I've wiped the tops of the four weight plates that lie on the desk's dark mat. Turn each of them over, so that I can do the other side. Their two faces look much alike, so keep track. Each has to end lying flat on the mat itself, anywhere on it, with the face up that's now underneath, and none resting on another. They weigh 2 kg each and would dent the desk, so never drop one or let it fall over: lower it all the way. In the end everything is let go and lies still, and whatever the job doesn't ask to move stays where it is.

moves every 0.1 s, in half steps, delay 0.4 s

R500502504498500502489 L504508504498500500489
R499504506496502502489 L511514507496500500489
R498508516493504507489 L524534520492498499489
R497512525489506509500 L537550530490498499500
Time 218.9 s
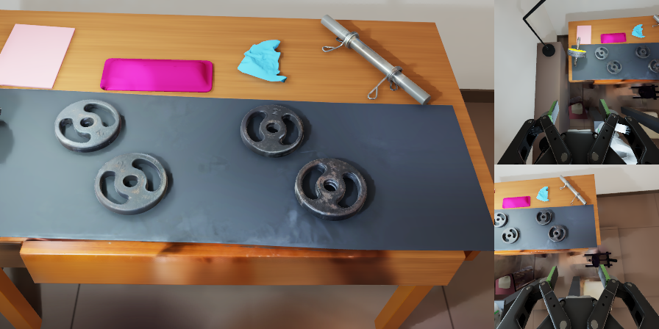C554 R591619343499587549600501501087e578576193 L368585333496588547600502503088e426564202

R494514535487506511500 L549562541490496499500
R493512543487506513500 L553570547490494499500
R491508545489506513500 L551566545492494499500
R489506549490506515500 L553566545492496499500
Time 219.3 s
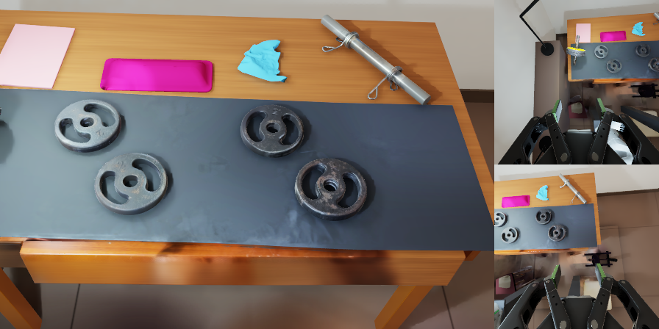C554 R591621343499588547600501500076e578574195 L370589334497589545600502502077e427563203

R487506552492506515500 L553564545494496497500
R486506552492506515500 L557566546494496497500
R487502544493506513500 L546550539498496496500
R487502544493506513500 L549550541496496496500
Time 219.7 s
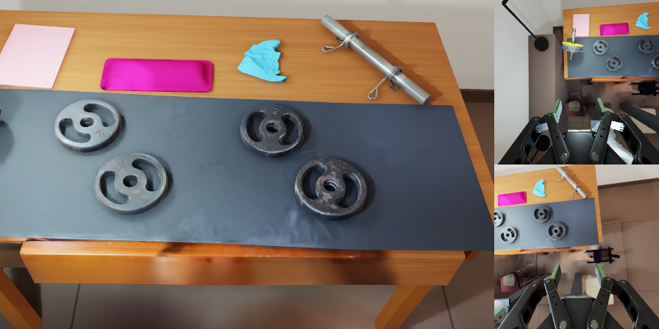C554 R592624347497591542600505498076e579568201 L378600340496592539600503503077e427561206

R487502546493506513500 L551552543496496496500
R485504550493506513500 L557560546496496496500
R487502544495504513500 L549550541498496496500
R487504546495504513500 L551554541496496496500
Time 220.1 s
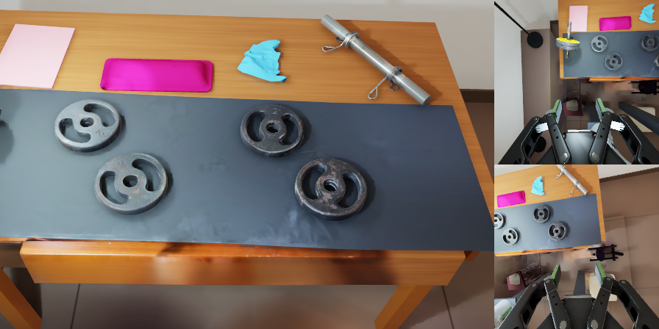C554 R591627351494593538600508495076e580563208 L384609345496594535600503504077e427559209

R487504548495506513500 L551554543496496496500
R485506550493506513500 L557560546494494497500
R487502544495506511500 L549548541496496496500
R487504548493506511500 L551552543496496496500
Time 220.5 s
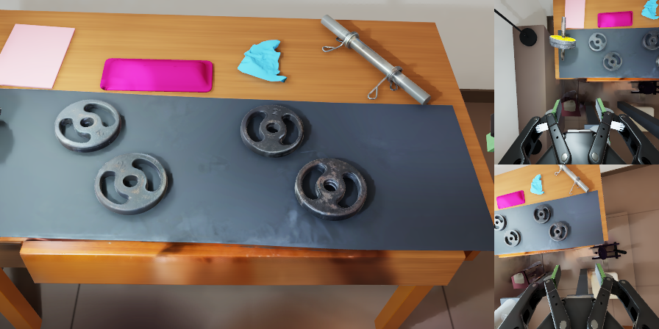C554 R590629356492594534599511494076e581559214 L391618350496595532600502504077e427557214

R487506550493506513500 L553554545496496496500
R486506552493506513500 L560560548493494495500
R487504546495506511500 L548548539496496496500
R487506546493506511500 L551552543496496496500
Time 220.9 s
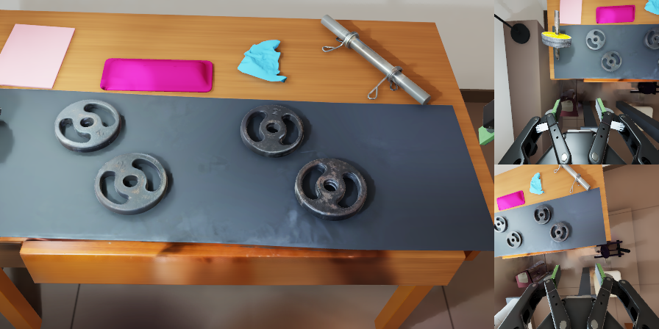C554 R590631360490594531599514491076e582556221 L398626355496596529600502505077e426554220

R487506548493506513500 L551554545496496496500
R487506550493508513500 L560560548494494497500
R489504543495506511500 L548546539496494496500
R489506545493506511500 L551548543496496496500
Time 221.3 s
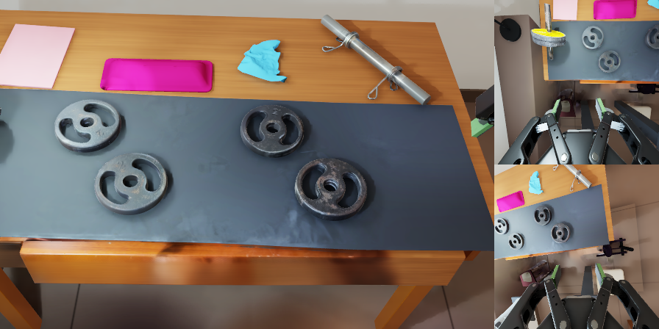C554 R589634364487595528598516489076e583553228 L405635360496597525600502505077e426552227

R487506546493506511500 L553548547493496495500
R485508550491506513500 L558554554493494495500
R486504542493506511500 L548540549496494496500
R488506541491506511500 L550544553494496497500
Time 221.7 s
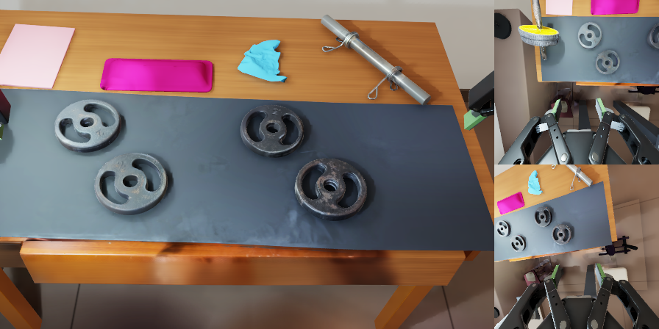C554 R588636368485595526597519487076e583552235 L411644364496598522600502506077e426550235

R486506542491506511500 L552548555494496497500
R487506544489506513500 L559554558494496497500
R488502538491506511500 L550542551496494496500
R488504540491506511500 L552546553494494497500
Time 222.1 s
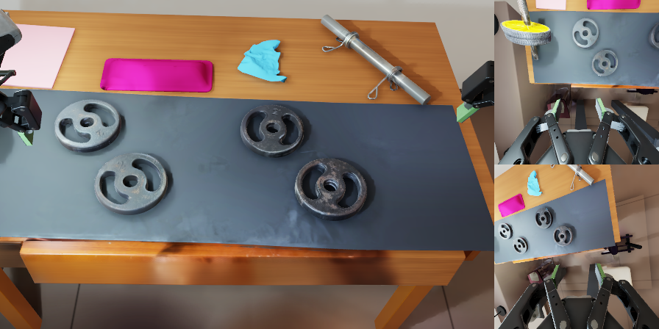C554 R588638373482596523596521484076e583550242 L418652369497598519600502507077e426549244

R486506540491506511500 L552548555494494497500
R484508542489506513500 L557554558494496497500
R486504538491504511500 L548544551496496496500
R488506540491504511500 L550550553494496499500
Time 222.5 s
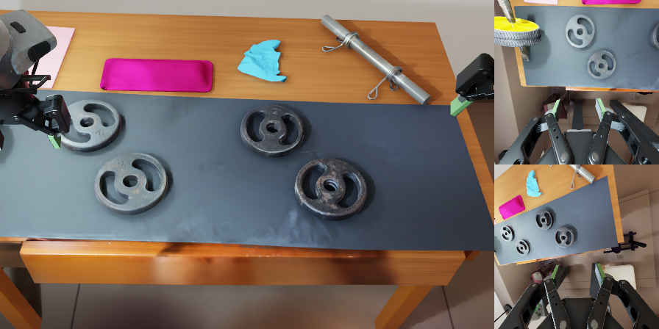C554 R587640377480596520595524481076e583550249 L425660374498599515600501508077e426550254

R488506541489504511500 L552554555494494499500
R487508544489504511500 L557560558494494499500
R488504540491504509500 L546550551494496499500
R488506541491504511500 L546556553494496501500
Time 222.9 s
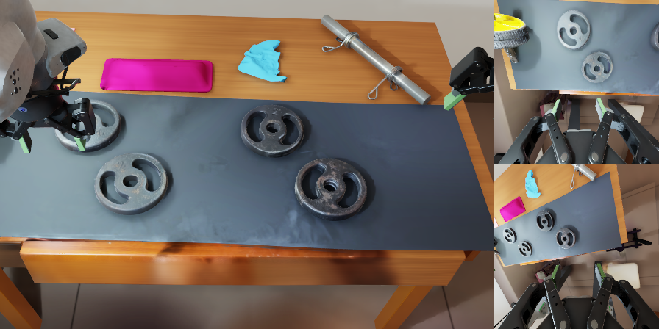C554 R586643382477596517594526479076e583550256 L432668379499599511600500508077e426551265

R487508544491504511500 L544558554494496501500
R487508546489504513500 L548562555494496501500
R486512552489506513500 L548570557492496501500
R486514558487506513500 L548576557492496501500
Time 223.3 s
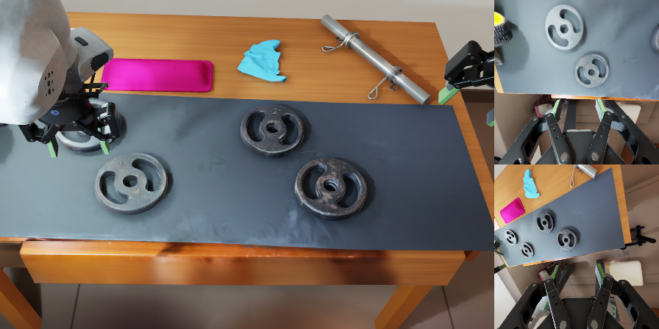C554 R586645386475596514593528476076e582550263 L439677383500600507600499509077e427554276

R487512552489504511500 L538564550494496503500
R488514556487504511500 L529562543494496503500
R488514558487504513500 L520556538
R489508549491504511500 L513542531
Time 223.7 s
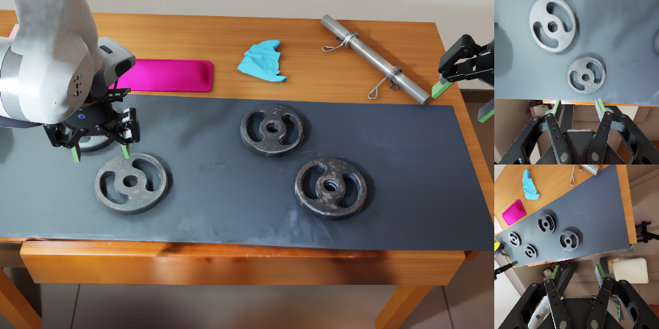C554 R584648391471595510591531472076e581551271 L446687388501600503599498510077e429559286

R491510549491506511500 L509538525
R493508545489506511500 L504532522
R492504541489506511500 L502528518
R496502539489506511500 L502524518
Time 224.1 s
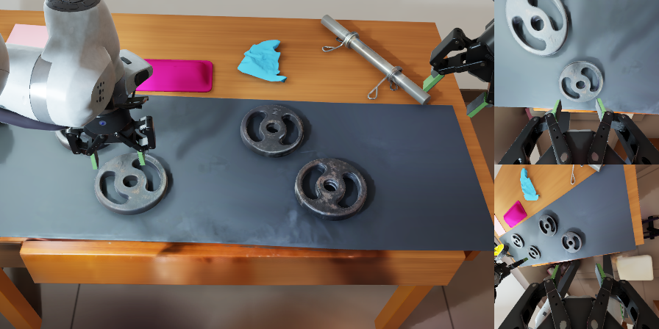C554 R583651397467594506589533468076e581554280 L449697392502600499599498511077e430564295

R496502537491506511500 L502520518
R495500533491506511500 L500518518
R495498529493506509500 L500514518
R495496525493506509500 L500516516
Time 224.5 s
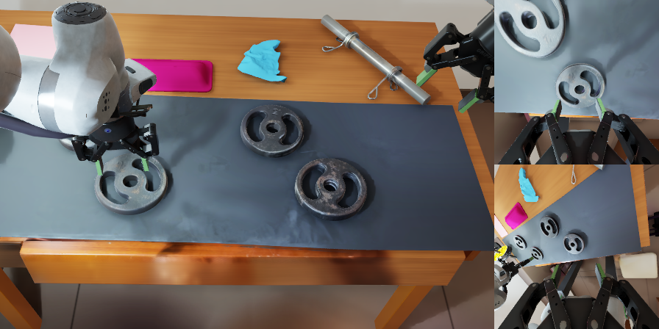C554 R582654401464593502587535466076e580557287 L450702392502600499599498511077e430567298

R494494523493506509500 L500516516
R494492519493506509500 L500514516
R496492517495506509500 L500510516
R498490514497504506500 L500504516
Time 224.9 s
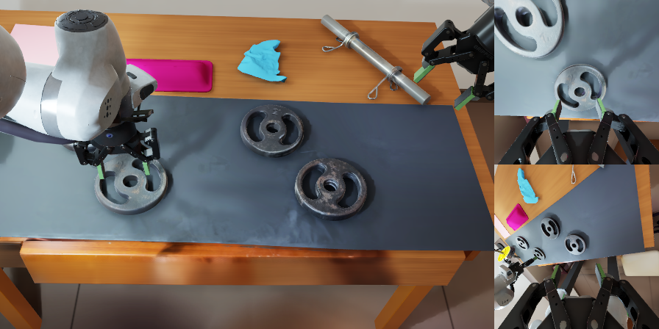C554 R582655404461592500586536464076e580559292 L450704392502600499599498511077e430568300

R497490510497504506500 L500500518
R495488511497504506500 L500498518
R495488509499504506500 L500498516
R497492510 L499502510
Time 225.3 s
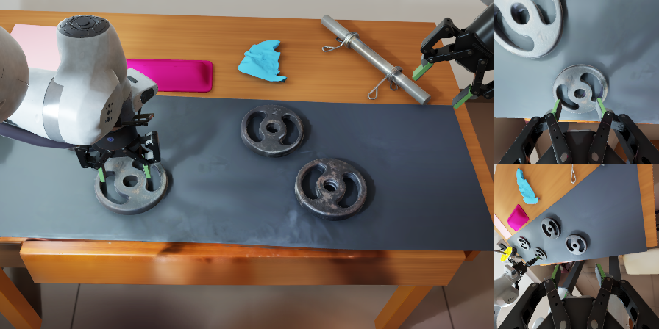C554 R582656405460592499585537462076e581561294 L450706392502600499599498511077e430569301

R499496506 L498502504
hold
hold
hold
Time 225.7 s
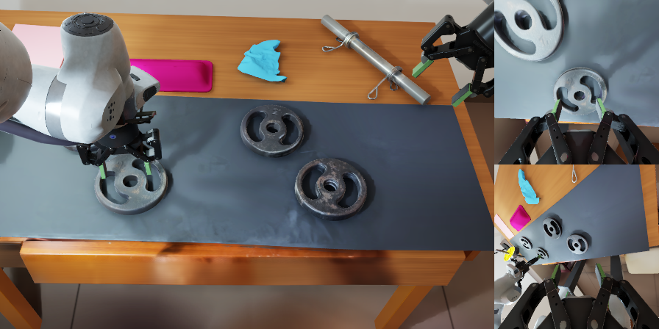C554 R582654406458591499584538461076e581561295 L450706394500600501599499512077e431569301

hold
hold
hold
L502502502498502500500
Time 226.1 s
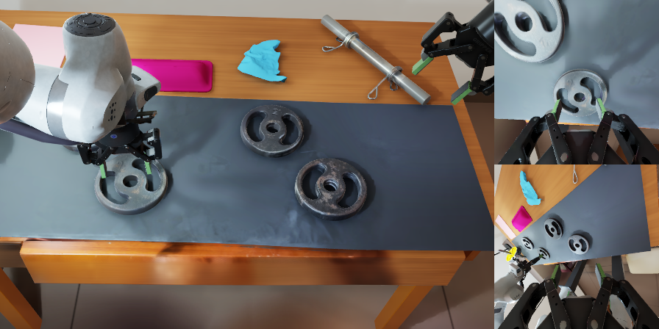C554 R582654406457590499583539460076e581561296 L450706394500600500599500512077e431570302

L504506504
L509510505
L510514503498504500500
L508520503
L507524505
L505526506
L505528508
L503530508
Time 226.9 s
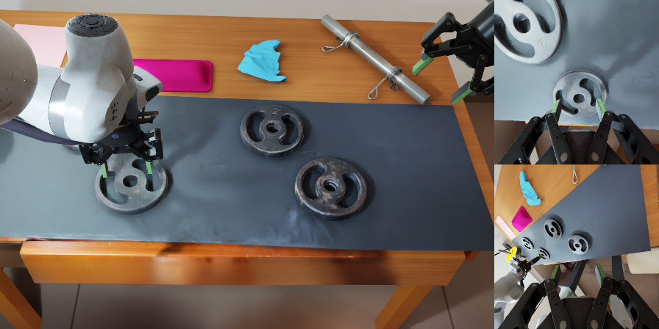C554 R582654406457590499583539460076e581561296 L451707395500600500599500511077e431571303

L503530506
L503524506
L502520504
L502518502
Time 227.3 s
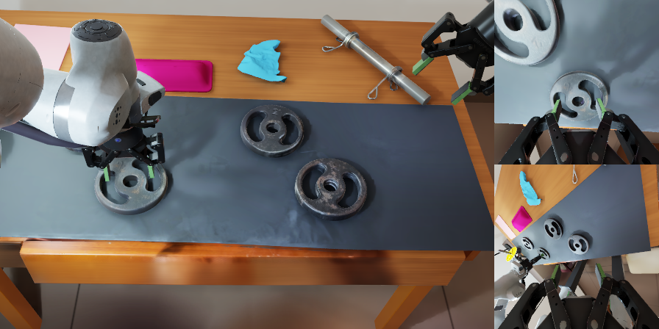C554 R582654406457590499583539460076e581561296 L451711395500600499599500511077e432573305

L500516502
L500512496
L499510490
L499506490
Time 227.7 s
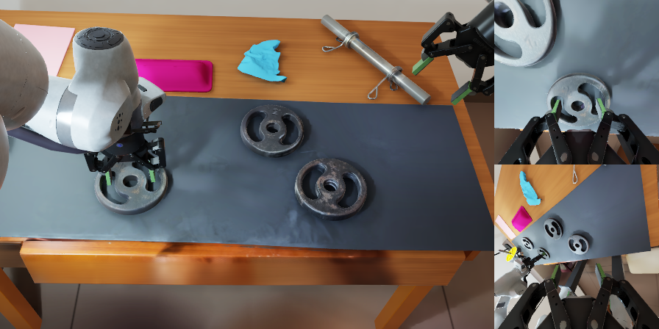C554 R582654406457590499583539460076e581561296 L451714395500600499599500511077e432574307

L499504490
L499504490
L499504490
L499502490
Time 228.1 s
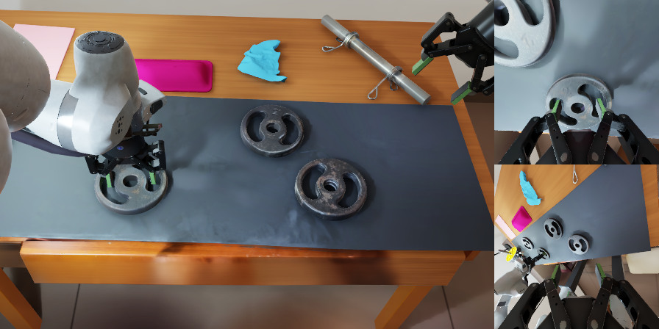C554 R582654406458591499583539460076e581561296 L451715395500600499599500511077e432575307

L499500492
L499498494
L498494496
L498494498
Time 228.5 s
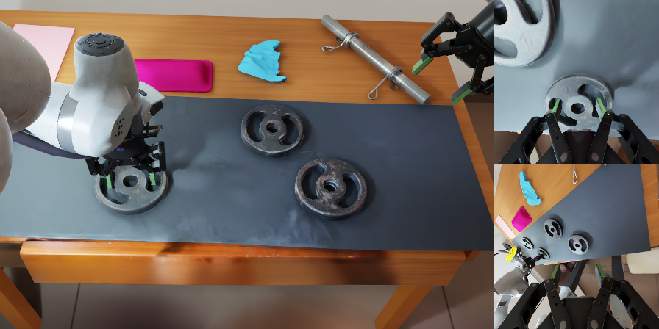C554 R582654406458591499583539460076e581561296 L451716394500600500599500510077e432575307

L498494498
L500494498
L500494498
L500494498
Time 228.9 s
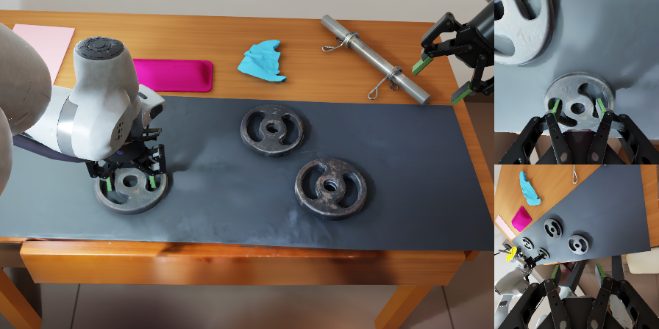C554 R582654407457591499583539460076e581561296 L451717394500600500599500510077e432575307

L500494498
L500496496
L500498496
hold
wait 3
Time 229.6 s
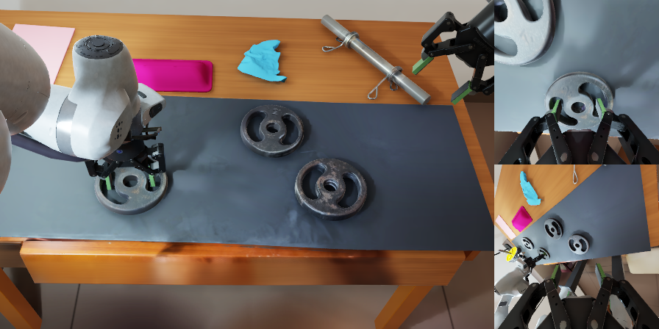C554 R582654406457591499583539460076e581561295 L451716394500600500599500510077e432574307

hold
R496500500500500502500 L500500502500500500460
R492500499499500506500 L500500502500500500460
R479502494500500514500 L500500502500500500460
R469502491498500522500 L502500502500500500460
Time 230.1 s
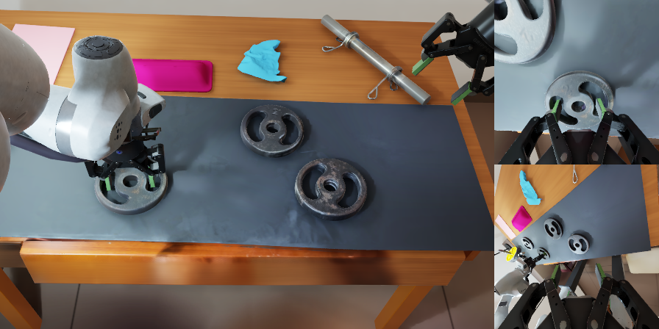C554 R581654406457590499583539460076e581561295 L451716393500600500599500510077e432574307

R458504484499498526500 L502490502500500500460
R452504481499496530500 L502480502500500500460
R446504480499496530500 L502466502
R439502476501494532500 L502450502
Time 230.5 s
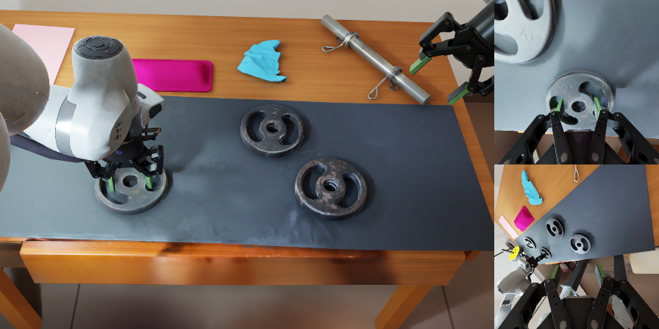C554 R579654406453588499581542459076e581561295 L451716393500600500599500510065e432574306

R437502477501496532500 L502432502
R435500475501496532500 L502412502
R435498473501496532500 L506392501501502492490
R435498473501496532500 L511370507506504485490
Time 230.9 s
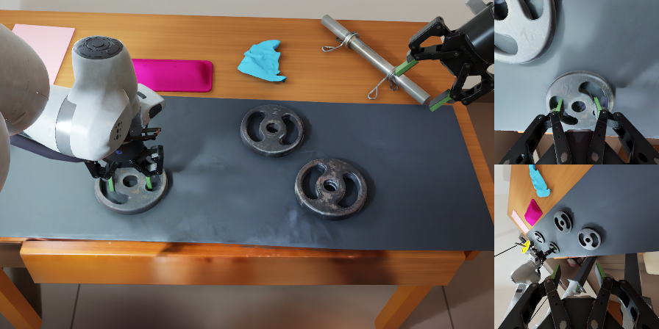C554 R570655404441581498574553458076e581561295 L451716393500600500599500510065e432574306

R437498473501496532500 L525356511513506470490
R439498472501496532500 L533350510518510460490
R441498474501496532500 L541352506519512454490
R443496474501498532500 L547360503523512449490
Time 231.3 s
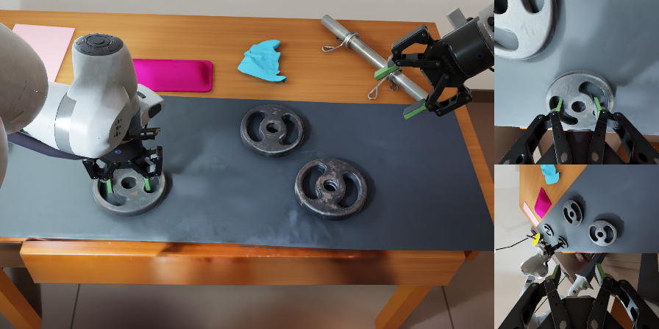C554 R560656400429571498565564458076e581561295 L451713392500600497599500510065e431572304

R443496476503498532500 L553368504525512449490
R443498476503498532500 L559372508527510449490
R445498476503498532500 L565376509527510449490
R445498478501498532500 L568376513527510449490
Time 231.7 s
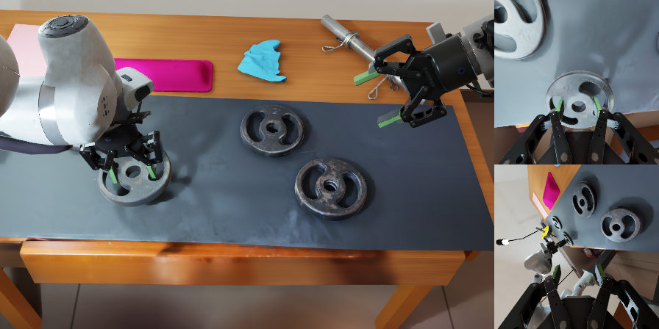C554 R550656397419559497554572457076e581561295 L456702391522598500598478505065e427567299

R446500480502498534500 L570376515527510449490
R446502482504498534500 L570376515526510447490
R446504484504498534500 L572372516526510445490
R444508486502498534500 L574370516526510445490
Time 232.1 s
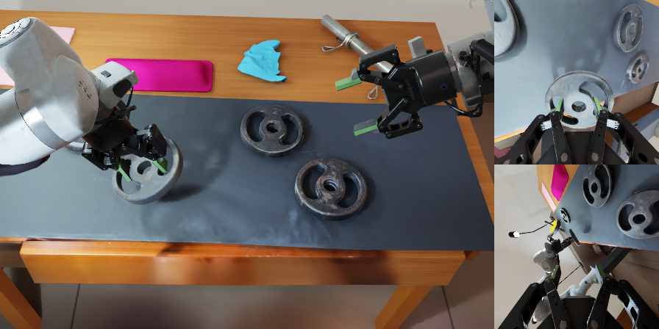C554 R540656393411546497543579457076e581561295 L465695388546589505589454497065e422563294

R442510488502498534500 L574366518524510443490
R440510488502498534500 L577364520524510441490
R439510491502498534500 L579362522526510439490
R439508491502498534500 L579360526525508437490
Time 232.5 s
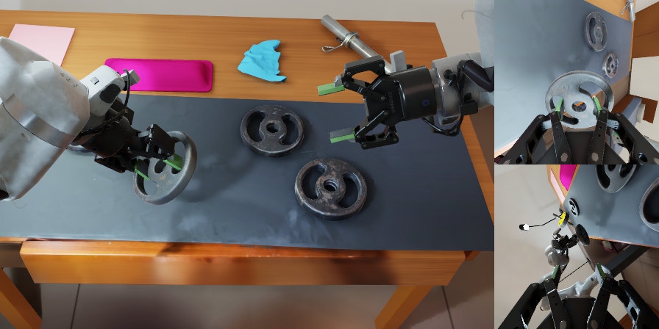C554 R531655389405532498530585457076e580562296 L473689385566575508575435488065e419563292

R439508495504498534500 L580360530525508437490
R443506496503500532500 L578362532523508435490
R462506502503500526500 L560376538520504447490
R468504503502500520500 L555376542520504446490
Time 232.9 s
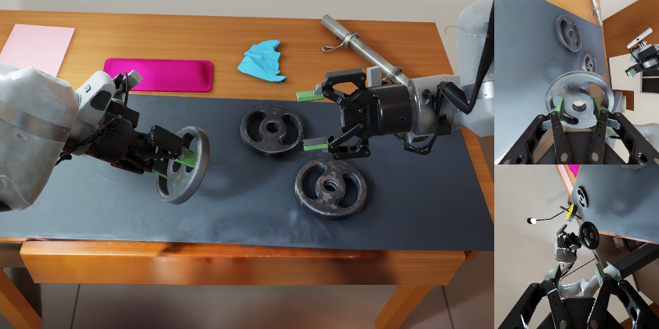C554 R521656385402518497517588456076e579564299 L482682382582557508557421478065e417563292

R471500507504500518500 L551376547518502446490
R471498509504500516500 L550372549518502446490
R471498509503500514500 L546372553518502446490
R473502509503500510500 L540372558518502448490
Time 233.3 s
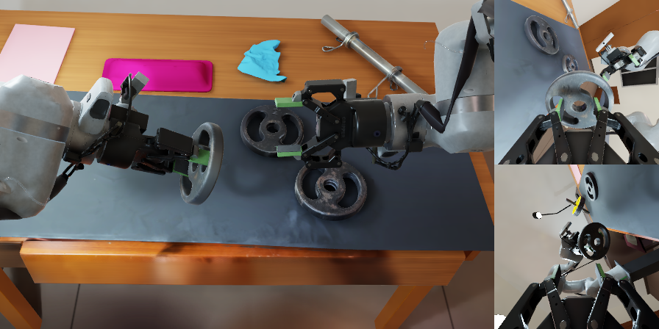C554 R513657383400507497508589456076e578566302 L490677379591541506541413471065e415564294

R477502509503500508500 L537374558518502448490
R477504511505500508500 L533376559517500450490
R483506512505500506500 L527380559515498456490
R481508512505500506500 L523382560515498456490
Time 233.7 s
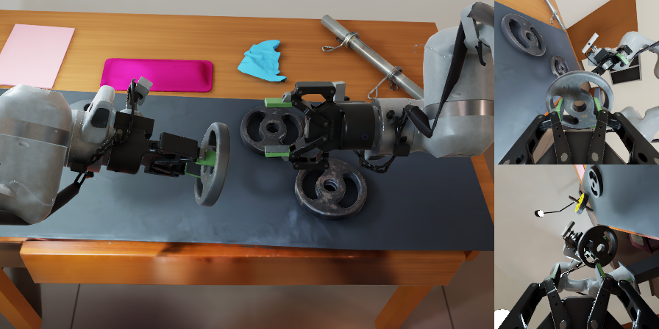C554 R509656383400503497504590456076e578567304 L495674377596528503528410467065e412566297

R481510512 L520380558515498456490
R479510512 L520378556513498454490
R483510512 L518380556512496459490
R487512513 L514384557512496462490
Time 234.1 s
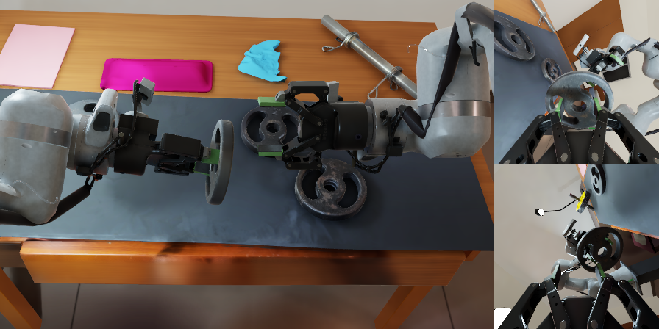C554 R506655383400502496503590456076e577567304 L497672377598519501519409464065e410570300

R492512515 L512386557510494467490
R494512515 L510386555511494469490
R494512517 L510384553511494469490
R494512517 L510384553511494469490
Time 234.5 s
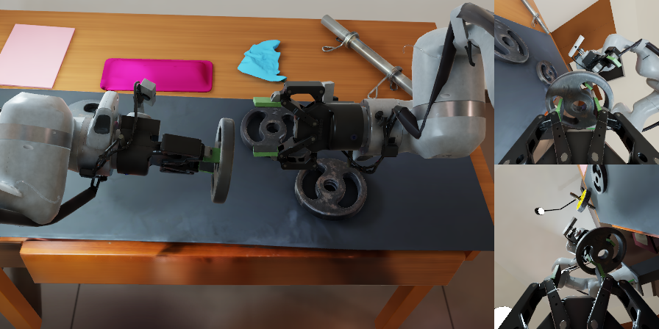C554 R505655382400501496503590456076e577567304 L498671377599514500513408462065e409572302

R494512515 L509396545509496473490
R495508513 L507422529506500479490
R499502512 L507458509503502488490
R501498510 L508488495499502494490
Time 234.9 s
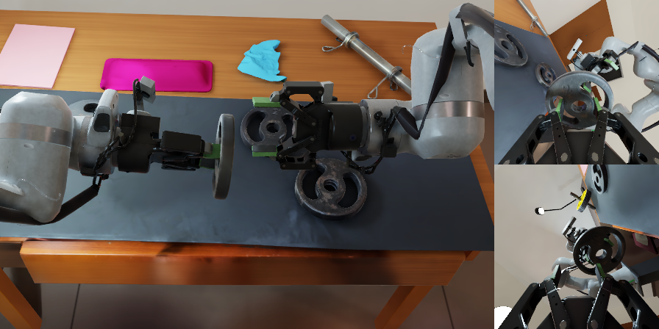C554 R504656383400501496502590457076e577568304 L499667380600509503509408461065e408572302

R503496508 L507506489
R504496502 L507510489
R502496498 L505510491
R502498496 L503506494
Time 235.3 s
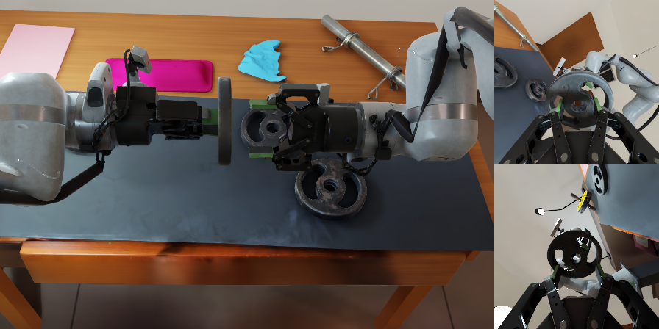C554 R503657384400500496501591458076e577569306 L499656385600500504501410457065e406572301

R499498494 L502504496
R499498494
R502498496
R502500496
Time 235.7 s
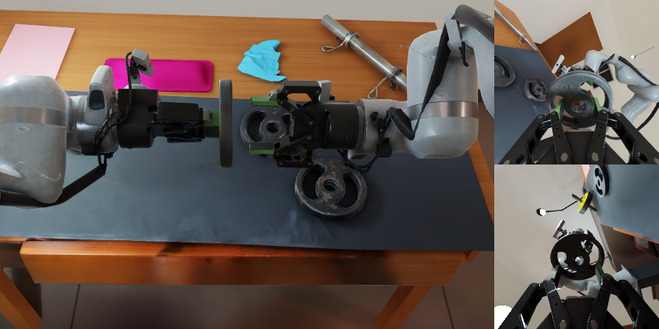C554 R504657385400500497501591458076e577569306 L499657384600499503500409458065e406572302

R502500496
R502500496
R502500496
R502500496
R502500496
R502500496
R502500496
R494500497
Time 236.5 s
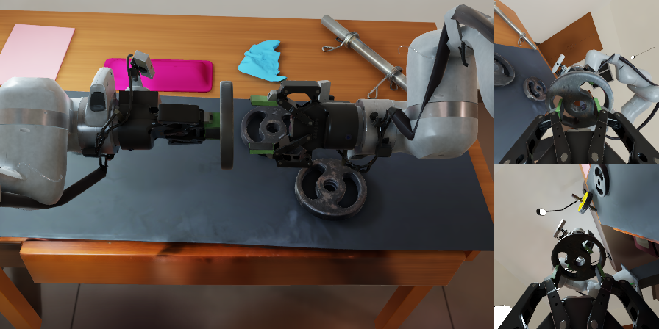C554 R504657385400500497501591458076e577569306 L500657384600499503500409458065e406572302

R483500496
R473502495
R463502496
R468502499
R468504503
R470504505
R471504509498506498500
R475502511498506498500
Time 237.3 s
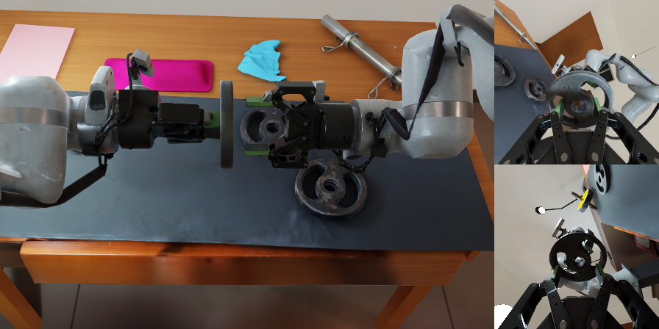C554 R501656383400499495501591458076e577569306 L500657384600500503501409458065e407572302

R473502509498506498500
R473502509498506498500
R471502509498506500500
R477502509
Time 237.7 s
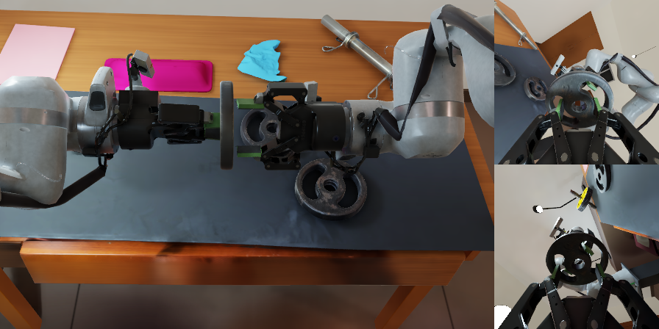C554 R498657383400500494502591458076e576569306 L500657384600500503501409458065e407572302

R483502508
R487502509
R489504511498506500500
R489504509498506500500
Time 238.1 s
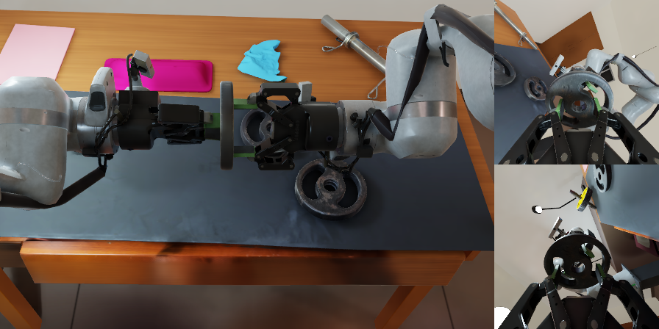C554 R495657383400500494502591458076e575569306 L500657384600500503501409458065e407572302

R489504509
R491504507
R494502505
R498502502
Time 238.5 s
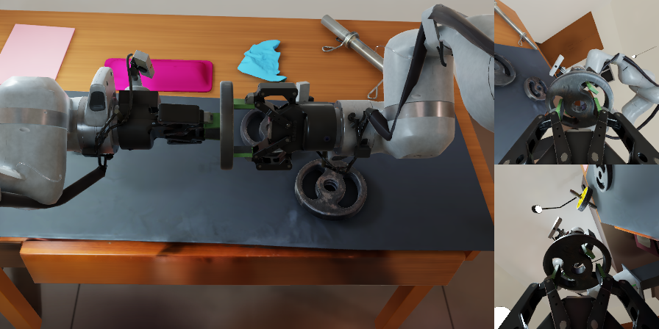C554 R495657383400500495502591458076e575569306 L500657384600500503501409458065e407572302

hold
hold
hold
R502500502500500500460
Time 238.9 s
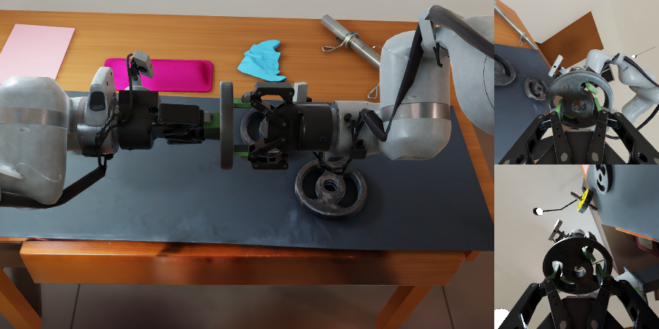C554 R493657384400500497501591458076e574569306 L500657384600500503501409458065e407572302

R502498502500500500460
R500496500500500500460 L500502500
R500494500500500500460 L500504500
R500488500500500500460 L500510500
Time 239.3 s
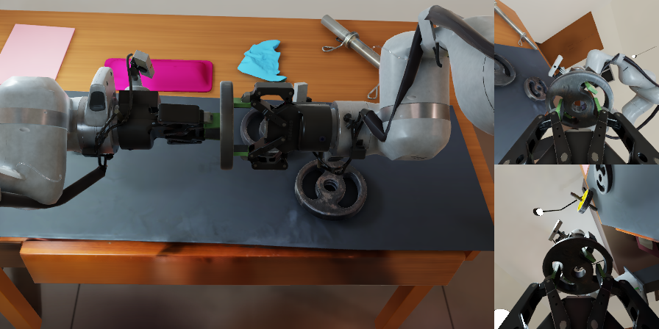C554 R494657384400500497501591457076e574569306 L500657384600500503501409458065e407572302

R500484500500500500460 L500514500
R500484500 L500514500
R500484500 L500514500
R500484500 L500514500
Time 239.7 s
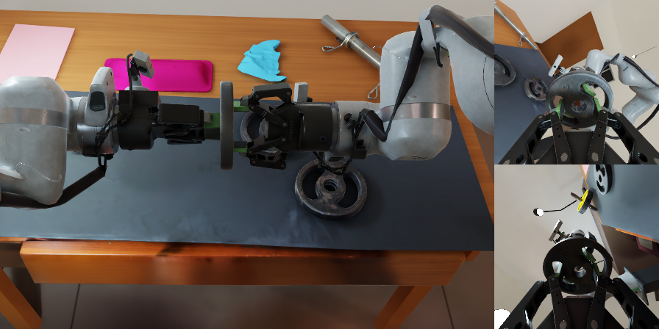C554 R494657384400500497501590457064e574569306 L500657384600500503501409458065e407572302

R500484500 L500514500
R500484500 L500514500
R500484500 L500514500
R500484500 L500514500
R500484500 L500514500
R500484498 L500514498
R500484498 L502514498
R500484498 L502514498
R500484500 L502514500
R500484500 L500512500
R500484500 L500512500
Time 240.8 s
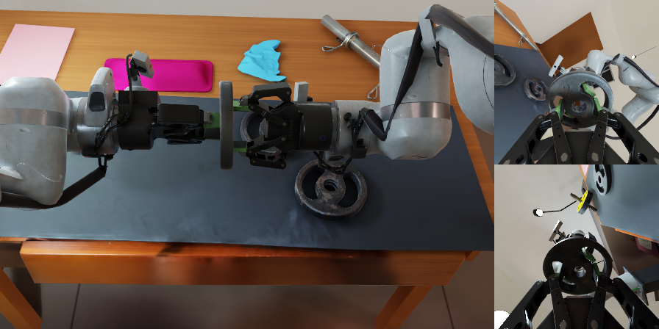C554 R494657384400501498502590457064e574569306 L499657384600499504501409458065e407572302

R500482500 L500512500
R500484500 L500512500500500502514
R498484500 L500512500500500502510
R498486500 L500510500500500502510
R498488500 L500508500498500502507
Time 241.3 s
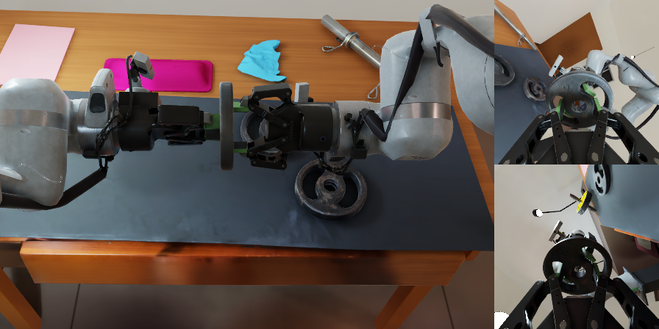C554 R494658384400501498502590457064e574568305 L500657384600499503500409458065e407572302

R498490500 L498506500
R498492500504498504490 L498504500
R498494500504498504490 L498502500
R498496500504498504490 L498500500
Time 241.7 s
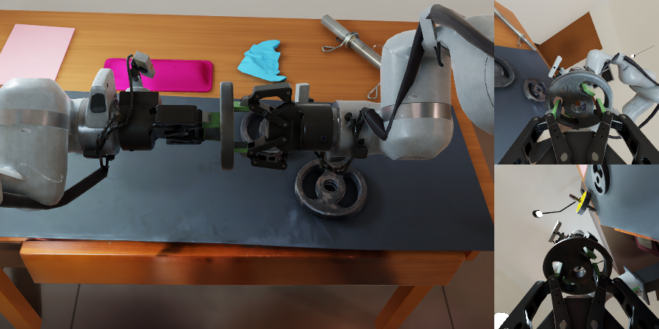C554 R494658384400502498502589455064e574568305 L500657384600499503500410456075e407572302

R498496500506498503490
R498496498506498503490
R496496498506498503490 L498502498494500503500
R496496498506498503490 L498502498494500503500
R496496498506498503490 L498502498494500503500
R496496498506498503490 L498502498494500503500
R496496498506498503490 L498502498
R496496500506498503490 L498502498
R498496500 L498502498
R498496500 L498502498
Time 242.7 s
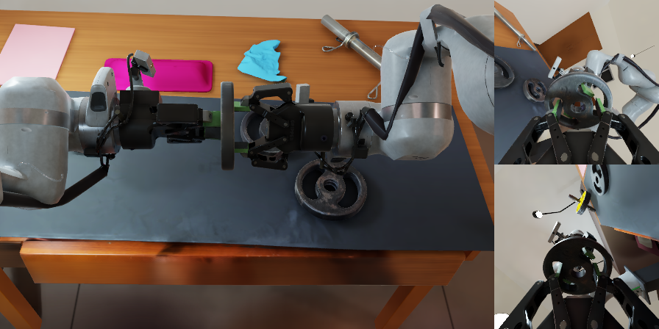C554 R494658384400502498502589455064e574568305 L500657384600498503500410457075e407572302

L498502496
L498502496
L498500496
R500502504 L498500496
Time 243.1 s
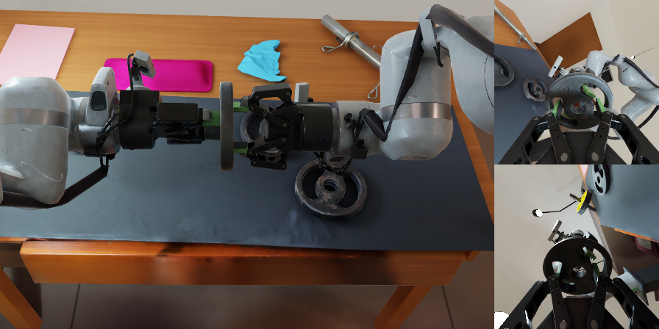C554 R494657383400501498502590458064e574568305 L500657384600499503500409459075e407572302

R500502504 L498500496
R507502505 L493500495
R511502505 L487498495
R521502504 L479498496
R528502503 L473498495
R538502502 L467498494
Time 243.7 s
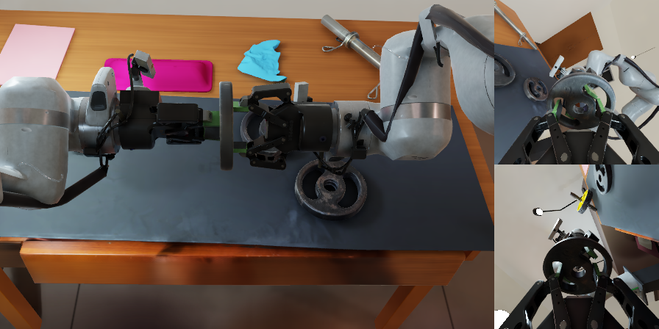C554 R494657383400501497502591458064e574568305 L500657384600499503501409458075e407572302

R544502501 L463496492
R548508499499496492490 L455498493496498504500
R548512497500496484490 L447502496493496511500
R540520498499496472490 L438510505488492523500
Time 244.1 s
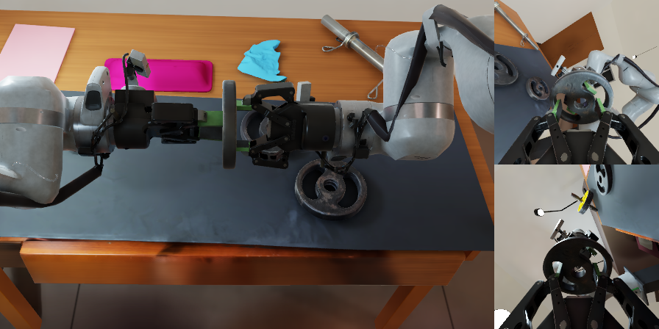C554 R496657384400500498501591458064e575569306 L497658385600500504502409458075e406572301

R532524499498498460490 L433516511484488534500
R522528500499500450490 L428526522482484542500
R514528498498502444490 L425530528481482546500
R508512497497502458490 L447524516486486534500
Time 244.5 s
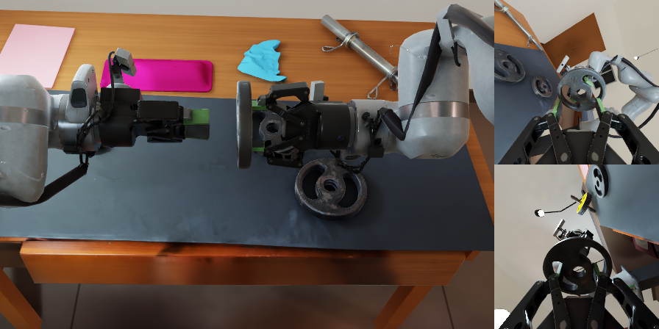C554 R502659385400503497504591459064e576568305 L490659386600505506506408461075e405571299

R504512496497502458490 L450528520485488532500
R507520493497502456490 L448536526484488534500
R513522495498504460490 L454536523485490530500
R512524499499506456490 L450532536485488532500
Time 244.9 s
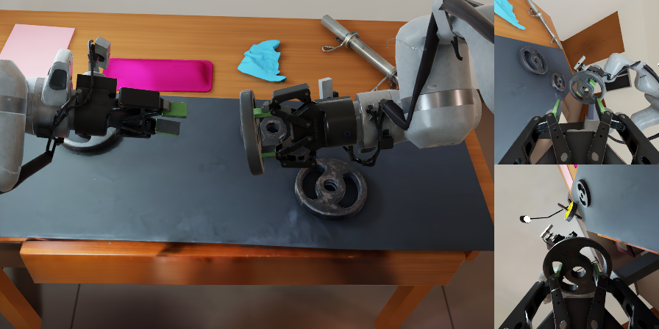C554 R504665386403525496524588460064e575566302 L478662392596526513529409471075e407566295

R512524501501506454490 L444532544484486534500
R514516502502506460490 L456524541487488528500
R513514505501506458490 L453524545485488530500
R513514507503506453490 L449530548484486534500
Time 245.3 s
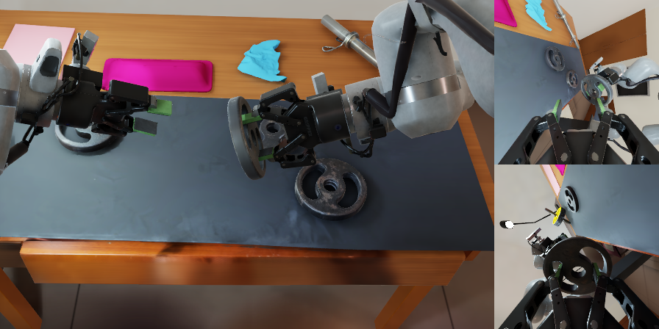C554 R503669386408540494539583460064e572564299 L470667395589542517545413480075e410564292

R517508508504508459490 L458526541485488528500
R514508515507508457490 L455528545485488530500
R514506517507508453490 L449534548483486532500
R516502518508508461490 L460532541485490526500
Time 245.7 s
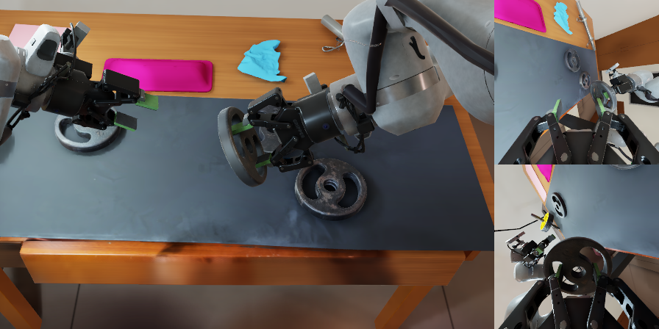C554 R502675385417556493554574459064e569563297 L461671402579559519561421491075e412564292

R515500523510508459490 L457536547485488528500
R513500527511506455490 L449546554481486530500
R517496530514506460490 L459546547484490524500
R514496535516506458490 L456552555483488526500
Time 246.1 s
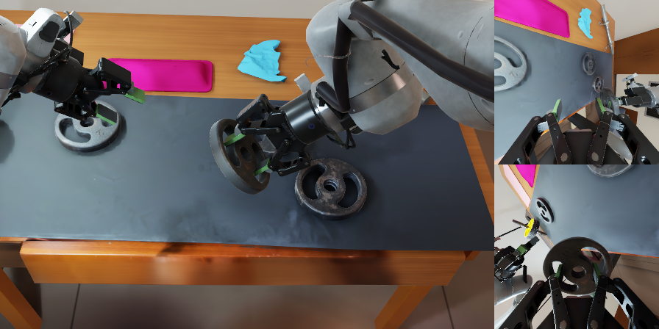C554 R501680384429570492567562459064e566562296 L453673407566573520574433501075e414564294

R510498539516506458490 L450560558481488530500
R512494541516506462490 L457558551483490526500
R509500545518506462490 L456560557483488528500
R507506549520504458490 L448566558481488530500
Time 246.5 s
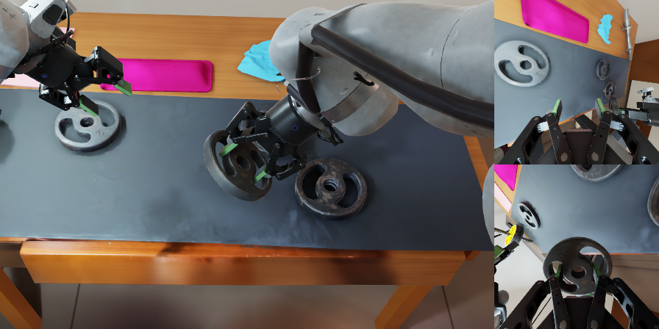C554 R501684382443581491577549459064e563562295 L445675413552583519583445511075e416565296

R508506553520504464490 L455562549483490526500
R504514556522502459490 L451568550479488530500
R502520560521500455490 L447574550476488535500
R500510560522500465490 L460564539479490528500
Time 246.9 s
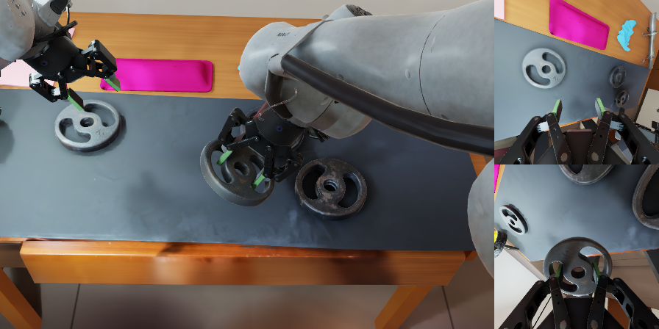C554 R502687381459591490585534459064e560563294 L437680419536592516589461522075e418569301

R495514561522500465490 L464570540479490530500
R495516561522498463490 L462576536477488533500
R498524559522496463490 L465586530477490533500
R496528555521496468490 L473590527479492530500
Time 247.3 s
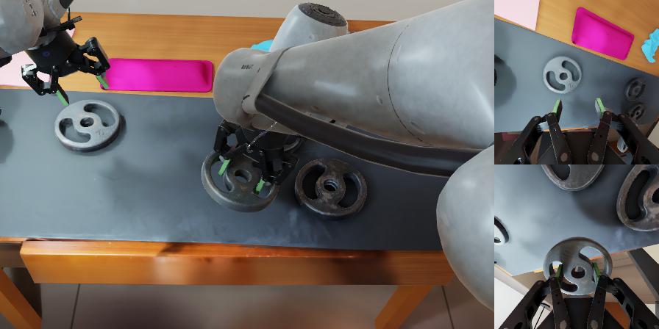C554 R503693381478597490590516459064e555565295 L429685425520597511592477531075e421575307

R494516553520494478490 L484578520484496522500
R493512551519494486490 L491574511487498513500
R495504551519492492490 L492566505489500507500
R498498553519492494490 L492560499490502505500
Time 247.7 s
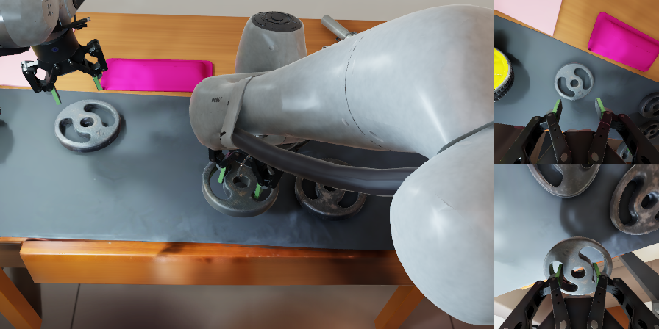C554 R503700382494599491591502458064e549569298 L424691429506600505592493539075e424582314

R497496551520492496490 L492556497490502505500
R495494551522492496490 L496552496492502505500
R495494551522492498490 L496552498492502505500
R493492551522492498490 L498548500494504505500
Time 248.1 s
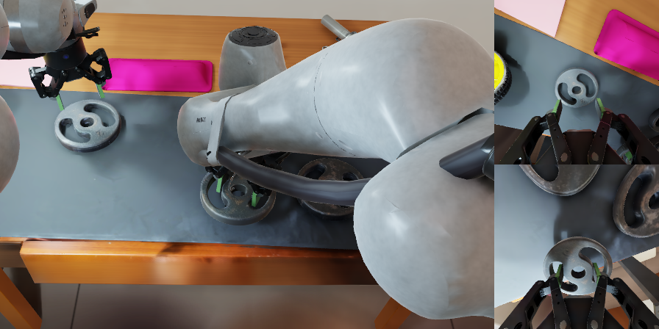C554 R503706382499600490591497458064e546572300 L423698431502600503591497541075e426588317

R493492551522492498490 L496550502494504505500
R493492549522492498490 L496552502494504505500
R491490549522492498490 L498548502494504505500
R491484549522492500490 L498544502496504504500
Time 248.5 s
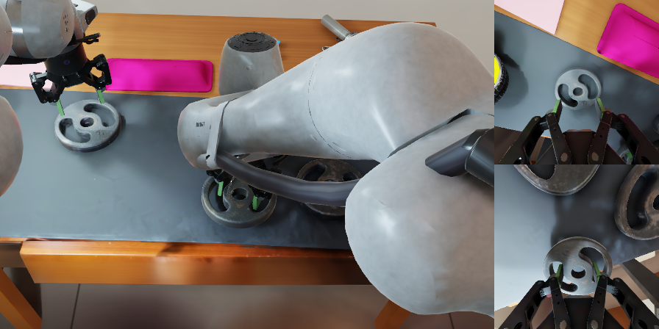C554 R504709382499600490591496458064e545574301 L423701430502600502591498541075e426589318

R491480549522492500490 L498540502496504504500
R489476549522492500490 L498536502496504504500
R489474547520492500490 L498534500494504505500
R491474547520492500490 L498534500494504505500
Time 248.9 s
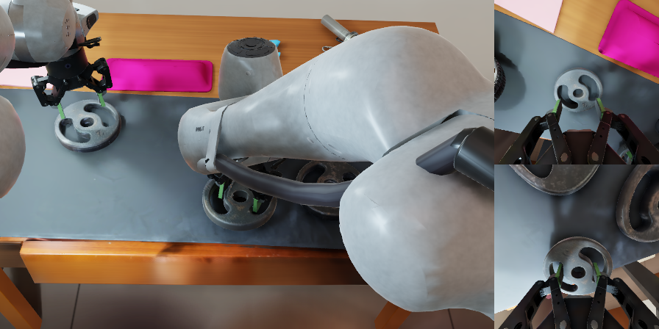C554 R504711382500600490590496458064e544575302 L423703430502600501591498541075e426590319

R492476541518492498490 L498532500494504505500
R495482531514494498490 L498522500496502504500
R498488516508498499490 L498510500
R500494504
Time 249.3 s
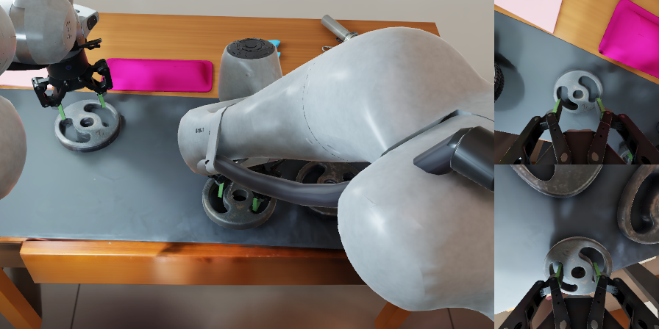C554 R503711385500600493591497459064e544575302 L423704430501600501591498541075e426592320

R504498498 L498492496
R504498496 L498490496
R504498496 L499494494
R504498496 L499496494
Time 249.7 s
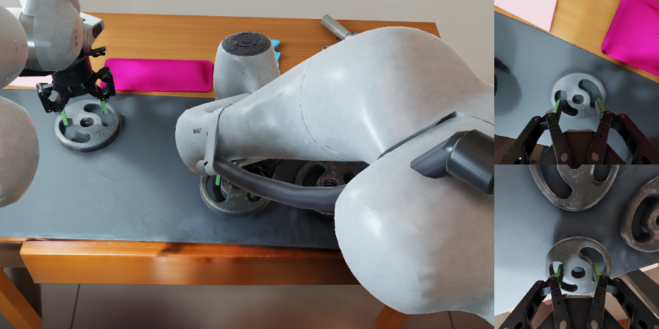C554 R502709389500600499592500461064e543575302 L423708431499600500592501540075e427594321

R504498496 L501498494
R503498494 L501498494
R503498494 L501496494
R501498494 L501496494
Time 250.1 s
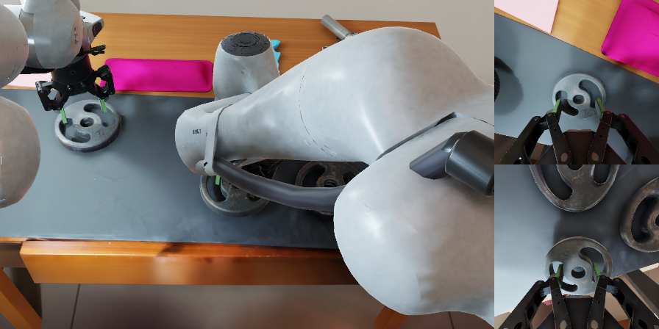C554 R502709389500600499592499460064e543575302 L422708431499600500592501540075e427595321

R502498496 L501496494
R502498496 L501498494
L501498494
L501498494
L501498494
L501500494
hold
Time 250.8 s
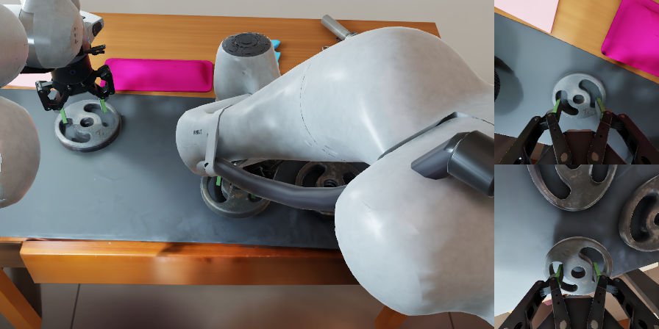C554 R503709389500600499592499460064e543575301 L422708431499600500592501540075e427594321

hold
hold
hold
L500500504
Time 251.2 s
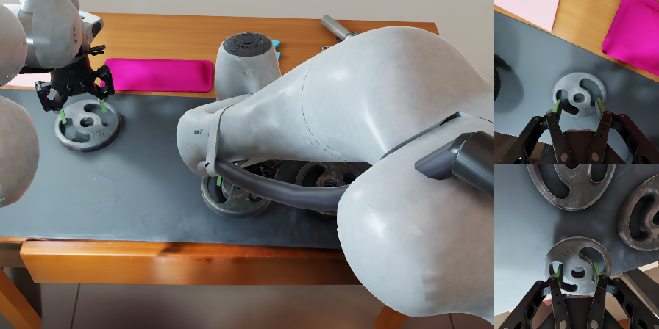C554 R503708388500600499592499460064e544574301 L422707430499600499592501540075e427594321

L500500504
L498500504
L498500504
L498500504
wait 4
R498506504 L503508508500502500500
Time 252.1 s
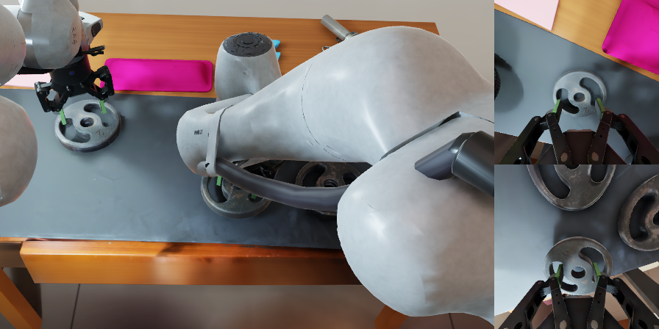C554 R503708388500600499592499460064e544574301 L422707430499600500592501540075e427593321

R498510504 L505514513
R497516506 L504520516
R497520508 L502526518
R497530508 L500532518
R497538510 L498536520
R497542510 L498538520
R497542510 L498538522
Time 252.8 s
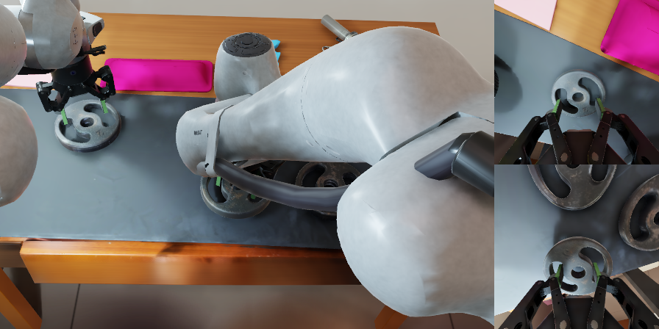C554 R503709388500600499592500460064e543575301 L423708430500600500592500540075e427594321

R497538508 L498536520
R497534508 L498534520
R497528508 L498530518
R499524506 L500524514
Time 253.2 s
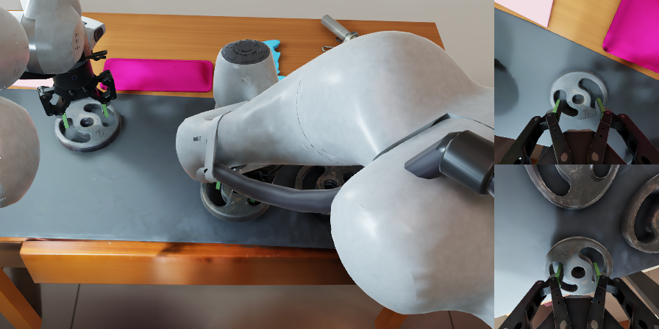C554 R503713388501600500592499461064e542576302 L423711430500600499592501540075e427595321

R500524504 L499518510
R502524502 L499516506
R502524502 L499514506
R502524502 L499514506
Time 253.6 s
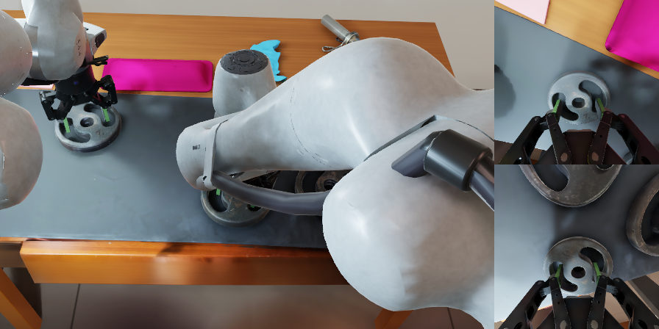C554 R503716388501600500592499461064e542578303 L423714430500600499592501540075e427596322

R502524502 L499514506
R502524502 L498514504
R502524502 L498514504
R502522502 L499514506
R502522502 L499512506
R502522502 L501506506
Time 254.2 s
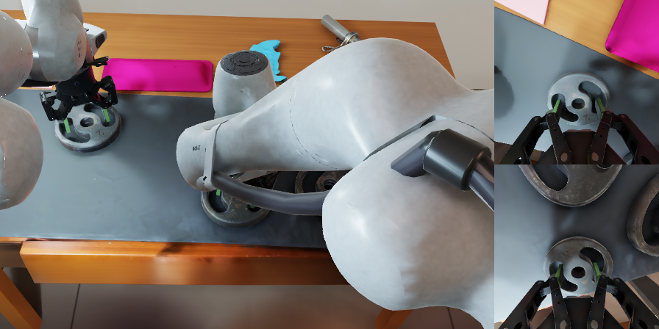C554 R503716388501600499592499461064e542578304 L423714430500600500592501540075e427597322

R502522502 L501502506
R502522502 L501498508
R502522502 L501496508
R502522502 L501498506
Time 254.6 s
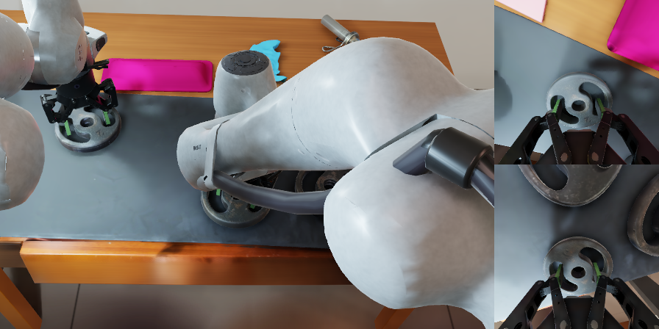C554 R503716388501600499592499461064e542578304 L423716430499600500592501539075e427597323

R502522502
R502522502
R502522502
R502522502
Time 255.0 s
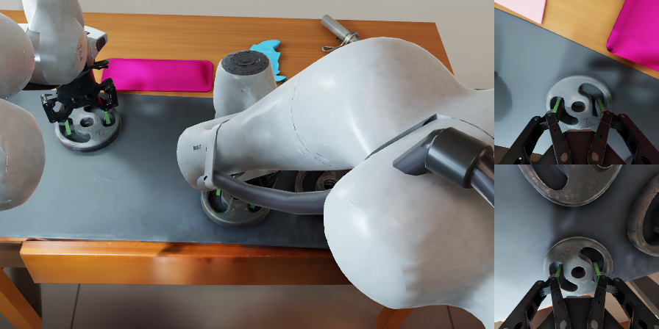C554 R503716388501600499592499461064e542578304 L423715431499600500592500539075e427598323

R502522502
R502522502 L500496496
R502522502 L500496498
R502522502
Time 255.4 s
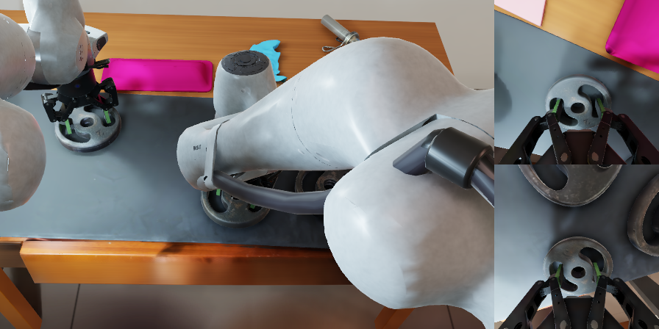C554 R503716388501600499592499461064e542578304 L423716431499600500592500539075e427598323

R502522502
R502522502
R502522502
R504514496500500500514 L500500498500500498460
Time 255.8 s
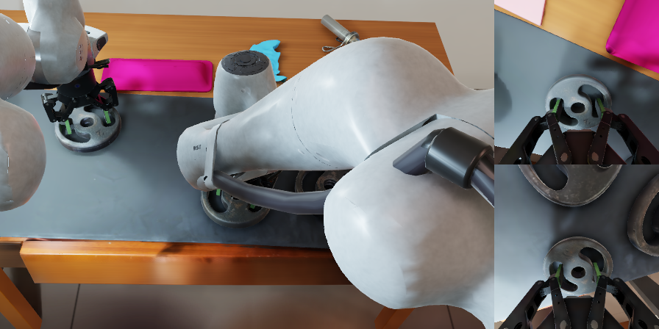C554 R503716388501600499592499461064e542578304 L423716431499600500592501539075e427598323

R505506491500500500510 L500500498500500498460
R505506491500500500510 L500500498500500498460
R505508491500500500508 L502500498500500498460
R512514479 L502490498500500498460
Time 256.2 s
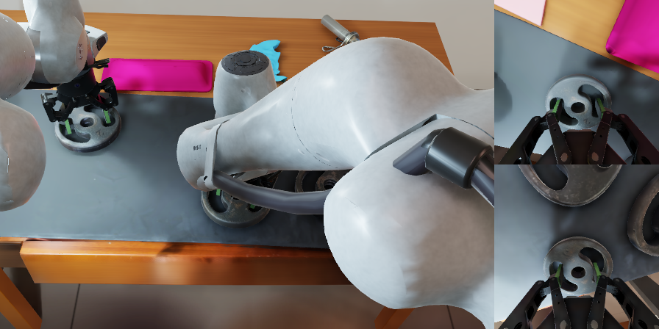C554 R503716388501600499592499461064e542577304 L423716431499600500592501539075e427598323

R513516472494500497500 L502480498500500498460
R518516466491500495500 L502464498
R522512459489500493500 L502450498
R524502457489500493500 L502430498
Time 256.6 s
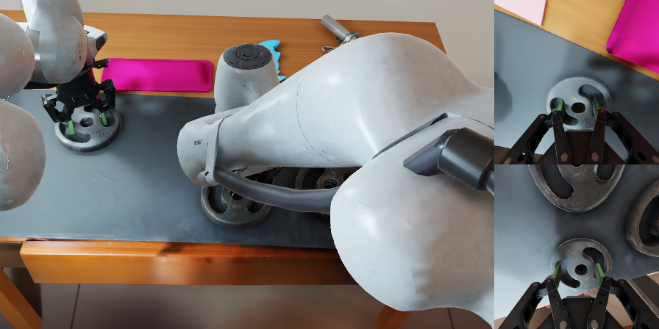C554 R501711390498600503592503460074e543576302 L423716431500600500592501539061e427598323

R524494459489500493500 L502412498
R524484459488498499500 L508390497503502494490
R526478461489498505500 L514370497507506487490
R528476461486498520500 L529352493516510476490
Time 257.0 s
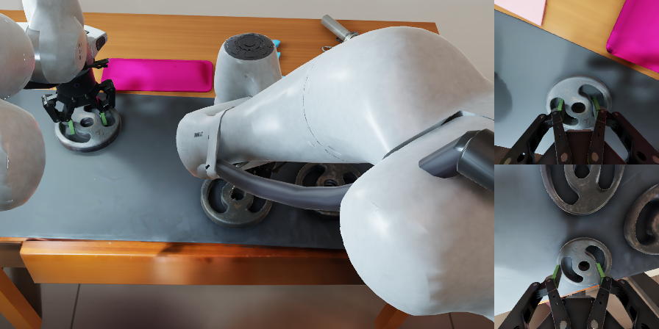C554 R500706391497600505592505460074e545573301 L423716431500600499592501539061e427598323

R526498457486498518500 L525360493514508480490
R525500455485496528500 L536358480517510474490
R521498455486496536500 L551362466523512469490
R517492456487494546500 L568362458526514461490
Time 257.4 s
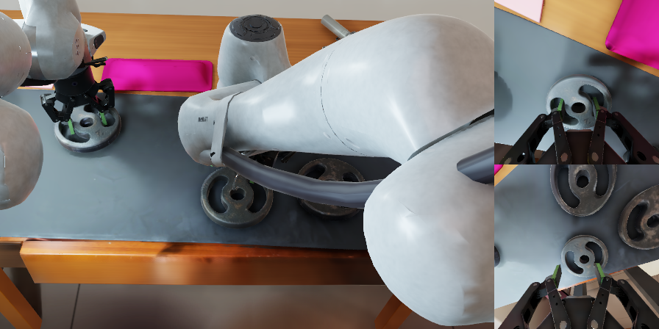C554 R501696392492600506591509460074e549569297 L424712430505600499593496537061e426596322

R522488459487496550500 L579364447528514461490
R520504462490496535500 L559378453521510474490
R518506460490496533500 L561380451521510476490
R503516457489496527500 L548390463518506482490
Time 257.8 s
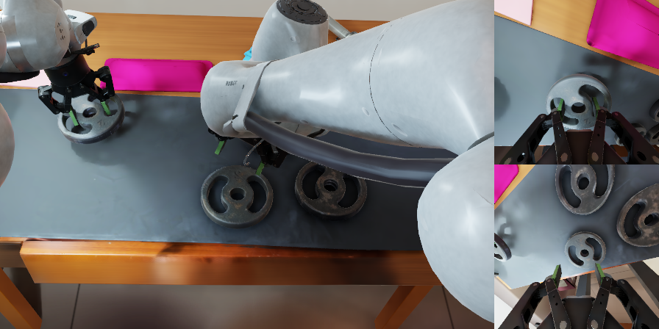C554 R503689391475597503588525460074e556564295 L430704428521598504593479530061e422589318

R501510456488496534500 L560388463521508476490
R506504459486496542500 L570384458525508469490
R508508463488496536500 L561388465523508473490
R514502466488496540500 L566386459523508473490
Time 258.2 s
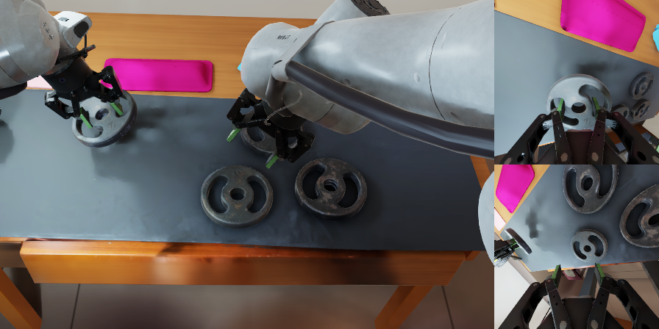C554 R506682391457590504583541461074e563561293 L438698422536593508590463522061e418581312

R510498467489496545500 L569384454523508471490
R502504466490496539500 L558388462521506476490
R507502469492496541500 L564388457521508474490
R505496469491496545500 L567386452523508471490
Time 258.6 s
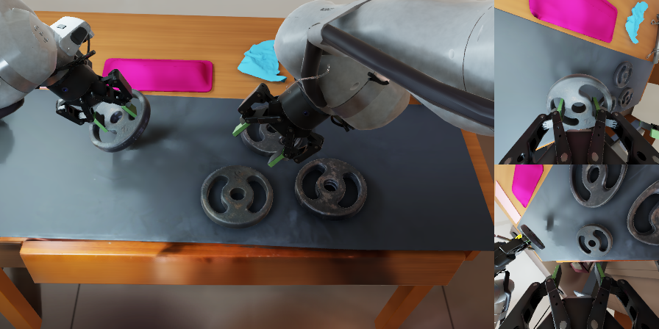C554 R509678390443582502575553461074e567560292 L447694417551585512584448514061e416576308

R501500470492496541500 L558392462520506476490
R503496474493498543500 L565390455519508472490
R504492477493500547500 L571388450519510470490
R500498478492500541500 L562390457517508472490
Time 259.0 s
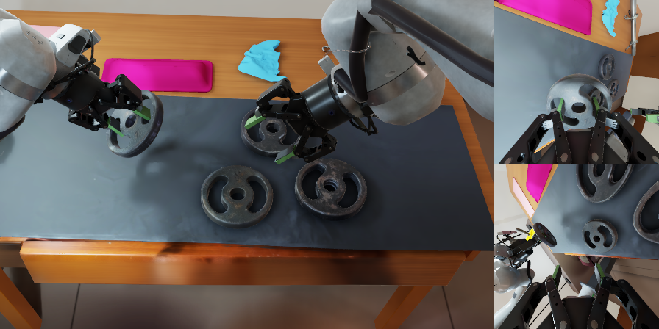C554 R511673388428569500564566461074e571559292 L457690412564575515576435504061e413573305

R500496482493500545500 L567388452517510470490
R500492486493500549500 L573384450519512468490
R497500488495500543500 L564388457517510472490
R497504494493500545500 L569386452517510470490
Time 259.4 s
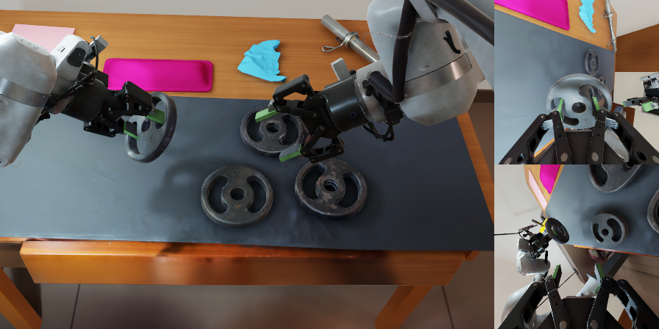C554 R513667387416554498551577461074e575559292 L466686406575564517565424495061e412571302

R494502497493502549500 L573382450516512466490
R490508499493502545500 L564386455515510470490
R486510503493502545500 L569384450515512468490
R480508504493502549500 L573382448516512464490
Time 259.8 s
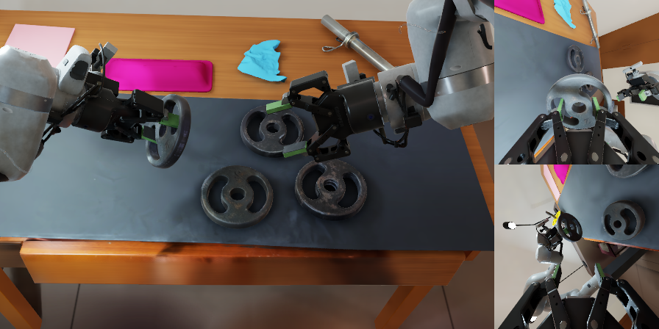C554 R515660385408539497537584461074e578560293 L474682401584552517554417486061e410570301

R479512508495502543500 L564386455515512468490
R473518511496502537500 L564388455514512466490
R469522515495502531500 L558392460513512468490
R467520516497502528500 L556394462512512466490
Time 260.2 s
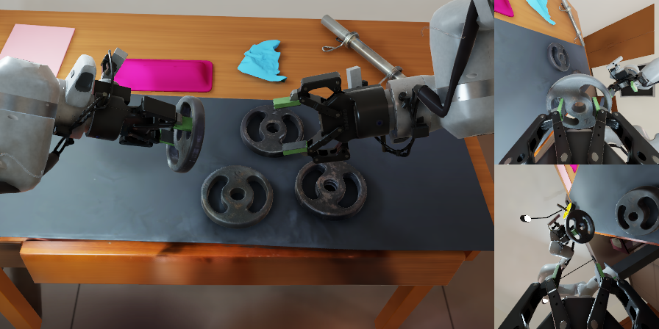C554 R515655383402520496520589459074e580562297 L483676396592538514540411476061e409570300

R471522515497502525500 L545404471509508473490
R473526515496504519500 L540408476509508471490
R475528515496504515500 L536412480507508471490
R475528515495504513500 L536414482507508469490
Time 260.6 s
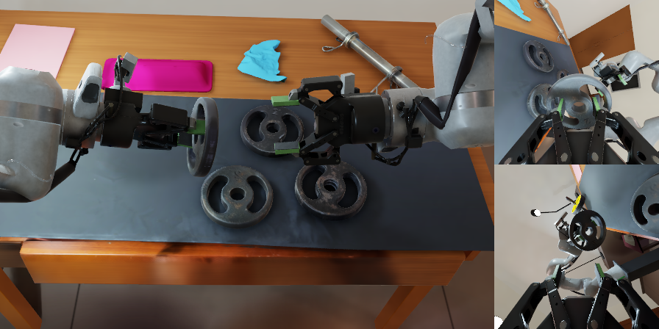C554 R512654382400509495510591459074e581564300 L490671390596525511528409468061e409570300

R475530515497504512500 L534416484507508471490
R475532515497504512500 L533416486507508471490
R480534516495506511500 L527418491503506475490
R478536517495506511500 L528414495503506475490
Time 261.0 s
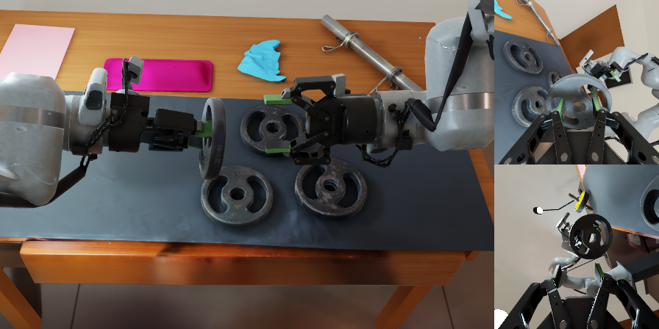C554 R509653382400505495507591459074e581565301 L494668387598518508520409463061e408571301

R476536517495506511500 L528412497505508473490
R473538515495504509500 L528410497505508471490
R475540515495504509500 L526412499503506475490
R480540516497506508500 L522416502502504478490
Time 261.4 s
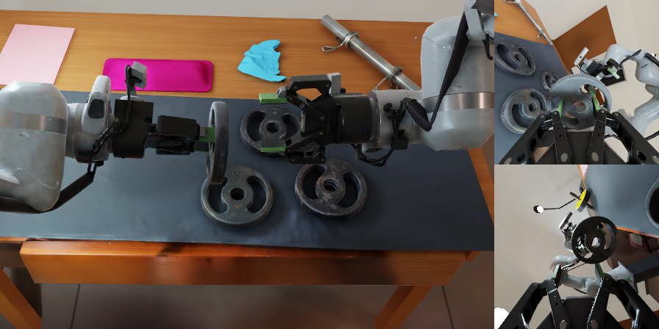C554 R507652382400504495506591459074e581565301 L496668385599512506514409461061e407572302

R482540518497506506500 L519418504502504482490
R484542518497506506500 L519418504500504482490
R486542518495506507500 L518416502500504482490
R486542518495506507500 L518416502500504482490
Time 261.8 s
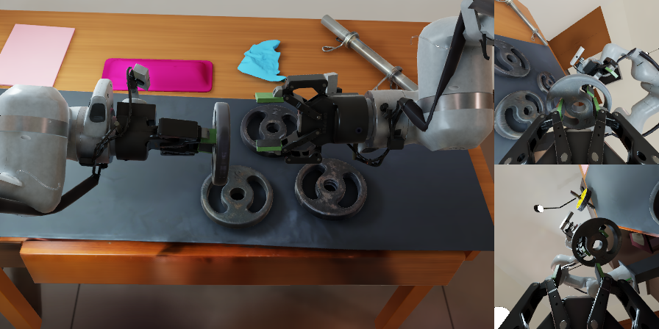C554 R506652382400503494505591459074e581565301 L497667384600508505509409458061e406574303

R487542513497504506500 L516426500498504486490
R491536509496502504500 L510448497497504490490
R497526506 L504472496
R500512504 L499490492
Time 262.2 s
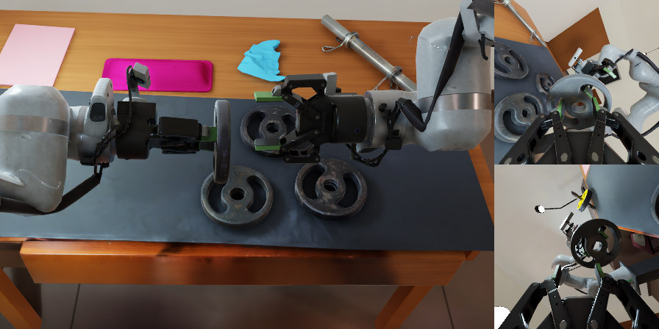C554 R505652383400502496504591459074e580566303 L498663385600504505505410457061e406574303

L497500494
R504492498 L497504494
R504488496 L499506492
R501490494 L499506492
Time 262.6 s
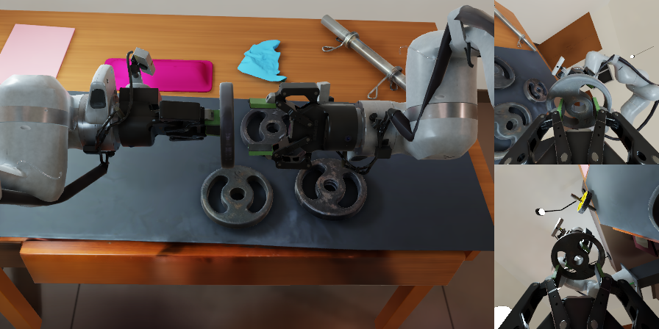C554 R503658384400500497501591457074e580569306 L500656385600498503500409458061e405573303

R501492492 L499506494
R501492492 L500506496
R501492492
R501492492
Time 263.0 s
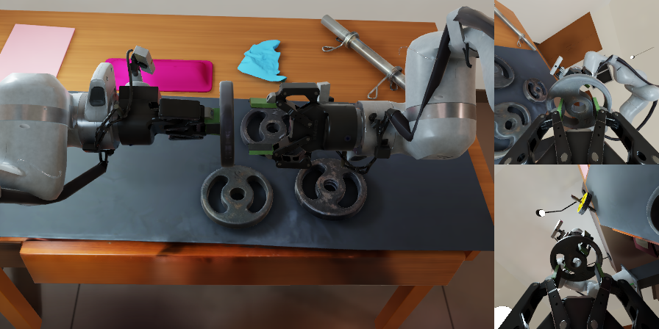C554 R504658385400500497501591458074e580570307 L500656385600499503500409458061e406573302

R501496492
R501498492
R503502492
R501502494
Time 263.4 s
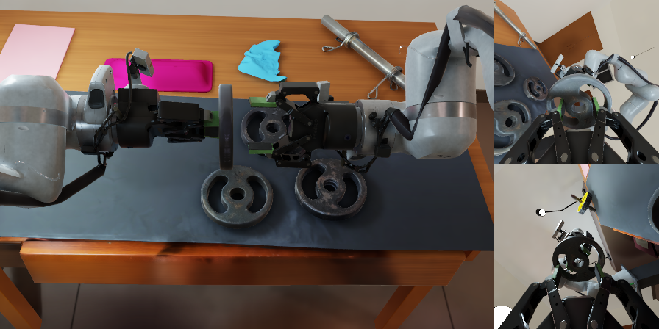C554 R504657385400500497501591458074e580570307 L499657384600499503501409459061e406572302

R502502496
hold
hold
hold
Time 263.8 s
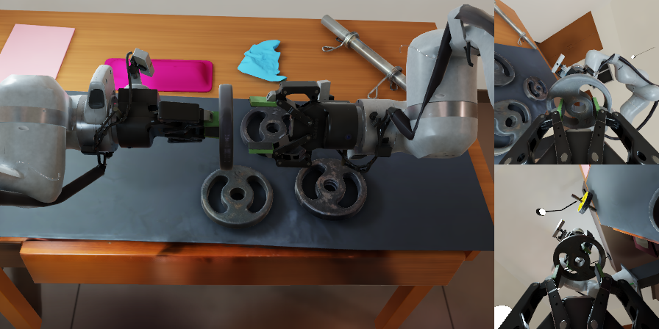C554 R504657384400500497501591458074e580569306 L499657384600499503501409459061e406572302

hold
hold
hold
hold
R492500501
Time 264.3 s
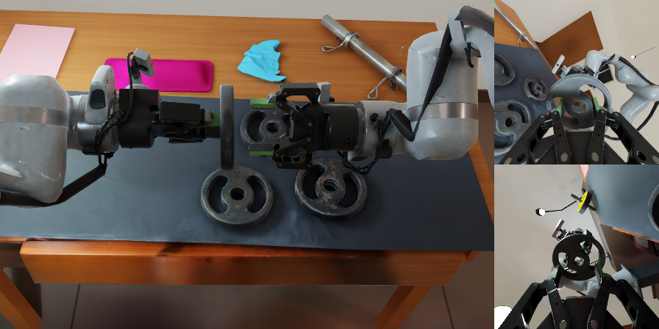C554 R504657384400500497501591458074e580569306 L500657384600500503501409459061e406572302

R484500502
R472500501
R464500502
R468500503
R469502507
R473504509
R473506511
R477506513
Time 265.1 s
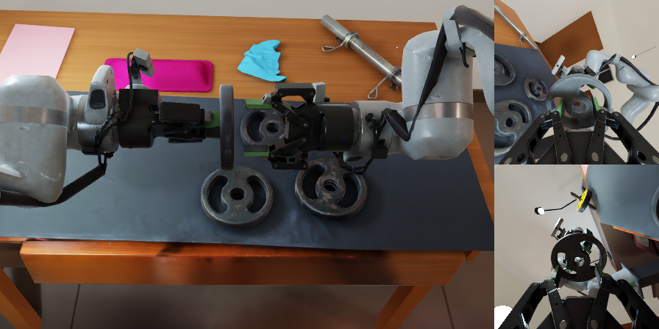C554 R501657383400499495502591457074e579569306 L500657384600500503501409459061e406572302

R477508511
R477508511
R475510511
R479510510
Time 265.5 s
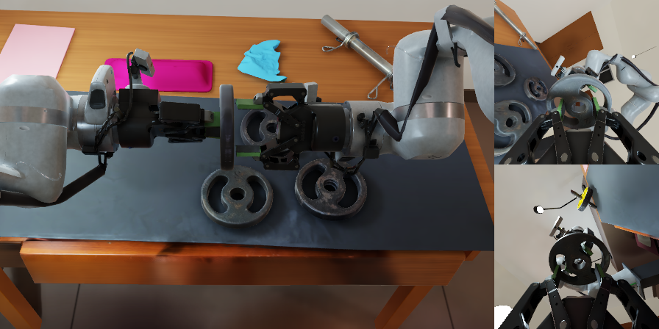C554 R498656382400499495501590457074e578569306 L499657384600500503501409458061e406572302

R483508512
R487508511
R491508513
R491508513
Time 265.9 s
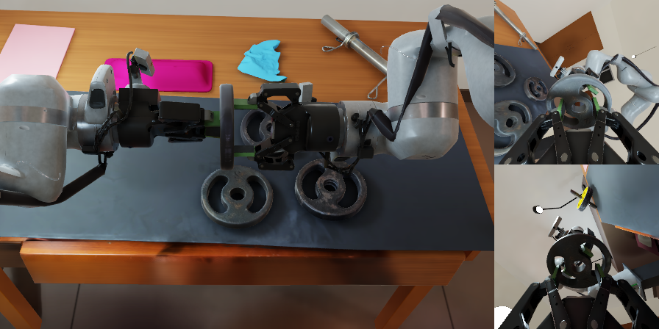C554 R496656382400499495502590457074e577569306 L499657385600500503501409458061e406572302

R491508513
R493508511
R495506507
R496504504
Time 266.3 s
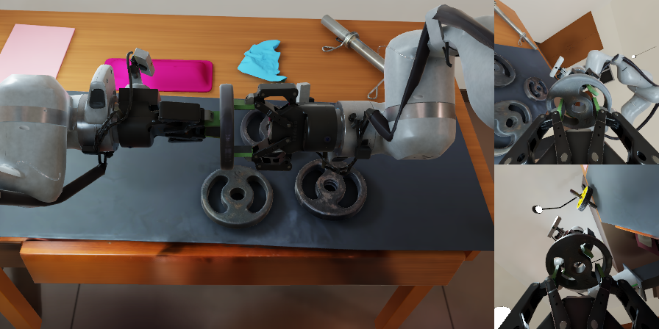C554 R495657383400500495502590457074e577569306 L499657385600500503501409458061e406572302

R500504504
R500502504
R500502504
R500502504
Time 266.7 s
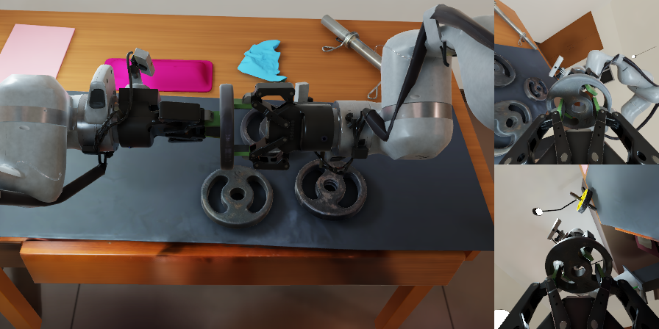C554 R494657383400501497502590457074e577569306 L499657385600500503501409458061e406572302

R500502504
R500502504
R500502504
hold
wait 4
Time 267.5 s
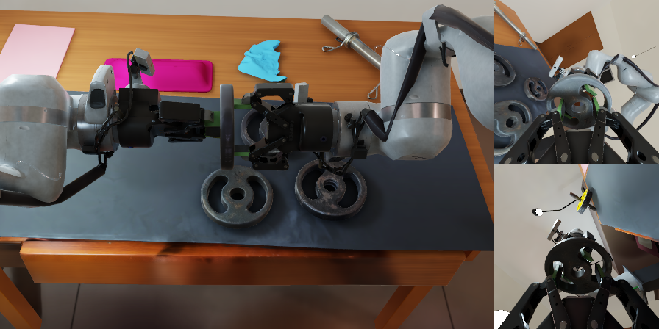C554 R494658384400501497502590457074e577569306 L500657385600500503501409458061e406572302

hold
hold
hold
R502500496500500500460
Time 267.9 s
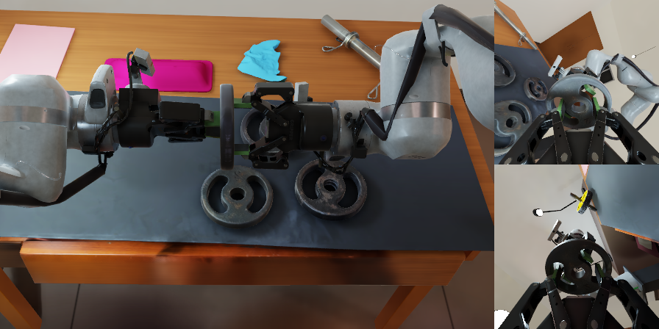C554 R494658384400500497502590457074e577569307 L500657385600500503501409458061e406572302

R502500496500500500460
R502496496500500500460 L500504500
R502494496500500500460 L500506500
R502488496500500500460 L500510500
R502484496500500500460 L500516500
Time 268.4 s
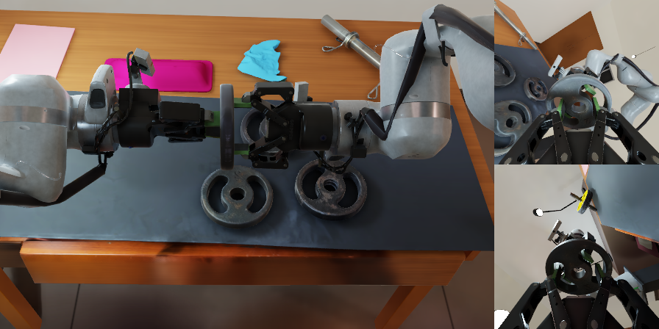C554 R494658384400500497502590457060e577569307 L499657385600500503501409458061e406572302

R502484496 L500516500
R502484496 L500516500
R502484496 L500516498
R500484496 L500516498
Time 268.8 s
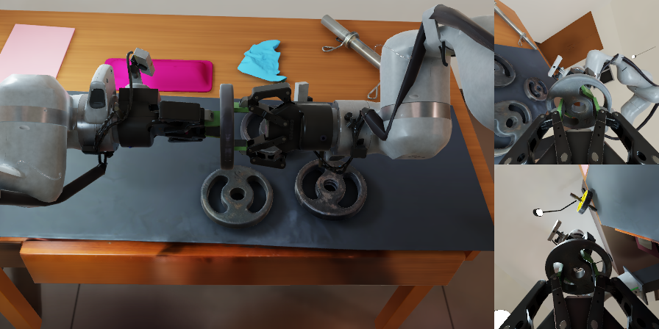C554 R494658384400500497502590457059e577569307 L500657385600500503501409458061e406573302

R500484496 L500516498
R500484496 L498514498
R499482494 L498514498
R499482494 L498514496
R499480494 L498512496
R499480494 L498512496
R499480494 L498510496
R497480494 L498512498
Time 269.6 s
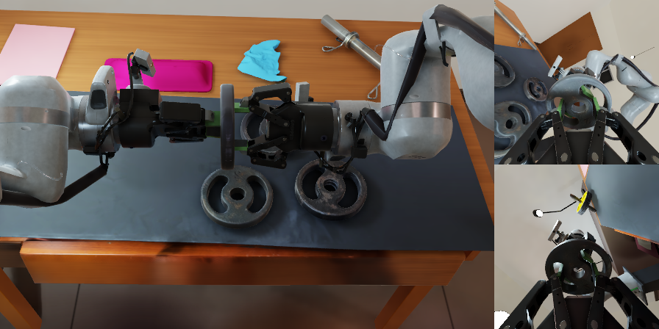C554 R494658385400501498502590457059e577569307 L500657385600499503500409458061e406573303

R498482496 L496512498
R498482496 L496514498
R498484496 L496514500
R498484496 L496516500
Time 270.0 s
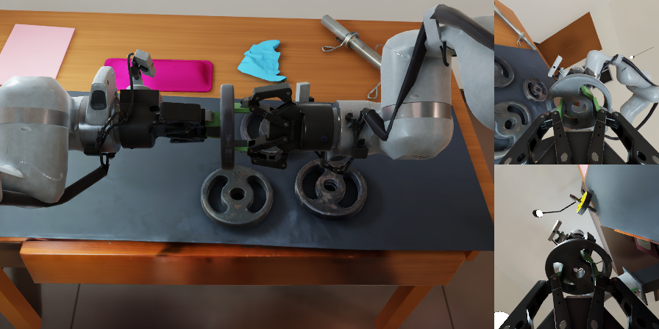C554 R494658384400502498502590457059e577569306 L500657385600498503499409458061e406573303

R498484498 L496516500
R498484498 L496514500501498506516
R498484498 L496514500501498506516
R498486498 L496512500501498506515
R498490498 L496510500501498506512
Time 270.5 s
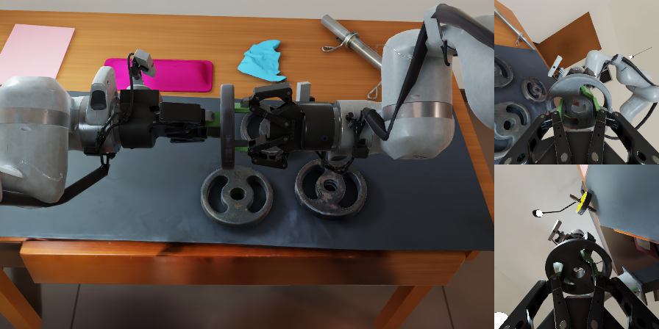C554 R494658384400502498503590458059e577569306 L500657384600498502499409458061e406573303

R500494502 L500506498
R500496502 L498504498
R500500502 L500500498
R500502502 L500498498
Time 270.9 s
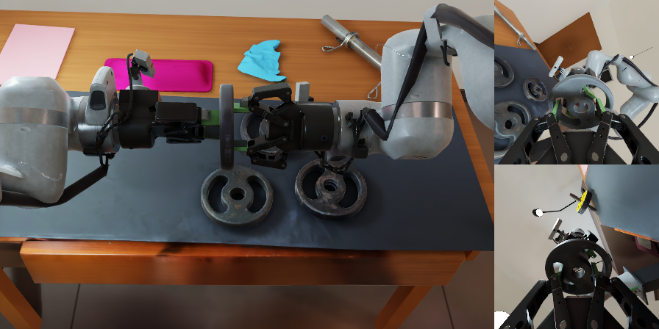C554 R494657384400501497502590457059e577568306 L500657385600498503499409458076e406573303

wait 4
R504502502 L494498499
R510502501 L488498497
R518502502 L479498496
R528502503 L472500497
R539502504 L459500494
R549504503 L453500493
R559510510503498494490 L452498487496502500500
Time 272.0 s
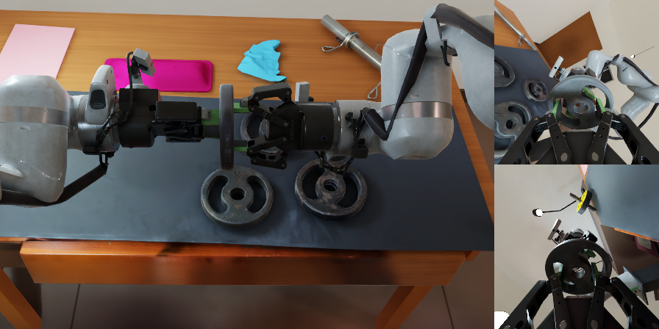C554 R494657384400501497502590457059e577569306 L500657385600499503500409458076e406573302

R568516515506496485490 L455494479492506499500
R577524524511492471490 L465492474486508498500
R582528535514490462490 L471490471480508498500
R586532549517490454490 L479488472478508498500
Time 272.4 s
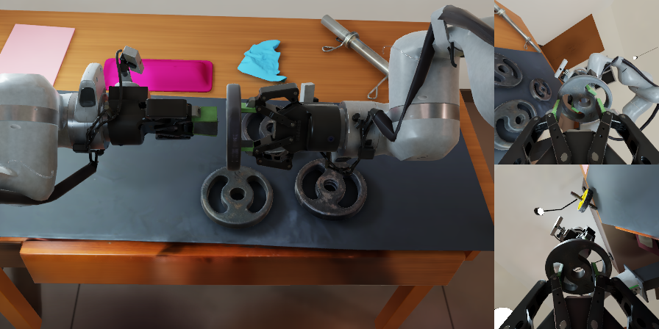C554 R498656383400499496501590457059e578568305 L493658388600501506504410457076e405572302

R589536563519490450490 L485486471476508499500
R569532559514494460490 L491486471482508498500
R569536563514494462490 L493488471482508500500
R572542567516494460490 L493488471480508500500
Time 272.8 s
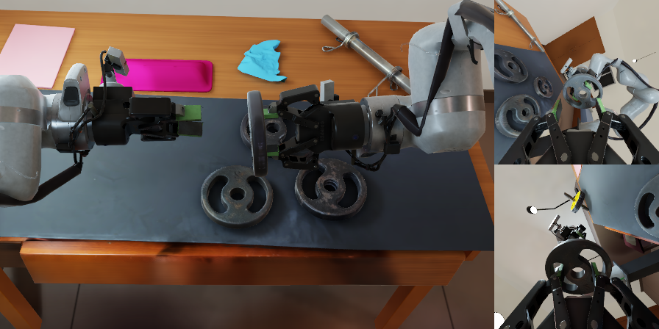C554 R509660383401513490516591462059e580567304 L488658388600501507503407463076e404572301

R567544563514494462490 L495490470482508500500
R574548572516494460490 L495490470480508498500
R579550578518492458490 L497490470478508498500
R569546577516494462490 L499492470482508498500
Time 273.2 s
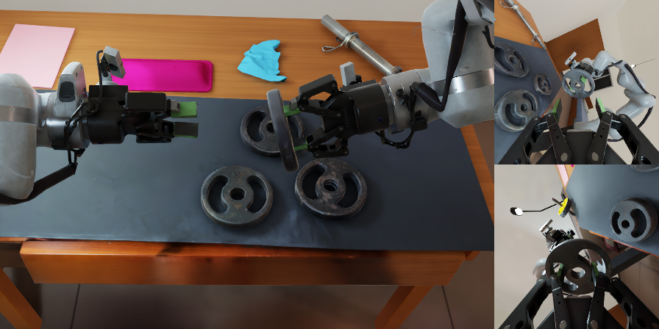C554 R519663387406531486534589469059e581567303 L487658388600502507504404471076e404572300

R574550585518494460490 L501492470480508500500
R578554588520492458490 L501490470480508500500
R569550583518494462490 L501490470482508500500
R574552589518494460490 L503492470480508500500
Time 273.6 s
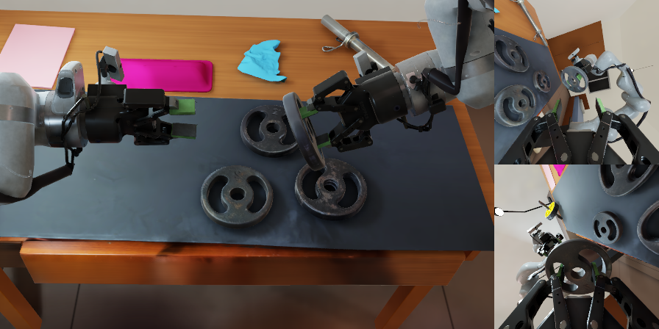C554 R529667390414548483551583476059e581567304 L487658388600502507504402479076e404572300

R580552592520492458490 L503492470478508500500
R572546587518492462490 L503494470482508500500
R578546592522492459490 L505494469480508500500
R583548596523490455490 L505496469478508500500
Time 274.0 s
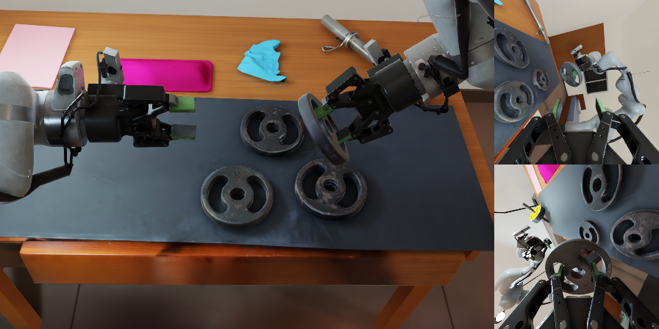C554 R538671395423562482564575483059e580568305 L487658388600503507503401486076e404571300

R574544591522492459490 L505496469482508500500
R579544594524492457490 L505496469480508502500
R585546597525490455490 L505494469480506502500
R578542592524490459490 L505494469482506502500
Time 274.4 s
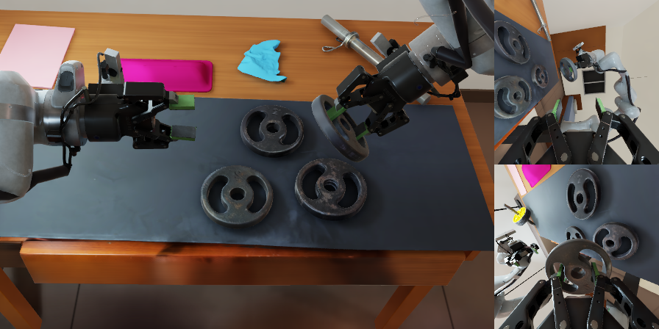C554 R547676400436574481576564490059e580570307 L487657388600503507503400495076e404571300

R585544595524488457490 L503494470480506502500
R589546599525486455490 L503496470478506502500
R583542598526486459490 L503498470480506502500
R587546601527484455490 L503498470480506502500
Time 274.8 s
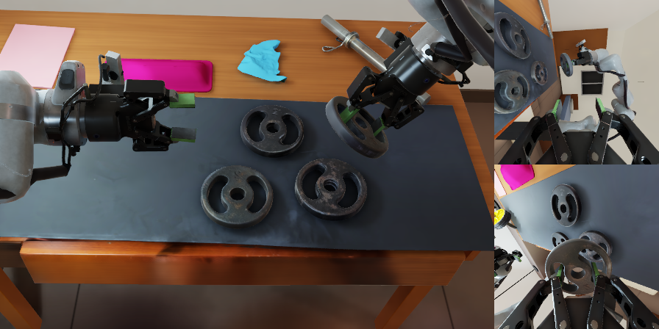C554 R556680405450585483586551496059e578571309 L487657388600503507503400502076e404571300

R591550601529482451490 L503498470478506500500
R576542592528484457490 L503498470480506502500
R572544593527482453490 L503498470478506502500
R570546591529480451490 L501498470476508503500
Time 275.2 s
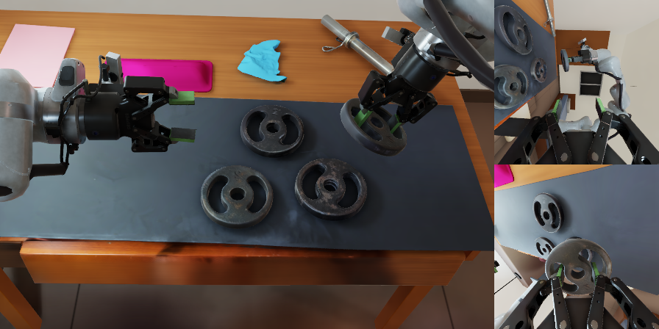C554 R566685410464592485593537503059e577574311 L486657388600504507503401510076e405571299

R564552588529480451490 L501498468474508503500
R553556585528480457490 L499498468474508503500
R542542574522482465490 L499498470480506502500
R533538565519484474490 L499496470480506500500
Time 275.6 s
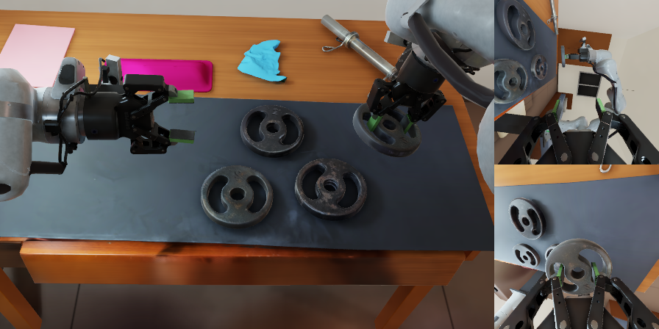C554 R574692414480597488597521508059e575577314 L486657389600504507503402519076e405571299

R531530561520484480490 L501496470480508500500
R529524563520484482490 L501496470482508500500
R529520563520484482490 L503496468482508500500
R527518561518484484490 L503496470482508500500
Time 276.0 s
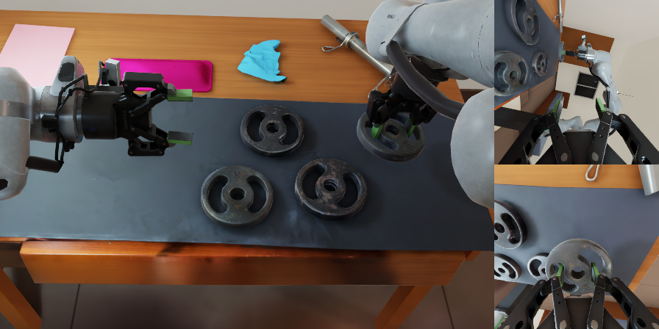C554 R578700416492599491599509511059e572580316 L485657389600506507503404527076e405570299

R527516559518484484490 L503494468482508502500
R525514562518484484490 L503494468486508502500
R525514562520484484490 L503494468486508502500
R523514562520484484490 L503494468486508502500
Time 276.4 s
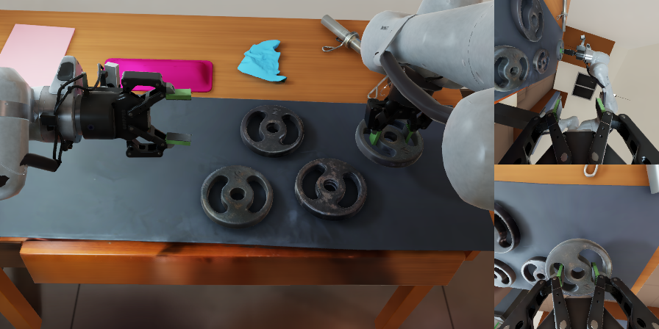C554 R578704417493599491599508511059e571582318 L485658389600506507503406534076e405570299

R523512562520484484490 L503496468488508501500
R521508560519484486490 L503496468490508501500
R521504560519484486490 L503498468492508501500
R521500560519484486490 L503498468494510501500
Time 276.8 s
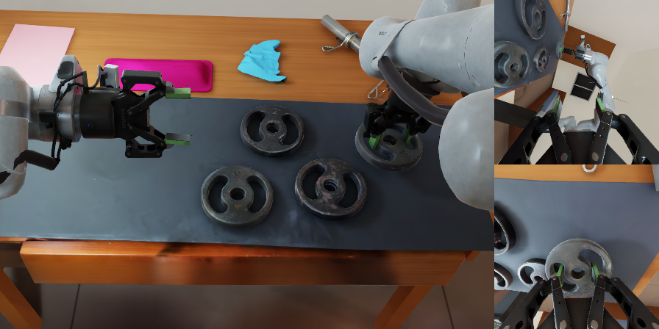C554 R579707417494599491599507511059e571583319 L485657389600507507503408539076e405570299

R519498560519484486490 L503496472494508501500
R519498560519484486490 L502498480
R519498560519484486490 L501498488
R518498556517484486490 L501500494
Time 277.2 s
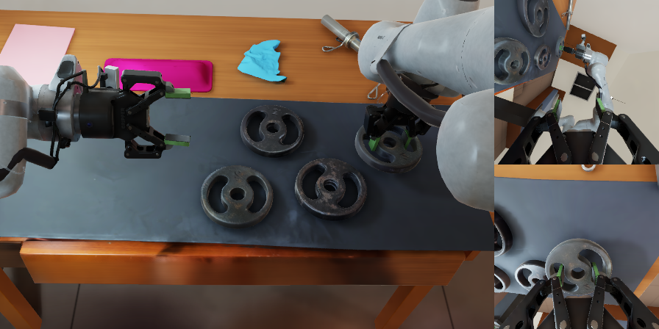C554 R579708417494599491599507511059e571583319 L485657387600507505504409541076e406569298

R515498547513488491490
R511498531509490493490
R510498517506494495490
R509498505
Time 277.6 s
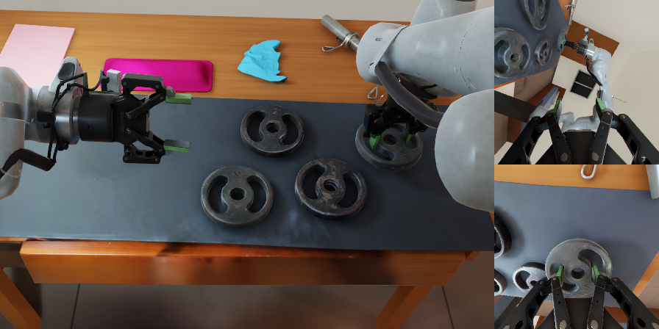C554 R580708420497600496599503514059e571584320 L485657384600507503506410543076e406569298

R506498497
R502498496
R500498496
R498498496
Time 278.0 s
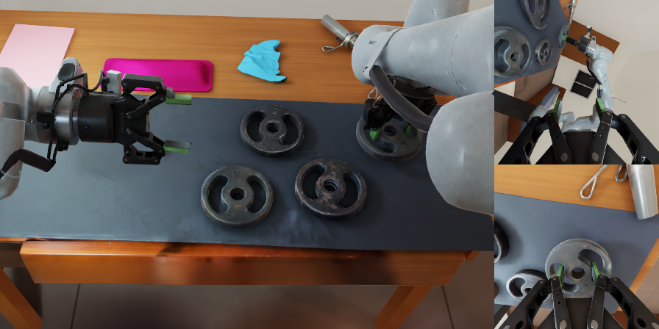C554 R581708425501600500598499519059e570586320 L485657384600508503506410543076e406568297

R497498494
R497498494
R499498494
R499498494
R500498496
R500498496
R500510498
R500520500
R498530502
R499538506
R497542506
R497542508
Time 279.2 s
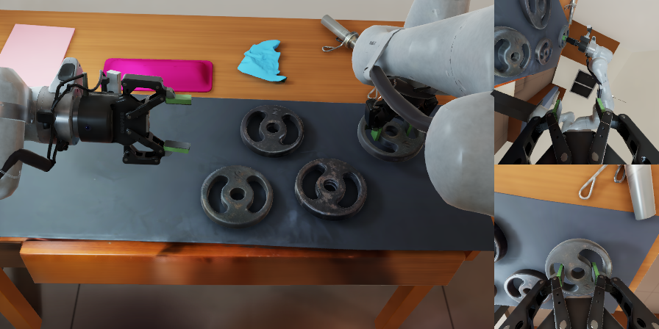C554 R581708425501600500598499519059e570586321 L485657384600508503506410543076e406568297

R497536506
R496532504
R496524504
R496522502
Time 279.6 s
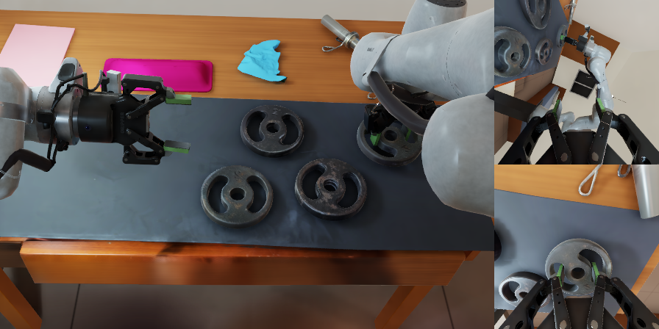C554 R582712424502600500598498519059e569587322 L485657384600508503506410543076e406568297

R496520498
R498522496
R498522496
R498522496
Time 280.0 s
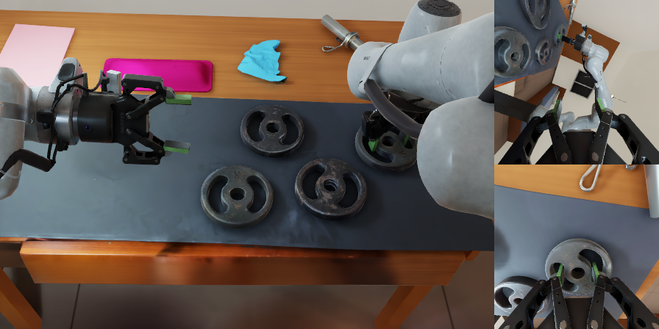C554 R582715424502600499598498519059e569589322 L485657384600508503506410543076e406569297

R498522496
R498522496
R498522496
R498522496
R498522496
R495520494
R495520494
R495518494
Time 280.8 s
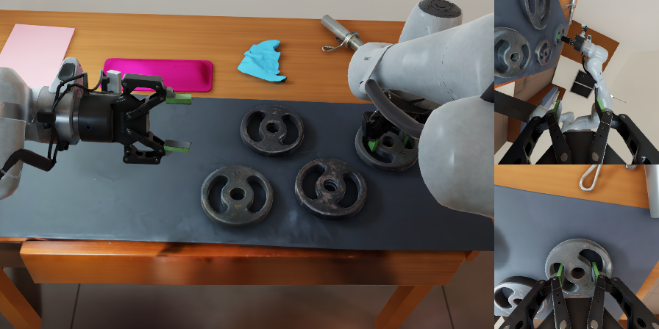C554 R582716424501600500598499519059e570589322 L485657385600507503505410543076e406569298

R495518494
R495518494
R495518494
R495518494
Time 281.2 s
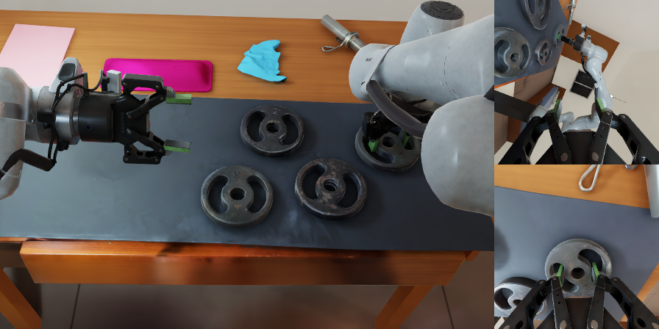C554 R582716424501600501598499519059e570589322 L485657385600507503505410543076e406569298

R495518494
R495518494
R495518494
R497512492498502502517
R499506488498502502517
R499506490498502502517
R499506490496502502514
R498498482494502503500
R498490478492502503500
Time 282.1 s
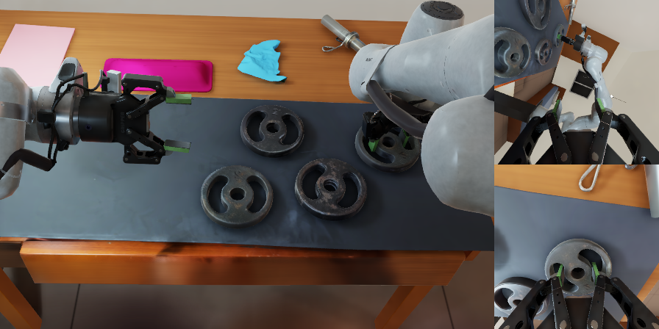C554 R582716424501600501598499519062e570589322 L485657385600507503505410543076e406569298

R497476476492502503500
R499466472492502503500
R499456470492502503500
R501448468490502501500
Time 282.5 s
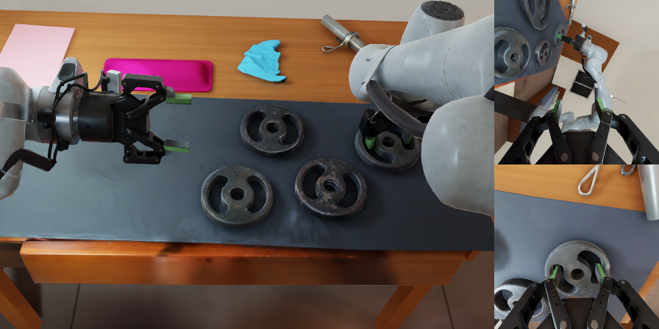C554 R582715425501600503598498519076e570588322 L485657385600507503505410543076e406569298

R491444459488500501500
R485442451488500499500
R465450435488500499500
R447460419488500497500
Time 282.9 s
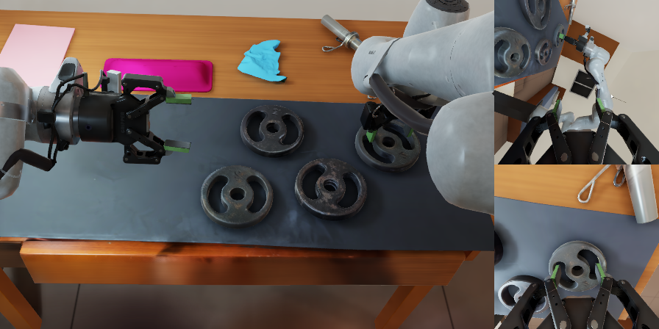C554 R581709427500600505598499518076e570585320 L485657385600507503505410543076e406569298

R453476421488502497500
R448486413487502495500
R448492411487502493500
R448494409489502493500
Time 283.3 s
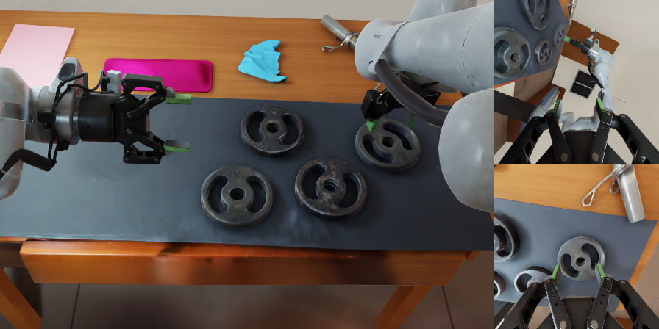C554 R577700424498600505598501519076e570580316 L485657385600507503505410543076e406569298

R444498410491502493500
R442500408493502493500
R444502410493502493500
R446508411493502493500
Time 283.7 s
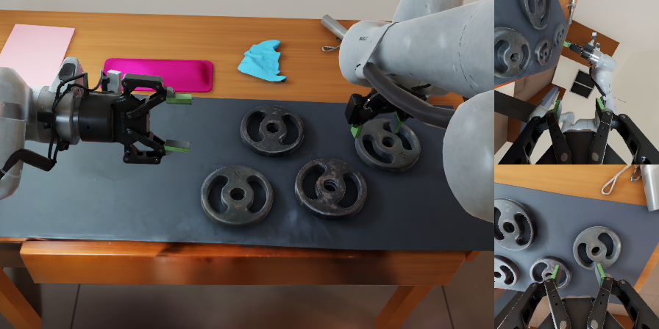C554 R567698415497600502598503519076e567574310 L485657385600507503505410543076e406569298

R451510419495502492500
R460512428495502492500
R473520439495502492500
R484524449493502493500
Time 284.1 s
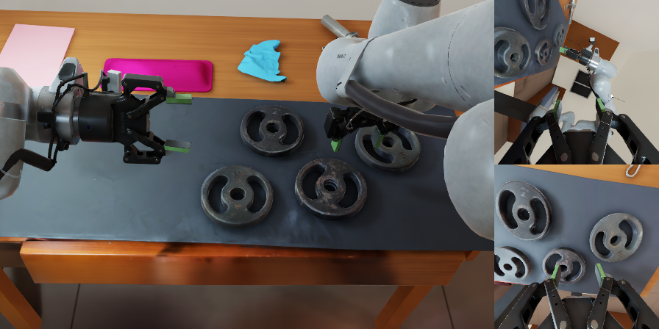C554 R556698406497600502598503519076e564569305 L485657385600507503505410543076e406569298

R493524458493502493500
R501524470495502492500
R506524477495502492500
R508524481495502492500
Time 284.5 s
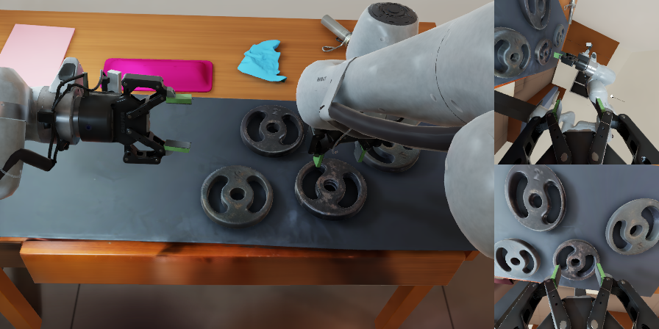C554 R549701399497600502598503519076e562567302 L485657385600507503505410543076e406569298

R508524483495502492500
R509526487495502492500
R507530487493502493500
R507530489493502493500
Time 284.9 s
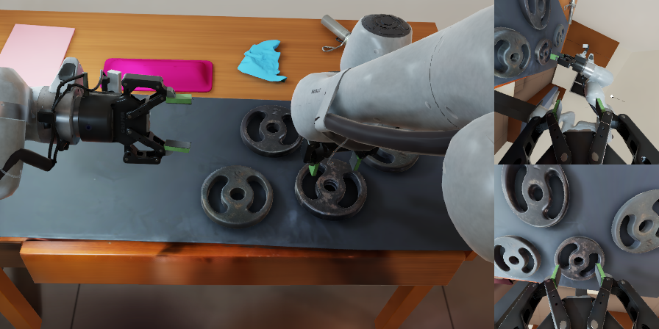C554 R548703397497600502598503519076e562567301 L485657385600507503505410543076e406569298

R507528491493502493500
R507526491495502492500
R507522493495502494500
R507520493495502494500
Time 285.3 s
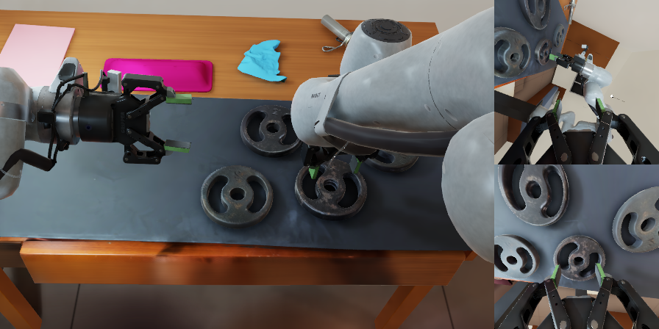C554 R548704396497600502598502519076e562567302 L485657385600507503505410543076e406569298

R507518491493502495500
R507518491493502495500
R507516491493502495500
R505512493493502495500
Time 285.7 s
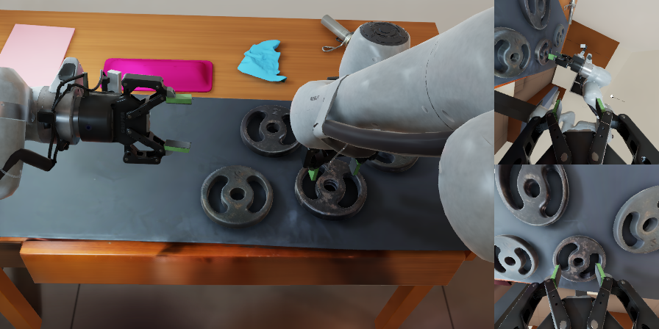C554 R548705396497600502598502519076e561568302 L485657385600507503505410543076e406569298

R504506498
hold
R499494506
R499494506
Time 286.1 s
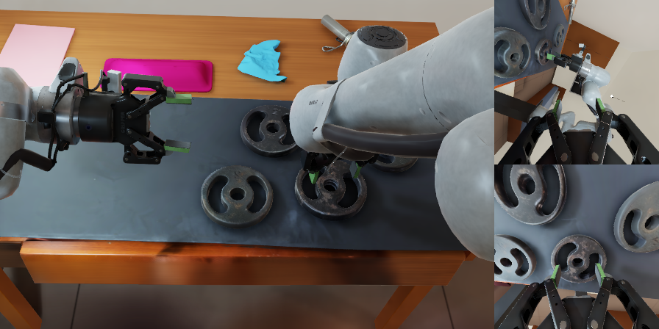C554 R549707395499600501598501518076e561568303 L485657385600507503505410543076e406569298

R498496504
R500500502
hold
hold
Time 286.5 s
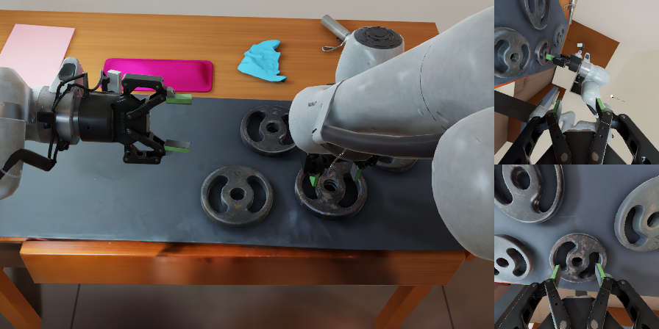C554 R549707395500600499598500518076e561569303 L485657385600507503505410543076e406569298

hold
hold
hold
hold
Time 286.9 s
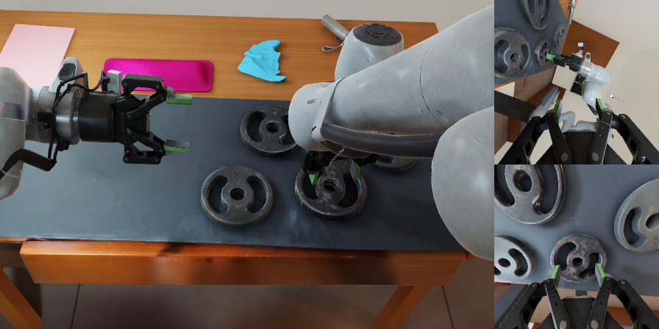C554 R549707395500600499598500518076e561569303 L485657385600507503505410543076e406569298

R500506504502504500500
R501512508502508500500
R499520508502508500500
R499524510
R497526510
R497528512
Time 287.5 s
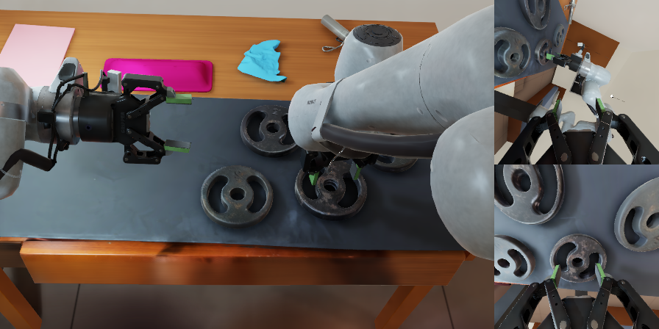C554 R549708395500600499599500517076e561569304 L485657385600507503505410543076e406569298

R497528510
R495526511
R495520509
R493518507
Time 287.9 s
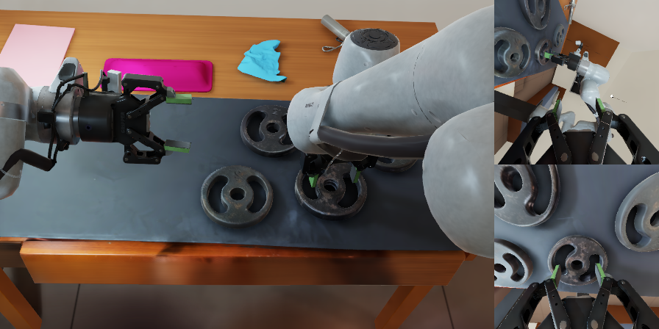C554 R549711395501600498599499515076e560571306 L485657385600507503505410543076e406569298

R492518505
R492514503
R494512497
R493508491505502506500
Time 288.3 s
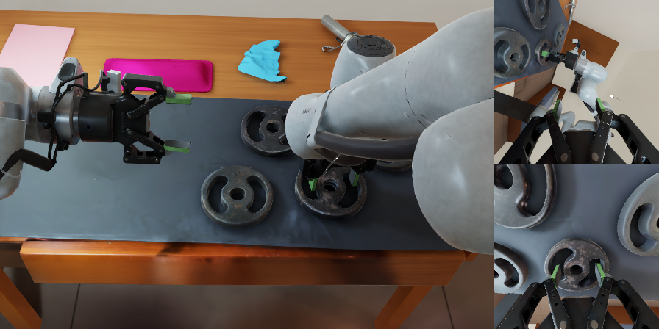C554 R550714395502600498599498515076e559573307 L485657385600507503505410543076e406569298

R493506491505502506500
R493504491505502506500
R493504491
R493502491
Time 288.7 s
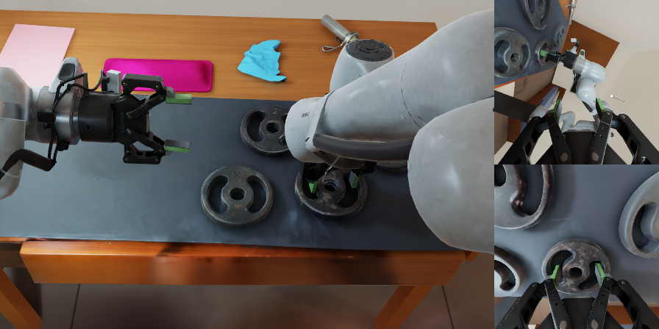C554 R550716395502600498599498515076e559574308 L485657385600507503505410543076e406569298

R495502489
R495498490
R497494494
R498490496
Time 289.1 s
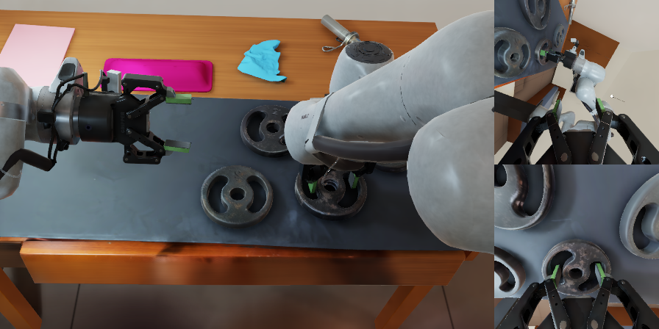C554 R550716395502600500599498515076e559574308 L485657385600507503505410543076e406569298

R500490498
R500490498
R500492498
R500496496
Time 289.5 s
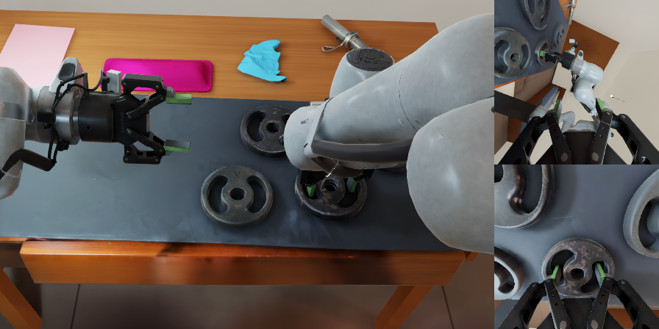C554 R549717394501600500599499513076e559573308 L485657385600507503505410543076e406569298

hold
hold
hold
hold
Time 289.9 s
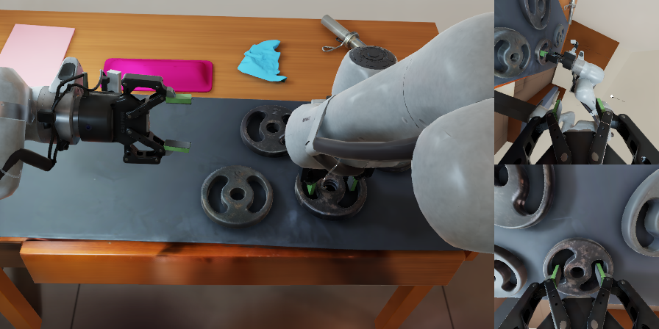C554 R549716395500600501599500513076e559573307 L485657385600507503505410543076e406569298

hold
hold
R500500502498500498460
R500500502498500498460
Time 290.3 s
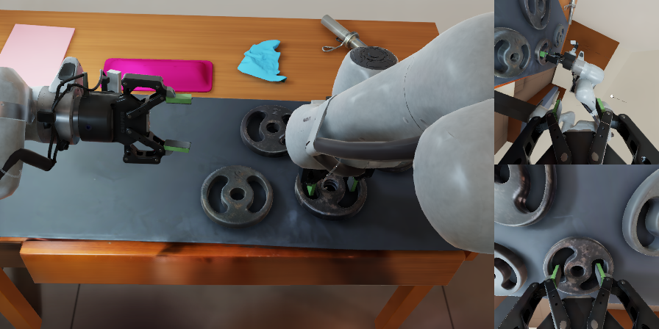C554 R549716394500600500599500514076e559573307 L485657385600507503505410543076e406569298

R500500502498500498460 L500500500500500498500
R500500502498500500460 L500498500
R502490504500500498460
R502480504500500498460
R502466504500500498460 L500498500502500496500
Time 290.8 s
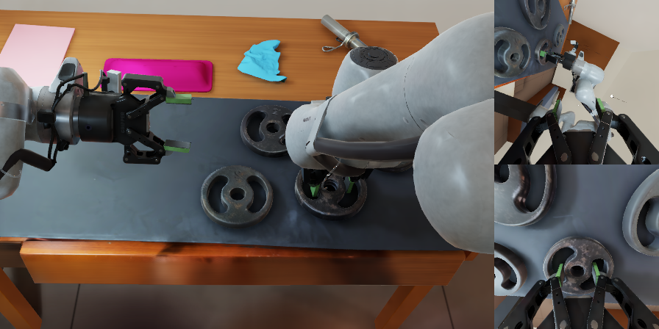C554 R549716394500600500599500514060e559573307 L485657385600507503505410543076e406569298

R502450502 L498498498
R502432502 L498496498
R502412504 L498496498
R497392506503498506490 L498496500500500496500
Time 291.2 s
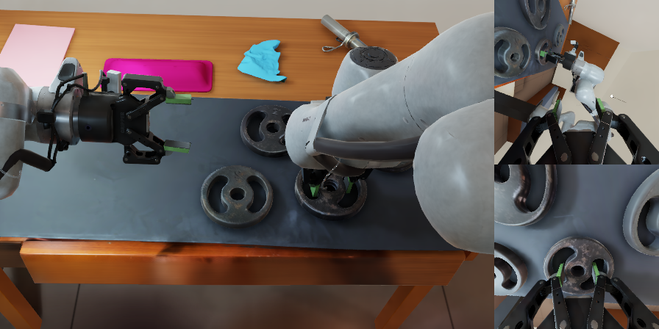C554 R549716394500600500599500514060e559572307 L485657385600507503505410543076e406569298

R492372515507496513490 L496496500499500494500
R478358518511494527490 L496496500
R468352518514494539490 L494498501
R455354511515494549490 L492500501
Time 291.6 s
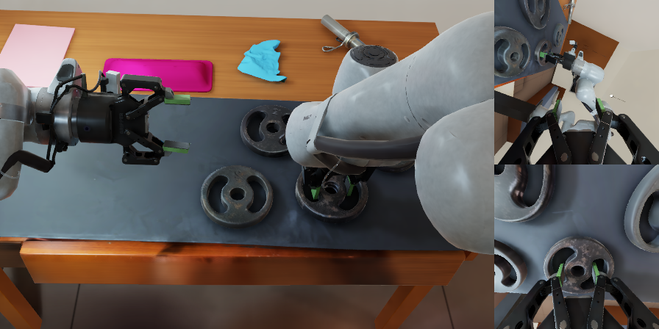C554 R549715391500600496599501514060e560571306 L484657384600507503505410543076e406569297

R448360504516494551490 L492500501502500496500
R440366500516494553490 L490500501
R434370499516494553490 L490500499501500494500
R428374500516494553490 L488500499
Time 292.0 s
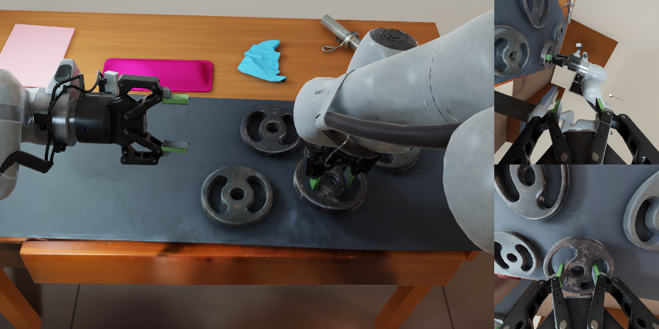C554 R545705392485599497597515517060e564567302 L484656384600505503504410543076e405569297

R426376502516496553490 L486500500
R424376504516496555490 L486502500
R424378504516496555490 L486502500
R426376504516496555490 L488504499502500496500
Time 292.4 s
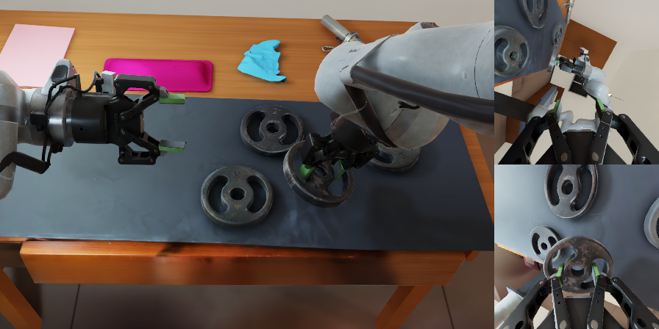C554 R536696390460591499589540521060e570563298 L482656384600504503503410543076e405569297

R426376504516496555490 L488504499
R426374504514496557490 L490504499
R424372504514496557490 L492504499500502496500
R424370504512496559490 L498504500
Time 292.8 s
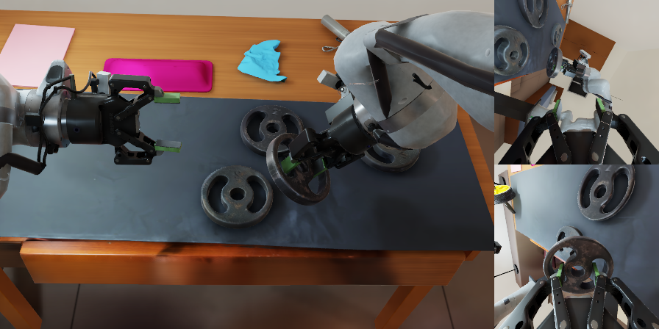C554 R526690387438578500575560526060e572562297 L481655384600503504501410543076e404569297

R424372506512498559490 L500504500499502494500
R422372506511496561490 L508504501
R424376508508496559490 L514504502
R443394514507498548490 L515506504
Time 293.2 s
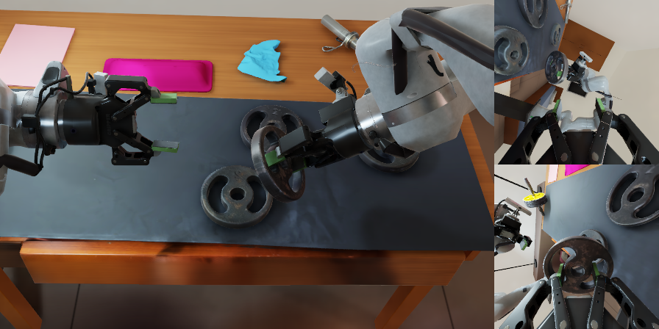C554 R516682385420560501557575532060e574562297 L480655383600503504501409542076e404569297

R450398518505498546490 L525506505
R456398519505498546490 L531506509
R456396521505498546490 L535506510
R458396525505498546490 L536506512
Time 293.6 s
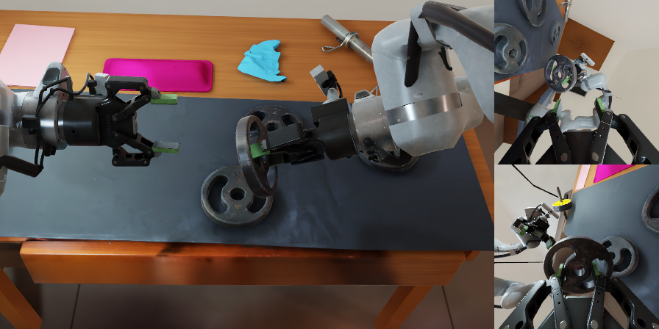C554 R506674382408540500537585537060e575563298 L481655383600502503500410543076e404569297

R463398526505498544490 L534508516502496496500
R467402528505498542490 L532508519502494496500
R471404529504498540490 L530510521500494496500
R477408529502498534490 L524510520500494496500
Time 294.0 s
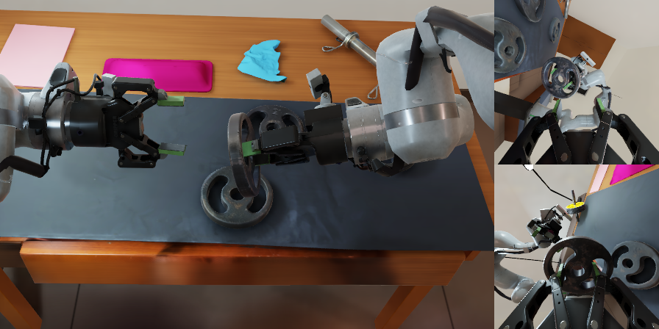C554 R501671380404527499524589539060e576565301 L484655381600502501501410543076e405569297

R479410528502498534490 L524510520500494496500
R481410526502498534490 L524510521500494496500
R481408526502498534490 L526510521500494496500
R482412524501498530490 L522510520500494496500
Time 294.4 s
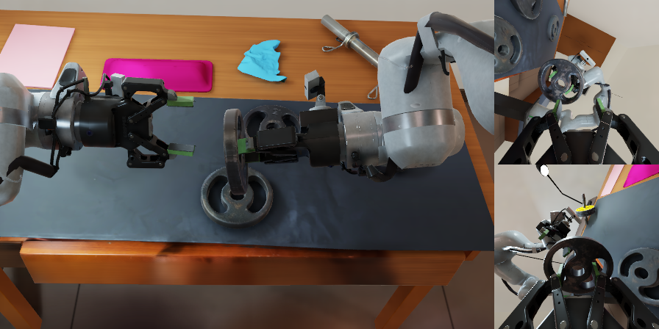C554 R498669380401516498514590541060e577567304 L487655381600501501501409542076e406569297

R487414526501498526490 L518510520500494496500
R489416525500498522490 L512510521500494496500
R489416525500498520490 L510510521500494496500
R490416523500498520490 L510510521500494496500
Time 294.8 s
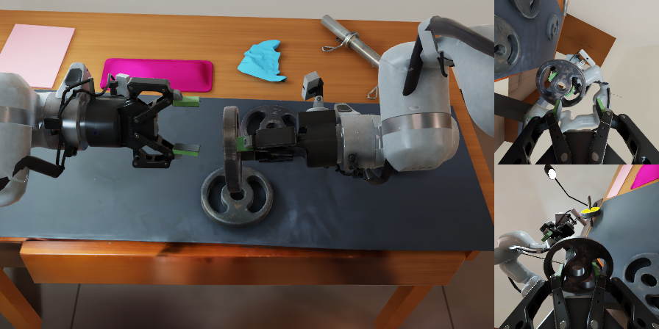C554 R497667380401510498508590542060e577569306 L489654381600501501501409542076e406569298

R490416521498498520490 L510510517
R490424517498498518490 L507508513
R493444511495500513490 L503504510
R496468502495500507490 L497500510
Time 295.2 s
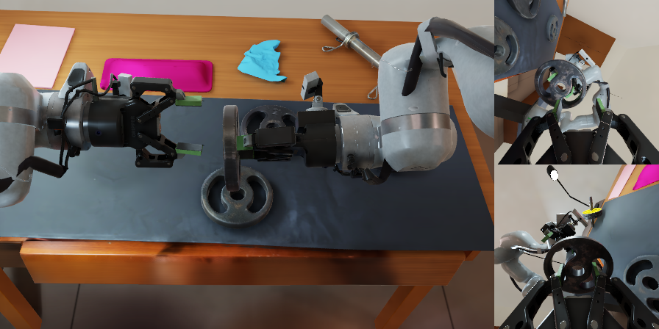C554 R497666381400508497506590543060e578570307 L490655382600501502500409542076e406569298

R497488494 L495498509
R499500490 L497496506
R499502490 L498496502
R499502490
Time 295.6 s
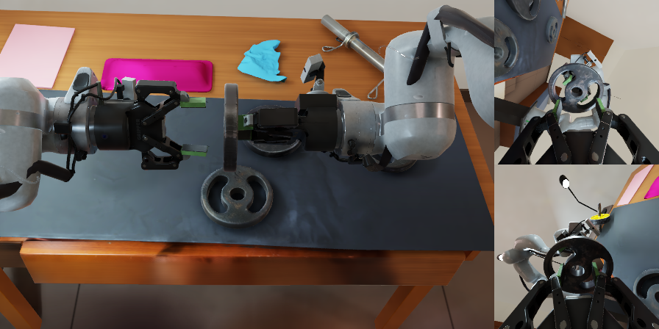C554 R496657385400500497498590543060e579570307 L491656383600500503498409542076e406570299

R501502492
R501502492
R501500494
hold
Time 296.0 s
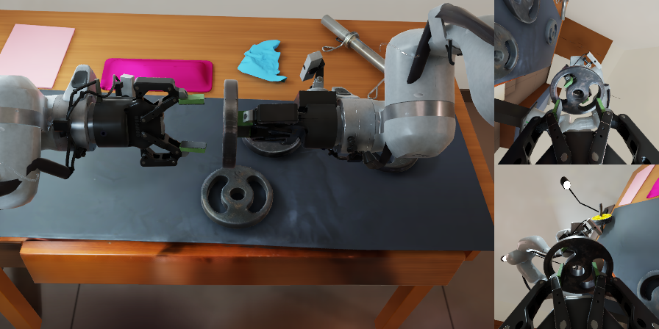C554 R495657385400499497498591542060e579569307 L491656384600500504498409542076e406570300

hold
hold
R500504504
R500506504
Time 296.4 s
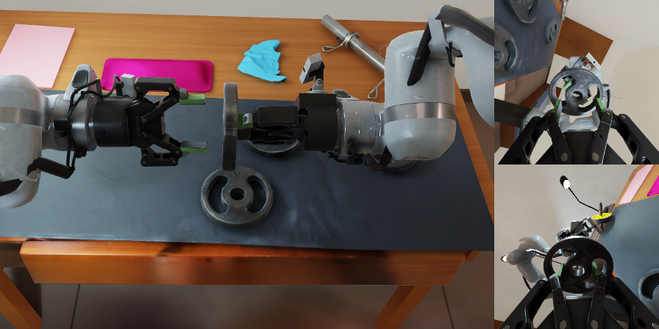C554 R495657383400499497498591541060e579569306 L491656384600500504498409542076e406570300

R500506504
R500504504
R498504504
R498502502
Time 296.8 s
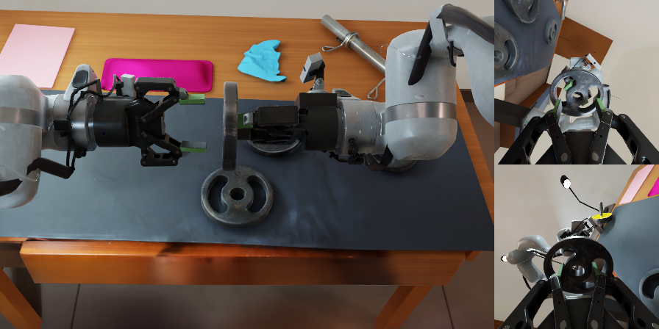C554 R496656383400500497498591542060e579568306 L491656384600500504498409542076e406570300

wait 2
L508504499
L516506500
L526506501
L534506502
L529506505
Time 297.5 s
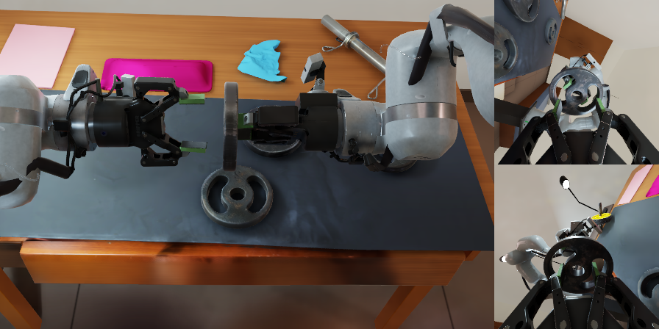C554 R496657383400500497499591542060e579569306 L491656384600499504498409542076e407570300

L529506511
L526504515
L526504517
L524502518
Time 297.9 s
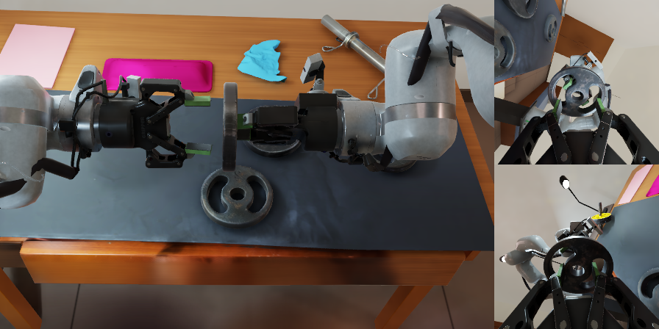C554 R496657383400500497499591542060e578569306 L494656382600500501499409542076e407570300

L524502518
L526504517
L526504517
L522504518
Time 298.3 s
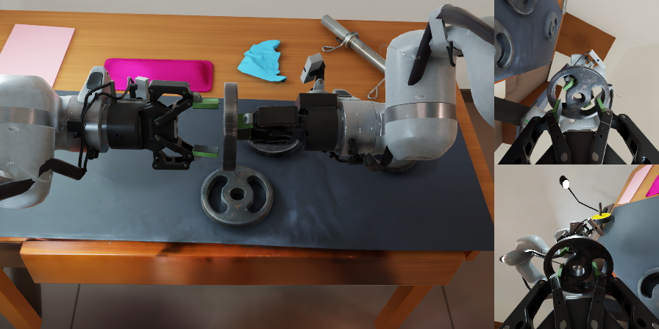C554 R496657383400500497499591542060e578569306 L497656382600500501500409542076e409570300

L518504518
L512504519
L510504519
L508504515
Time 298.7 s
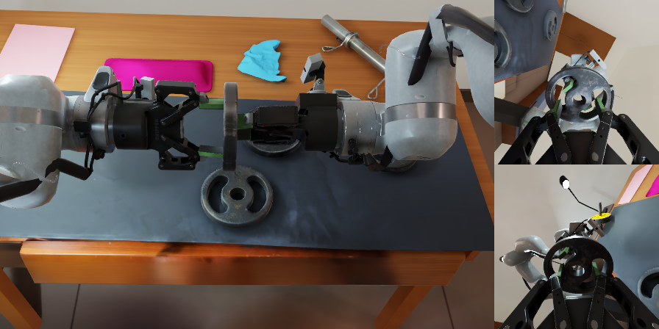C554 R496657383400500497499591542060e578569306 L499656382600500501500409542076e409570301

L505504510
L503502506
hold
hold
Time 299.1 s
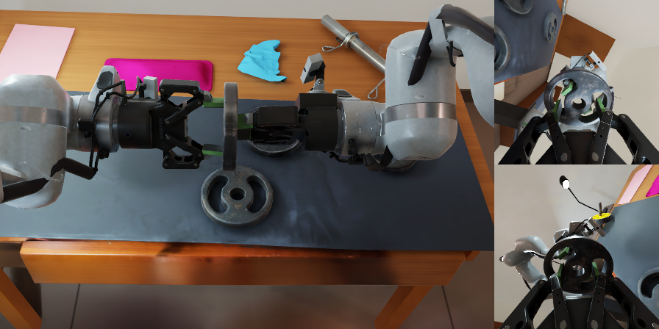C554 R496657383400500497499591542060e578569306 L500656384600500503499410543076e410571301

hold
hold
hold
hold
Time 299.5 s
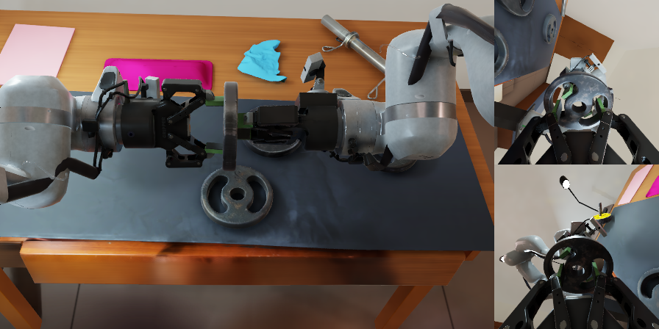C554 R496657384400500497499591542060e578569306 L501657384600500503498410543076e409572302

hold
hold
hold
hold
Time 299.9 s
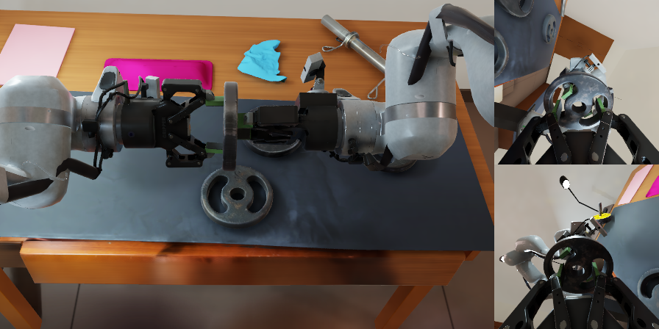C554 R496657384400500497499591542060e579569306 L501657384600500503498409542076e409572302

hold
L498500496500500500460
L498500496498500500460
R500502498 L500496496498500500460
R500508496 L500490496500502500460
R500512496 L502486496500502500460
R500516496 L502482496500502500460
R500516496 L502482496
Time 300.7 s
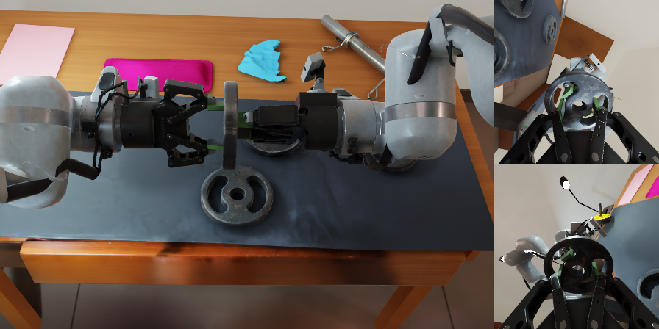C554 R496657384400500498499591542060e579569306 L500657385600500504498409542062e409572302

R500516496 L502482496
R500516496 L502482496
R500516496 L502482496
R500516496 L502482496
R500516496 L502482496
R500514496 L501480494
R499514494 L501480494
R501514494 L501482494
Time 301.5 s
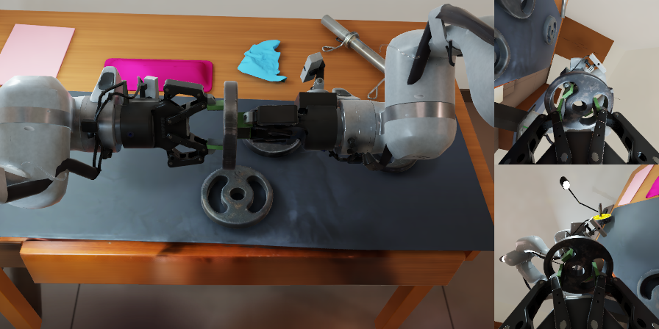C554 R495657384400500497499591542060e579569306 L500657385600500504498409542062e409572302

R501516494 L503482494
R502518496 L504484496
R502518496 L504484496
R502520498 L504486496
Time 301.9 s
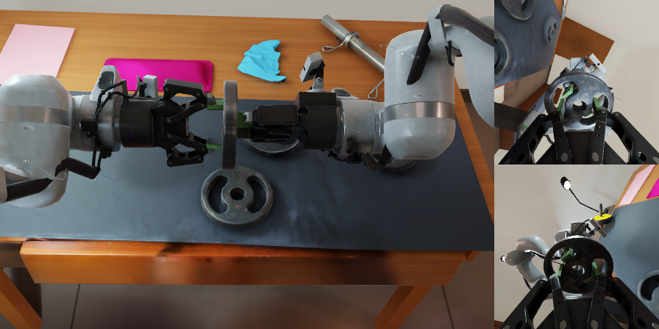C554 R495657384400499497498591542060e579569307 L500657385600501504499409542062e409571302

R502520498 L504486498
R502518498 L504486498
R502518498 L504484498
R502518498 L504484498
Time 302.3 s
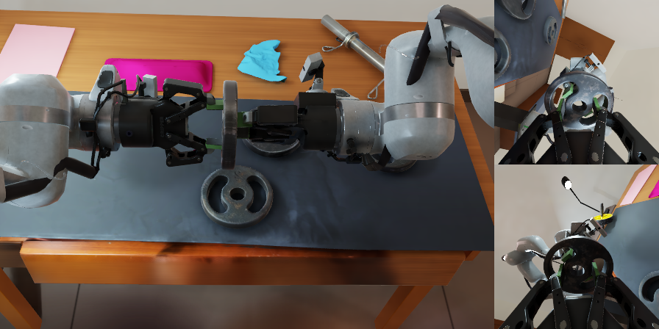C554 R495657384400498497497591542060e579569307 L500657384600502504500409542062e409571301

R502518498 L504484498
R502518498 L504484498
R502518500 L504484500
R502518500500500496515 L504484500
R502516500500500496515 L504484500
R502514500500500496515 L504486500
R502512500500500496512 L504490500
R504506500 L499498506
R506504501 L497500506
R506502501 L497502506
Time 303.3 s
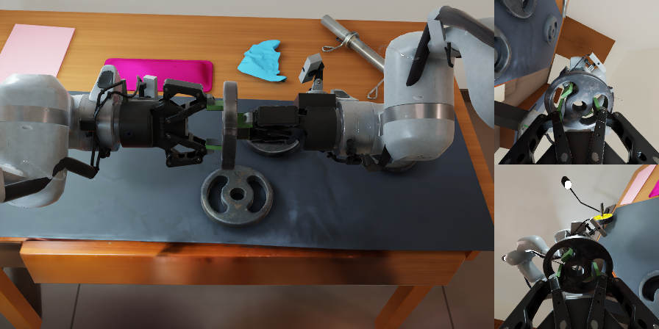C554 R495657384400498497497591542074e579570307 L501656384600500502499410543062e410571301

R506500501 L497506506
R506500501 L497506506
R506500501 L497506506
R506500501 L497506506
R506500501 L497506506
R506500501 L497506506
R506500501 L497506506
R506498501 L499504506
R506498501 L499504506
R506498501 L499504506
R506496499 L499502506
R506496499 L499502506
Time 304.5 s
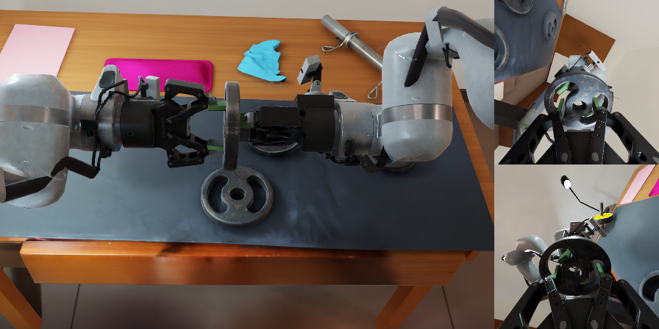C554 R495657383400498497497591542074e579570307 L501656383600501502500410543062e410571301

R506496497 L499502506
R506496495 L501500506
R504498496 L501500506
R501498494 L501500506
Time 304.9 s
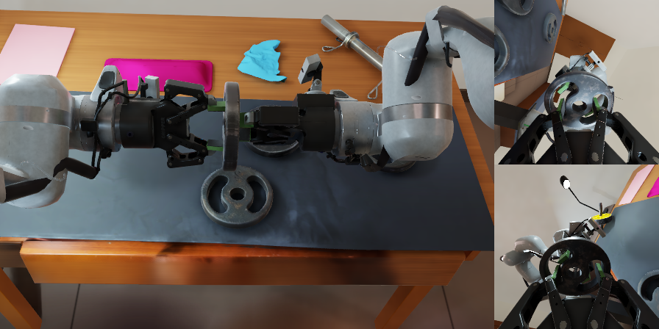C554 R495657384400500497499591542074e579569307 L501656383600501502500409542062e410571301

R497496492 L501500506
R495496490 L501500506
R495496492 L501498506
R495494492 L501498506
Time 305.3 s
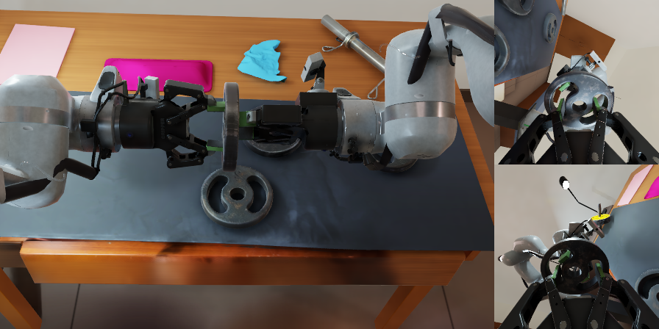C554 R496658385400501498500590543074e579569306 L501657383600500502499409542062e410571301

R495494494 L500498504
R495494494
R496496496
R496498498
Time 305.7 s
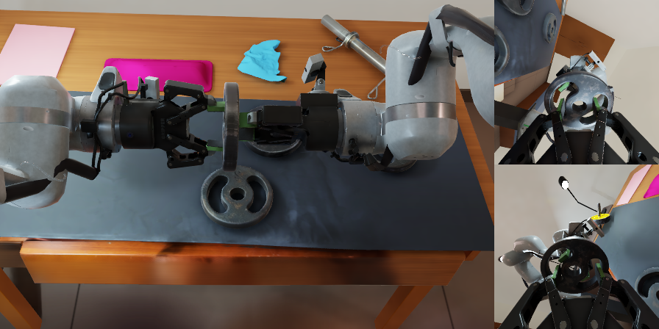C554 R496658384400501498499591542074e579569306 L501657384600500503499409542062e410571302

hold
hold
hold
R504500502 L496502498
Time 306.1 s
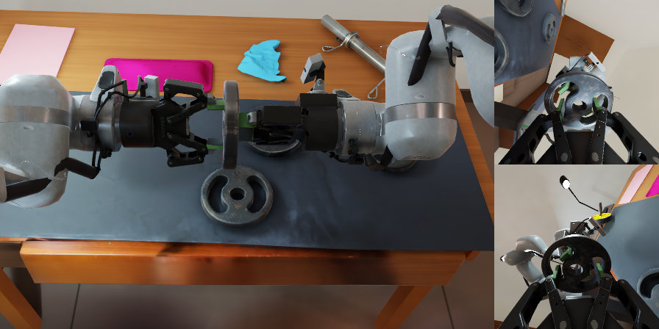C554 R496657384400500497498591542074e579569306 L500656384600500503499409542062e409571302

R510500501 L490502499
R520500502 L482502500
R528500503 L474502499
R539500504 L464500498
R547498503 L455500495
R551502509499502492500 L447504494499502508490
R552506513500502486500 L441508490500502518490
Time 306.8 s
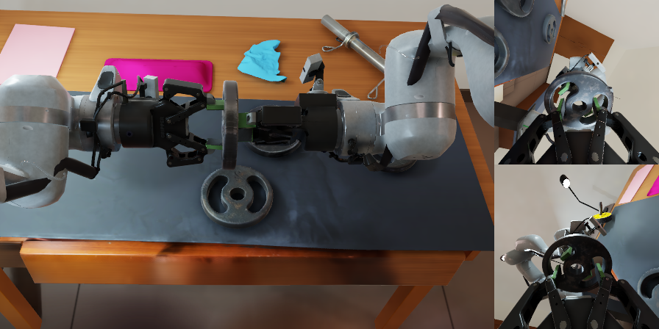C554 R496657383400500496498591542074e579569306 L500657384600500503498409542062e409571302

R549514521499504472500 L434518489499504532490
R544522531500504460500 L432522487497504547490
R535532546501506450500 L426528488494504559490
R531538559502506443500 L424530490495502565490
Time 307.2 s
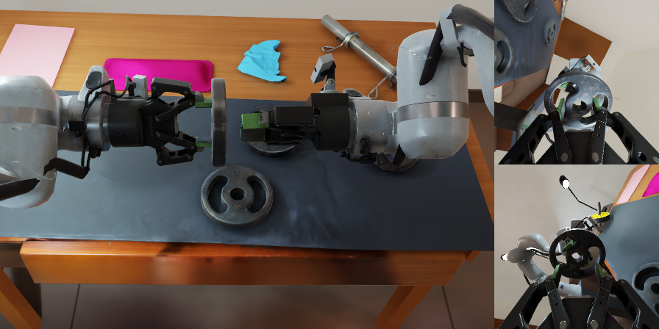C554 R502658384400502496501591542074e580568305 L494657386600500505498409542062e408571301

R522544570502504441500 L421534491495500567490
R519548578500504442500 L419538493495500569490
R515552585500504444500 L417542491495498569490
R514554589500504446500 L415544493497498569490
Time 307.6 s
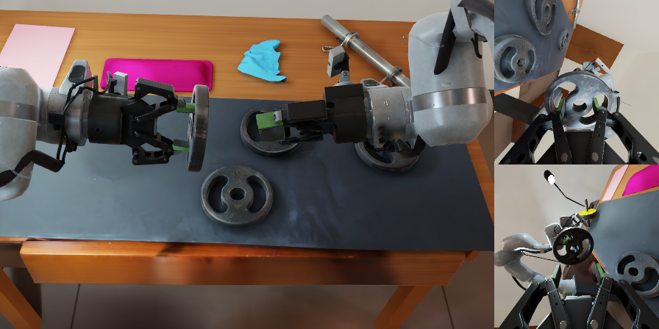C554 R509662387403524498521589540074e579565302 L485663386598519503516411542062e409568298

R514556591500504446500 L413540495499496568490
R512560593500504446500 L409538498499496568490
R511564597500504446500 L407534500501494568490
R509570600500504446500 L404530502502494570490
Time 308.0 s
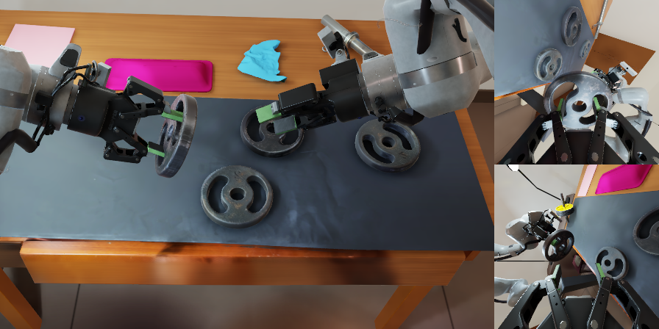C554 R512667396415552499547579539074e575564300 L476670387589547500542420543062e413564293

R507574602500504446500 L402526507504494570490
R507576604500504446500 L400524509506494570490
R509578604500504446500 L399522513510496569490
R511580603500504446500 L397522515512496569490
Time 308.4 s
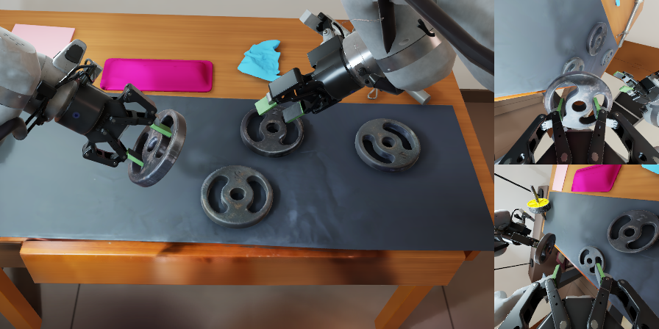C554 R515672405434575500569561538074e570566302 L467678386572570498563437545062e416562292

R511584601500504446500 L397522517514496569490
R513586597500504446500 L402522521514498569490
R509588585498502446500 L410522524515500567490
R510590573496502446500 L421524529517502565490
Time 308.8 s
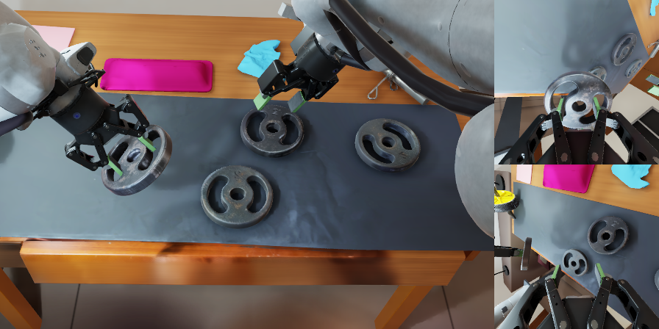C554 R518679415458591500584539536074e564572308 L457687386548587494579459546062e420562292

R506590560497500454500 L439528533518504554490
R503590550498500462500 L456532535519504544490
R502574538499498476500 L470518537519506530490
R503568528498498484500 L476512539520508520490
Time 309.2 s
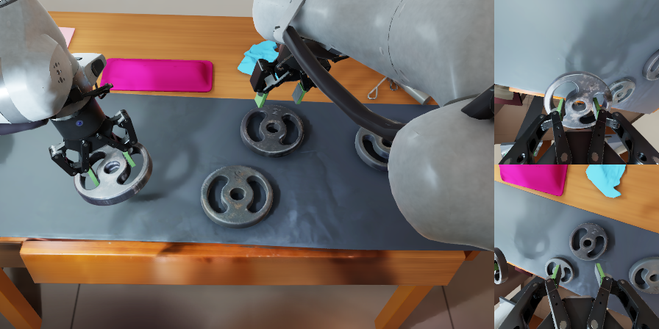C554 R520687425484599501593515534074e555582314 L445695384520598492587487548062e423563293

R504560520499498490500 L478504541520508514490
R504554516497498494500 L476498543521510512490
R502552514 L476494543521510512490
R500550514 L478490543521510512490
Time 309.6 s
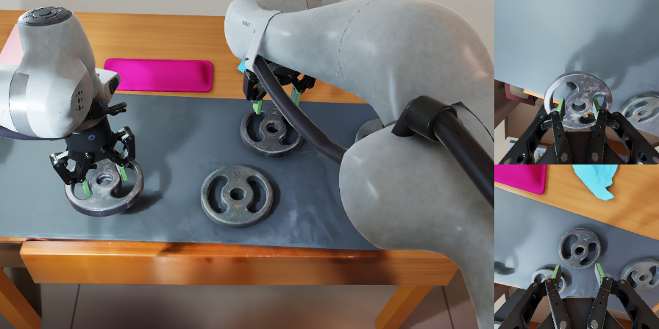C554 R520696429497600501594502533074e550591318 L442703383506599491587500549062e425565296

R500550514 L480490540519510512490
R500546514 L482486540519510512490
R500548516 L484486540519510512490
R498548516 L484486542521510510490
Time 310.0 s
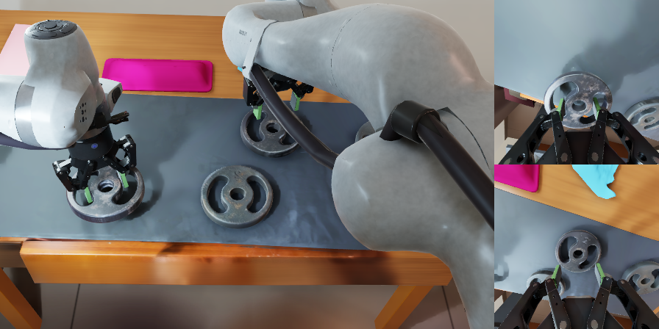C554 R521700429499600500594501533074e549594320 L442707384505599491587500549062e425567299

R498546518 L485482544521510510490
R498542518 L482478542521510510490
R498538518 L482474542519510510490
R498534518 L482470542519510510490
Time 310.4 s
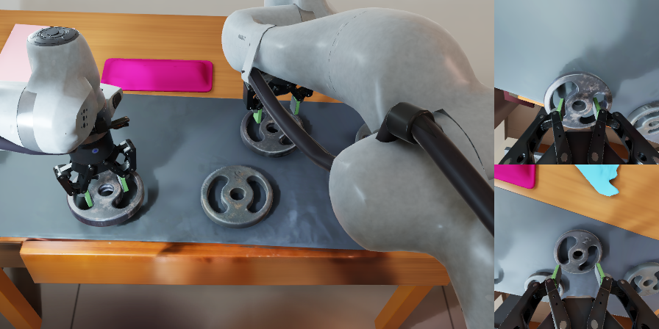C554 R521702429499600499594501533074e549595320 L442710383505599491587500549062e425568300

R496534519 L484468542519510510490
R496532519 L484468542519510510490
R498532516 L486470536517510510490
R497524512 L490474523513508509490
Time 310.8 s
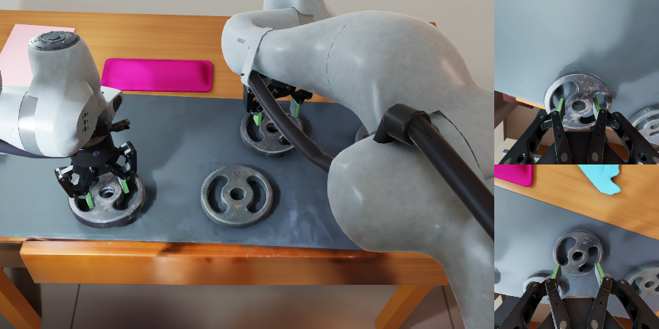C554 R521703429499600499594501533074e548596321 L441711384505599491587500549062e426569301

R499514508 L495478509509504505490
R498502504 L498484496
R500494500 L497492490
R500490496 L497498486
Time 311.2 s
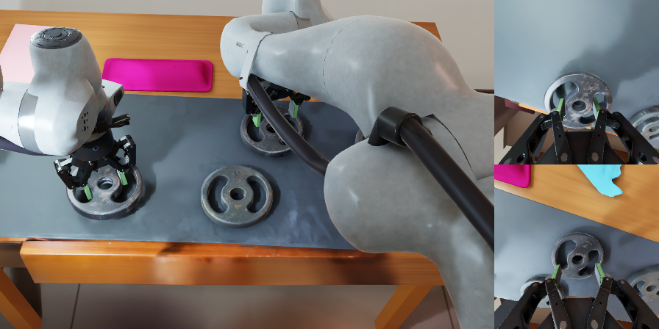C554 R521707431500600499594500534074e548599322 L440709389501600498589500546062e426568301

R499492494 L495504487
R501496492 L497504490
R501496492 L498504496
R501496492
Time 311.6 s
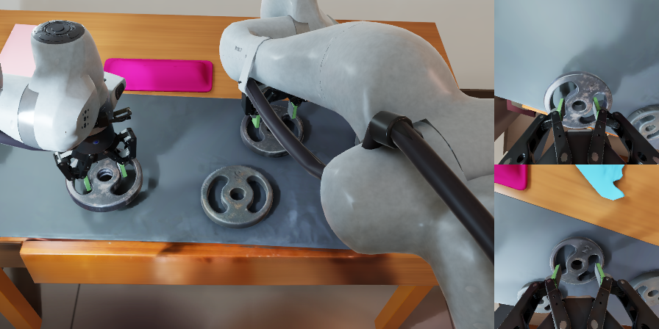C554 R521708432500600500594500534074e548601323 L440707390500600500589500545062e427567300

R501496492 L500498504
R501496492 L500496504
R501496492 L500498504
R501496492
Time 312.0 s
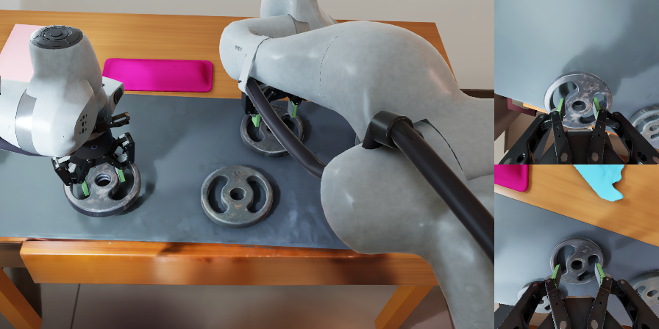C554 R521708432500600500594500534074e548601323 L439708388500600500589500545062e427567299

R501498490
R501498492
R501500492
R501500494
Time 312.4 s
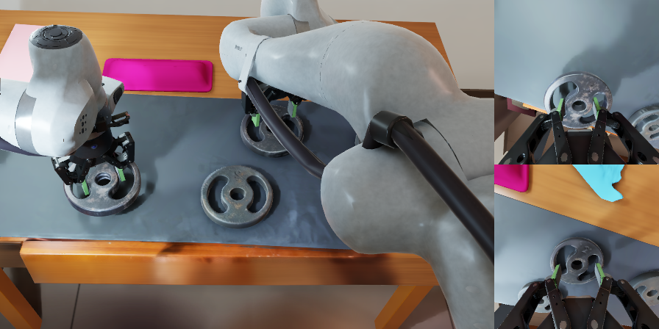C554 R520708432500600500594500534074e548601323 L439707388500600500589500545062e427567299

hold
hold
hold
hold
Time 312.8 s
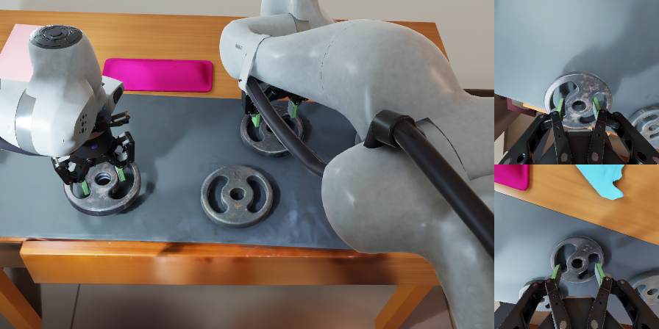C554 R521707431500600499594500534074e548600323 L439707388500600500589500545062e427567299

hold
R498504502 L500504502
R498508504 L502508504
R498512502 L502512504
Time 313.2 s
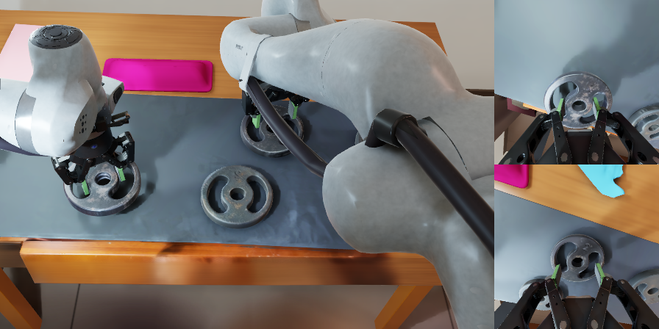C554 R520708431500600499594501534074e548600322 L439707389500600500589500546062e427567299

R498514500 L503514506
R498520502 L503518506
R499524506 L503522508
R497528510 L503532510
R498532514 L503540512
R498536516 L503546512
R498540518 L503548514
R498540518 L503544512
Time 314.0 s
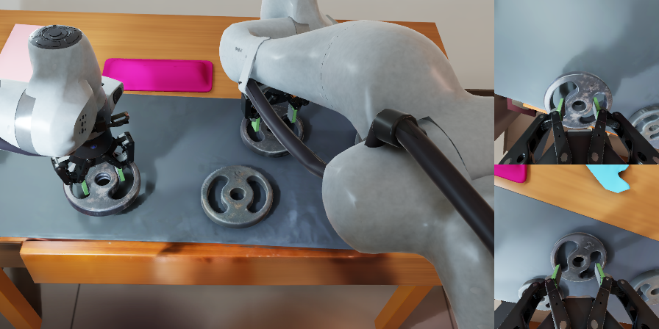C554 R520709429500600498594501534074e548600322 L439708388500600500589500546062e426567299

R498538518 L501540510
R498534516 L501534510
R500526514 L499530506
R501522510 L498528502
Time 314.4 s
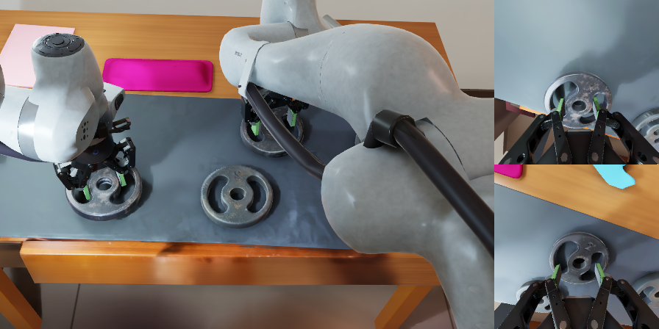C554 R520712429500600497594501534074e548601323 L440712388500600500589500546062e426569301

R503518506 L498528500
R501516506 L498524500
R501512508 L498524500
R499508508 L498524500
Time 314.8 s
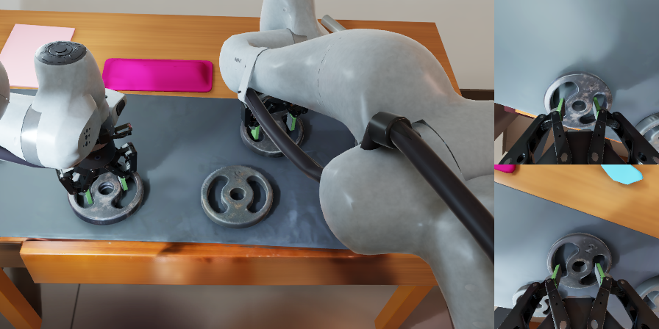C554 R521714429500600497594501534074e548602323 L440715388500600500589500546062e426570303

R499506510 L498524500
R497506510 L498524500
R499506510 L498524500
R499506508 L498524500
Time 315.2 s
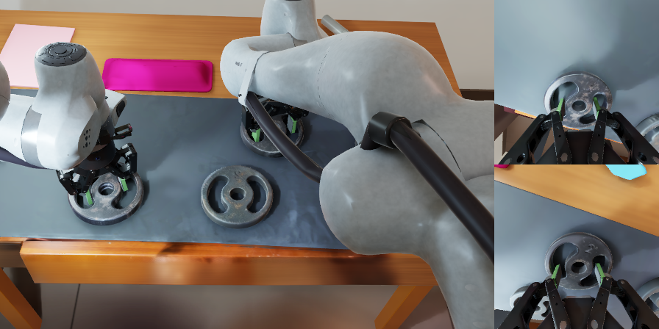C554 R521716428500600498594501534074e548602323 L440715388500600500589500546062e426570303

R499506506 L498524500
R498504504 L500522498
R498504502 L500522498
R498504502 L500522498
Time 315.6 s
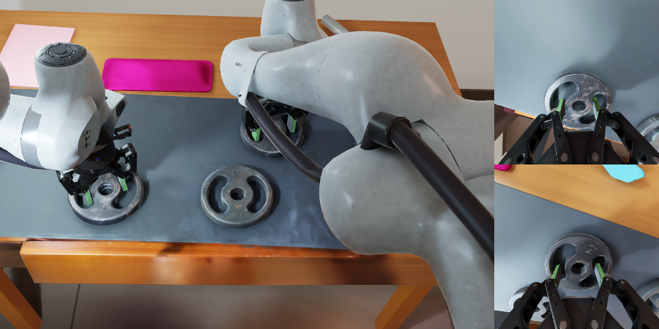C554 R521716429500600499594500534074e548602323 L440715388500600500589500545062e426570303

R498504502 L500522498
R498504502 L500522498
R498504502 L500522498
L500522498
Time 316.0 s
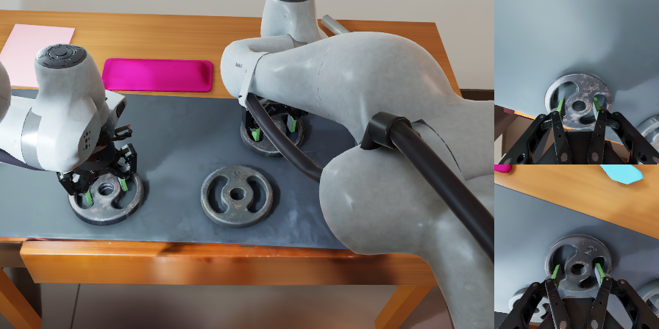C554 R521716429500600499594500534074e548602323 L440715388500600501589500545062e427570303

L500522498
L500522498
R500498504 L500522498
R500498504 L500522498
R500498504 L500522498
R500498504500500500460 L500514496498500500514
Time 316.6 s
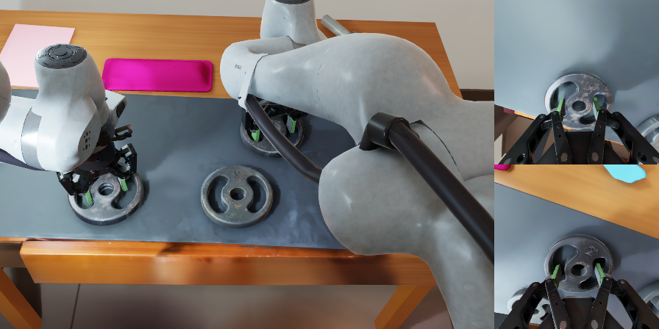C554 R521717429500600499594500534074e547602323 L440715388500600501589500545062e427570303

R500498504500500500460 L499506492498500500513
R500498504500500500460 L499506494498500500513
R500500502500500500460 L499506492496500500510
R496486498500500500460 L500504478492502501500
R496476498500500500460 L501500470492502501500
R496462498500500500460 L500492464490502501500
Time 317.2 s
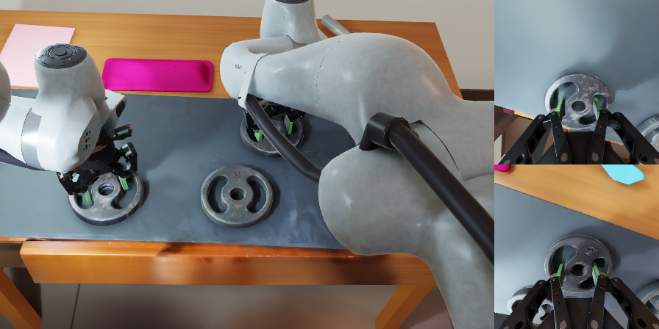C554 R521716429500600500594500534059e547602323 L439714390500600503589499546075e427570303

R496446498 L500484460490502501500
R496428498 L499472456488502499500
R496410498 L501464454486502500500
R495388494501500506490 L507456453487502491500
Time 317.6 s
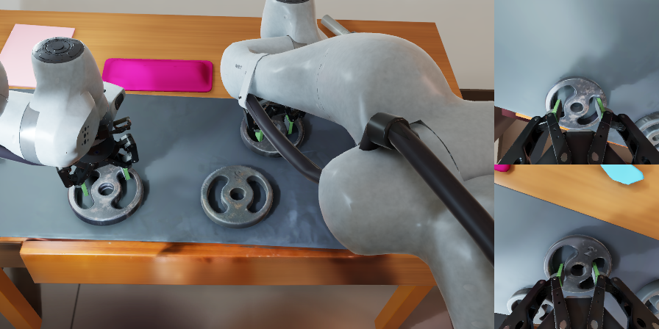C554 R521716429500600500594500534059e548602323 L439711392500600505589498546075e427569302

R493366491499500512490 L513452454488502483500
R486350483501498526490 L525452453488502467500
R488356483501498526490 L521474449487504471500
R483354474502500536490 L522476447488506465500
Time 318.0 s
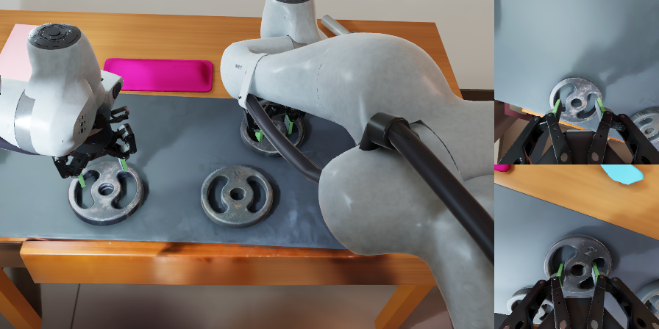C554 R521716429500600499594500534059e548601323 L439704393499600505589498546075e426566298

R478356460503500544490 L537474448489506457500
R469356451504500552490 L553466448490506447500
R462354442504500556490 L561458449492508443500
R469368451505500544490 L547474453491508457500
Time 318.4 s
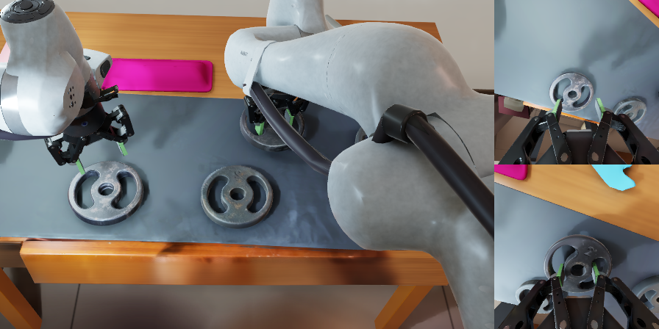C554 R521709429494600499593506536059e551596322 L440695393511599506588487547075e424563293

R466366447505500544490 L551472454493508454500
R460366446507500548490 L560470457493506451500
R451364441508500553490 L570462458496506442500
R451362437508500557490 L571458464497506438500
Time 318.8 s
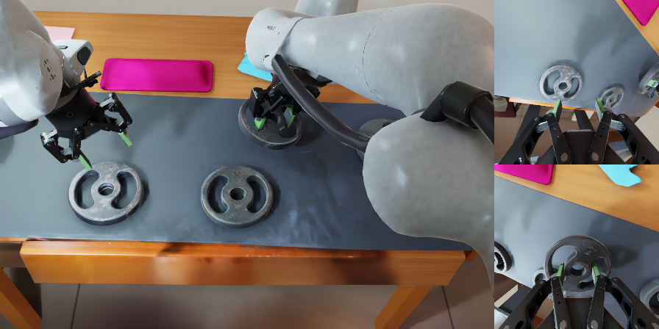C554 R518702423473596497590526536059e557588319 L446687391534594505583468546075e421561290

R462370450507502544490 L555470470497506452500
R465368452507502544490 L555468472499506452500
R460366450507502546490 L562462475498506446500
R452362445508502553490 L572454478501506437500
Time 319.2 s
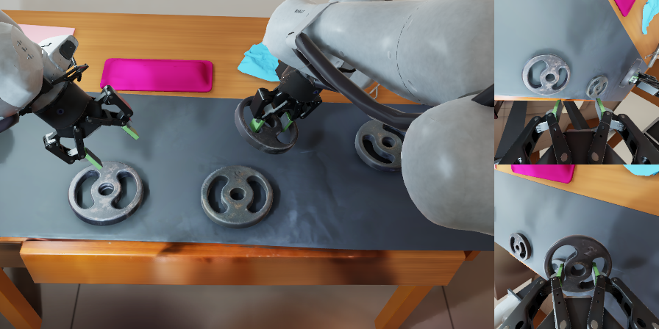C554 R514697416455589497582543537059e563581316 L453681389554584504573450546075e419560288

R457368454507502544490 L557466484501506452500
R458364448507500546490 L555464488503504449500
R454358445505500550490 L563462491502504443500
R457362456505500544490 L556472494501504452500
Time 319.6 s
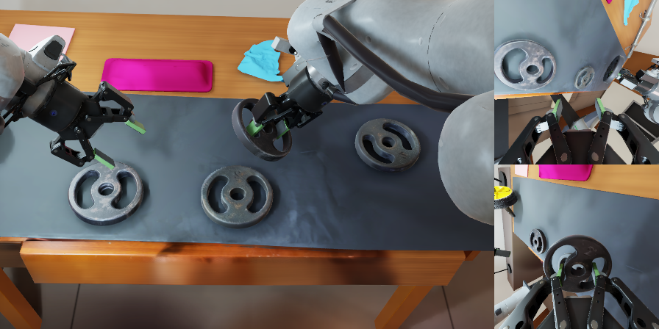C554 R511693410440580497573557538059e568577313 L459675386571571503562436546075e417560287

R456356450505500548490 L560470496502504447500
R462364466506500538490 L548480501502502460500
R457356458505500546490 L557468502505502449500
R462362466504500538490 L545474505504502459500
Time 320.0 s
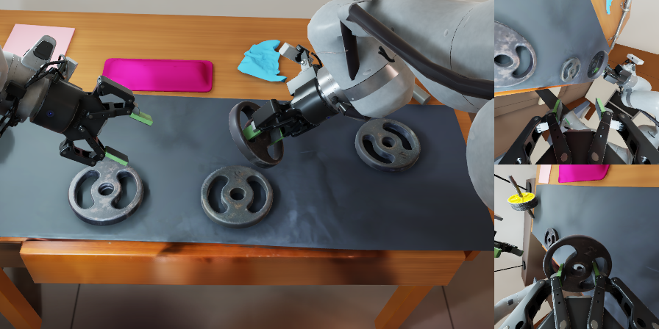C554 R508690404428569498563567538059e571574311 L464669384583556503549425545075e415560287

R457354458505500546490 L553464504505502449500
R462360468506500538490 L543472507504500459500
R457352458505500546490 L551464507505500449500
R464358468504502538490 L541472508504500459500
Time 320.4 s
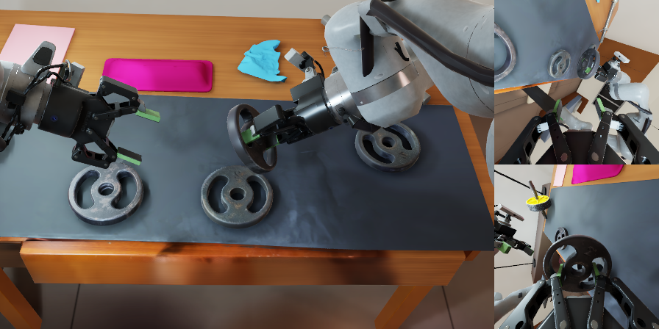C554 R506687399420560497554574539059e574573310 L469666383590544502538419545075e413561289

R467364475506502534490 L531478509504500465500
R464356468506500540490 L540474512506498459500
R467358473506500536490 L534474512506498463500
R469362477504500534490 L529480511505498469500
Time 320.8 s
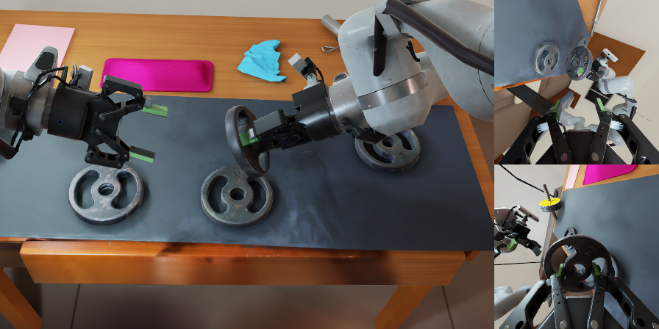C554 R504684395414550497545580539059e576572309 L474662382595530502526415545075e411563291

R467356469504500540490 L536476512506498461500
R467358475504502536490 L532474513506498465500
R469362477506502534490 L527478511505498467500
R469358471504500540490 L532480513505496467500
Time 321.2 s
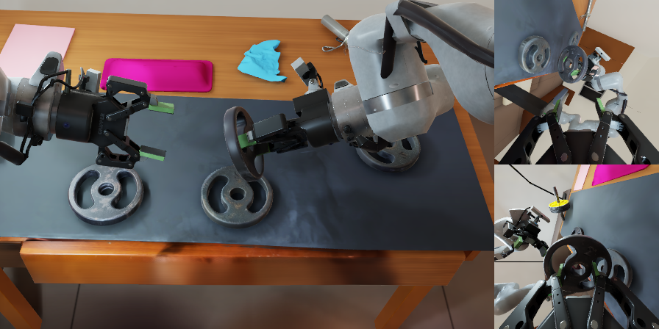C554 R502682392410544497539583540059e577571309 L477661382597522502519413545075e409565293

R469360475506500536490 L528480513505496471500
R469354469505500542490 L534478514505496469500
R472360479504502536490 L528480513505496473500
R471358477504502540490 L530480515505496471500
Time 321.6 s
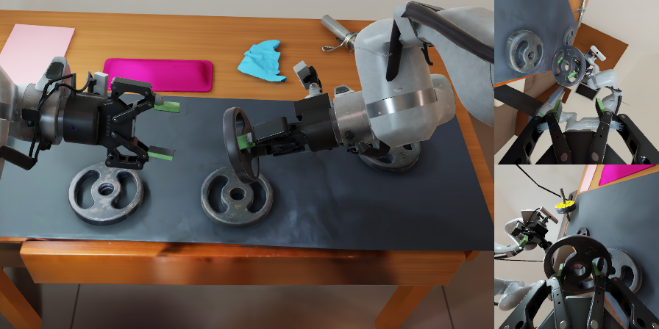C554 R501680390407537497533586540059e578571308 L480659382599515501513412545075e408566295

R471358477505502542490 L532482515505496475500
R471356475505500546490 L534484514506496477500
R473358477505500546490 L536484514506496479500
R476362480505500544490 L534486514506496481500
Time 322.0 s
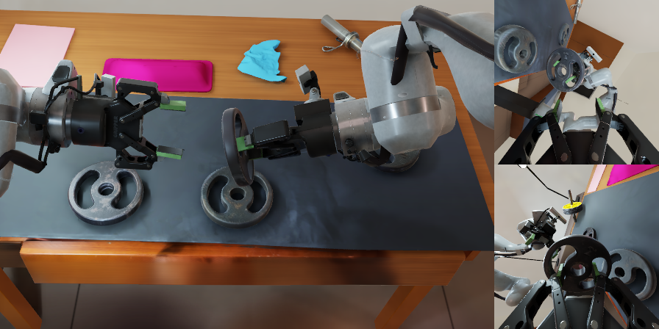C554 R499677387405530497526588540059e579571308 L483658382599510501508411545075e408567297

R477370488504500538490 L528488515506496481500
R477374492504500538490 L528490515504496483500
R477376494504502540490 L530492517504494483500
R477376494504502540490 L532492517504494483500
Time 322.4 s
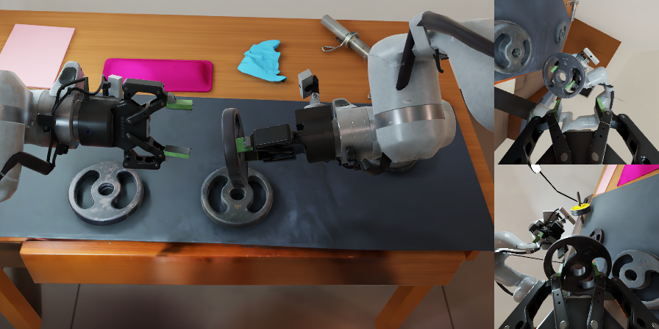C554 R498673384402520496517590540059e580571308 L486657382600507501506411545075e408568297

R479380496504502536490 L528494515504494485500
R482382498503500532490 L524496516504494485500
R484380500503500530490 L518496516504494485500
R482378502503500530490 L516496516504494485500
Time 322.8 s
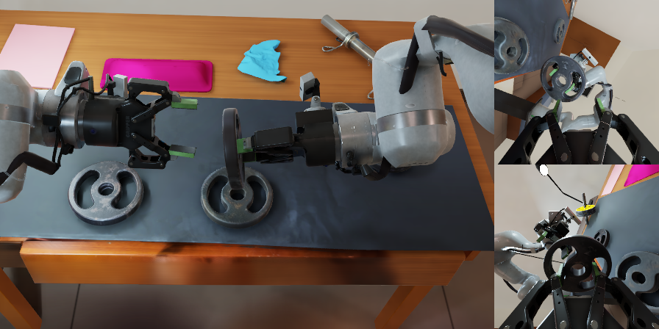C554 R497672382401514496511591541059e581571309 L488657382600506501505411544075e408568298

R482378502503500528490 L516496516504494485500
R484388500505500526490 L516496516504494485500
R490410497504498518490 L513498513505496487500
R493436491503498510490 L507498509503498492500
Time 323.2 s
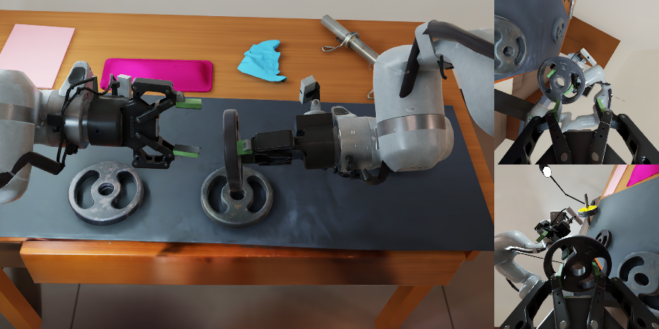C554 R497671382401511497509591540059e582572309 L489657382600506501505411544075e409569298

R495466489 L501496506
R497492488 L496494502
R497508490 L496492500
R500512496494500501490 L496492496
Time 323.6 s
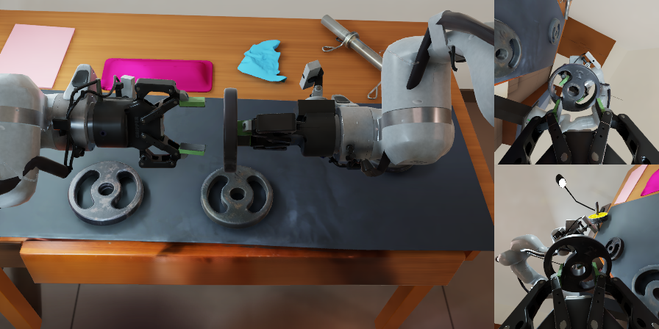C554 R495658384400500497499590543059e582570307 L491657384600501503500410543075e408570300

R500510502 L497494494
R499504508 L499496494
R499502512 L499498494
R499502512 L501498494
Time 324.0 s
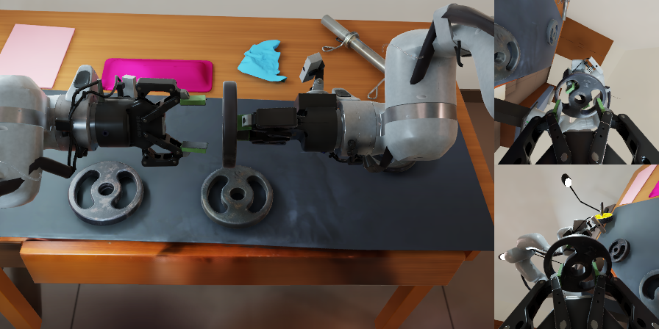C554 R495656381400500497499590543059e582568305 L491657385600500504498409542075e407571301

R499502510 L499498494
R499502508 L499500494
R497502508 L499500494
R497502506 L499500494
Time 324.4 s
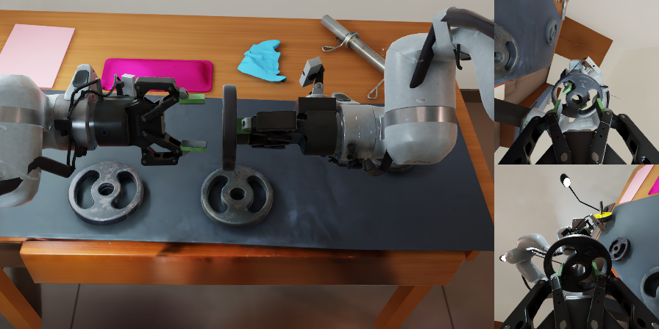C554 R495657381400500497499591542059e582568305 L491656385600499503498409542075e407571301

R496504504 L499500494
R496504500 L499500494
R498504498 L499500494
L499500494
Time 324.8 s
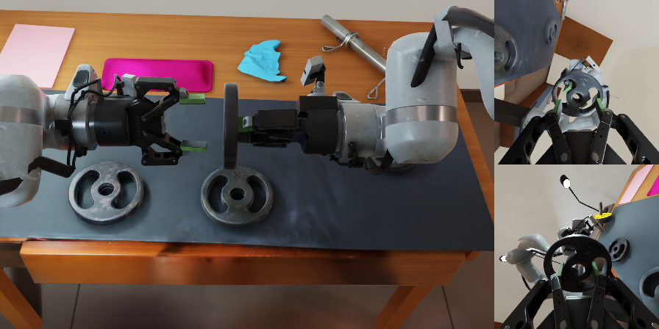C554 R495656382400500498499591542059e582568305 L491656385600499503498409542075e407571301

L499500494
R502498496 L499502494
R502498498
R502498496
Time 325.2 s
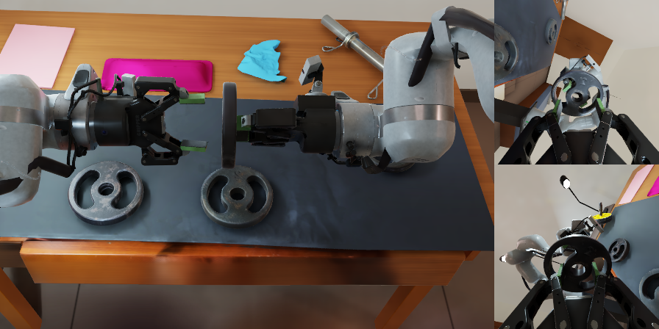C554 R495657383400500497498591542059e582569306 L491656385600499503498409542075e407571300

R502498496
R502498496
R502498496
hold
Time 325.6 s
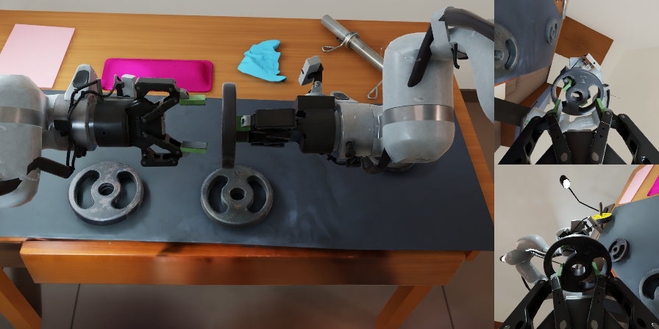C554 R495657383400499497498591542059e582569306 L491656384600500503499409542075e407570300

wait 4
L510500503
L519500504
L528500503
L537500504
L533500506
L533500510
L532498513
L530498515
L526498515
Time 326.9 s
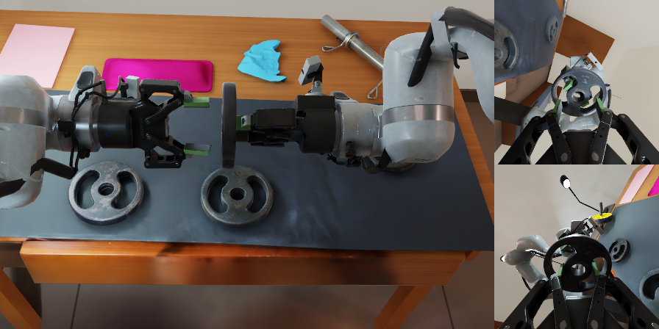C554 R495657383400499497498591542059e582569306 L494656383600500502500409542075e408570300

L526500513
L526500513
L528500513
L524500514
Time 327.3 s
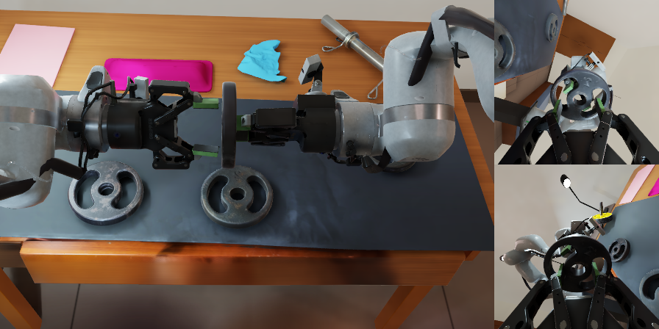C554 R495657382400500497498591542059e582569306 L497657383600501501500409542075e409570301

L520500514
L514500515
L512500515
L509500513
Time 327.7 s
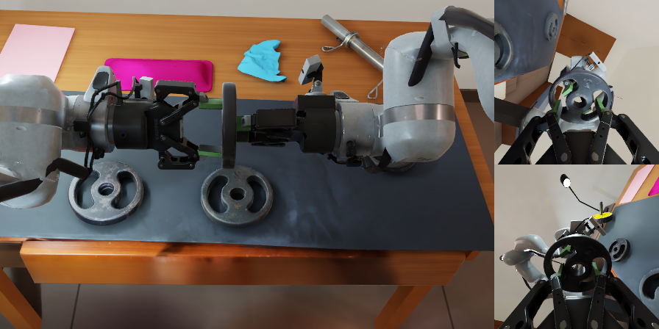C554 R495657382400500497498591542059e582569306 L499657383600501501500409543075e410570301

L507502509
L505502508
L503502506
L501502506
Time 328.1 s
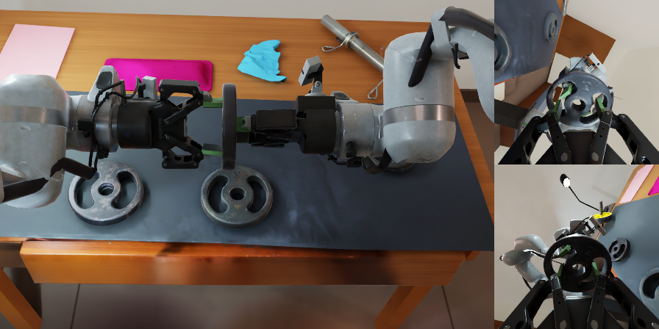C554 R495657382400500497498591542059e582569306 L500656383600501503500410543075e411570301

L501504506
L501504506
L500502504
hold
hold
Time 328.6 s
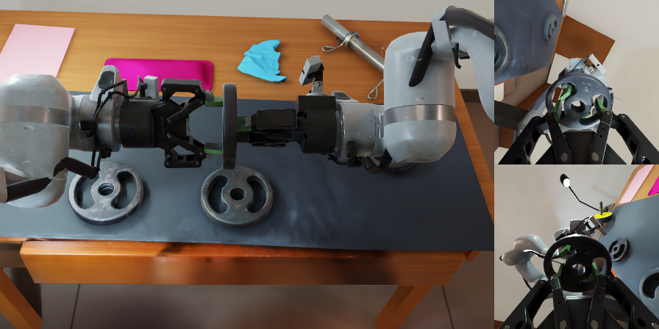C554 R495657382400500497499591542059e582569306 L501656384600501503499410543075e411571301

hold
hold
hold
hold
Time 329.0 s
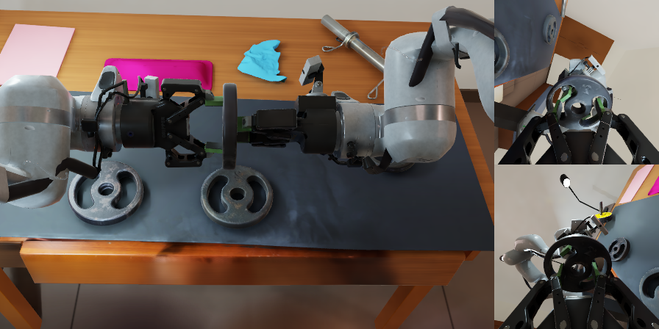C554 R495657382400500497499591542059e582569306 L501657385600500503498409542075e410571302

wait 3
L499498492
L498496486
L498496486
L498496486
L497496486
L497496486
L497496486
L497496486
L497496488
L495494492
L496494496
L496496500
L498498502
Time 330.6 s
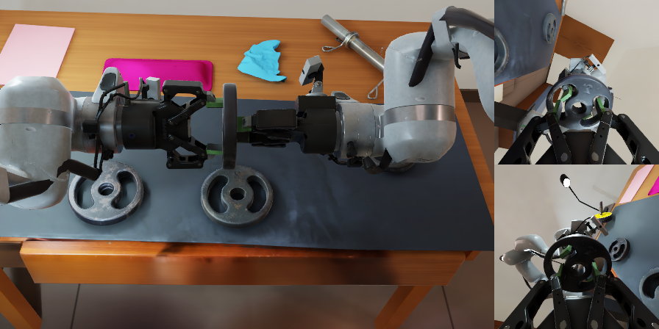C554 R495657382400500497498591542059e582569306 L501657383600500503499409542075e411571302

hold
hold
hold
hold
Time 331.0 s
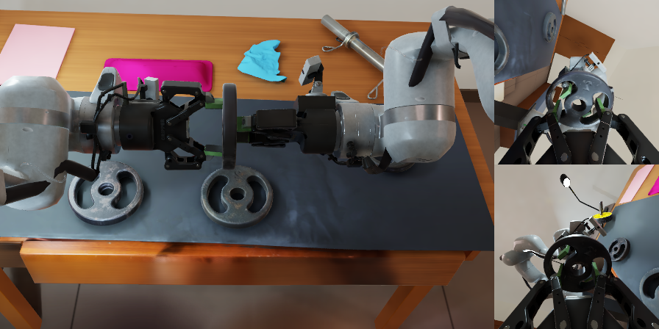C554 R495657382400500497498591542059e582569306 L500656382600501503499409542075e411570300

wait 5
L500502502498500498460
R500502502 L500502502498500498460
R500504502 L500500502498500498460
R498508500 L502494502500500498460
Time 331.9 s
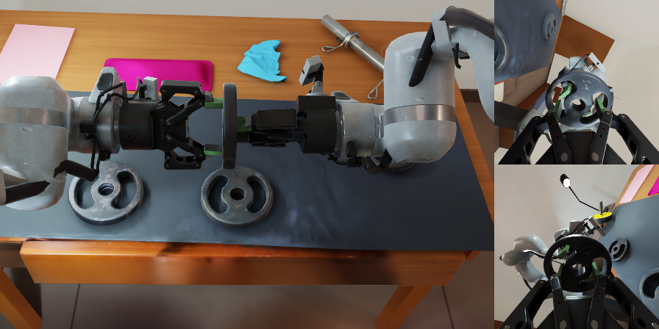C554 R495657382400500497498591542059e582569306 L500656383600500503499409542075e411570300

R498514500 L502490502500500498460
R498518500 L502484502500500498460
R498518500 L502484502
R498518500 L502484502
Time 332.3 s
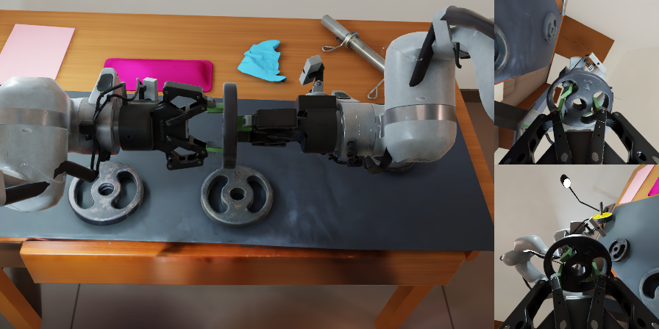C554 R495657382400500497498591542059e582569306 L500656383600500503499409542062e411570300

R498518500 L502484502
R498518500 L502484502
R498518500 L502484502
R498518500 L502484502
R498518500 L502484502
R498518500 L502484504
R498516500 L502484504
R498516502 L502484504
R498514502 L502482504
R500514502 L502482504
R500514502 L502482504
R500514500 L502482504
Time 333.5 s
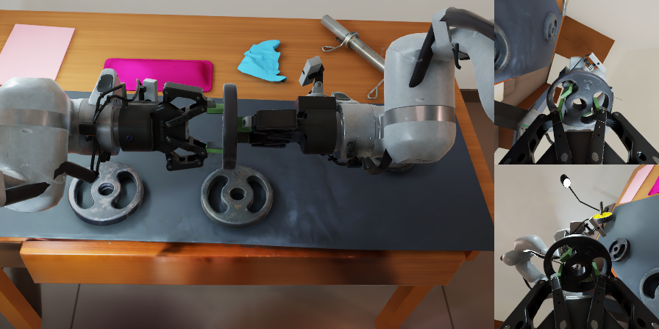C554 R495657382400499497498591542059e582569306 L500657382600501504499410543062e411570300

R500514500 L502482504
R500514500 L502482504
R500514500 L502482504
R500514500 L502482502
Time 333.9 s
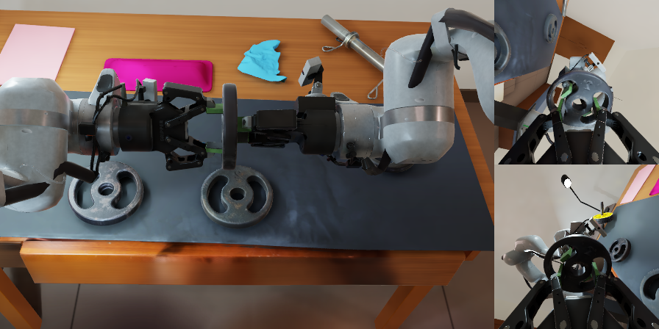C554 R495657382400498497497591542059e582570307 L500657383600501504499410543062e411570300

R500516500 L502484502
R500516500 L502484502
R500516500 L504484502
R500516500499500494515 L504484502
R500516500500500496515 L504484502
R500514500500500496515 L504486502
R500510498500500496512 L502490502
R502502500 L498496500
R504498500 L496500500
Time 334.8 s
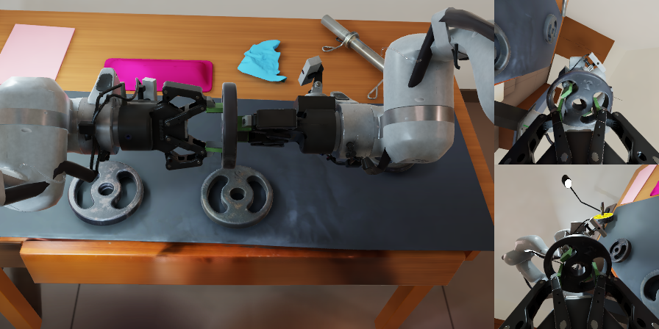C554 R495657382400498497497590542062e582570307 L500656383600501504499410543062e411570300

R504496500496500496500 L496502500
R504494500496500496500 L496504500
R504494500496500496500 L496504500
R504494500496500496500 L496504500
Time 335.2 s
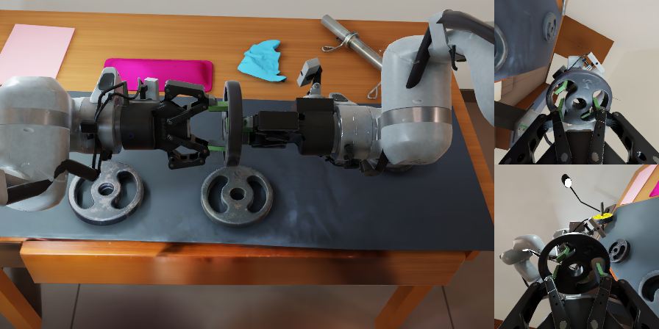C554 R494658382400498497497590544074e582570307 L501656383600500504498410544061e411570300

R504494500496500496500 L496504500
R504494500496500496500 L496504500
R504494500496500496500 L496504500
R504494500496500496500 L496504500
R504494500496500496500 L496504500
R504494500 L496504500
R506494497 L496504500
R506494497 L496506502
R506496495 L498508502
R505498493 L500508502
R503498494 L502508500
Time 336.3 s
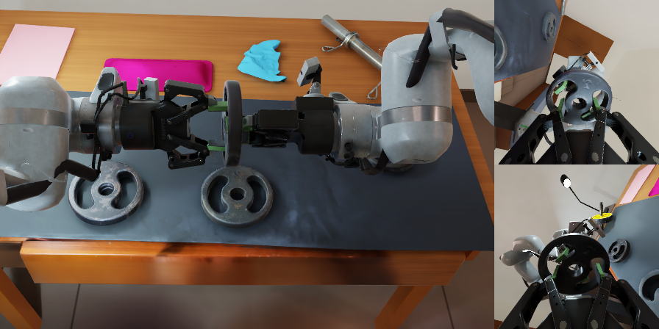C554 R494658383400499497498591542074e582570307 L501655383600499504498410543061e411570300

R503498492 L502508500
R501496492 L502508500
R501496492 L502508500
R499494492 L502506500
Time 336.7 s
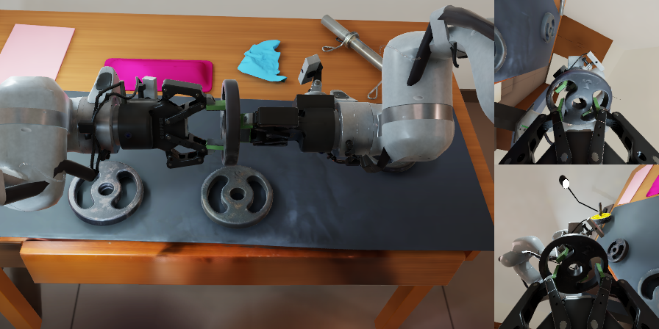C554 R495657383400500498499591542074e582569306 L500655383600499504497409542061e411570300

R499494494 L502504500
R499494494
R500496496
R500498496
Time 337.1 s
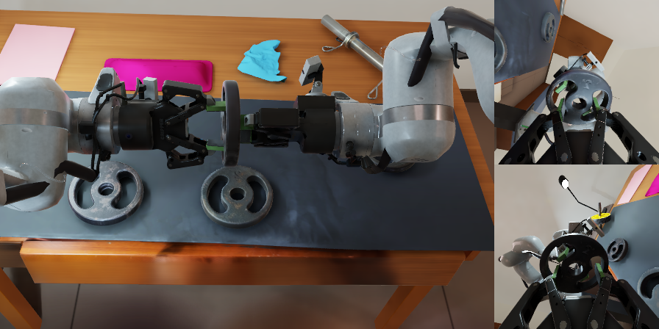C554 R495658383400501498500591542074e582569306 L500656383600499504497410543061e411570301

R506500497 L494502501
R512500499 L490502499
R520500502 L482502500
R526500503 L474500499
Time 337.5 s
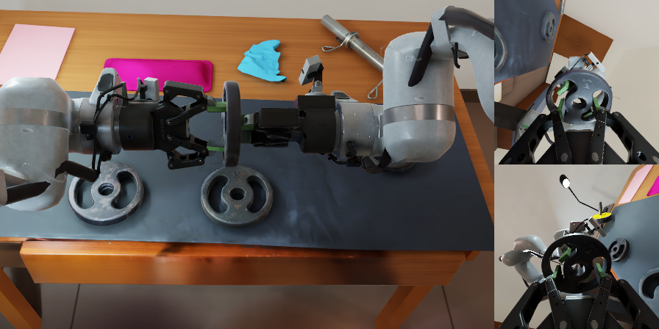C554 R495657382400500497499591542074e582569306 L501656383600499503498409542061e411570301

R535500504 L466496498
R541498504 L459494496
R547498505500500496500 L453494497499500506490
R553498506499502492500 L452494499498500514490
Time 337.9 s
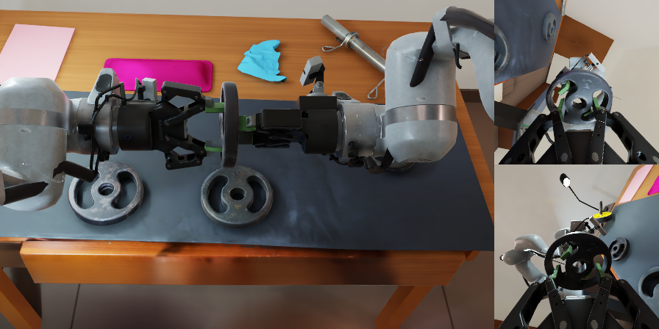C554 R496657382400500496499591542074e582569306 L499657383600500503498409542061e410570301

R559496510500502484500 L452502507497500526490
R564494511500502478500 L453506515494500539490
R570494517501502472500 L458514525495498551490
R573496522501502468500 L463518532494498557490
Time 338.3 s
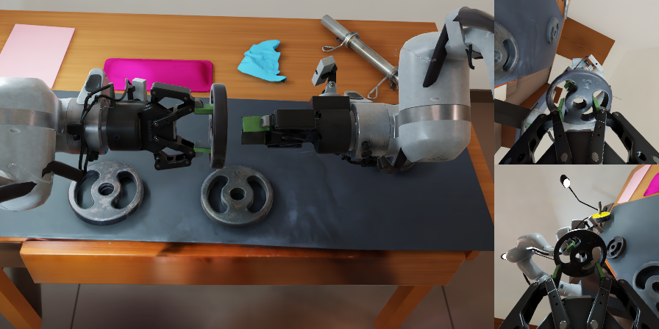C554 R503658382400502496500591542074e584568305 L494659384600503503501409541061e410570300

R577498528502502466500 L468522538496496559490
R578498532502502466500 L472524543496496559490
R579500538502504466500 L473526549496494559490
R577500542503504468500 L470528556496494559490
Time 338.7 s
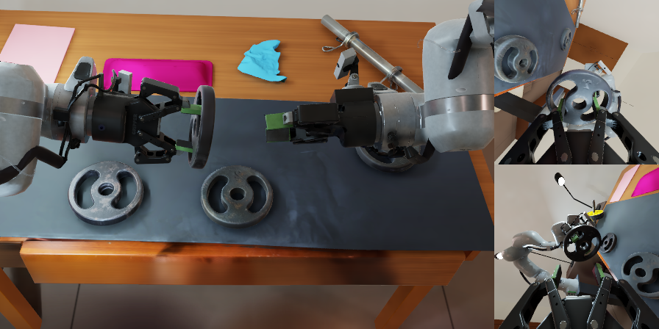C554 R513657383401513496510590542074e585565300 L487664387597523501520411542061e411569299

R575502544503502468500 L468526562498492559490
R573502546503502468500 L465524566500492558490
R574502548503502468500 L465524570502490558490
R574500550503502468500 L466524576504490556490
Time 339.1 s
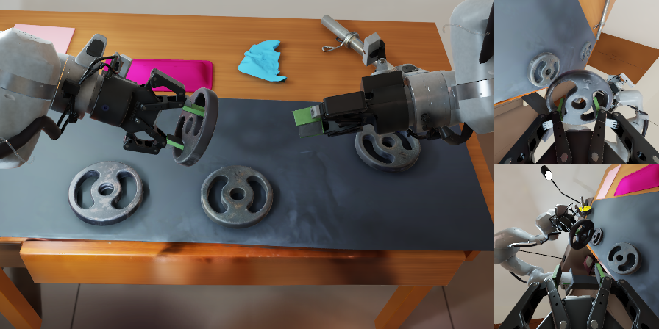C554 R525656386405530496525587543074e585561295 L485671393586550499546422543061e416567298

R574500548503502468500 L468528580504490556490
R574500548503504468500 L469530586506492556490
R574500548503504468500 L468534590508492555490
R576500548503502468500 L468536594510492555490
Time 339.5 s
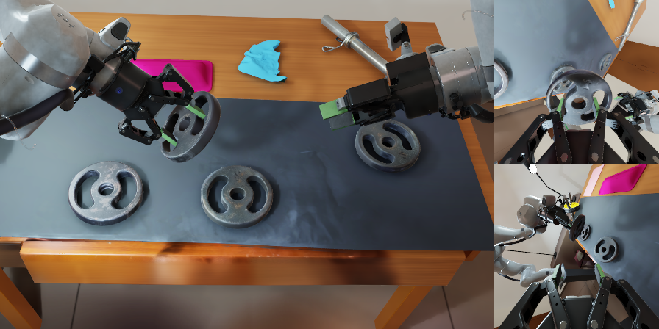C554 R537655389411545496539581544074e585560292 L481677398568574497567440544061e422568300

R576500550503502468500 L468538594512494555490
R576500552503502468500 L468538594512494557490
R576502552503502468500 L471536586512496555490
R578502552503502468500 L474534579512498553490
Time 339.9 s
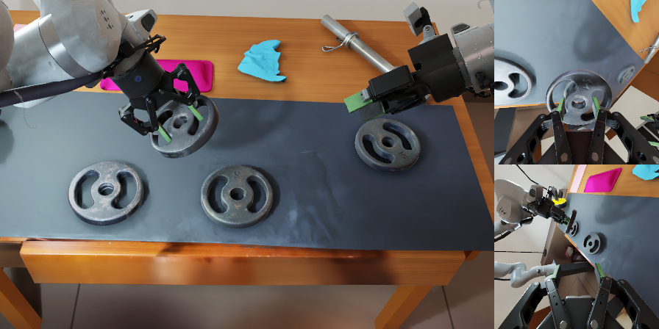C554 R549655393419559496552574544074e586559291 L477684404543590494582464545061e428571304

R578502552505502467500 L481536566511500543490
R574504552505500469500 L484534558512500535490
R551506545504500477500 L485520550513502525490
R543508544502500480500 L485514544514502515490
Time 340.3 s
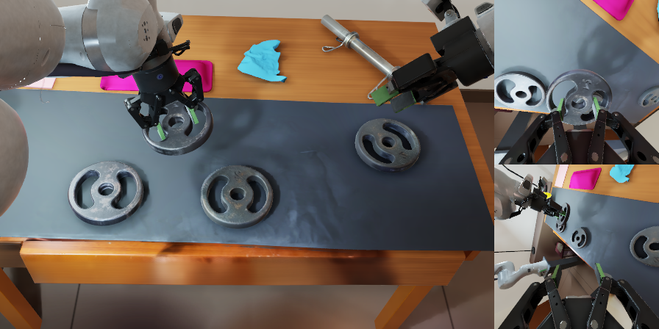C554 R561654396430572496563564544074e586559290 L474693412516598494588488546061e436579310

R537510544502500480500 L484506538513502509490
R537512544502500480500 L482502536513502507490
R525514542502500484500 L482492536515502506490
R521514542502500486500 L486492536515502506490
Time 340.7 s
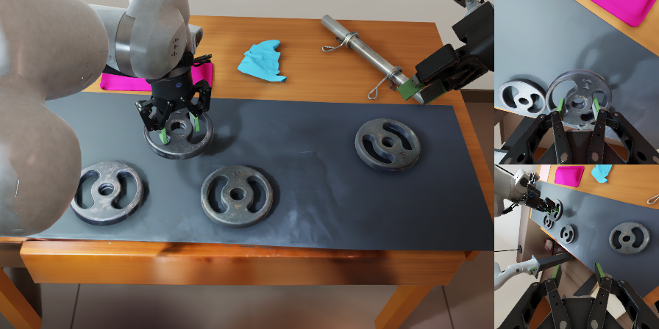C554 R572652399440580497571554544074e586559290 L474702414504600493589500546061e442585314

R518516540502500486500 L488492538515502506490
R518516540502500486500 L490492537517504506490
R518516540502500486500 L490494537517504506490
R512516539501500488500 L490492537517504504490
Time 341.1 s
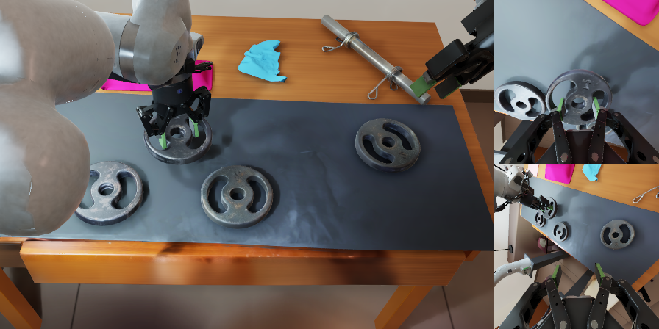C554 R577652400447585497575548545074e586559290 L473705414503600492589501546061e443588315

R512516537501500488500 L490494535517504504490
R510516537503500488500 L490496535515504504490
R508516537503500490500 L490494535515504504490
R504516536501500494500 L490488535515504504490
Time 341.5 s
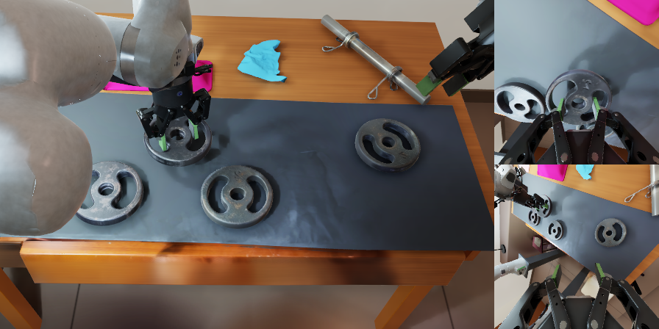C554 R580652401453588498578543545074e586559290 L473707415503600492589501546061e443589316

R501516532 L490484535517504504490
R499516532 L490480535517504504490
R499516532 L490478535517504504490
R497516532 L490478533517504504490
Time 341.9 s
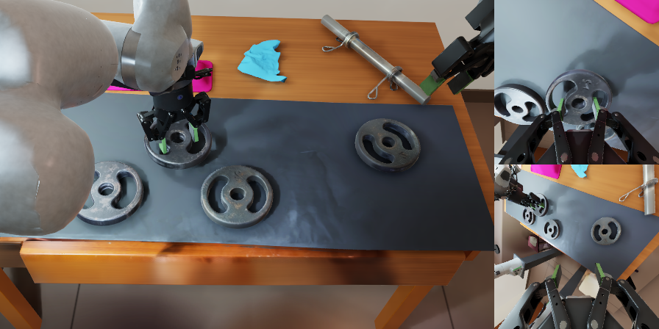C554 R582652402457590498580540545074e586559291 L473709414503600492589501546061e443589316

R497516530 L491480527513502505490
R499514524 L492482517508502503490
R502510514 L496486504
R503504506 L498490498
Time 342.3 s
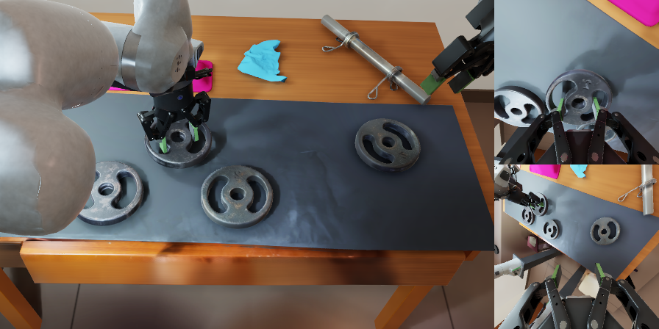C554 R582652403457590498580539545074e586559292 L472709417502600495589500546061e443590316

R502496500 L499494494
R502494496 L499496492
R499492494 L497500492
R499494492 L497502490
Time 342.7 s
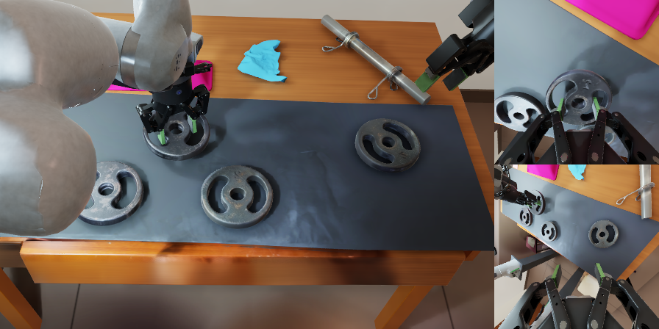C554 R581655406458591498581539545074e586561294 L472707420501600499589499545061e443590316

R499496492 L497502490
R499496492 L497500492
R499496492 L498500496
R499496492
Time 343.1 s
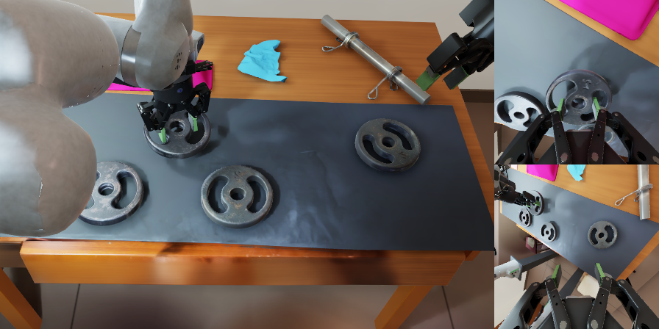C554 R582654407458591498581538545074e586561295 L472706420501600499589499545061e443589316

R499496492
R499498492
R499500490
R499502490
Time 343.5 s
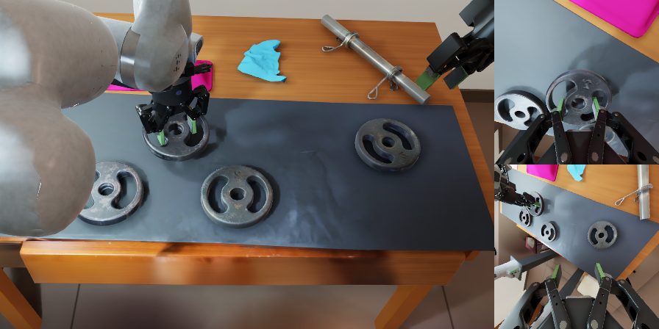C554 R582654407458591498581538545074e586561295 L471707419501600499589500545061e443589316

R499502492
R499502494
hold
hold
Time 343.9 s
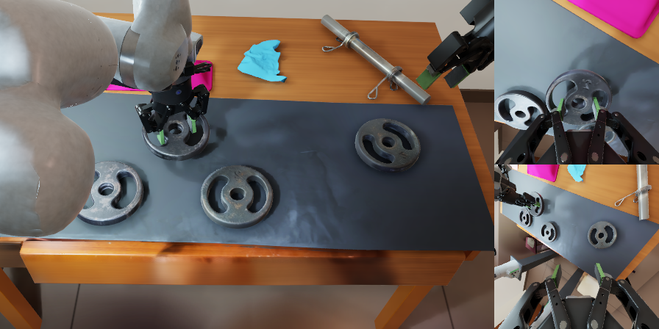C554 R582653407458591498581538545074e586561294 L471706419501600499589500545061e443588316

hold
hold
hold
L502512504
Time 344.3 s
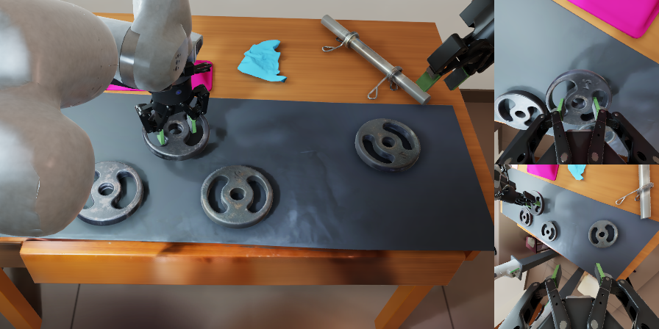C554 R582654406458591498581539545074e586561294 L471706419501600499589500545061e443589316

L503522508
L503532508
L505540510
L505544510
L505544511
L503540510
L503534508
L505528508
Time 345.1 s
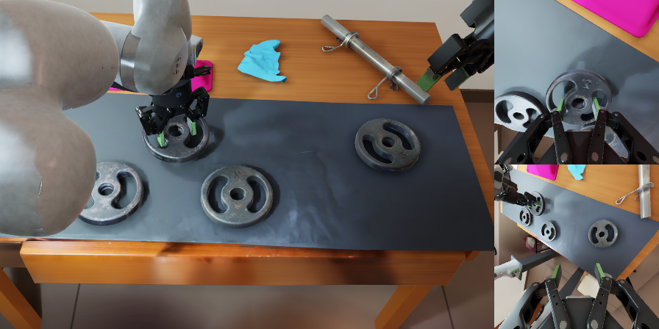C554 R582654406458591498581539545074e586561294 L471709419501600499589500545061e443590316

L503524506
L502524502
L502522498
L502522498
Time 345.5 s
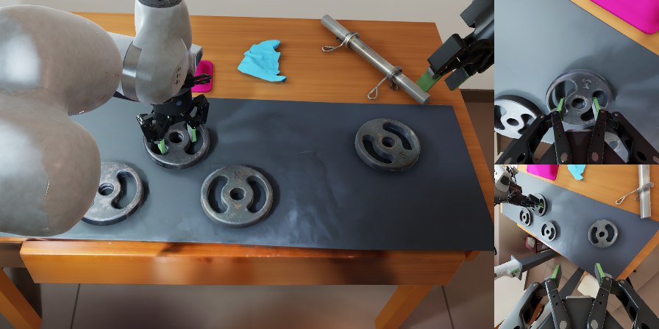C554 R582654406458591498581539545074e586561294 L471714418501600499589500545061e444591317

L502522498
L502522498
L502520498
L502520498
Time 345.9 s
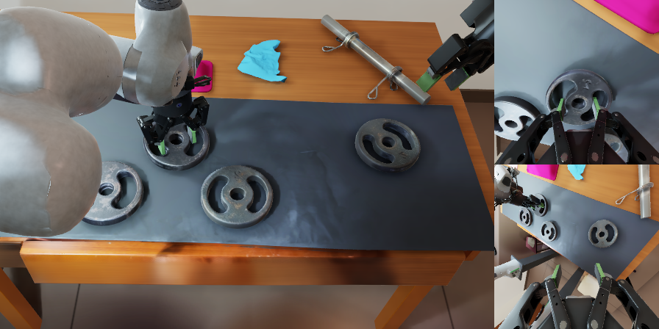C554 R582654406458591498581539545074e586561294 L471714418501600499589500545061e444592317

L502520498
L502518498
L504518498
L504518498
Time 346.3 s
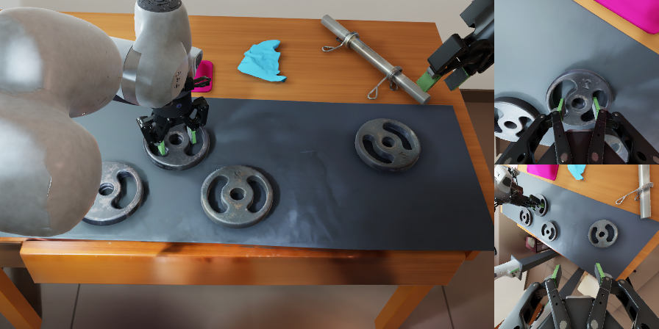C554 R582654406458591498581539545074e586561294 L471715418501600500589499545061e444592317

L504518498
L504518498
L504518498
L504518498
L504518498
L504518498
L499512494498500500514
L497506492498500500514
L497506494498500500513
L497508494498500500510
L496510484
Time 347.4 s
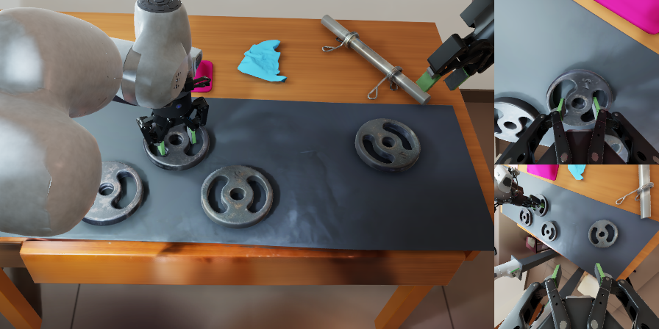C554 R582654406458591498581539545074e586561294 L471715419501600500589499545061e444592317

L493514477494500503500
L493510471492500503500
L490502467492500503500
L490490465490500503500
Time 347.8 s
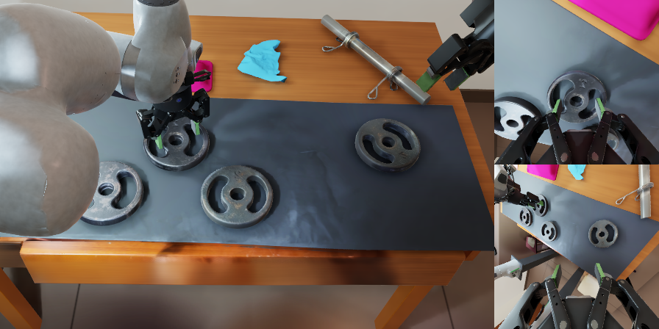C554 R582654406458591498581539545074e586561294 L472710421502600503589497545074e443590317

L488482465490500503500
L488448467488500503500
L491418471488500503500
L491404475488500503500
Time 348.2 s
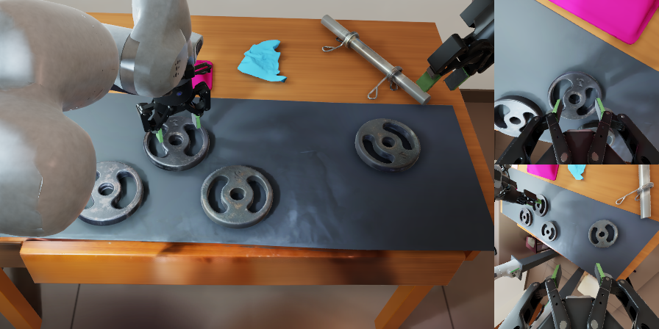C554 R582654406458591498581539545074e586561294 L472706422502600504589496545074e443588315

L492400481490500503500
L492444483490500503500
L492490485490500503500
L492530485490500503500
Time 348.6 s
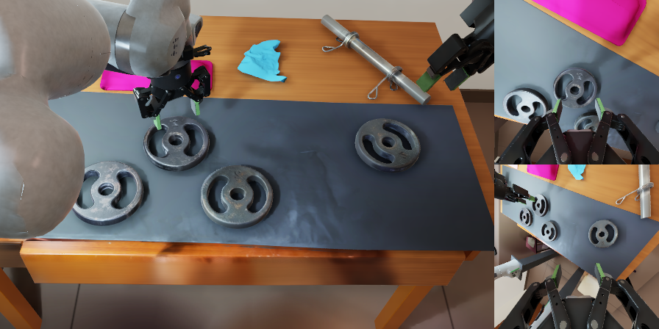C554 R582654406458591498581539545074e586561294 L472692421502600503589497545074e442582311

L493550487490500503500
L493552487490500503500
L495546492492500503500
L498532496
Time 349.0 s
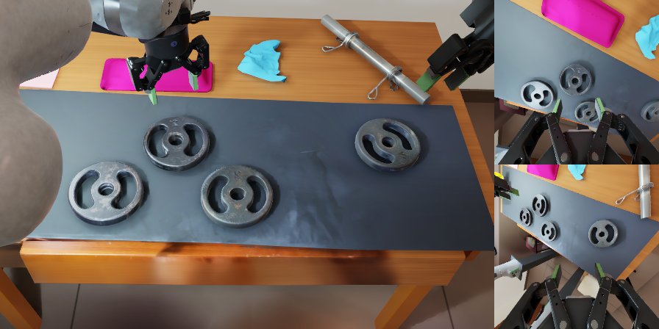C554 R582654406458591498581539545074e586561294 L472678420502600504589496545074e441577308

L502514502
L505496506
L505488510
L503488508
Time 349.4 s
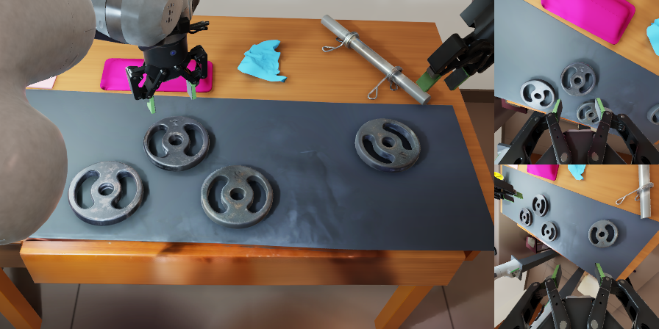C554 R582654406458591498581539545074e586561294 L470685418501600499589500545074e441579309

L500492502
hold
hold
hold
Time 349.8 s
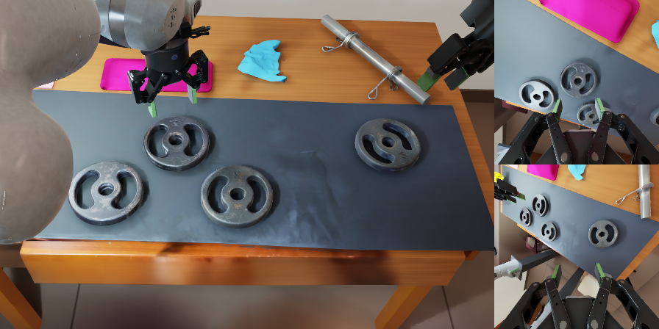C554 R582654406458591498581539545074e586561294 L471685419501600500589500545074e442579309

hold
hold
hold
hold
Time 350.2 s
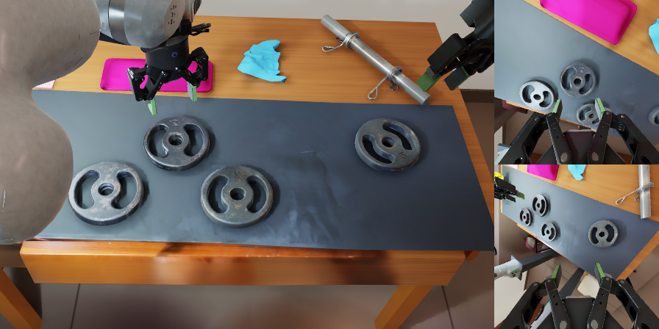C554 R582654406458591498581539545074e586561294 L471684419500600500589500545074e442579309

hold
hold
hold
hold
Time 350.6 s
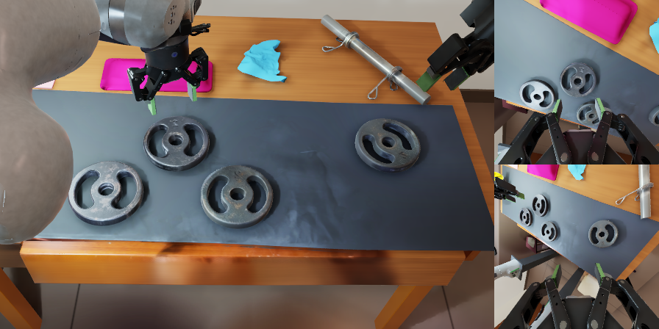C554 R582654406458591498581539545074e586561294 L471684419500600499589500545074e442579309

hold
hold
hold
hold
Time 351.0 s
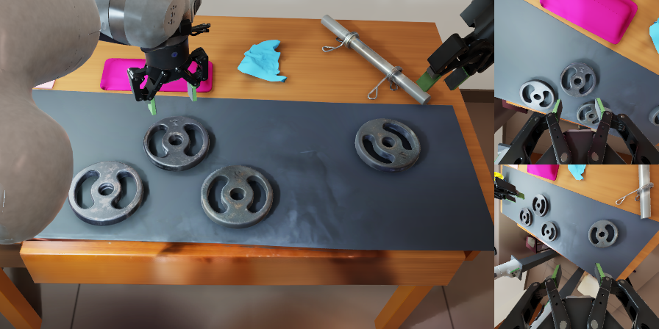C554 R582654406458591498581539545074e586561294 L471684419500600499589500545074e442579309

done
